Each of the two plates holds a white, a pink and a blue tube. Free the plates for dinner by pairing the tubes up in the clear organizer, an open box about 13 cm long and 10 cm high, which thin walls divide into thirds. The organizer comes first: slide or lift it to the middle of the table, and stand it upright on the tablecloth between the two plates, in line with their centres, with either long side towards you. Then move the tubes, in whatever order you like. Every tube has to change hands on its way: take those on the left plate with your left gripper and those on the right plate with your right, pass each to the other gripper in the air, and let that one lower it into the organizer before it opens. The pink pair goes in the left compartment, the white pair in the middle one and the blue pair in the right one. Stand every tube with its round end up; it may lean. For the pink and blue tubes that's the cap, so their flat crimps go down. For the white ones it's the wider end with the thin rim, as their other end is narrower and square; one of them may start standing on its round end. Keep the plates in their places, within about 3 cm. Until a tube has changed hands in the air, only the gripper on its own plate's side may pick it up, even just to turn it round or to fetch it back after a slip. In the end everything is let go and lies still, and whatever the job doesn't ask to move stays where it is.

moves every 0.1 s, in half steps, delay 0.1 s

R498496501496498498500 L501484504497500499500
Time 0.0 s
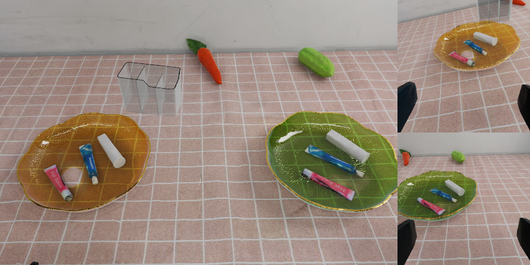C545 R580598297503528596600499497100 L434599294506534594598518487100

R498492501489498495500 L503470508
R496486505483494490489 L505442518493500497491
R496478508478492486489 L508420526493502497491
R496478508480492485494 L508418529492502496495
R498478511479490483490 L509422535492500496492
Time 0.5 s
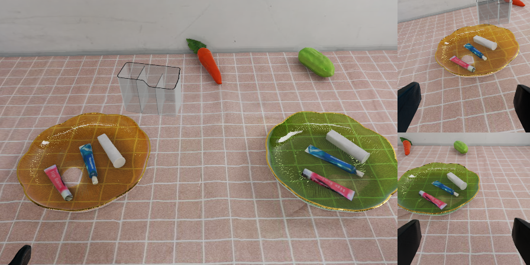C545 R579596298501538593600496501090 L435590297507538592598517486091

R497480514476490483490 L508428543489500495493
R499480516475488481495 L510426549489500495500
R498480518476488483491 L513430557489502495492
R498482521474486484491 L514436563489502495492
R496484522474486484495 L517440566491502497500
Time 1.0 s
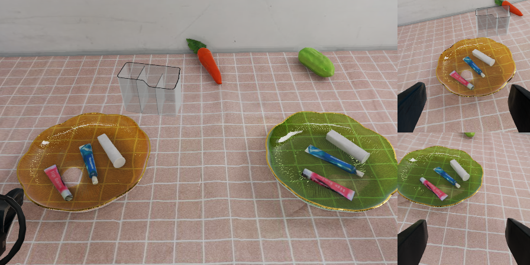C545 R578593301500553585599486509075 L437575306508545589598514484079

R496488515483490490500 L512460545495502496500
R495492518484488491491 L511464548495500496493
R493492522480488489491 L515466560492500498493
R492490527476486487495 L518458575491500497500
R496490519484492491500 L512470552493500497500
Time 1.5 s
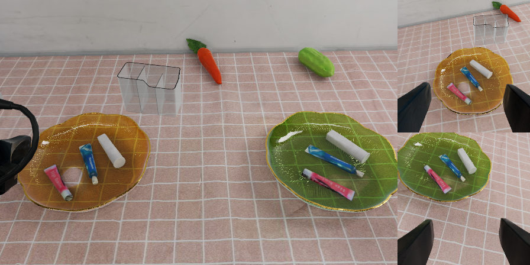C545 R576591304497566575596481520064 L439567318509550586598512483071

R498496521483492490491 L513476554495500496493
R494498526480488489491 L518480565492500496493
R493498532478486486495 L522476582492500496500
R496496522485488489500 L517482556495500496500
R494500523485488489495 L518488558495500496494
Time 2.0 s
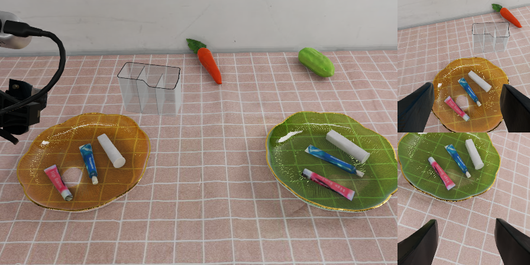C545 R574591309496576565593480529055 L442563331509555583598510482064

R493502529481486486495 L519494567493500497494
R489504537476484487500 L525488582493500497500
R488508540476482487500 L526496587493500497494
R488512540476480487500 L528502586493500497494
R487514541476480487500 L526506584493500497500
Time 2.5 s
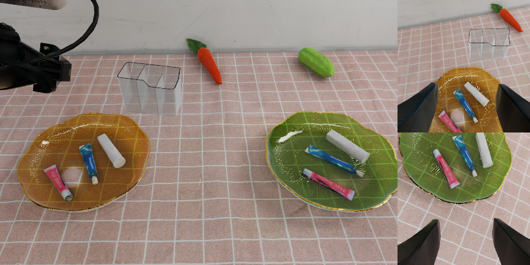C545 R572592316496585553589479541051 L447564346510560579598508482055

R485518542475480488500 L528512583495500496500
R482520541476480490500 L528516583495500496500
R482524541476480490500 L528520583495500496500
R481530540476480490500 L530524582495500496500
R481532540476480490500 L529528577495500496500
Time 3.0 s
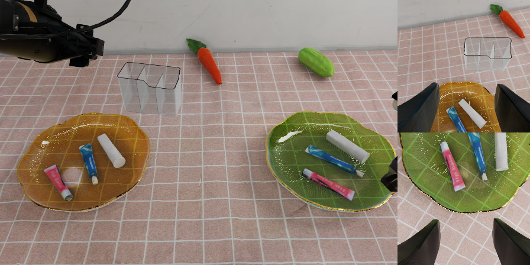C545 R569598325496593536581482556051 L452568364511564576598506481054

R482534537476480490500 L531532576493500497500
R481538535474480491500 L530538572493500497500
R479542534475480493500 L531542569495500496500
R481546533475478493500 L529544567495500496500
R481546528475480493500 L529548567495500496500
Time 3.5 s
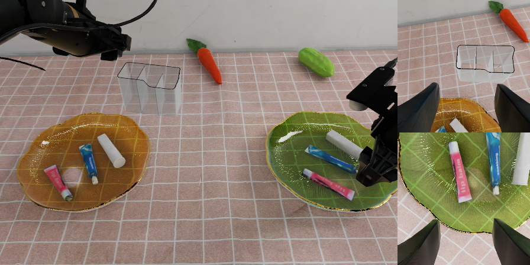C545 R565606333498598518572489569051 L457578379512568572598503480054

R479546526477480494500 L530548564495500496500
R479546522478480496500 L529550560495500496500
R486530512485486496500 L522532538
R490520507489490498500 L520530532
R492512506492494498500 L519526531498500497500
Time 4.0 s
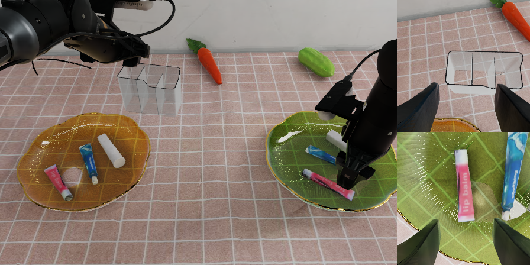C545 R561616338500600504563497578051 L461589390512571569598502480054

R495510506494494499500 L520526532
R495508503494494499500 L518524529
R495506503494494499500 L516520523
R494504502496496501500 L514512517499500496500
L513506515
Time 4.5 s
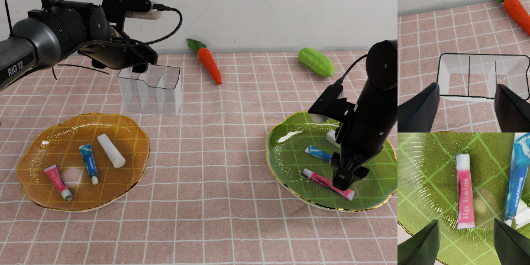C545 R560618339501600501561499580051 L463597395513573568598502480054

L512504514
L511506512
L512506511
L514506513501500497500
L514500513
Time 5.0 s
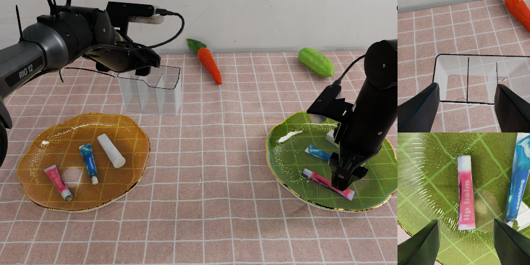C545 R560619339500600500560500580051 L464600397513573567598501480054

L510496508
L508494504
L507492503
L507492503
L507494503
L507494503
L507492503
L507494503
L507494503
L507492503
L507492503
L507494503
L507494503
L507494503
L507494503
L507494503
L507494503
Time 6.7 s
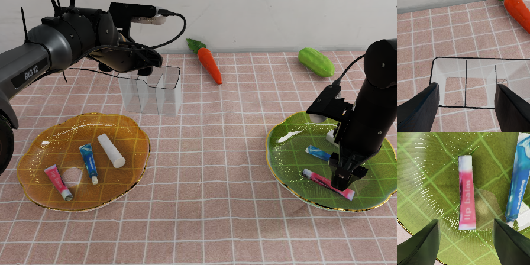C545 R560619339500600500560500580051 L465600398513573567598501480054

L506496501
hold
hold
hold
L500504507497500499486
L500508514497502499486
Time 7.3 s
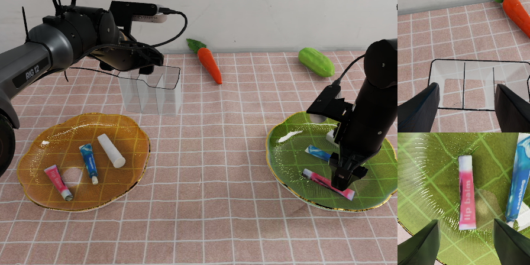C545 R560619339500600500560500580051 L466600398514573567598501480050

L499518523496502501479
L499526530494504502484
L498532526495502503490
L494534519
L492534513
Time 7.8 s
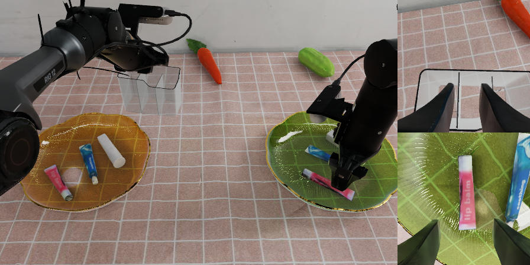C545 R560619339500600500560500580051 L468604403515575565598499478023

L492528513
L492518513
L492510513
L492502510
L491502508
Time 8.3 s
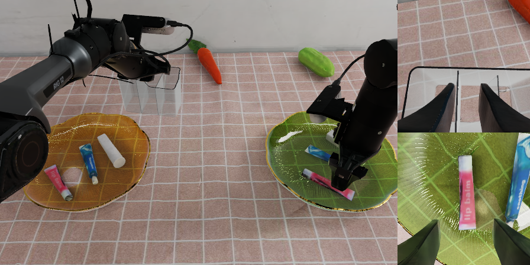C545 R560619339500600500560500580051 L468610404515576564598500478023

L492500506
L492500506
L492500506501500502477
L492500506501500502477
L493500505501500502492
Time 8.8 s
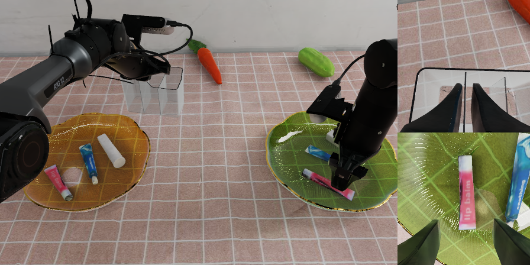C545 R560619339500600500560500580051 L468610404515575564598500478005

L492502503
L492502503
L492502503
L492502503
L492502503
L491494501
L491486497
L492466491
L490448485
L493426476
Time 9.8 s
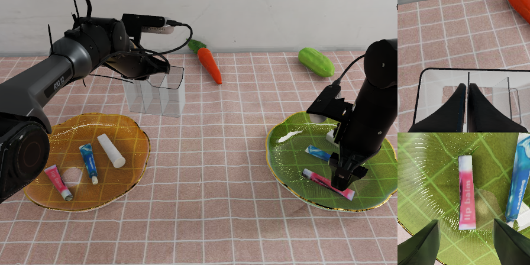C545 R560619339500600500560500580051 L467609404514576563598500478002

L498406472
L513408459507496500499
L528422446506494498499
L542448434504492499499
L556466430506492498499
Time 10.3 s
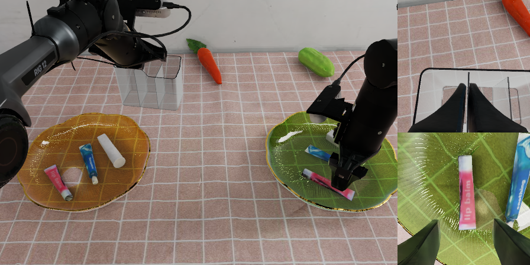C545 R560619339500600500560500580051 L467599398512577563598500481002

L551470440509494499499
L549470444509494499499
L549470441509492499499
L545470445509492496499
L549472441509492496499
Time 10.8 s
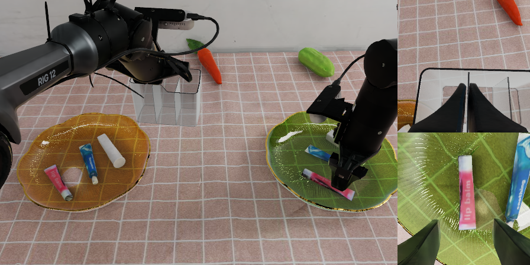C545 R560619339500600500560500580051 L478598382507578562599501487002

L552472438509492496499
L548472443508494497499
L548474440508494497499
L548478435506492498499
L539482441504492499499
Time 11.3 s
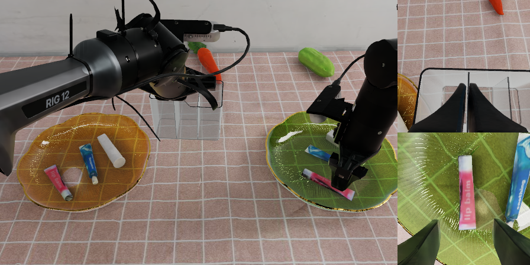C545 R560619339500600500560500580051 L488596370504577564600501493002

L534492447504492499499
L525500456504494499499
L518502463504494499499
L510496476
L505496487
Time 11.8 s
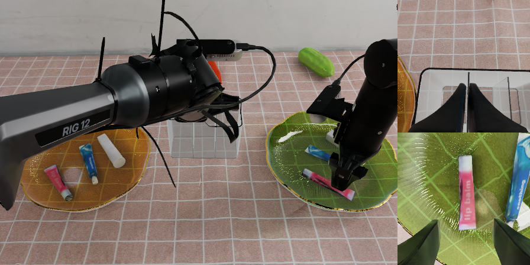C545 R560619339500600500560500580051 L495599360501576564600501497002

L503498491
L502502492
L505502494
L508500494506502498499
L509500496506502498499
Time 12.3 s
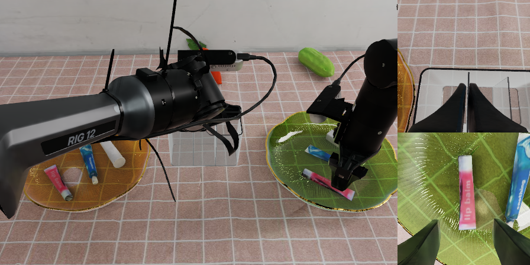C545 R560619339500600500560500580051 L494602359499576565600502499002

L508504497
L506504498
L506502498
L506500498
L506496498
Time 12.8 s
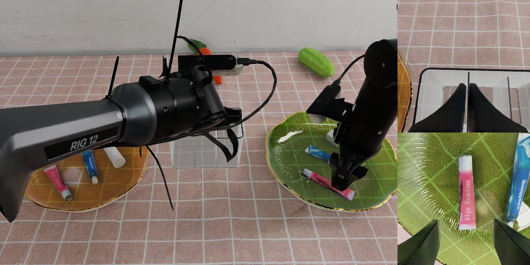C545 R560619339500600500560500580051 L495604358499575566600501500002

L506496498
L506496498
L506496498
L506496498
L506496498
L504496499
L503496501
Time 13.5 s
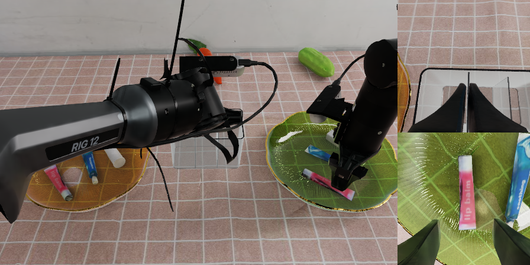C545 R560619339500600500560500580051 L495604358500575566600501499002

L500496500
L500496500
L500496500
L500496500
L500496500
L500496500
L500496500
L500496500
L500496500
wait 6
L500504500
L499508498
R501506502500498500495 L499520498
R499514503500498500495 L499526498
R498530504500496500489 L500528500
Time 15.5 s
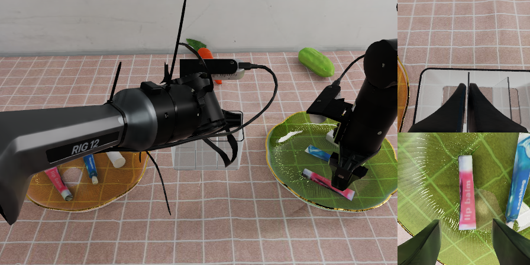C545 R560619339500600499560500580048 L495605358500575567600501498002

R496544505500494500491 L502528499
R496548505502494499493 L502526499
R495546503 L500526500
R497538502 L500522500
R499534503 L498518501
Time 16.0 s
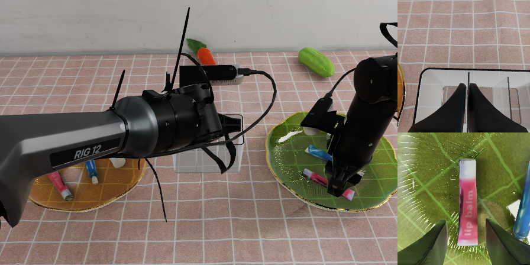C545 R559626339501600498558501582036 L495607358501574568600500498002

R501526502 L497516499497500502519
R502522499 L497516499497500502519
R502514499 L497516499497500502512
R502512499 L497516499
R502512499500500500464 L496506498
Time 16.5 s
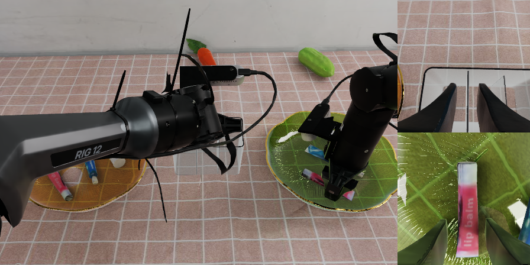C545 R559629339501600499558501582036 L496607358501574568600500498019

R502512499500500500464 L497496495
R502510499500498500479 L496472491
R502510499500498500481 L495448486
R501502497500498500481 L498434490491498494505
R501492497500498500481 L498434494485498489505
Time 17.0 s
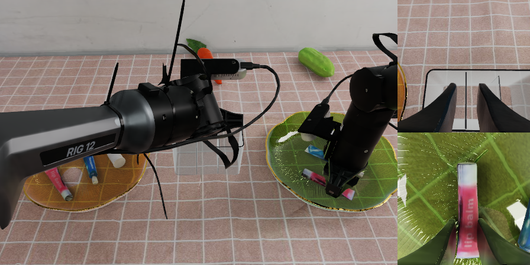C545 R559629339500600499557500582020 L496602357502574567600500497020

R492470503502498503490 L503454498475502481510
R481448508504498509490 L503470501469506476508
R463434521511500519490 L507482500469510476511
R449428528515500526490 L513490498471514476508
R451440527514498524490 L517498496475514481500
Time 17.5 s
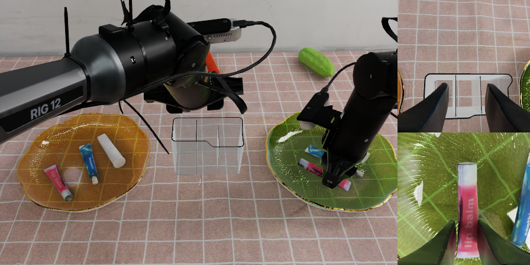C545 R555623342494600502557502582020 L498592357517582555599484494037

R449440528515498526490 L519500496479516480507
R447438529517498527490 L521500495481518479507
R447436529517498527490 L522496497482518478500
R448430531518496529490 L525490497484518477506
R448426531520496530490 L526484499487520477506
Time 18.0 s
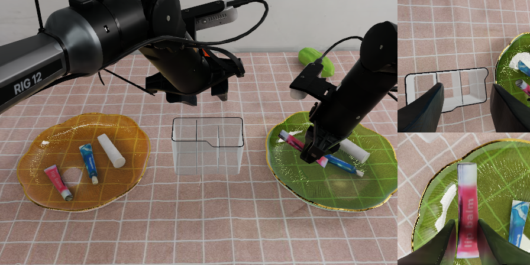C545 R544612348476596511556504583020 L502588357535583543594468486046

R452424529519496528490 L524484500488520476500
R454420529519498528490 L524478500493520476500
R457416530522498528490 L524474500495520475500
R459414528522498528490 L523472501496520473500
R457402530526498531490 L524460503501524470500
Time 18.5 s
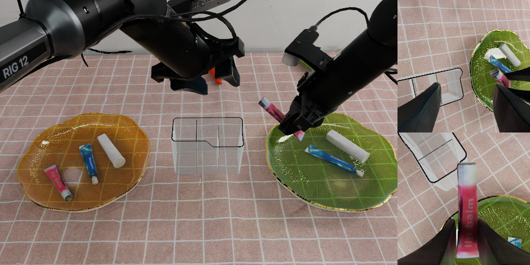C545 R533599353458588520552506585020 L507582358554577535584452475050

R454390532528498534490 L525448505503526466500
R463402528525498529490 L523438506507526464500
R473418524523500523490 L521434505508526463500
R490448517515502514490 L515452504507520471500
R499468513510504508490 L511472502504514481500
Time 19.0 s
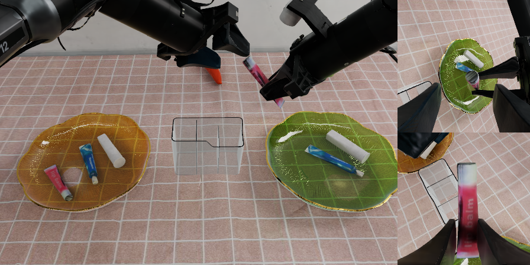C545 R524584357441576529549505587020 L511569360574560529567437460050

R505478511507504503490 L507484500501510487500
R507482510508504502490 L506494501499508491500
R507482510507504503490 L504500499498506494500
R507484510506504501490 L503504501498504497500
R507484510506504501490 L503506501
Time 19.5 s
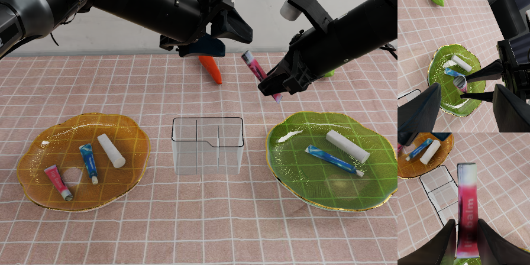C545 R524583357440574530549504587020 L512565360580554527560434456050

R506484508506504501490 L503506501
R506486508506504501490 L503506501
R507486507506504501490 L503506501
R507486507506504501490 L502508499
R507486507506504501490 L502508499
R507488507506504501490 L502506499
R507488507506504501490 L500506500
R506490505 L502506499
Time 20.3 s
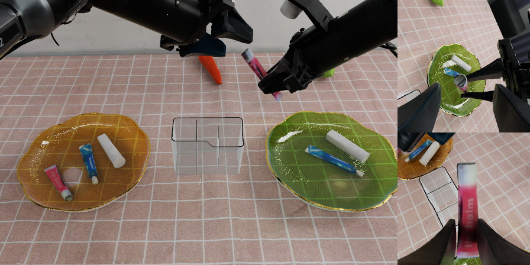C545 R524582358440574531549503587020 L512565360580554527560434455050

R506492505 L502506499
R506492505 L502506499
R505494504 L502506499
R502496503 L502506499
R502496503 L500504500
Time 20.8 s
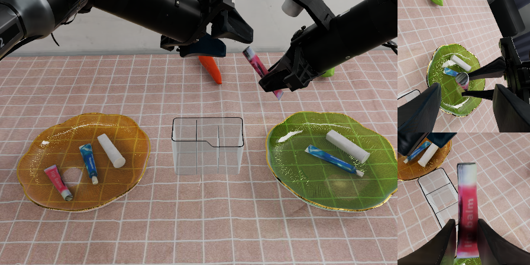C545 R524581358440574532550503587020 L512565360580554527560433455050

R504496502
R504496502
R504496502
R504496502
R504496502 L506504501
R504496502 L511510502
R504496502 L519522504503498501488
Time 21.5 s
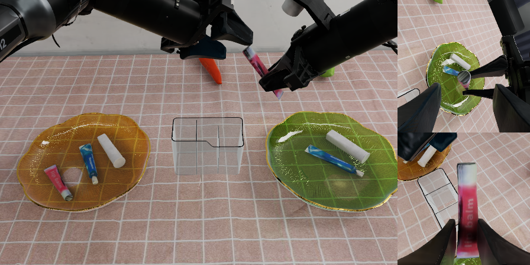C545 R524581358440574532550502587020 L512566360580554525559433456050

L529532507506496501488
L536536509506496501491
L538536510
L535530512
L532526512
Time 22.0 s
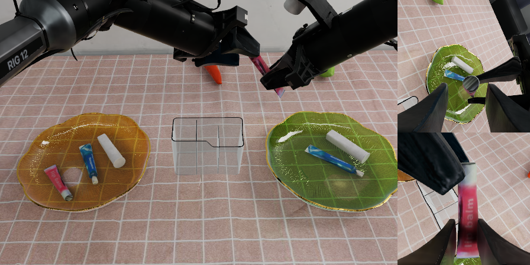C545 R525581359441573533550502586020 L516571361580554528560434455036

L527516511
L520506508
L513500505
L508498504
L505498504
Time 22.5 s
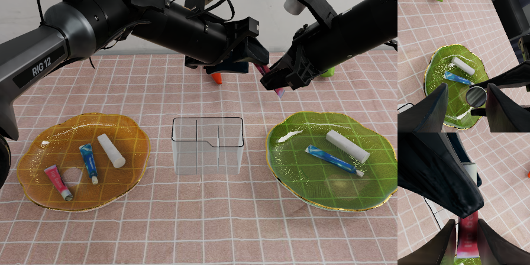C545 R525581359441573533550502586020 L521575362580554527560434455036

L505498504
L505498504502496499464
L505498504502496499464
L503498505502496499480
R497498499 L501500504501496502488
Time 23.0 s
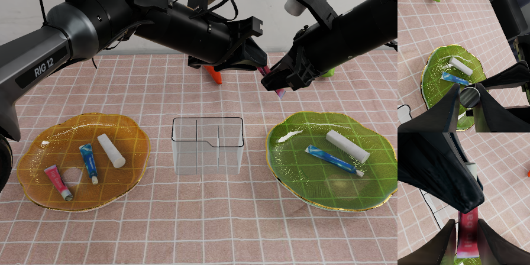C545 R525581359441573533550502586020 L522575362580553527559434454012

L501502504501496502488
L501500504501496502488
R497498499 L499500506
L499500506
R497498499500500500516 L499500506
R497498499500500500516 L499500506
R497498499500500500513 L499500506
L501500504
hold
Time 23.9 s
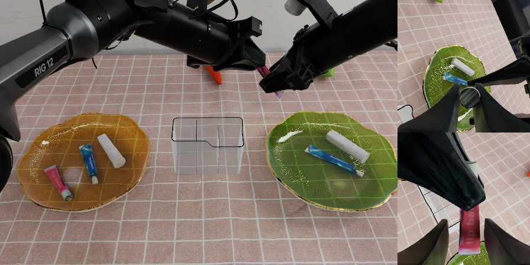C545 R525581359441573533550502586034 L521575363579554528561434455012

hold
hold
R505494497
R513488494
R526482489496500498500
R541482486494502495500
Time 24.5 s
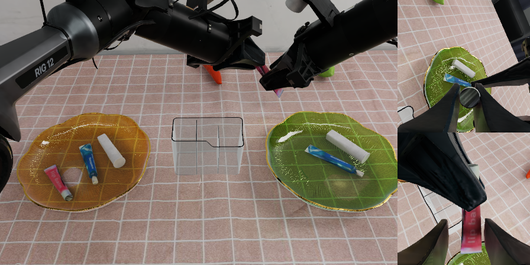C545 R525579359440573534551501586034 L522575363579554529561434455012

R558512496488508489506
R568542507482514481506
R556550507483512483500
R554564511479512480506 L499494498503500501490
R556574515478514479506 L499486498504498502490
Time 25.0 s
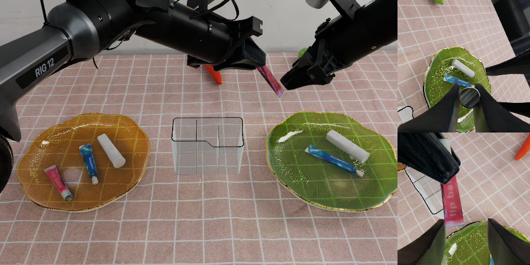C545 R535581359448579533557503582041 L522575363579554529561434455012

R563582517477516477500 L499480498506498505490
R569584515476518475500 L494476495505494511490
R571582514476518475500 L490470490506492515490
R571578512477520474500 L488468486507490517490
R575578509479520476505 L481478484505488521490
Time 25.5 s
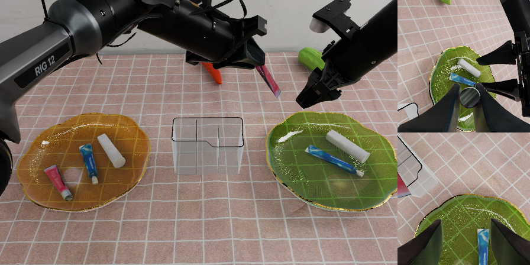C545 R545594363464589527566504575045 L521574362574559532567440456012

R576576508479520476505 L476492483502486523490
R578574507479520476500 L473500482500486524490
R578574504479520473500 L466508479498484526490
R580572503479520473500 L461518476497482527490
R573564500483518475500 L462520477495484525490
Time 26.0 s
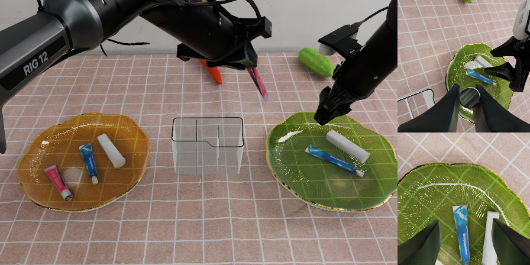C545 R557606366479595521575501566049 L517574360561569539579452462012

R564554497484514480500 L454524476498480528490
R555544496486512483500 L444526475497476531490
R540530494489508488500 L434526475499474534490
R527520493492504491500 L428522477502472535490
R517514493494502495500 L428516480507472534490
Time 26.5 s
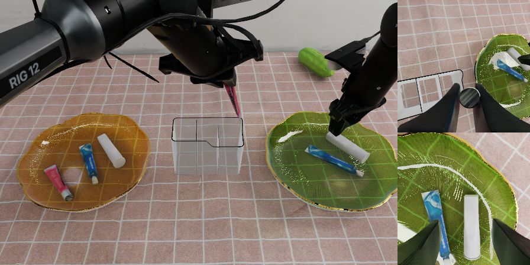C545 R567615367493599516581496558049 L508580355537581546593471476012

R514512493494502495500 L433508483509474530490
R513512491495500496500 L445504487509480523490
R513512491495500496500 L452498490508482519490
R513512491493500497500 L457496491509486516490
R512512492493500497500 L463494492507486514490
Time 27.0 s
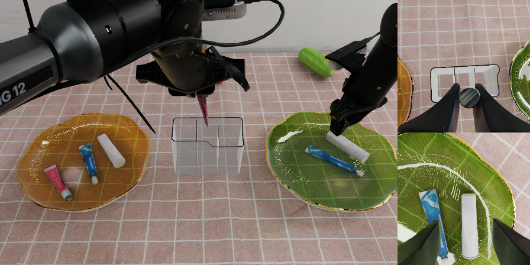C545 R568615367494599516582496558049 L497582353515582555599489489012

R512512492493500497500 L465494492506488513490
R513512491493500497500 L468494493505490511490
R512514489493500497500 L475496493504494509490
R512514489493500497500 L475494493506494508490
R512514489493500497500 L474494494506492508490
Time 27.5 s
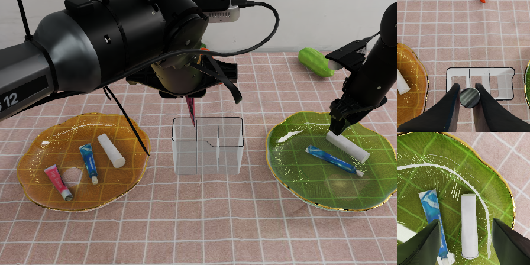C545 R568615367494599516582496558049 L493581352507580559600496495012

R512514489493500497500 L475494495506492508490
R512514489493500497500 L481494496505494507490
R510512490495500496500 L485494496501496504490
R507510493 L487496495
R504506495 L487496495
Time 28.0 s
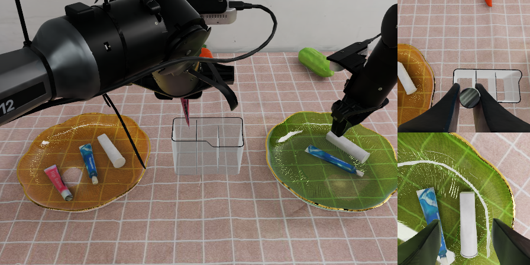C545 R569616367495599515582496557049 L491581352503579562600499497012

R502506496 L489496495
R502506496 L489494495
R502504496 L489494495
R502504496 L488494496
R502504496 L489494495
R502504496 L491494497
R502504496 L491494497
R502504496 L489494495
R501504497 L491494497
L491494497
L491494497
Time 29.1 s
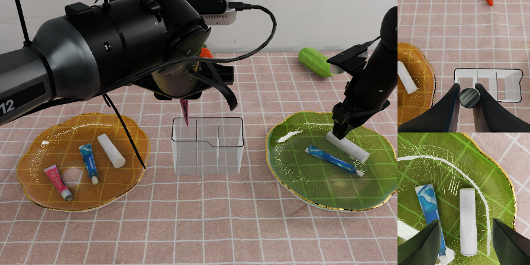C545 R569617366496599514582496558049 L491581352502579562600499497012

L491494497
L491494497
L491494497
L493494497
L496498501
L496500501
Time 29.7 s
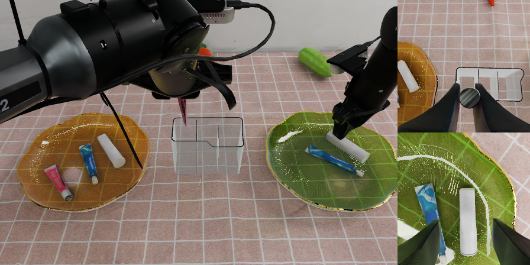C545 R569617366496599513582496558049 L490580351502579561600499498012

L496500501
L496500501
L496500501
L496500501
R499510503497500499500 L497502509
R501518504 L499504520
R501536509494498499491 L503510537
R502546513493496500491 L505518553499500498490
R501546512493496500494 L505538550
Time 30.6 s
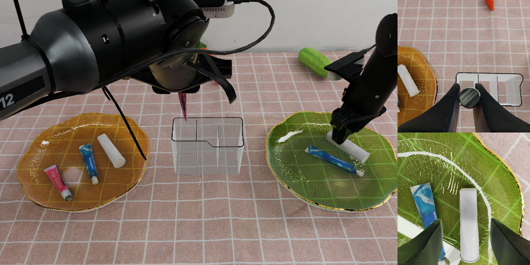C545 R569622366496599510582498558044 L490579354502578562600499498012

R501540512494496499500 L508550540
R500524510 L512560528
R500514510500498500500 L511566519
R500502510 L506576515
R498500508 L504582517
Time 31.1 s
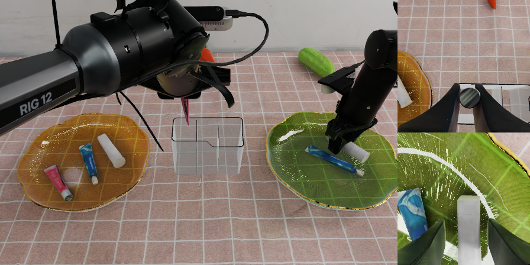C545 R570629366496600505581500559040 L491588360502579561600499498012

R498502508503498501460 L503578518
R500502507503498501460 L501572516
R500500507503498501475 L501552512
R498500508503498501479 L501538509
R499492506503500501479 L502524506
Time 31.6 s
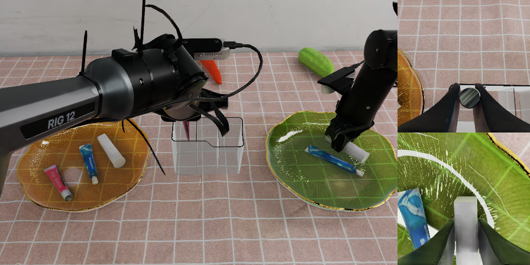C545 R570629366496600505581500559021 L491600361502579561600499498012

R499482506506500501479 L502518506
R493464507509506506490 L501516504499498498514
R488448508513510508490 L501516504499498498514
R474442515514522517490 L501516504497500499511
R463444521514532524490 L501516504
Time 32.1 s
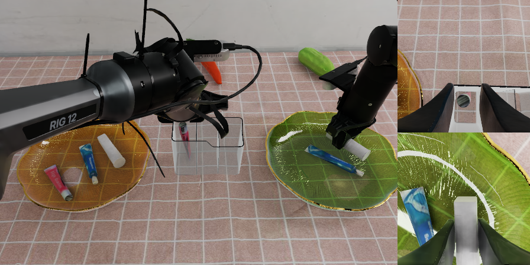C545 R569626366495600507582500557021 L491601362502579562600499498025

R454452522510538529490 L501506504
R451454524509540530490 L502496503
R451454527508542533490 L508472504499500498500
R449452525507542534490 L511452505499502496500
R451452524506538533490 L524440510503506491509
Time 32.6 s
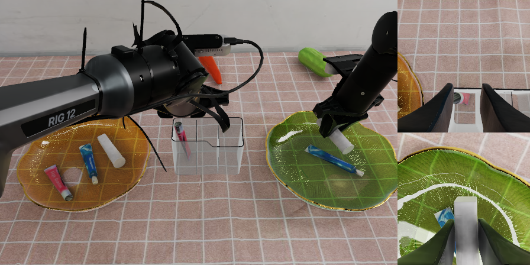C545 R561620368481598511593514534021 L491598363503578562600499497025

R457454525505536528490 L536432514507512485509
R463456523506530523490 L537438515507512485505
R466458521506526523490 L542436515510514486511
R466458521504526524490 L545434515511516485510
R463458521504526524490 L549432517513516484505
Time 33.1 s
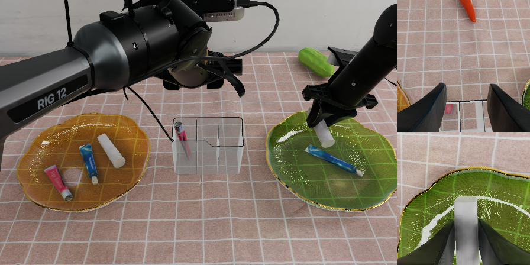C545 R554616370470594514595529511021 L498584366514574566599491489042

R463456521503526525490 L550428516515518483507
R465456519503526525490 L551424518516518481507
R465454519503526525490 L550426516516520481500
R465454519501526526490 L549426515519520482500
R463452521499528527490 L546426514519518482500
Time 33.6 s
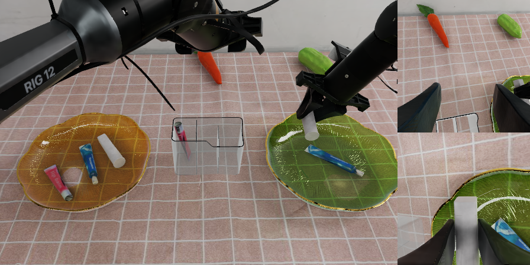C545 R548613371460590517591542493021 L507568368530565570595483476050

R466454518500526524490 L541436513516516484500
R464452518498528528490 L535446512514512485500
R462448519496532529490 L530458511512510489500
R458444520494534533490 L520480511507506493500
R458440520491536536490 L514494510504504495500
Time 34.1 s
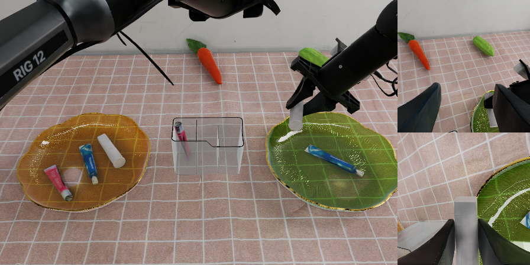C545 R542608372449584519579554472021 L514555369541554573591478465050

R458438520491534536490 L510504508
R459438518489534537490 L508506509
R458438517489532537490 L508506509
R460436516489532537490 L508508509
R463436516486532536490 L508508509
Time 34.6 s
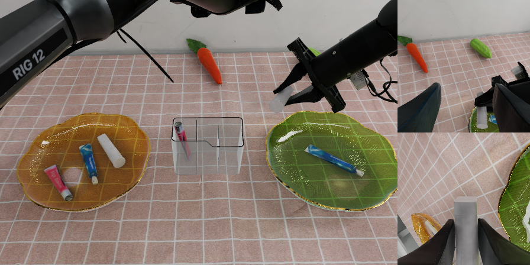C545 R535601374437575523557564448021 L514554369542553574591478464050

R465436517485532537490 L508508509
R467436516485530537490 L508508509
R467434516485530537490 L508508509
R468434517483530539490 L505506507
R470432516482528537490 L503502505
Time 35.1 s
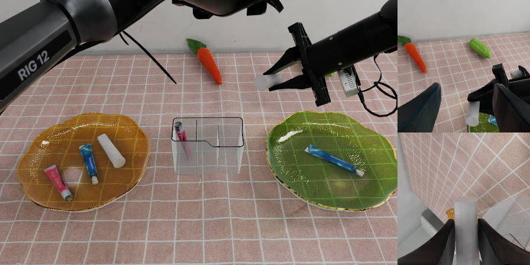C545 R529594376427563526529564429021 L515555370543553573590477464050

R471434515480528538490
R473432514480526538490
R475432513480526538490
R477430513480524538490
R479432512480522538490
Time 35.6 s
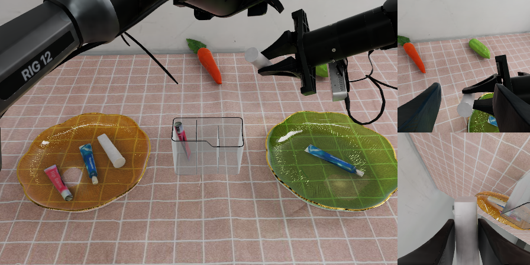C545 R524586378420551530501552415021 L515555370543553573590477464050

R481436511481520535490
R485444510486516529490
R488448508488514525490
R491450508490512521490
R491452508492512520490
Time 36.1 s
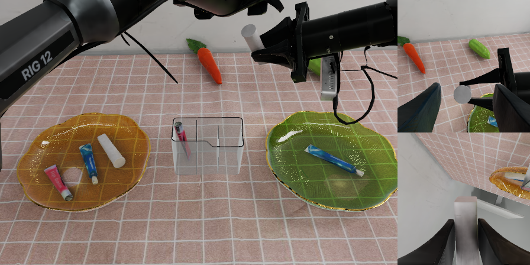C545 R522580379415541533483538409021 L515555370543552573590477464050

R491454508492512520490
R493458507497508514490
R493460505497508514490
R493460505496508515490
R495462506499506513490
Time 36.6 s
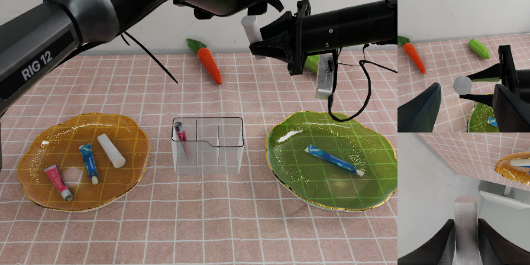C545 R521577380414536535475530408021 L515555370543552573590477464050

R496466505501506509490
R498470504505504507490
R498472504505504507490
R497474502503502505490
R497474502503502505490
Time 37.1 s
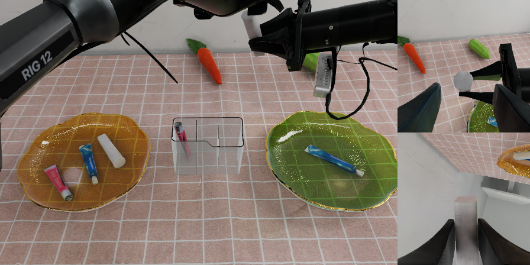C545 R520575381413534536473527408021 L515555370543552573590477464050

R497474502505502504490
R498474504505504504490
R498474504505504504490
R498476504505502504490
R498476504505502504490
R498476504505502504490
R498476504505504504490
R498476504505504504490
R498476504505504504490
R498476504505502504490
R497476502503502505490
R497476502503502505490
R498476504505502504490
R498476504505502504490
R498476504505504504490
R498476504505502504490
R498476504505502504490
R498474504505502504490
R498476504505502504490
R498476504505502504490 L502506503
R498476504505502504490 L503512508497502499500
R498476504505502504490 L510524518496502501495
R498476504505502504490 L513534525494502502495
R498476504505502504490 L515536526494502502495
R499480503 L514538527494502502500
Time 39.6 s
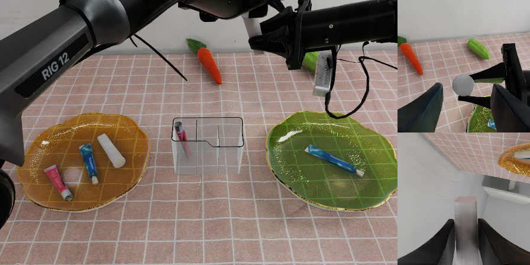C545 R520574381413534536472528408021 L517558374544553572590476463046

R498488501 L514532524494500502500
R500492500 L513528523
R500494500 L509520516
R500494500 L504516509
R500494500 L501510502
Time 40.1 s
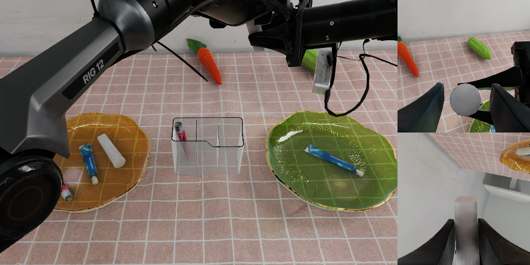C545 R520573381413533537472528408021 L520564379545554571589475463044

R500494500 L499506498
R500494500 L498506497
L498506497
L498506497497500502460
L498506497497500502460
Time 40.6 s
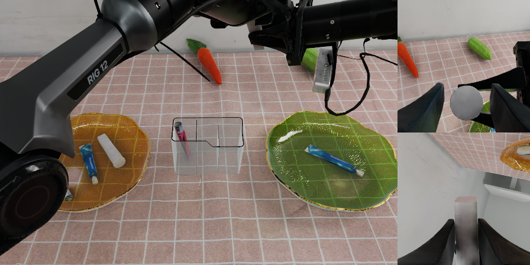C545 R520572381413532537472528408021 L521564380545554571589475463036

L498506497497500502472
L499506496497500502477
L499506496497500502477
L499506496497500502477
L499506496
L499508496
R500502500500500500516 L499508496
R498500501500500500516 L499506496
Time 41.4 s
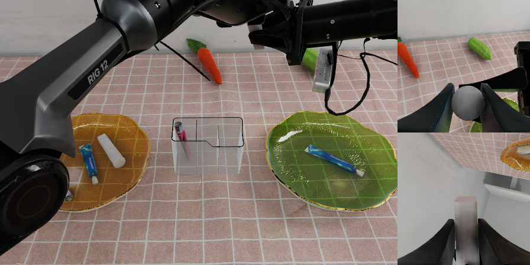C545 R520572381413532537472528408022 L521564380544554571590475463024

R500500500500500500513 L499506496
L499506496
R500504500 L499504496
R500504500 L499502496
R500504500 L499502496
R508502497 L499502496
R516498491 L499502496
R530498484501500497500 L499502496
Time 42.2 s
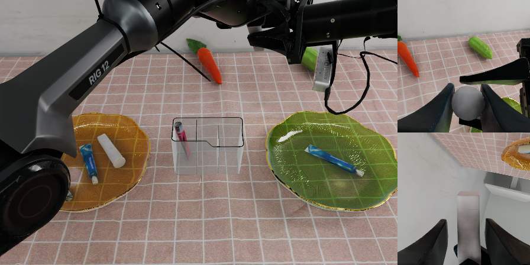C545 R520571381413532537471529409036 L521564380544555571590476463023

R546500478501498494500 L499502496
R545514476507492485500 L495508486495498503490
R533530474513486476500 L491516477492496506490
R518546473517482471500 L479532456486492512490
R511554473517480469500 L469538441484488519490
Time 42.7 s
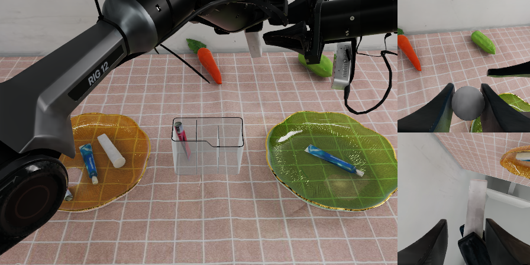C545 R526570378414535538476537410036 L519568378542559569591476466023

R508548480515482473500 L473528443487488516490
R505546479513482474505 L467526442488486518490
R504544478513480474505 L460528438489484520490
R504546478513480474500 L454530434489484520490
R506548477515478473500 L449528433490484521490
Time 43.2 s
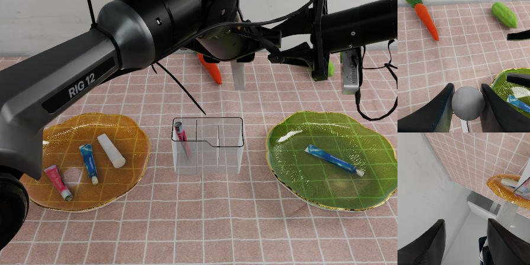C545 R528577376418545534492551414040 L513575366527570566596486476023

R505548475514476471500 L446526435493484522490
R506544477513478474500 L449522443495484521490
R507548475514476471500 L454516454497486517490
R509552474517472469500 L458510461497488514490
R512556472519468465505 L472502473500492510490
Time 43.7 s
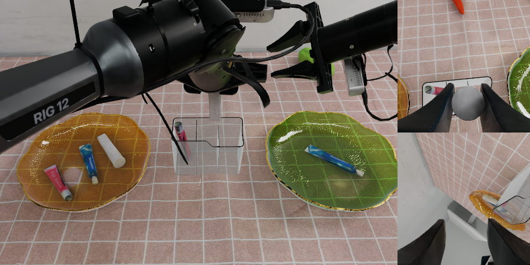C545 R529583373422555530512561421040 L503581355511576564599498486023

R514558471521466464500 L484496484501496504490
R517558471519466465500 L492496491
R517556471518464463500 L494496495
R521554474518464463500 L494496495
R522552472518464463500 L495494496
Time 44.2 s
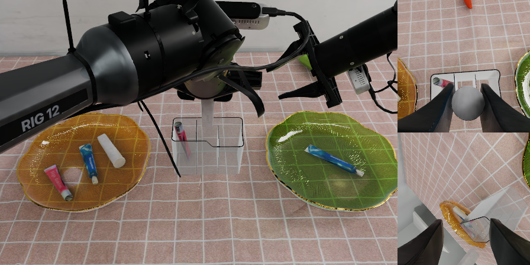C545 R531592369430567524542566438045 L501582353507577563599500488023

R523552474518462466500 L495494496
R525552473518462466500 L495494496
R526550475515460465505 L495494496
R529548475515460465505 L495494496
R529546475515460465500 L495494496
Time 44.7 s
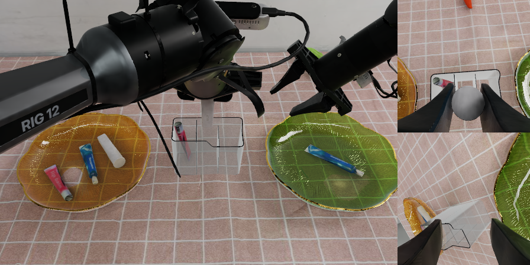C545 R535599366441578519568562461048 L501582353507577563599500488023

R529546475513460466500 L495494496
R532544476512460468500 L495496496
R533542477512458468500 L498498497
R535540476512458468500
R535540476511456466500
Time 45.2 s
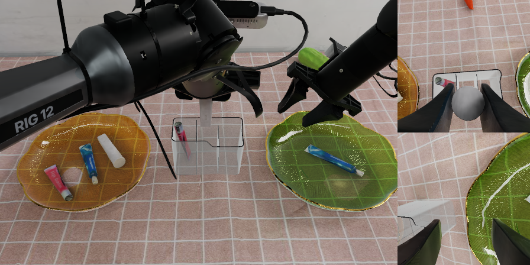C545 R540606363453587515586549488049 L500581352507577564599501488023

R536538478509456467500
R537536479509456467500
R538536478507456468500
R538534478506456467500
R540532480504456468500
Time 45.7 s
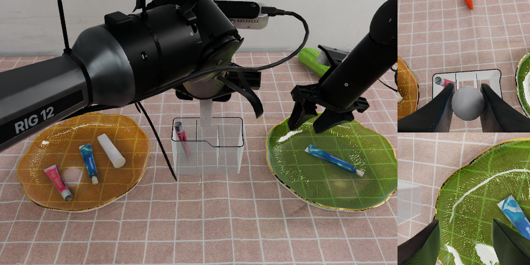C545 R546611361467594512593531518049 L501581352507577564599501488023

R541528482504456468500
R541528482503456469500
R542528480502456467500
R541524482500456468500
R539522483500460471500
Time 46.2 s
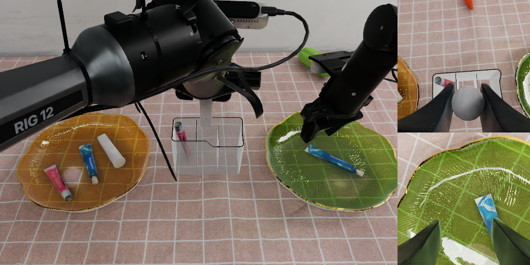C545 R552614359481598510588512546049 L501581352507577564599501488023

R533518484498468477500
R530518487498472480500
R529516485496474481500
R529514485496474481500
R524514486496480483500
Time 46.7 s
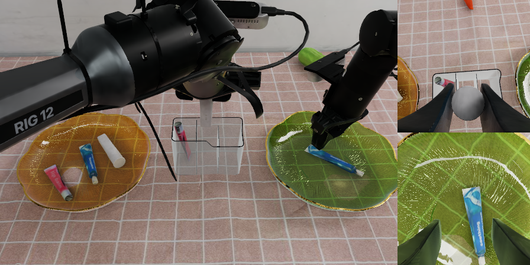C545 R557616359491599510577500564049 L501581352507577564599501488023

R523512487495482486500
R521512488495482486500
R518510487495486489500
R515510487494492492500
R513510486495496493500
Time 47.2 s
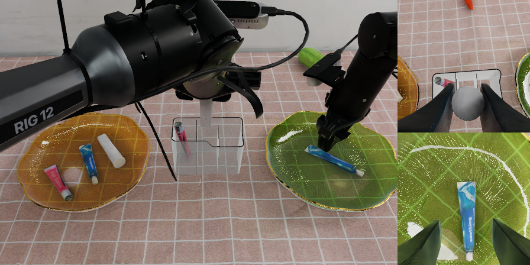C545 R559616358496599510570496571049 L501581352507577564599501488023

R511510488495496493500
R511510488495498493500
R510510490494498495500
R510510490494498495500
R510510490494498495500
R510508490497498495500
R510516493494498495500 L503504508504500502490
R511526495493496493500 L504508517507500503490
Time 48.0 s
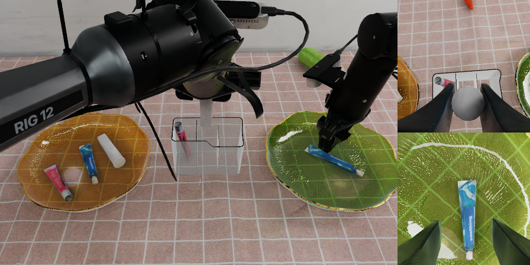C545 R559616358496599510570495572049 L501581352507576564599501488023

R510542498488496494490 L512518531509500503490
R510558500487496492490 L518532544515502504490
R512562499485496493491 L520550542512502504490
R510560498487496495500 L518560534509502503490
R509550496488496494500 L515568521
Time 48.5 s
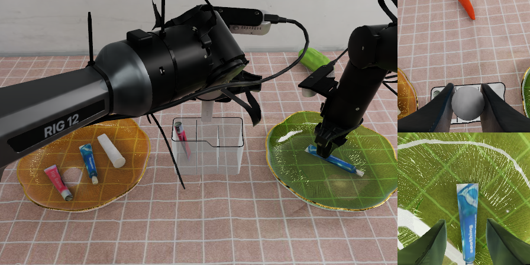C545 R559623359498600506569498572038 L501584357505572569599504489023

R509544496491496494500 L511572516
R509536496492496496500 L510576515
R509528496494496495500 L510580515
R509520499495496496500 L507574514
R508516497 L507568514
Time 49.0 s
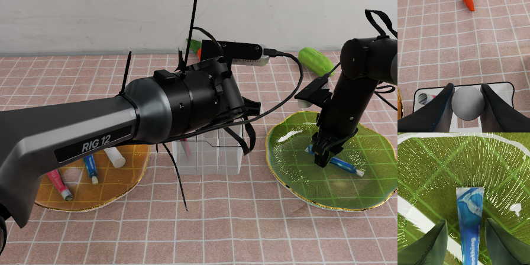C545 R560629358498600500568501573037 L503598360504570571599505489023

R509514496498498497463 L505550511
R508514494497498495463 L505536507
R508514494497498495479 L503522505
R508514494497498495479 L502516503
R510504493498498497479 L502514503497502499514
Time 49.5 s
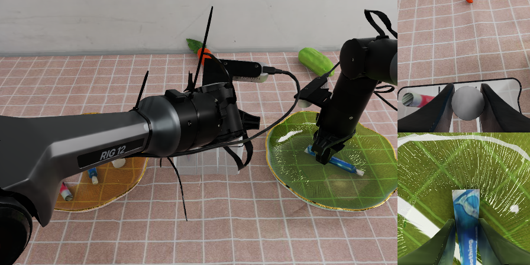C545 R560629359498600501568501573021 L504604361505570571599505488023

R510494493501498497490 L502514503497502499508
R504480492503504501490 L501514504498502501505
R498466494505508504490 L499516503
R486466497504520509490 L499506503
R477474499501530516490 L499496503
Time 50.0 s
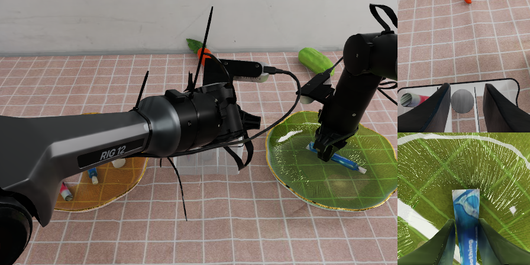C545 R559626359498600503569499572021 L504604361505570571599505488031

R470484499498538521490 L501472504497502499500
R466486499497542524490 L503448508498500497500
R468486503497542524490 L506426515500502490507
R471484508496540522490 L509416523500504486507
R478486508498532518490 L509428523500506486500
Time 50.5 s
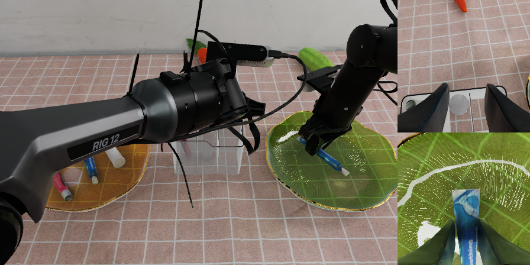C545 R552622359485599504585510552021 L506596362509570571599502486036

R482486510497530517490 L513430523501508484509
R484486509497530517490 L516426523502510482509
R484486509497530517490 L518424522504510481505
R482484510495530518490 L518418522505512479506
R482482513495530518490 L516414520508514480505
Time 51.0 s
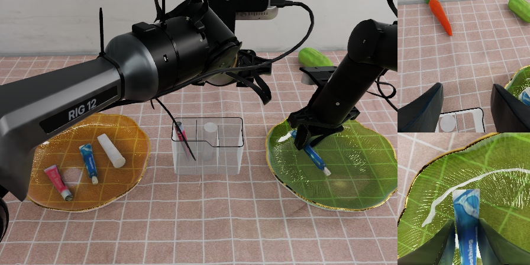C545 R547620359475597505592521534021 L510582367522567571597491479047

R484482511495530518490 L515416519508514480500
R482482510494532519490 L514412517511514480500
R482480510492532520490 L516408516514516481500
R486482512494530519490 L512418514513514484500
R483478514493532522490 L510430510510512486500
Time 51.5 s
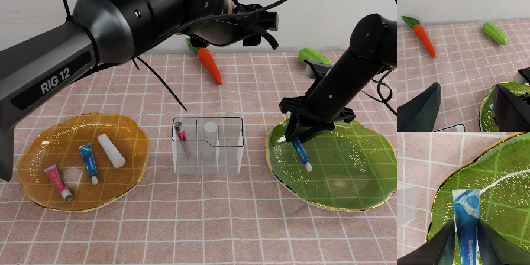C545 R542617361465594507593534513021 L513566370536559572593481469051

R479474515492536523490 L508442509509510489500
R475468517489540527490 L505462507506506491500
R474466518488542528490 L501482504504502495500
R476464519486542529490 L499492506
R478462520486540529490 L499492506
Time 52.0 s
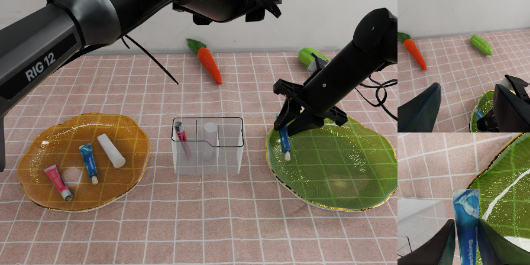C545 R536613363453588510587548486021 L515558371543554572590477464051

R479460522486540529490 L499492506
R479462519484538530490 L499492506
R479460519484538530490 L499492506
R480458521483538531490 L499492506
R482456523483538531490 L499492506
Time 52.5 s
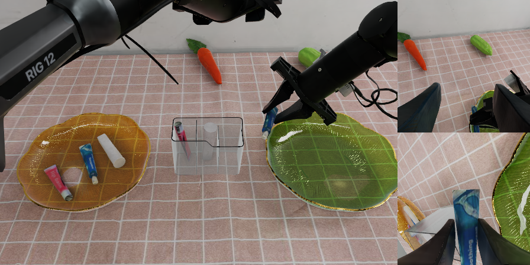C545 R530606366440579515569560459021 L515558371543554572590477464051

R484454523482536530490 L499492506
R486454522480536531490 L501492504
R486452522478534532490 L501494502
R488454521478534532490
R488452521479532534490
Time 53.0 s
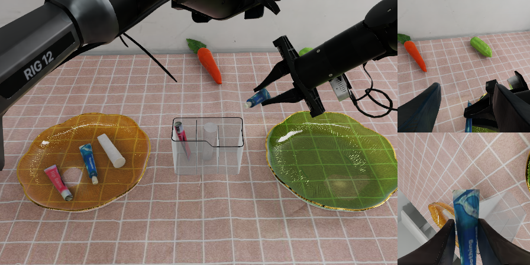C545 R525598370430568521543564436021 L514557371543554573590477464051

R489454520477532533490
R492450520478532535490
R493448522476530536490
R496446522476528536490
R496446522475528534490
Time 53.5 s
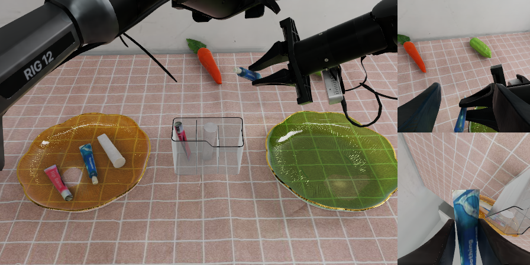C545 R521589374421555527513558419021 L515557371543553573590476464051

R496448519473526535490
R498450518473524535490
R501454519477522533490
R504464517481518525490
R505470514485514520490
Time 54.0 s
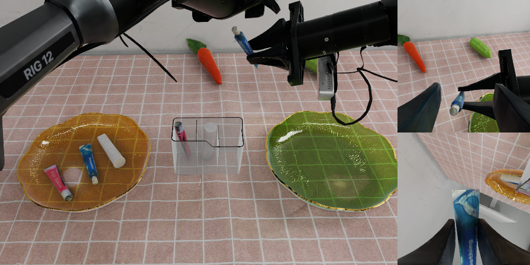C545 R519579378415542532488543411021 L515557371543553573590476464051

R506474513488512518490
R508476512488510518490
R508476512490510517490
R507480510492508513490
R507482510492508513490
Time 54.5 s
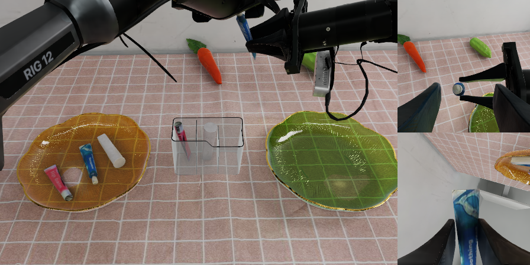C545 R519575379413535535477534409021 L515557371543553573590476464051

R507480510490508514490
R508484509492508510490
R509490506496506505490
R509494506
R508496504
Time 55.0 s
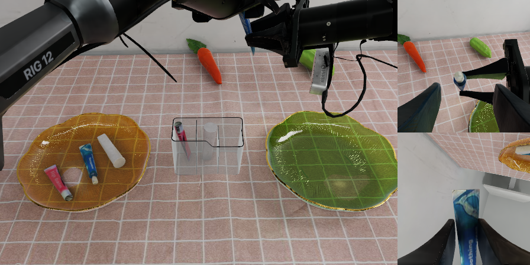C545 R519573380413532536472528408021 L515557371543553573590476464051

R507496503
R507496503
R507496503
R507496503
R507496503
R506496501
R506496501
R506496501
R503496501
R503496501
R503498501
R503496501
R503496501
R503496501
R503496501
R503496501
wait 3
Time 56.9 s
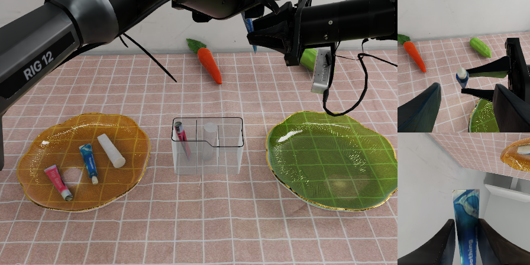C545 R520572381413532537471528408021 L515557371543553573590476464051

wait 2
L500506507502500499493
L502512513501500497493
L507520524502500496487
L513530533504500495490
L518538536502500499494
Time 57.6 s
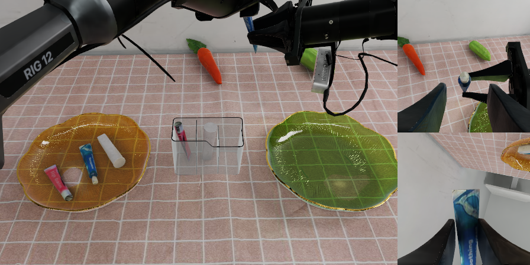C545 R520572381413532537471528409021 L515557373544551574590475463037

L521540537
L518532529
L513520523
L507514514
L505512507
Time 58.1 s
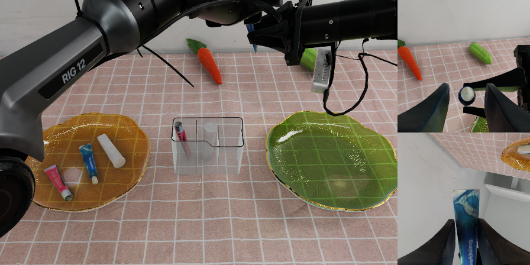C545 R520572381413532537471528409021 L518562378545550574589474463034

L503512505
L502512503
L502512503498500501466
L502514503498500501466
L502514503498500501482
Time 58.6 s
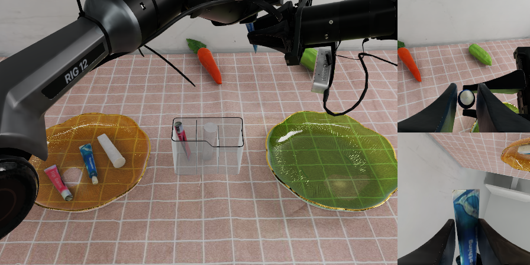C545 R520572381413532538471528409021 L518561379545549575589474463014

L504512502498502501490
L506512501498502501490
L506512501498502501490
L506514501
L506514501
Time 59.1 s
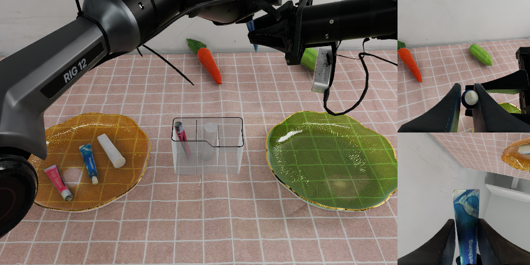C545 R520572381413532538471528409021 L517562379545549575589474463011

R500502500498500501516 L506514501
R500502500498500501516 L506514501
R500502500500500500513 L504512499
L504510499
L504510502
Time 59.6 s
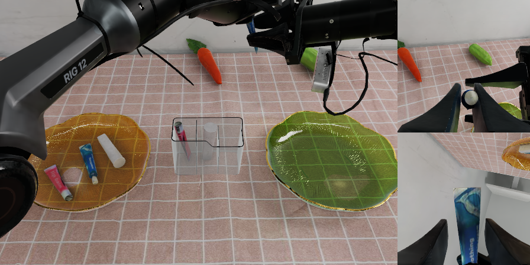C545 R520572381413532538470528409036 L518562379545549574589474463011

L504510502
L504508502
R508500497 L504508502
R516496491 L504508502
R532492483502498499500 L504508502
R543488475504498495500 L504508502
R539490468511494488500 L506518491495498503490
R528496463518492480500 L509526482490498507490
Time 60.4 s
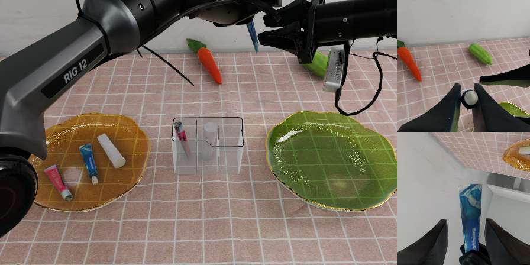C545 R524571380414532539469528409036 L518562379545550574589474463011

R517504461525490473500 L510544462482492513490
R513510462529488468500 L511558442476490519490
R509512474522492472500 L506548449480492516490
R508512477522492472500 L497540443481488518490
R508514477526492470500 L490534436482484520490
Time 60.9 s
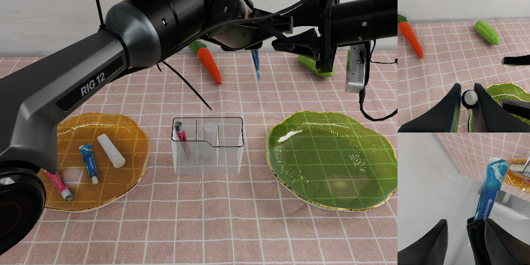C545 R529569373417539540480547414036 L520571372538562569593478469011

R505512479522492475500 L486524449487484516490
R506512477522490472500 L483526444489480520490
R507514471526488467500 L476526437489476522490
R509514467530486462505 L467522431491470526490
R511514466532486461505 L462514431494468526490
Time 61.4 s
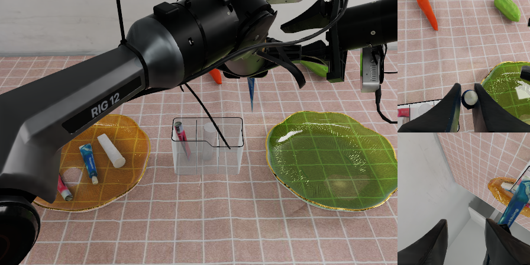C545 R531570368422546543494563422037 L517578360520572567598488483011

R512516465532486461500 L465504449499472520490
R515516465533484460500 L468498464501476516490
R515516465533482460500 L475494481501486509490
R516514467533482460500 L482494491502492506490
R516514467530482460500 L487494495502494503490
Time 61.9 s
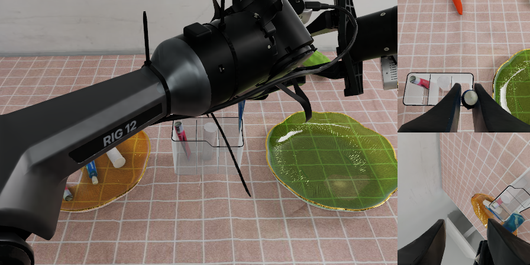C545 R534572361430554547518577438040 L513580351503574567600499496011

R518514466530482460500 L489492495
R518516466530482460500 L491492497
R521516466530480460500 L491492497
R520514469530480460505 L491492497
R522514468529480458505 L491492497
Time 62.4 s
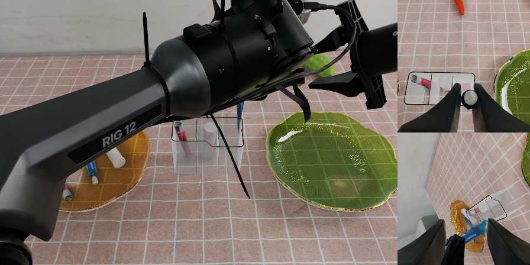C545 R538573354439560551544580458041 L513580351502574567600499497011

R522514468529480458500 L491492497
R522514468529478458500 L492492496
R522514468529478458500 L492494496
R520512469528478459500 L496496498
R521512471528478459500 L496496498
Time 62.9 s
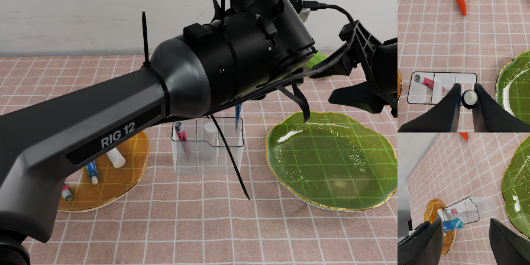C545 R542575347447565555568571481045 L512579351501574568600500498011

R523512470528478459500 L497498499
R524512471526476457500
R524512471526476457500
R524512471526476457505 L497498499
R522512472526476457505 L497498499
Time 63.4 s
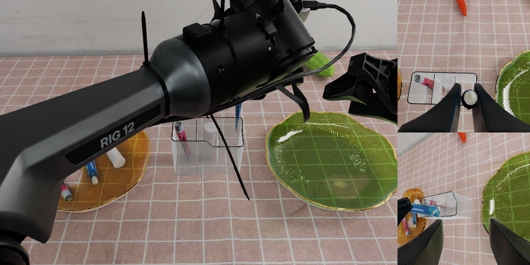C545 R546576340455567559583555501045 L512579351501574568600500498011

R522512472526476457500
R522512472526476457500
R522512475525476459500
R518510477523478462500
R516508484517482469500
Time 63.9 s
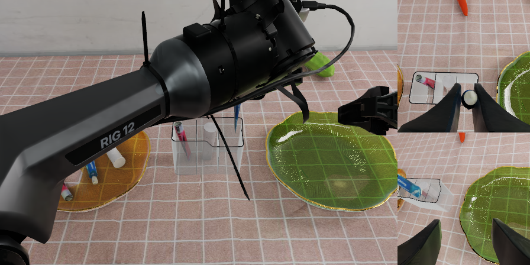C545 R551579334463567564593528525049 L512579351500574568600501499011

R513506486515486473500
R511506488515488475500
R511506488515488475500
R510506490511488478500
R510504493511488480500
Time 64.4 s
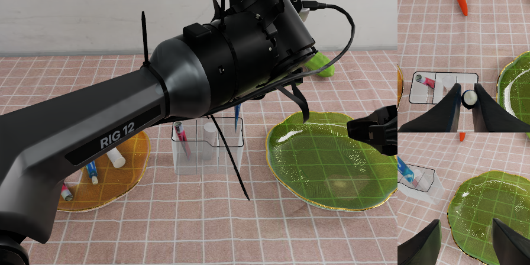C545 R553579330466566567593513534049 L512579351500574568600501499011

R510504493511490480500
R507504495507492485500
R504502499506496491500
R504502502503496493500
R501502502503498493500
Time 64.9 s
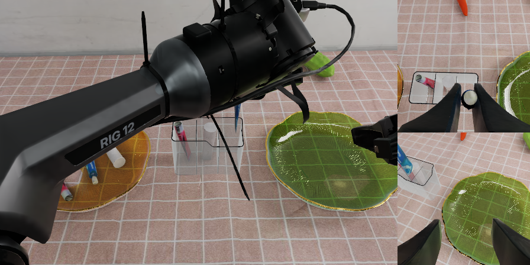C545 R554580329468565569592503540049 L512579351500574568600501499011

hold
hold
hold
hold
hold
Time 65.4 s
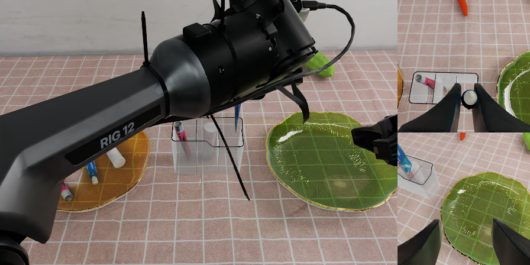C545 R555580329469565569592502540049 L512579351500574568600501499011

hold
hold
hold
L500500507
L500502517
L499510534
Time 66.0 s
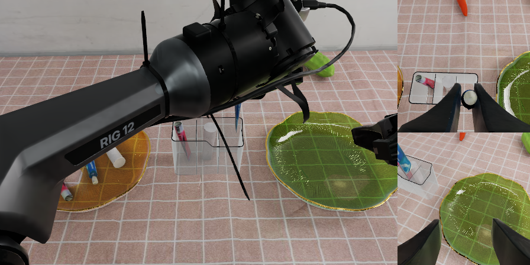C545 R555580329469565569592500540049 L512578351501573568600500499011

L501522548
L500544549493502505490
L501556540491502504490
L503564529490502502490
L506568523488502501490
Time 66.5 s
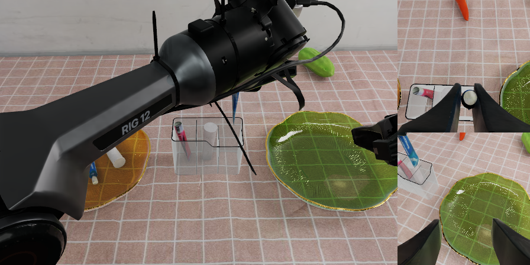C545 R555580329470565569592500540049 L512582358499574567600501499011

L508574519490502500490
L507580517492502498490
L504588517494502499490
L503594515
L502586513
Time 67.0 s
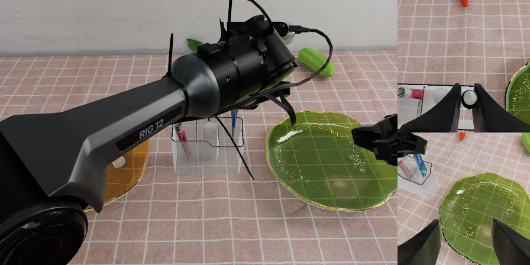C545 R555580329470565569592500540049 L512594360500577564600501499011

L499574513
L498554511
L497538509
L497528507
L497522507
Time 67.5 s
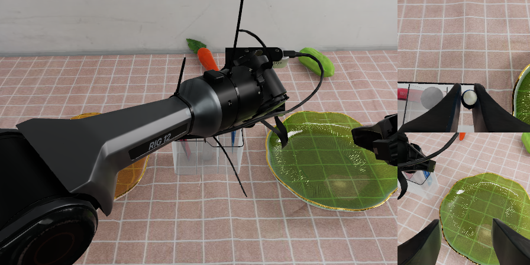C545 R555580329470565569592500540049 L512603361500577563600501499011

L496522505498500501515
L496522505497502502515
L496522505497502502511
L496522505
L498522504
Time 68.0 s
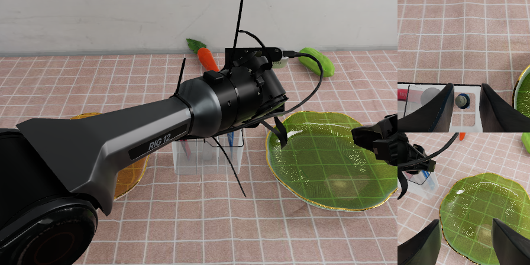C545 R555580329470565569592500540049 L512603362500577564600500499024

L498522504
L499518503
L498516501
L498504501
L498494501
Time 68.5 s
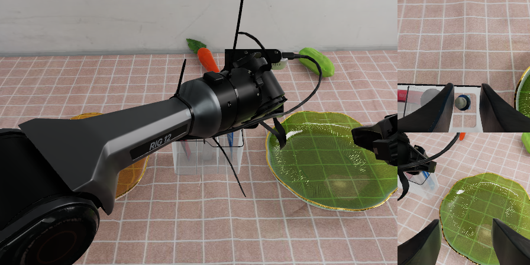C545 R555580329470565569592500540049 L512604362500577563600501499024

L489474505497498499500
L477458509496494498500
L448462516492488496507
L428470523489484495507
L427480524489484495500
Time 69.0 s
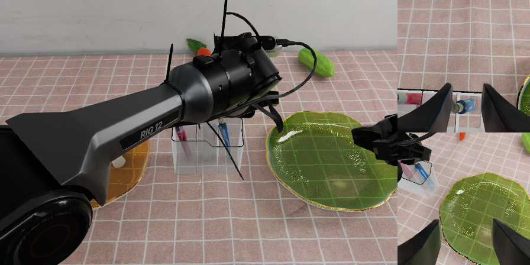C545 R555580329470565569592500540049 L508599364499579562600501501029

L423488522489482495507
L422492517488482494507
L418494518487482492500
L438496512491486494500
L435500508489486495507
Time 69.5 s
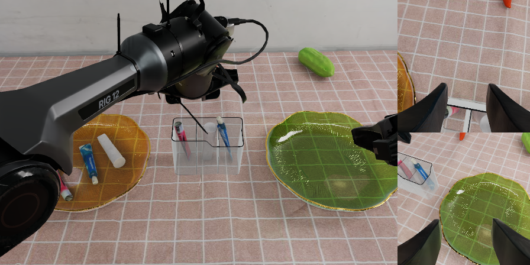C545 R555580329470565569592500540049 L492597369494583556599497514037

L429502506488486494507
L419504503487484492500
L433504502488486494500
L433506498488486494505
L428506494487486492505
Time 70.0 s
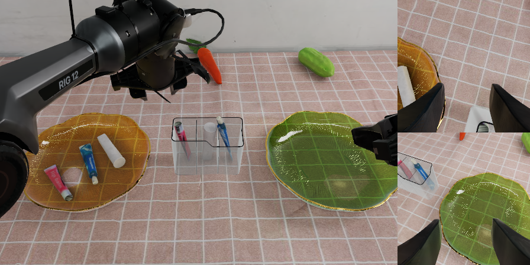C545 R555580329470565569592500540049 L477597372492586550597495525045

L419506493486484490500
L435506494488486494500
L436510488487486492500
L431514482484486491500
L424516477483484490500
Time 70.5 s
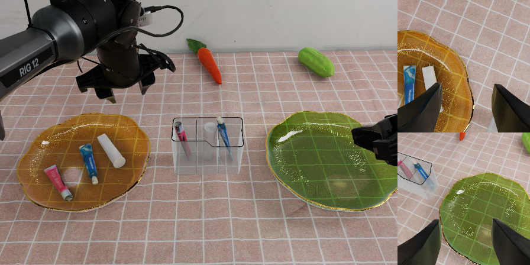C545 R555580329470565569592500540049 L464597372490589544593493535048

L439512482487488492500
L441516475485488493500
L438522467483486490500
L431526460480484489500
L447522469484486491500
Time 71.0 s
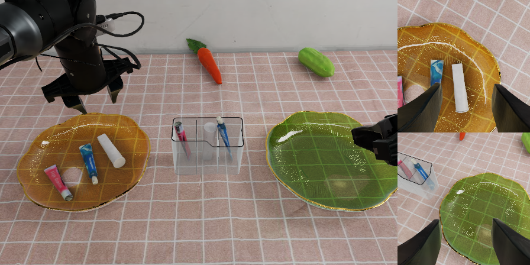C545 R555580329470565569592500540049 L449601367492594533588492546048

L453526464483488490500
L452532455480488489500
L448540446476486487500
L459530458482488491500
L470532460483490493500
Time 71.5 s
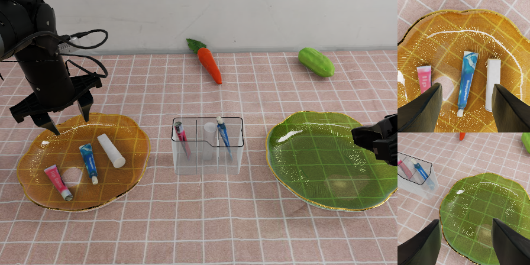C545 R555580329470565569592500540049 L437607360494598521582493556048

L479532459483492493500
L480534458483494493500
L483530461484494491500
L487524467487496492500
L492516474491496494500
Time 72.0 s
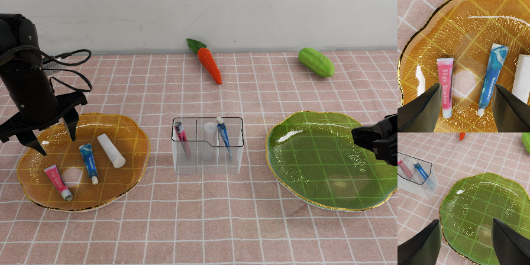C545 R555580329470565569592500540049 L432613354496599511579496561048

L494514477492496496500
L498512480492498496500
L498514480492498496500
L498514480492498496500
L498516480491496494500
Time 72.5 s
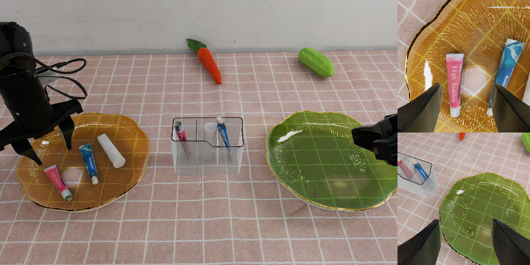C545 R555580329470565569592500540049 L430615351497600507578498562048

L497512482492498496500
L500510486492498496500
L501508487495498496500
L502508489
L503508491
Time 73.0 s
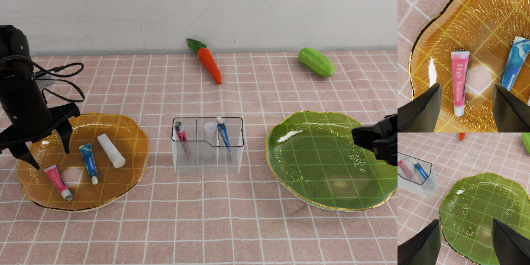C545 R555580329470565569592500540049 L429616349498600505577498563048

L503506493
L503506493
L503506493
L503506493
L503506493
L503506493
L503504493
L502504496
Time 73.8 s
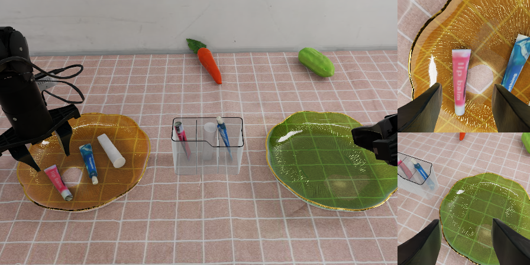C545 R555580329470565569592500540049 L430616348499600504577498564048

hold
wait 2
R494492512499500503500 L498510497
R484482523 L498516497497502499500
R470468540499500506500 L495528496496502501491
R460458552500500507500 L495538496496502501491
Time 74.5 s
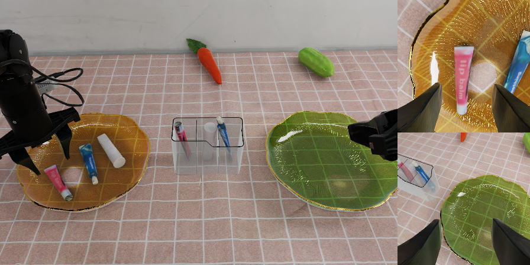C545 R553579331469565569591501540049 L430618347500600502577499564046

R460458552500500507500 L495542496496500501495
R456460552499500506500 L496540501
R452462553497500507500 L495536503
R447462554497502507500 L496536505
R465476537 L496526505
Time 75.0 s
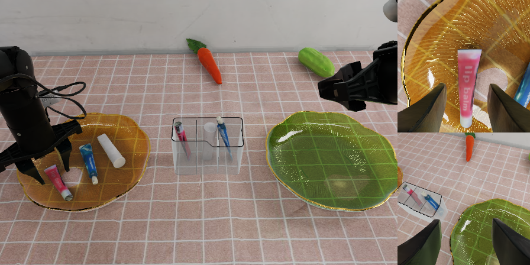C545 R544570343466563570592506540049 L429624346499600499577501563040

R461478535499502506500 L498522504
R454476539499500506500 L498522504500500500500
R443468547498502508500 L499524503
R460476533 L499520503
R458480531499502506500 L499516503
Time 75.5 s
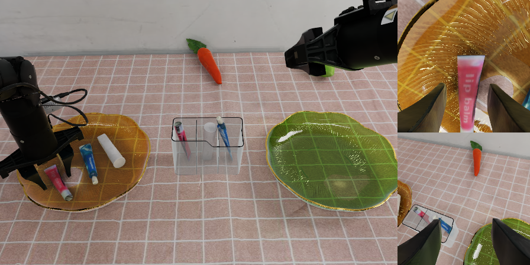C545 R533565352463561570592510539049 L429628346499600499577501563040

R449480535499502506500 L499518503
R438474543500502507500 L499520503
R454482529 L499518503
R455482526499504506500 L501518502
R444482529500504507500 L500518500
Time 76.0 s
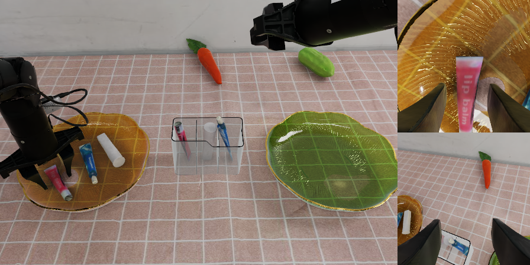C545 R522561360461559571591515538049 L429628346499600500577500564040

R433478537500504510500 L500518500
R454486525500504507500 L500518500
R452486521500504507500 L500518500497500499460
R443484523501504509500 L500518500497500499460
R438482526501504509500 L500514500497500499477
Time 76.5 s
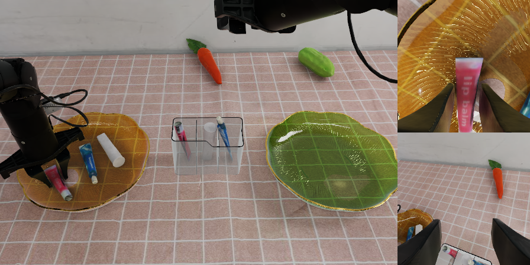C545 R510559366460556572591520535049 L429629346499600500577500564022

R443486520500504507500 L500512500497500499481
R454490517500504507500 L500512500497502499481
R475492510 L500504500497500499481
R491494504 L500494500
R501494502 L509478503501498497490
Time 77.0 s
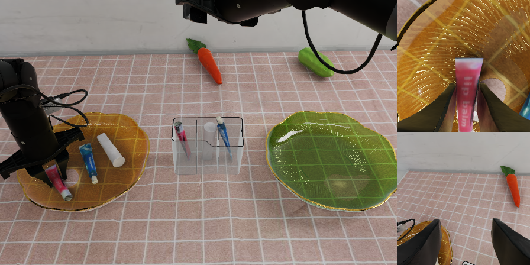C545 R499557370458554573591526534049 L428629346500600500577500563020

R504494499 L518464509504494492490
R504494499 L541458520507486483490
R506496501 L560452531509478474490
R506496501 L574450541512474468490
R506496501 L583452542511472466490
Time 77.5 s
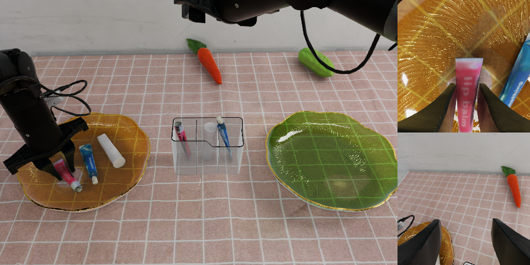C545 R499557370458553573591526533049 L434625349509600502571492570020

R504496499 L560466531507480475490
R504496499 L564466529506480474490
R504496499 L569464533506478469490
R506496501 L557470526503482476490
R506496501 L562464530503482473490
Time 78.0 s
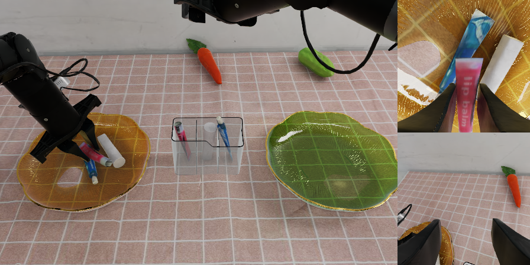C545 R499557370458553573591526533049 L446619355527596510555476580020

R504496499 L569460533503480469490
R504496499 L557466526502484474490
R503496501 L563460527502484472490
R503496501 L567454529503482469490
R504496499 L556458525502486474490
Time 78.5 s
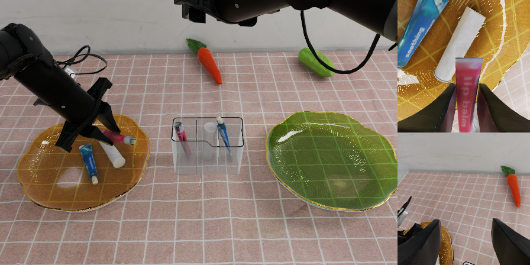C545 R499557370458553573591526533049 L457614361542589516539466586020

R504496499 L560452527501486470490
R504496499 L565446531502484467490
R503496501 L556454525501488473490
R503496501 L558446523498488470490
R502496499 L561440526499486467490
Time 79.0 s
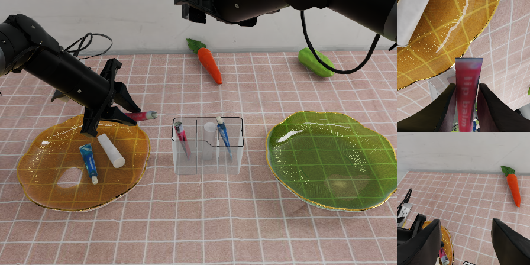C545 R499557370458554573591526533049 L467607366556580522522460589020

R502496499 L551448521500488471490
R502494499 L555442520498488470490
R503496501 L559434525498488465490
R503496501 L550442519500490471490
R503494501 L551436518497490468490
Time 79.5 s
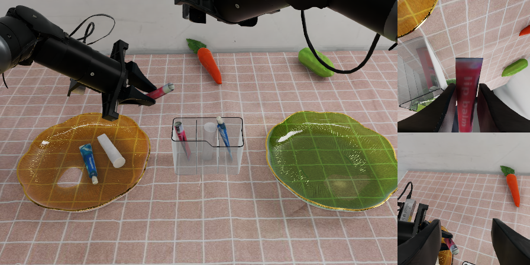C545 R499557370458554573591526533049 L476598371568568528504459591020

R502494499 L555428520497490463490
R502494499 L546436517498492470490
R502494499 L546430514497492468490
R502496499 L546430514496494466490
R503496501 L542434512496494469490
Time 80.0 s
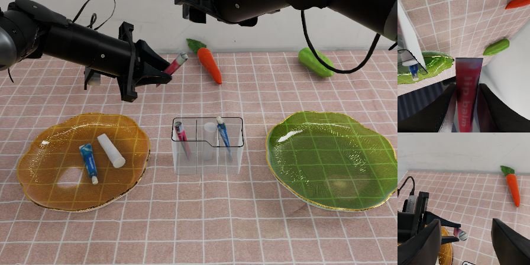C545 R499557370458554573591526533049 L483589375577555532489462592020

R503494501 L540438509498496472490
R503494501 L535444505497498475490
R502496499 L529448504500498478490
R502494499 L527454503499498481490
R502496499 L523460501499500484490
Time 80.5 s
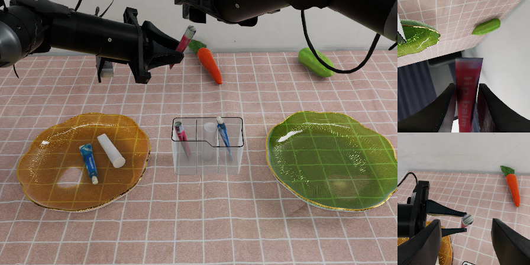C545 R499557370458554573591526533049 L489579378584541535477468592020

R502496499 L520464501501500487490
R502496499 L518466502499500488490
R503494501 L518466502499500488490
R503494501 L520464501501500487490
R503496501 L519466499502502489490
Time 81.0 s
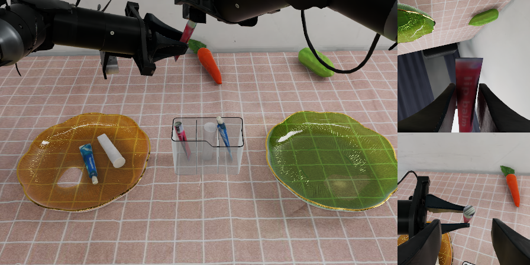C545 R499557370458554573591526533049 L491576379586536536473471592020

R502496499 L516472499502502492490
R502496499 L513476498501502494490
R502496499 L512480496
R502496499 L511482495
R502496499 L511482495
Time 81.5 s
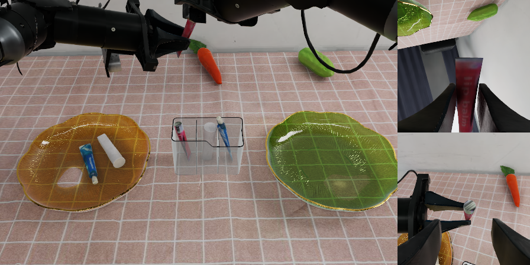C545 R499557370458554573591526533049 L492574380587534537472472592020

R502496499 L511482495
R502496499 L511482495
R502496499 L511482495
R502496499 L511482495
R502496499 L509484496
R502496499 L507488495
R502496499 L503492498
R501496502 L503494498
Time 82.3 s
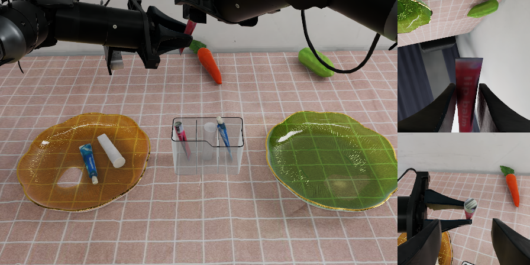C545 R499557370458554573591525533049 L493573380587533536472472592020

R500496500 L503496498
R500496500 L502498496
L502498496
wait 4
R499502506
R496506512
R492514523498498501489
R489526537498498501489
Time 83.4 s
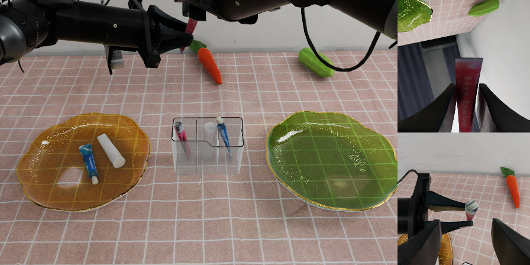C545 R499556370458553574591525533047 L493572379587532536472472592020

R488536542496498501491
R486538544
R486532536
R488528532
R491524526
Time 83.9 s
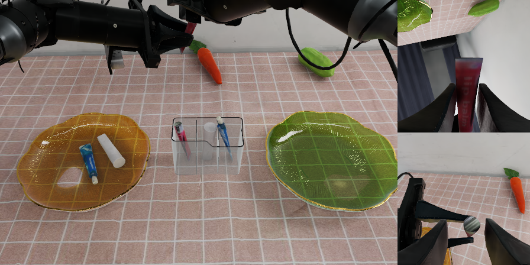C545 R495561377457553573590526534036 L493572379588532536472472592020

R495520521
R499516513
R501512509
R502512506
R503512505
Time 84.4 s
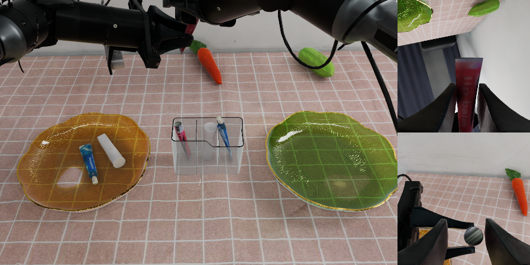C545 R494563380457553573590526534036 L493572379587532536472472592020

R503512505498500501464
R503512505498500501464
R502512503498500501479
R498510501498500501488
R496510501498500501488
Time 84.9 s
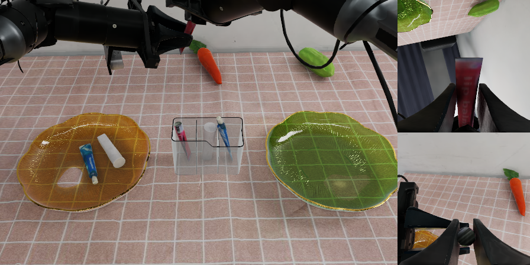C545 R495563380457554573590526534013 L493572379587532536472473592020

R496510501498500501488
R496510501
R496510501
R497510502 L501498502502500499516
R497510502 L501498502502500499516
R498510501 L500500500500500500512
R497510502
R497510502 L495502503
R497508502 L495502503
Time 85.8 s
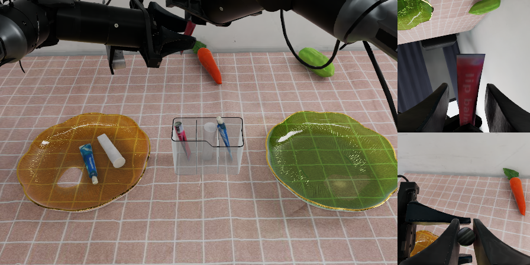C545 R495563380457554573590527533012 L494572379588532536472473592034

R497508502 L486500500
R498508501 L478496496
R498508501 L462498487502500506500
R497508502 L449502482501502509500
R497510502 L449528482505504521500
R498510501 L456552482507508531500
R498508501 L469574483508514540506
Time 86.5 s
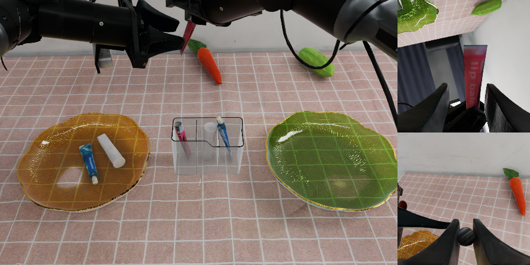C545 R495563380457554573590527533012 L489571375587535534476470592034

R497508502 L473586482507516546506
R495514489498498497490 L473590482510518549506
R491522477495496493490 L470592484508518550500
R489534452491494487490 L470588484509520548500
R486538434489494481490 L469582487506518544500
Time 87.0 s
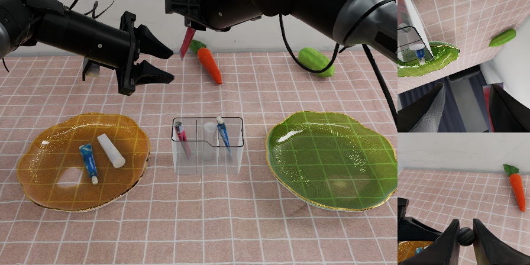C545 R495566378458556571591525534012 L485584371577557527497460592043

R490532439490494482490 L470570492505514535500
R494532436489494481490 L468568493504514534506
R500536430490494478490 L467568494502516535506
R504536432490496478490 L467566494504514534500
R508538427491496477490 L462566495503516537500
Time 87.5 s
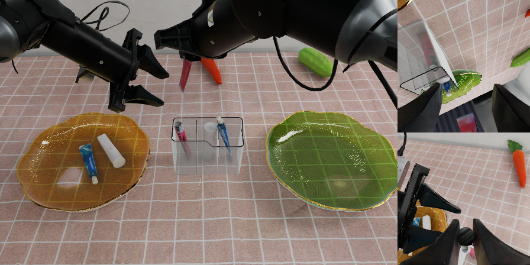C545 R493572364463567565592515537012 L480594368565573522517457589048

R510538423490494475490 L459564497505518538500
R512534436492496478490 L462556497504516534500
R512528450495496482490 L456558499506518537500
R512522458495498486490 L448558499507520541500
R509516474496500491490 L441560499507522546500
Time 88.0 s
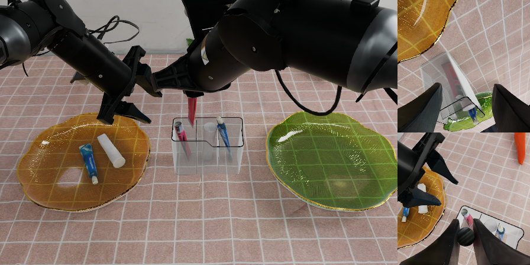C545 R494578351471574560591503541012 L475602366550585518537460584048

R507510485 L437562500505524550500
R504506495 L434558499505524550500
R503506498 L432554501505526550500
R503506498 L433546505504526548500
R503506498 L436542506504522544500
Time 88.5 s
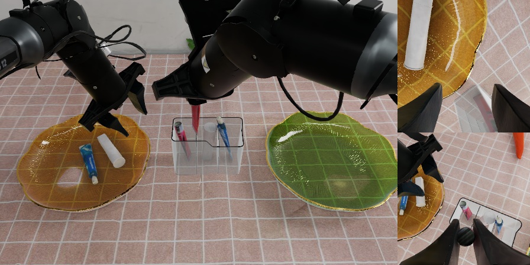C545 R495578349473576559592501540012 L465610365526595516561471574048

R503506498 L446534506502518535500
R503504498 L451526507502516530500
R503506498 L459524507501514526500
R503504498 L463524506500512524500
R503504498 L465522505500510522500
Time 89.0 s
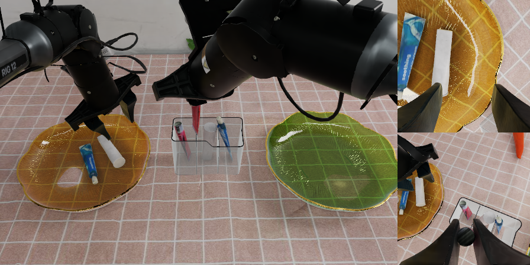C545 R495579349473576559592501540012 L458613365509598517574482565048

R502502499 L467520506499510520500
R502504499 L467520506499510520500
R502504499 L467520506499510520500
R502504499 L472518505499508516500
R502504499 L478518503498504511500
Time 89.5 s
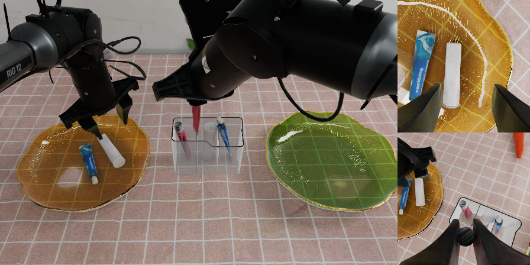C545 R495579348473576559592501540012 L454614366500598518579489561048

R502504499 L482518503498502508500
L483518504497502507500
L485518503497502507500
L485518503497502507500
L485516503499502506500
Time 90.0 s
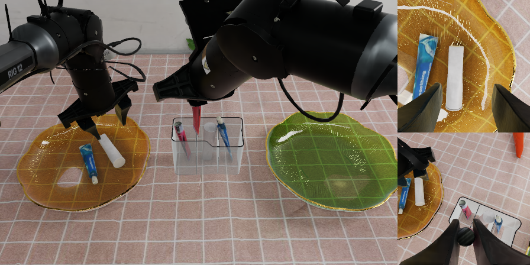C545 R495579348473576559592501540012 L453614366499598518579490560048

L485516503499502506500
L485516503499502506500
L485514503499502506500
L486514505499502506500
L486512505
L487512506
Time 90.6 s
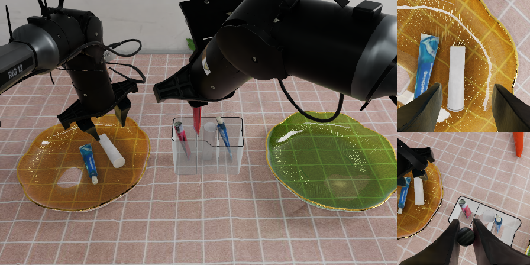C545 R496579348474576559592501540012 L453615366498599517580491559048

L489512505
L489512505
L489510505
L489510505
L487510506
L491508504
L495504503
L496502505
L496502505
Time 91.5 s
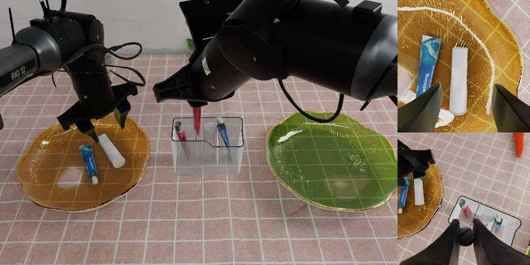C545 R495579348474576559592501540012 L452616366497599516580492559048

L498502504
L498500504
L496500505
L496502505
R497500507 L493512505
R493502515 L492520506498502501500
R484504533 L486540507493504500487
R475510549 L480556509490504500487
R477526548500498500490 L481554511490502500491
R485536542 L488546511493500500500
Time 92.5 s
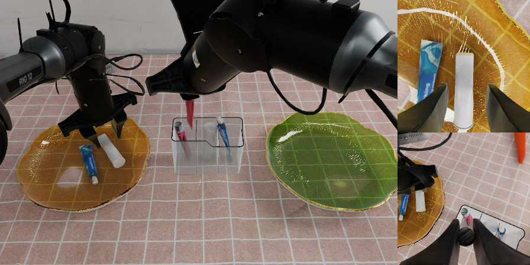C545 R492579353473576560591500541012 L450623366496599512582496557035

R491548528 L495530511
R492550520 L498520508499500498500
R492558513 L498508508
R495566511 L498500511
R496574512 L500498510503498498467
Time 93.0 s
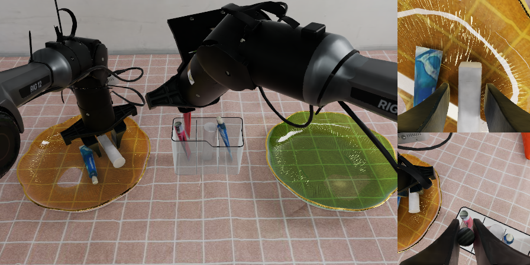C545 R491589355473576559591500541012 L449629366496600508583499556033

R496576512 L498498508502498496467
R496568512 L498498508502498496480
R497558509 L498498508503498498480
R497540509 L499488506503498498480
R497526509 L499478506505498497490
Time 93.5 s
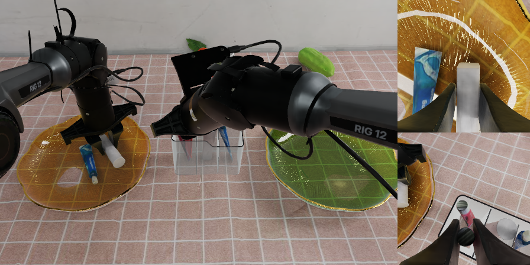C545 R491603356474577559591500541012 L449629366496600508583499556021

R498514508 L510456510510494490490
R498508508 L517434515517492486490
R500508507501500502514 L535420522519486475490
R500508507501500502514 L549420529519480465490
R500506507501500502511 L539444524515484473490
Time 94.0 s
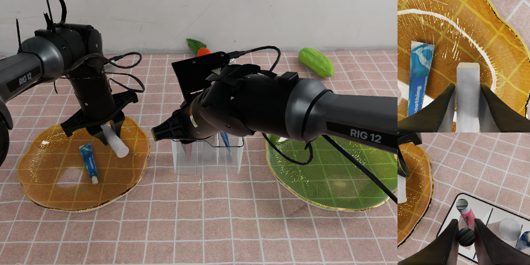C545 R491604356473576559591500541019 L453621368503599514580489558021

R499506506 L543446524512482468490
R499508506 L550442526511478463490
R499498506 L561434526508474455490
R499488506 L565432523506474452490
R500464507 L564432519505474451490
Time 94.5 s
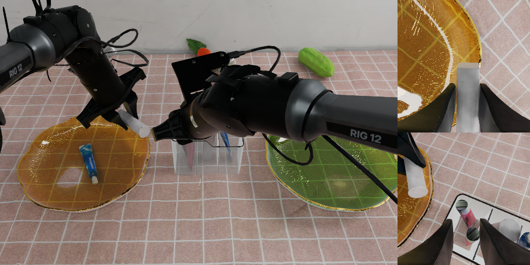C545 R491604356473576560591500541025 L462615371521596519569472567021

R501442509501502504500 L562432516502474450490
R506424515502504510509 L556432515500476454490
R512414524505506514509 L549434515499478457490
R513428525504506512505 L538442513501482466490
R515430526505506514510 L532446512499482467490
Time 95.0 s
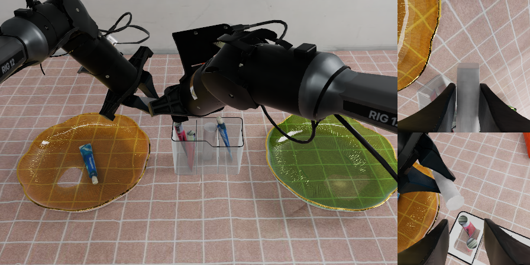C545 R491591359471573562592503540033 L476605373547586522545456578021

R517428527507506517510 L532444512499482467490
R517426527508506519505 L531444513499482467490
R518418529508506519508 L531442513498482465490
R517414527509506520508 L530440511498482465490
R517416525508506519500 L527442511496484466490
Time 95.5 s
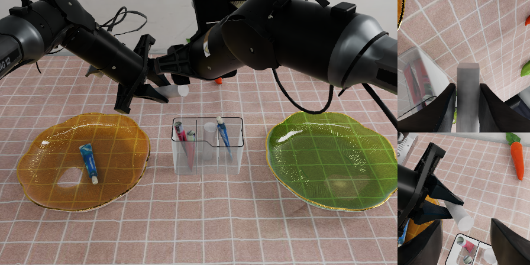C545 R493577364466566567592511536048 L483599373561576524527452584021

R522418521508506519500 L527440511495482465490
R524416520510506518500 L524438510494482463490
R521428517509504516500 L521444510494484467490
R517440515507504514500 L521438510491482462490
R515450511505502511500 L522432511489480459490
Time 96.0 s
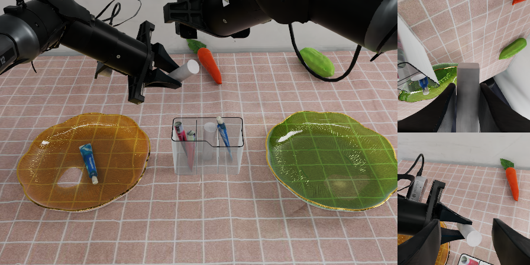C545 R497561368461557572592520534050 L488591375573563527508454588021

R511468509503502508500 L521426512486480456490
R507482507 L516428513488482457490
R503492505 L511438512491484465490
R503494505 L507444510494486470490
R503494505 L503450508495488475490
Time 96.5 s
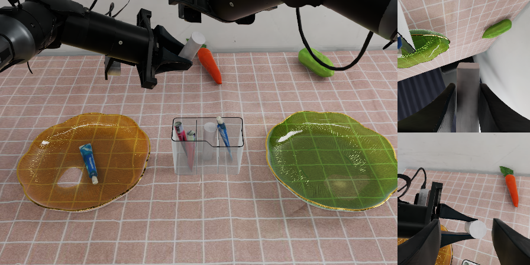C545 R498556369460555574592522533050 L493582377583547530488463592021

R503496505 L501452509494490477490
R503496505 L500456507495490479490
R503496505 L500458507496492481490
R503496505 L500458507497492482490
R503496505 L497458507497492482490
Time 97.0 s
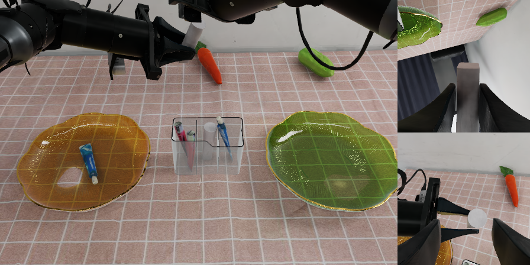C545 R498556369460555574592523533050 L494577378587538532479469593021

R502496503 L496462508497492485490
R501496504 L495468506499494488490
R499496503 L495474503500494493490
L495476503501496494490
L495476503501496494490
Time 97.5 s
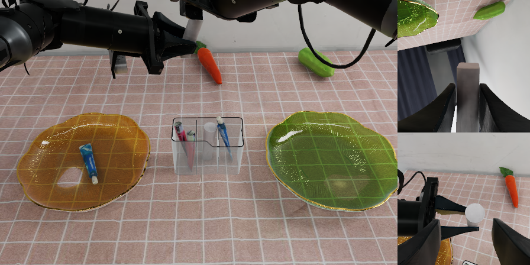C545 R498555369460554574591523533050 L495575378588535533476472593021

L494476502501496494490
L494476502503496493490
L495478503503496493490
L495478503502496496490
L495478503
L494478502
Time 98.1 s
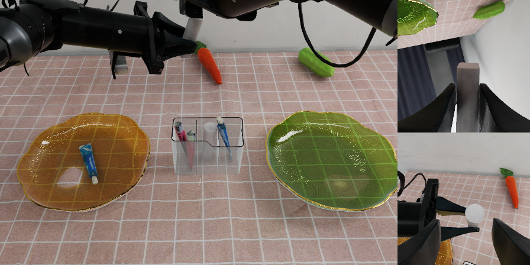C545 R498555369459554574591523533050 L495575378588534534475473593021

L494478502
L494478502
L494478502
L494478502
L494478502
L495478503
L494478502
L495482503
L495482503
L495484503
L495484503
L495484503
L495484503
L495484503
L495484503
R499506506 L495484503
R497510509 L497486502
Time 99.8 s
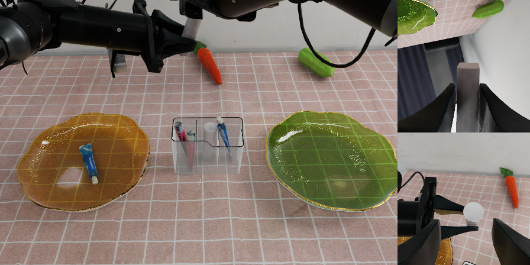C545 R498555369460554574591523533050 L494574378588534534474473593021

R495522521497498499495 L498488501
R492528530497498499495 L501492502
R489528534497498499495 L501494502
R486528532 L501494502
R486522529 L501494502
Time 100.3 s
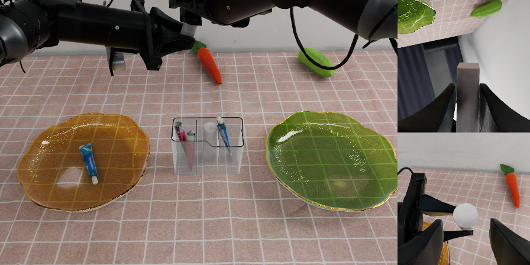C545 R497561374460556572591523533045 L494573378587533535474472592021

R485518525 L501494502
R488510521 L501496502
R490506514
R495502506
hold
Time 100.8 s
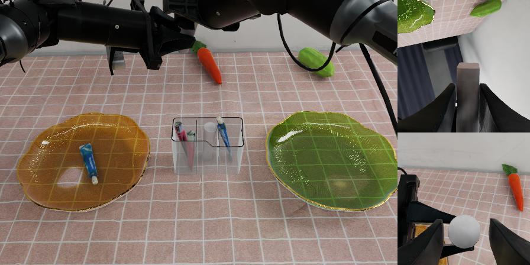C545 R495565379459556572591524533044 L494573378587533535474472592021

hold
hold
R500498500500500500460
R500498500500500500460
R500500500500500500471
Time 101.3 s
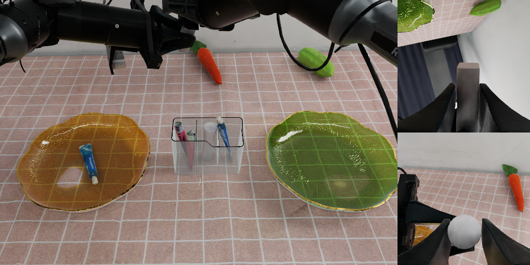C545 R494564379459556572591524533027 L494572379588533535473472592021

R504502502500500500476
R503502501500500500477
R503502501500500500477
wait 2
L499500498500500500516
L499500498500500500516
L500502500500500500512
R498496501 L500502500
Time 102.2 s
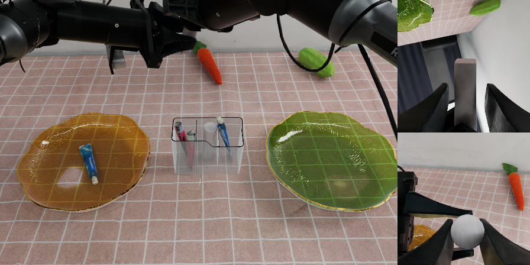C545 R495565379459557572591524533024 L494572379588532536473472592035

R497492499
R497492499
R497492499 L494500495
R497492499 L484498491
R497492499 L469498483499502503500
R497492499 L459500475502504506500
R495502489497502499490 L461520471504508517500
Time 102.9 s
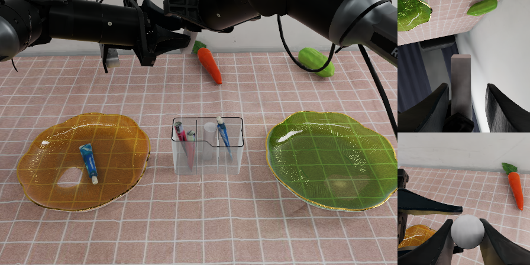C545 R495566379459557572591524533024 L490571379587532537472472592035

R494512480493504497490 L468542468507514527500
R492530457484508491490 L479564466509518538505
R494546436478512486490 L483574468510522542505
R495540443481510486490 L489560474508518533500
R502540440481514484490 L489558474508518533500
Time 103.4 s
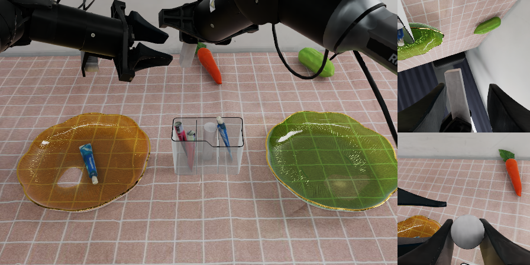C545 R494570373465564569594522527024 L484578375583545534484462591039

R508540434482518481490 L486564473508520536500
R513532445486518483490 L488554476506518530500
R518532439487522482490 L485558474507520534506
R525532431488526479490 L481564469506522537506
R525522449493522483490 L486554473504520531500
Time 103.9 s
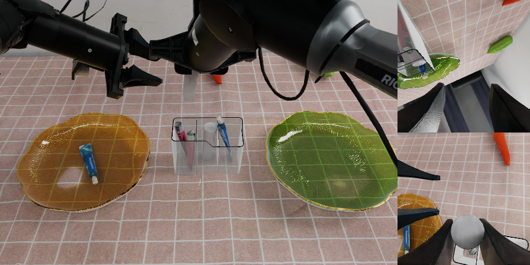C545 R495577361479574564598514515024 L479587373575559530501455589044

R530516448495524482490 L482554471506522533500
R533512443498526480490 L477558470506524537500
R536510451499526481490 L468566468507530541500
R530506460500522486490 L463568467507532546500
R520502476500514490490 L458564468507532546505
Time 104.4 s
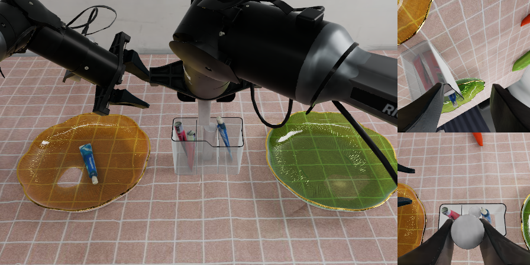C545 R499580350498577564600504499024 L473596369563574524524452585045

R516500489503508493490 L457566469505532545505
R513498494501506494490 L453560471505532545500
R509498496502504496490 L451554471505534545500
R509498496 L449552472504534544500
R508498497 L446550472502536545500
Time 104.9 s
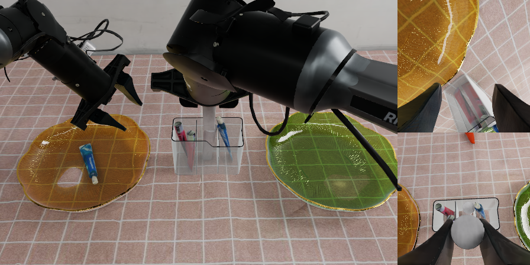C545 R501580348502577564600501496024 L464607365544588518552459575049

R508498497 L443544474502536545500
R506498498 L441540475502536545500
R506498498 L442536477500534542500
R506498498 L449530479497532538500
R506498498 L459522482498526533500
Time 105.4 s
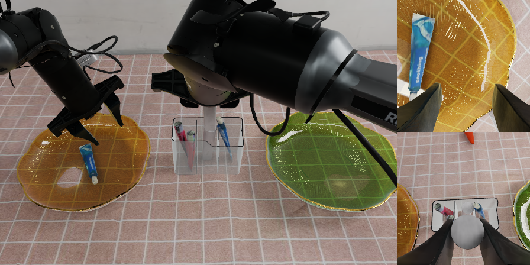C545 R501580348502577564600501495024 L452613362522597514576474560049

R505498497 L466518482498524528500
R505498497 L471518483497520524500
R505500497 L474514487498518521500
R505500497 L476510487496516519500
R505500497 L479508488497516517500
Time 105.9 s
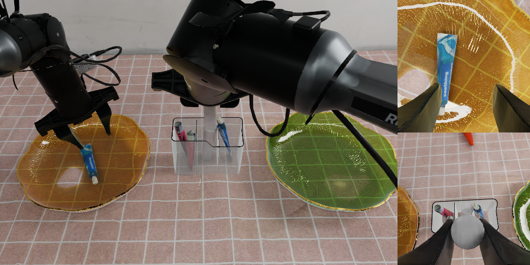C545 R501580348502576565600501495024 L446616361510599512585485551049

R505500497 L480508489497516517500
R505500497 L479510488497516517500
R505500497 L484510487496512515500
R503500498 L489508488495510511500
L496506491496506508500
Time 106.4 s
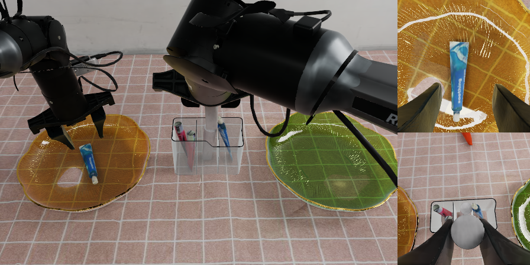C545 R502580348503576565600501495024 L442616361503599512589492544049

L498506490496506505500
L499506491496506505500
L499506491496506505500
L498506490496504505500
L499506491496504505500
L499506491496504505500
L498506490496504505500
L499506491496506505500
L499506491496506505500
L498506490496504505500
L499506491496504505500
L499506491496504505500
L498506490496504505500
L499506491496504505500
L498506490496504505500
L498506490496506505500
L499506491496506505500
L499506491496504505500
L498506490496504505500
L498506490496504505500
L499506491496504505500
L499506491496504505500
L498506490496504505500
R500506507 L498514490495504506500
R500512514498500501490 L496522491495504506500
R500528529495500503490 L493540493490504507489
R501542543493500505490 L491558494487504506489
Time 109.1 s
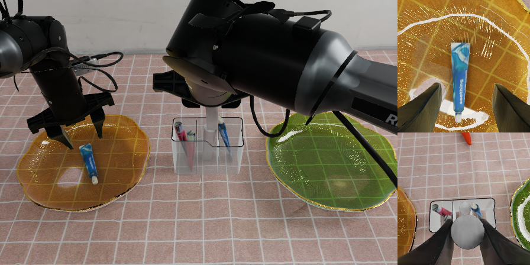C545 R502580348504576564600500494024 L442617361502599511590493543047

R499556544492498506490 L489566495486504507492
R496562537493496505490 L492560498487504506500
R493568522496496505490 L494548502492504506500
R494574512 L496540501493504505500
R493582507 L496532501495504506500
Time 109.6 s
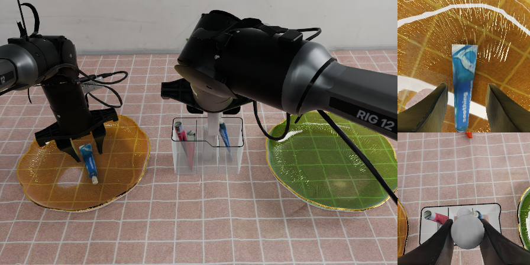C545 R503591354502579561600501495024 L442627360501600504590498544037

R496582508 L496526501496504505500
R498576508 L496520501498504504500
R498568508 L497514499498506504500
R498550508 L497512499498504504463
R498534508 L496512498498504504463
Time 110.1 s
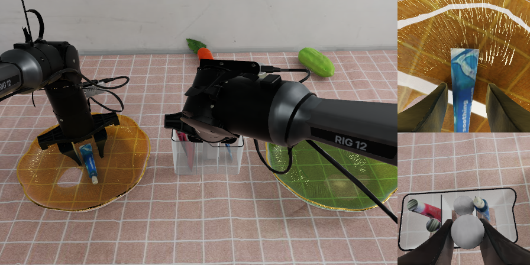C545 R503605354502579561600502494024 L442629360501600502590498544029

R500520507 L496512498498504504479
R501512504 L496512498498504504480
R501510504498500501514 L497502495501504504480
R501510504498500501507 L497492495501504504490
R501510504500500500505 L504478495504500499490
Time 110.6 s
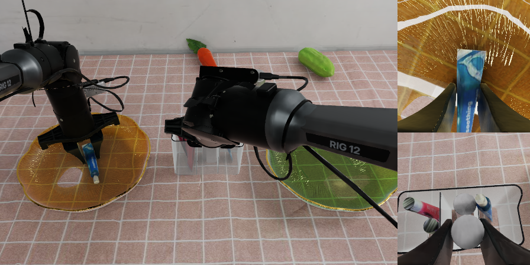C545 R502607354502579561600502494029 L442629360501600503590498544021

R501510504 L511464495507498495490
R501500504 L530464498505488487490
R501492504 L547470501504480478490
R499468506499498503500 L561476504501474470490
R498446508498496504500 L569474508501472466490
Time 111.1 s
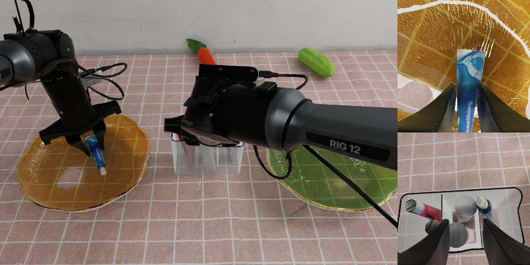C545 R502606355501578562600502495031 L446623361509599507586489550021

R496426515501490509507 L566472511501474466490
R493418522504484512507 L563472510500476468490
R493430522504484512500 L549476507500480476490
R491430526507482514509 L545476508500482478490
R486426529511480516509 L546472510500482476490
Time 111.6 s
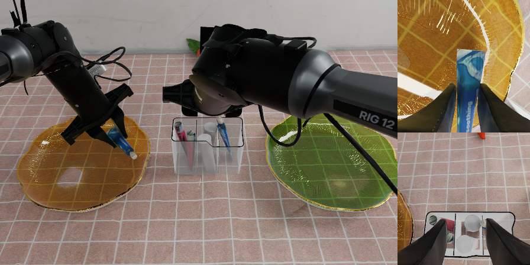C545 R501592358493577563600507503039 L458619363529595510570472565021

R486420532514478520505 L547472511500482476490
R487412531517478517506 L547470511500482476490
R489408530520478518505 L545466513500482476490
R491408528520480518500 L544466514500482476490
R493406529521480517500 L545462515499482474490
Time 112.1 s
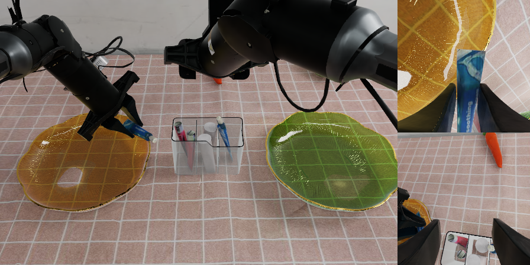C545 R499577364476570568597516517050 L467614365543589514555462575021

R497406527523482516500 L546460514498482472490
R499414523522484514500 L542462512497484475490
R498426518521488512500 L545458513495482472490
R500434517518490512500 L549452515493478466490
R499454513513494508500 L553444517493476461490
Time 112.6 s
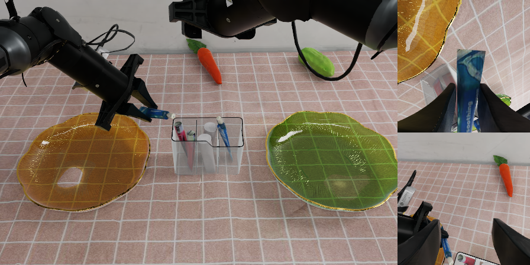C545 R499562368464559572593520530050 L475606369557580519535455582021

R498470508509496506500 L554438518492476460490
R499482506506498505500 L550432519492478460490
R499486506503498505500 L547430519492478460490
R499486506503498505500 L544430518489480459490
R499488506503498505500 L541428518489480459490
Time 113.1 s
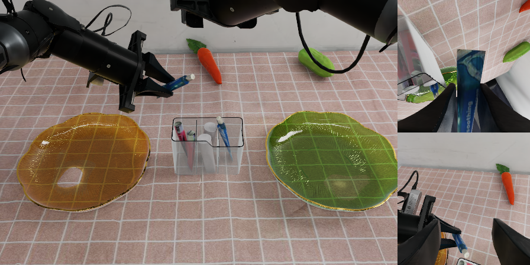C545 R499558369462556574593520532050 L485594373574563526507455589021

R499488506503498505500 L537428515489482459490
R499488506503500505500 L531436513488484462490
R499488506503500505500 L524448510490488471490
R499488506503500505500 L518456509493490476490
R499488506503500505500 L515462507494492480490
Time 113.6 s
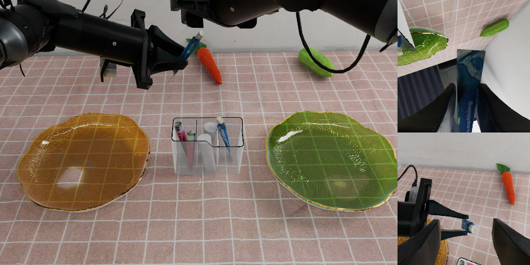C545 R499558369462556573592520532050 L491581376584545531485464592021

R499488506503500505500 L512468506496494483490
R499488506503500505500 L511472505495494486490
R499488506503500505500 L509476503496496488490
R499488506503500505500 L508482502497496492490
R499492506 L508482502497498492490
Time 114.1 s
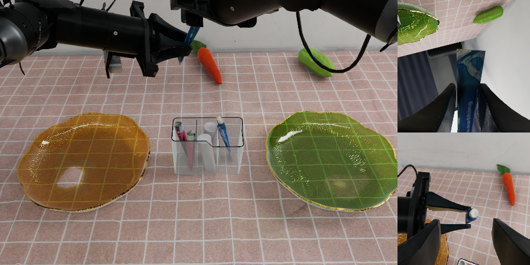C545 R499558369462556574592520533050 L493576378587537534477469592021

R498496501 L508480502499498491490
L508478502498498490490
L507486500498498494490
L506492498
L504496499
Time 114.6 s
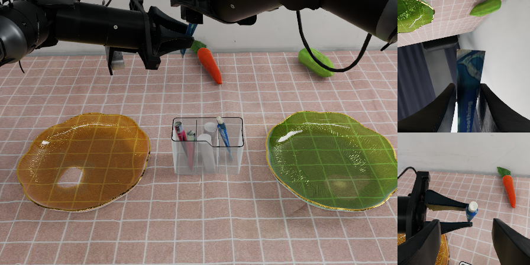C545 R499557370461554574592521533050 L494573379588533535474472592021

L505496497
L505496497
L505498497
L505498497
L505496497
L505498497
L505496497
L505496497
L505498497
L505498497
L505496497
L505498497
L505498497
L505498497
L505496497
L505498497
L505496497
L505498497
L505498497
L503498498
L503498498
L505498497
L505498497
R499504506 L505498497
R500508510501500502500 L505498497
R496516522503500505487 L505498497
R494526533503500505487 L505498497
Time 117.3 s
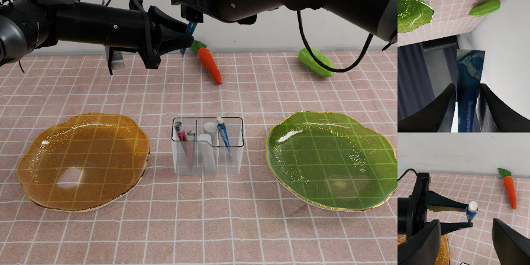C545 R499557370460553575592522533047 L493573379588533535473472592021

R489534537502500503489 L503498498
R486538536501498502495
R484532533
R483520531
R485510525
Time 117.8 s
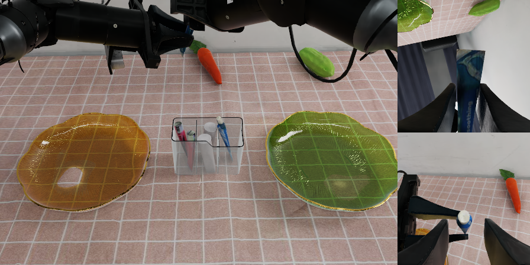C545 R497563377459551575591525533034 L493572379588532536473472592021

R490506517
R492506510
R496504508
R496502505
R496502505
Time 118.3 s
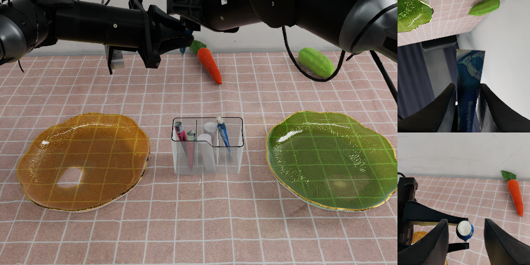C545 R496564379459551575591525533034 L493572379588532536473472592021

R496502505502500499466
R498502504502500499466
R496502505502500499481
R498502504501500497489
R498502504499500498490
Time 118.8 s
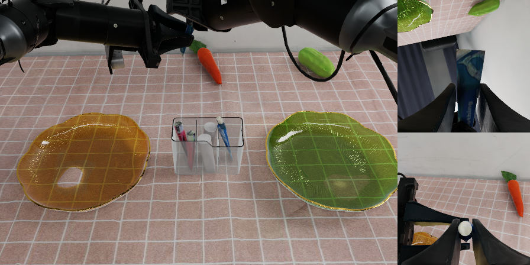C545 R496564379459551575591525533011 L493572379588532536473472592021

R498504504499500498490
R498504504
R498504504
R498504504 L500500500500500500516
R498502504 L500500500500500500516
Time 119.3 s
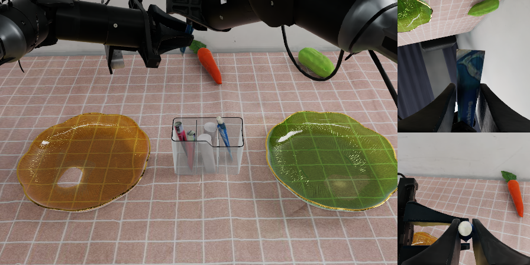C545 R496564379459551575591525533011 L493572379587532536472472592022

R499504503 L500500500500500500512
R498504501
R498506501
R498506501
R498506501 L491498497
R498506501 L483494493
R498506501 L470492484501500502500
R498506501 L455488477504502502500
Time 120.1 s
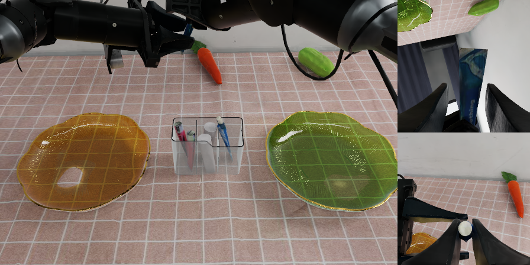C545 R495563379459551576591525533011 L493571379587532536472472592035

R506512488498498494490 L456492472512504511500
R513516476495498489490 L465496471521506520500
R526524453490496482490 L478502472524508525505
R534524437488494476490 L485508474527508528505
R535524434490492475490 L486512480524506525500
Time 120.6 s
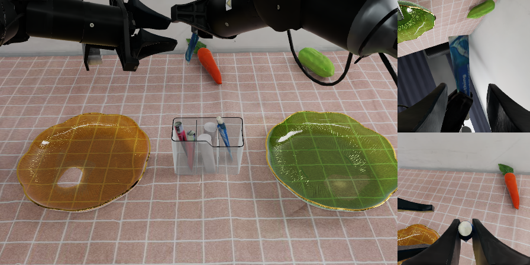C545 R498566375461556573592522533011 L486569373585536538478460589038

R537526433489492474490 L489512484523506523500
R538530428489490474490 L490512485524506525500
R539532427486490473490 L489512484523506526500
R541534426486490473490 L487512482524506527500
R543534424487490475490 L487512482527508528500
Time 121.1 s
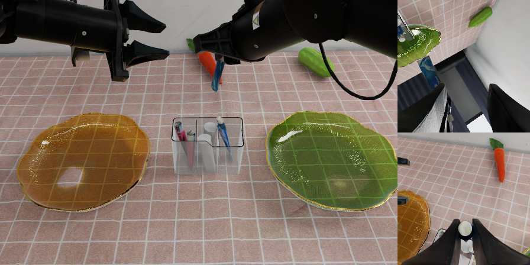C545 R507571361467567566593511536011 L483570369581543540489444582039

R538532432488492476490 L490512482524508525500
R532526444491492480490 L488514479527510528506
R526522453493492483490 L486514476530512533506
R517514469496494488490 L483514473532514536505
R509508482499496491490 L483514473533514538500
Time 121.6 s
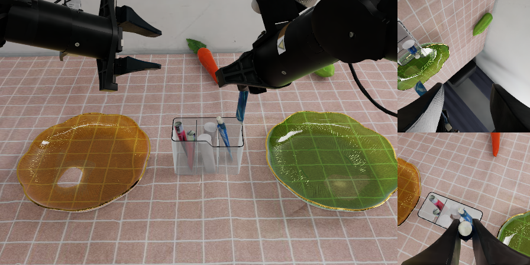C545 R515576350472575560592503539011 L481571364575549544505430571045

R503504491498496494490 L481514472532514539500
R502504492498498494490 L481516472532516539500
R500504493498498494490 L481514472532516539500
R501502494 L479516473532516539500
R499502496 L478514472532518539506
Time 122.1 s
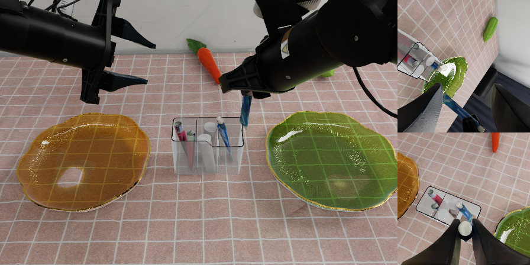C545 R515576349473576559592502540011 L477572358567557547530420552047

R499500496 L478514472532518539506
R499502496 L478514472532518539505
R499500496 L476514473532518539500
R499500496 L476514473530520540500
R499502496 L476514473530520540500
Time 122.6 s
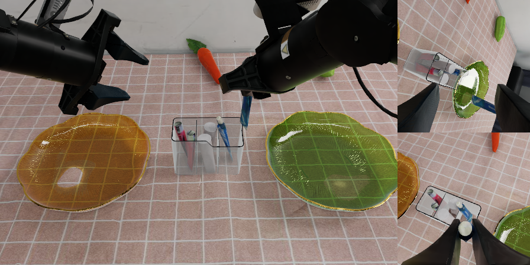C545 R515576349473576559592502540011 L473574351559561552555422530054

R499500496 L476514473530520540500
L475514474530520540500
L475512474528522541506
L475512474528522541506
L475512474527522539505
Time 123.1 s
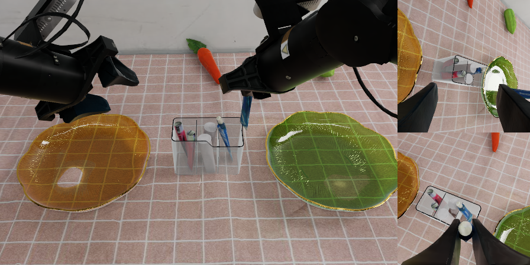C545 R515577348473576559592502540011 L469575344551565557576435506058

L475512474527522539500
L476512475526522541500
L476512475526522541500
L476512475526522541500
L476512475526522541500
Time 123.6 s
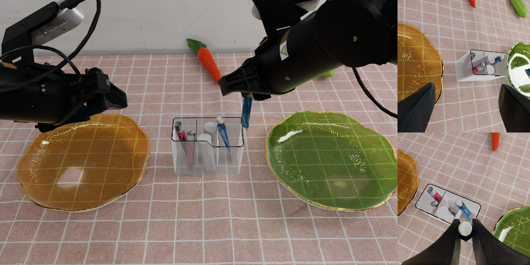C545 R515577348474577559592501540011 L464577338544566561588457483062

L477512477526522541506
L478510479523520537506
L483510485518516529500
L485508489514512524500
L486508490513512523500
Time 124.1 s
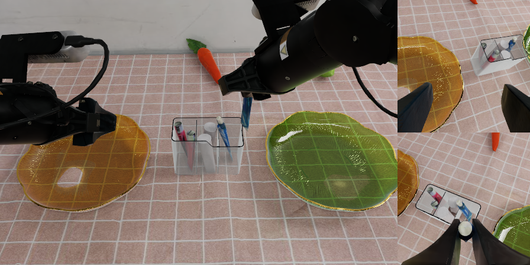C545 R515577348474577559592501540011 L460579333538566565592480466067

L486506490513512523500
L490506492512510521500
L490506492511508519500
L489506495510508518500
L492506498506506513500
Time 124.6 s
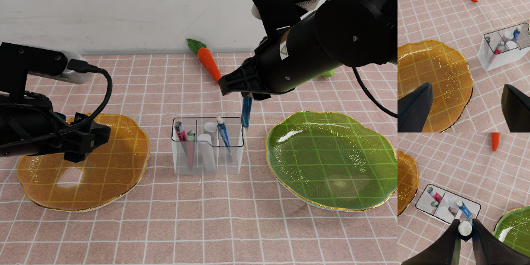C545 R515577348474576559592501540011 L459579330535565567591494458067

L496504501504504509500
L494502502
L495502503
L497504502
L497504502
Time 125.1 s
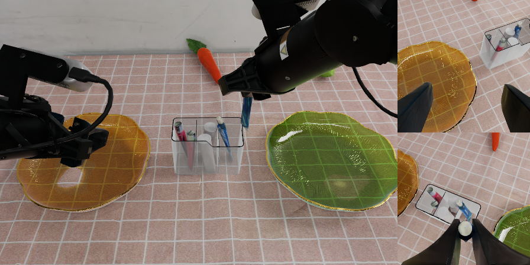C545 R515577348474576559592501540011 L458579330534565568590498456067

L497504502
L497502502
L498502504
L498502504
L498502504
L498502504
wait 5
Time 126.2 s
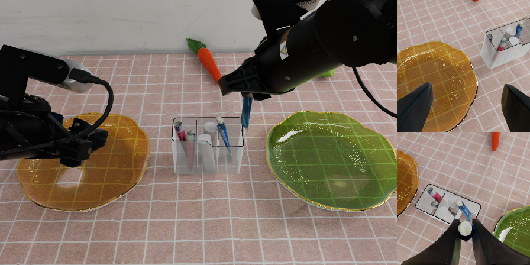C545 R515577348474576559592501540011 L458579330534565568590499456067

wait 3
R498506508
R496510515498500501490
R490520531495498503490
R486532544492498503490
R488546542491498504490
R491552536492498503490
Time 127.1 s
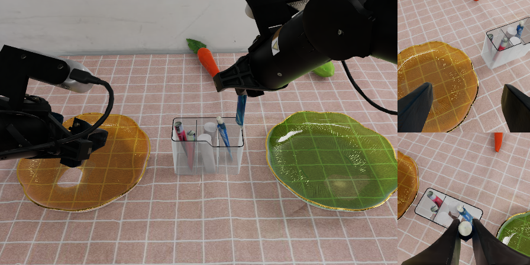C545 R514579352473578557591502541011 L458580330533565568590500456067

R496558522
R496558515
R498566508
R500576507
R503582508
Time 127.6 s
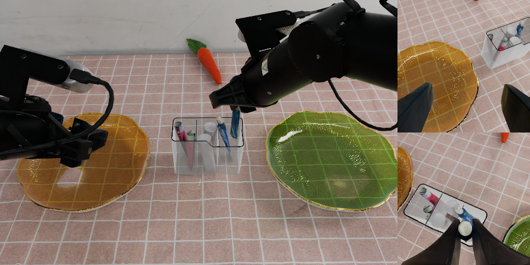C545 R512590355471579554590504542011 L458580330533565568590500456067

R503584508
R503574508
R503564508
R503544508
R503530505
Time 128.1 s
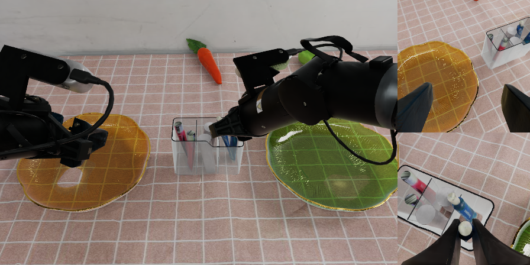C545 R512604355471579554591504542011 L458580330533565568590500456067

R503520505
R505514504
R505512504500502500514
R504512502500502500514
R504512502500502500511
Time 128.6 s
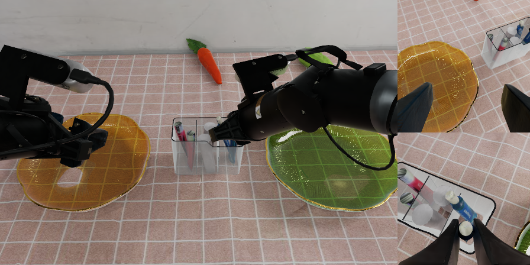C545 R512606355471579555591504542018 L458580330533565568590500456067

R504512502
R503512501
R503512501
R503512501
R503512501
R503512501
R503504501
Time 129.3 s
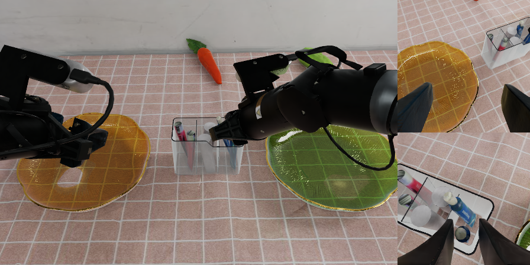C545 R513606355472578555591504541024 L458580330533565568590500456067

R503492501
R509470499
R515448497
R540432487501500502507
R562426481502502503507
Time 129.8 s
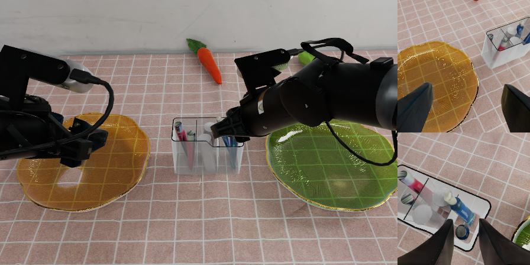C545 R514602355472579555591503542025 L458580330533565568590500456067

R576438472502502503512
R579456467502502503509
R573468464501500502505
R570470461504500502510
R571470458504500502509
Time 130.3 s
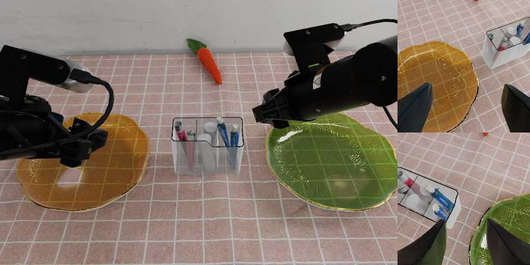C545 R528590350470576558591504542041 L458580330533565568590500456067

R566472459505500504500
R564472456507500503510
R564474448507500503510
R561476448508500502505
R554482451508500502510
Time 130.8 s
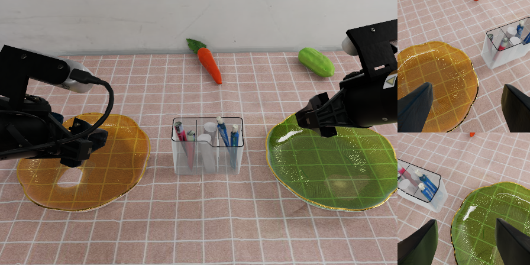C545 R542584341469572562591503541056 L458580330533565568590500456067

R543488456507500503510
R534492462507500503505
R528494466
R522494472504500502500
R515496480
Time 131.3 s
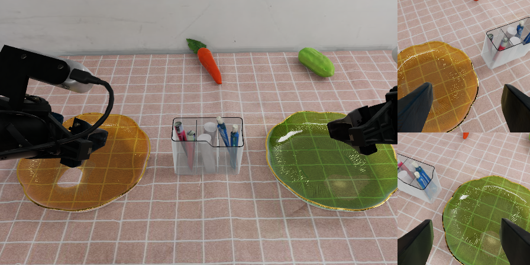C545 R551581334469568567591501541065 L458580330533565568590500456067

R512498482501500502500
R510500483
R512500482501502502500
R511500480
R511500480501500502500
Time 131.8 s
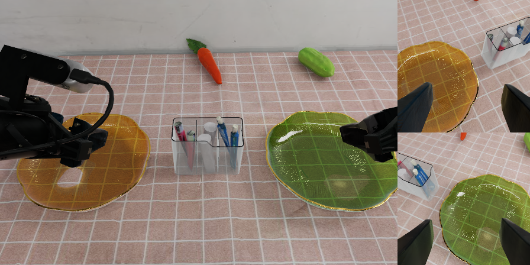C545 R554580331470566568591500541065 L458580330533565568590500456067

R506500488
R502500492
R500502493
R500502493
R498502494
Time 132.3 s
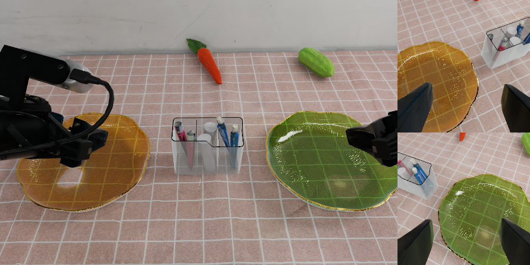C545 R555580330470565569591499541065 L458580330533565568590500456067

R498502494
R498502494
R498502494
R498502494
R499502496
R499502496
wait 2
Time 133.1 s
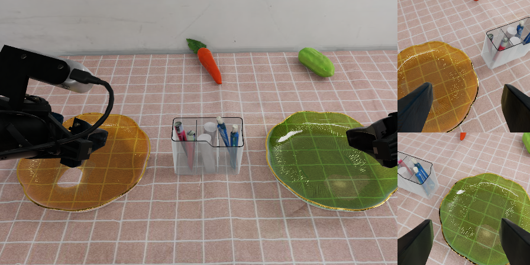C545 R555580329469566569591500541065 L458580330533565568590500456067

hold
hold
hold
hold
hold
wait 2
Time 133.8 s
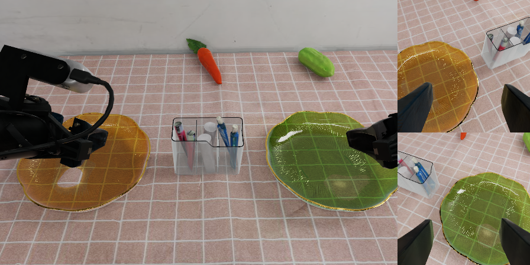C545 R555580329469566569591500541065 L458580330533565568590500456067

hold
hold
hold
hold
hold
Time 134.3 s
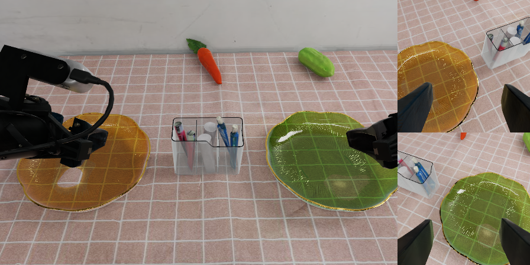C545 R555580329469566569591500541065 L458580330533565568590500456067

done
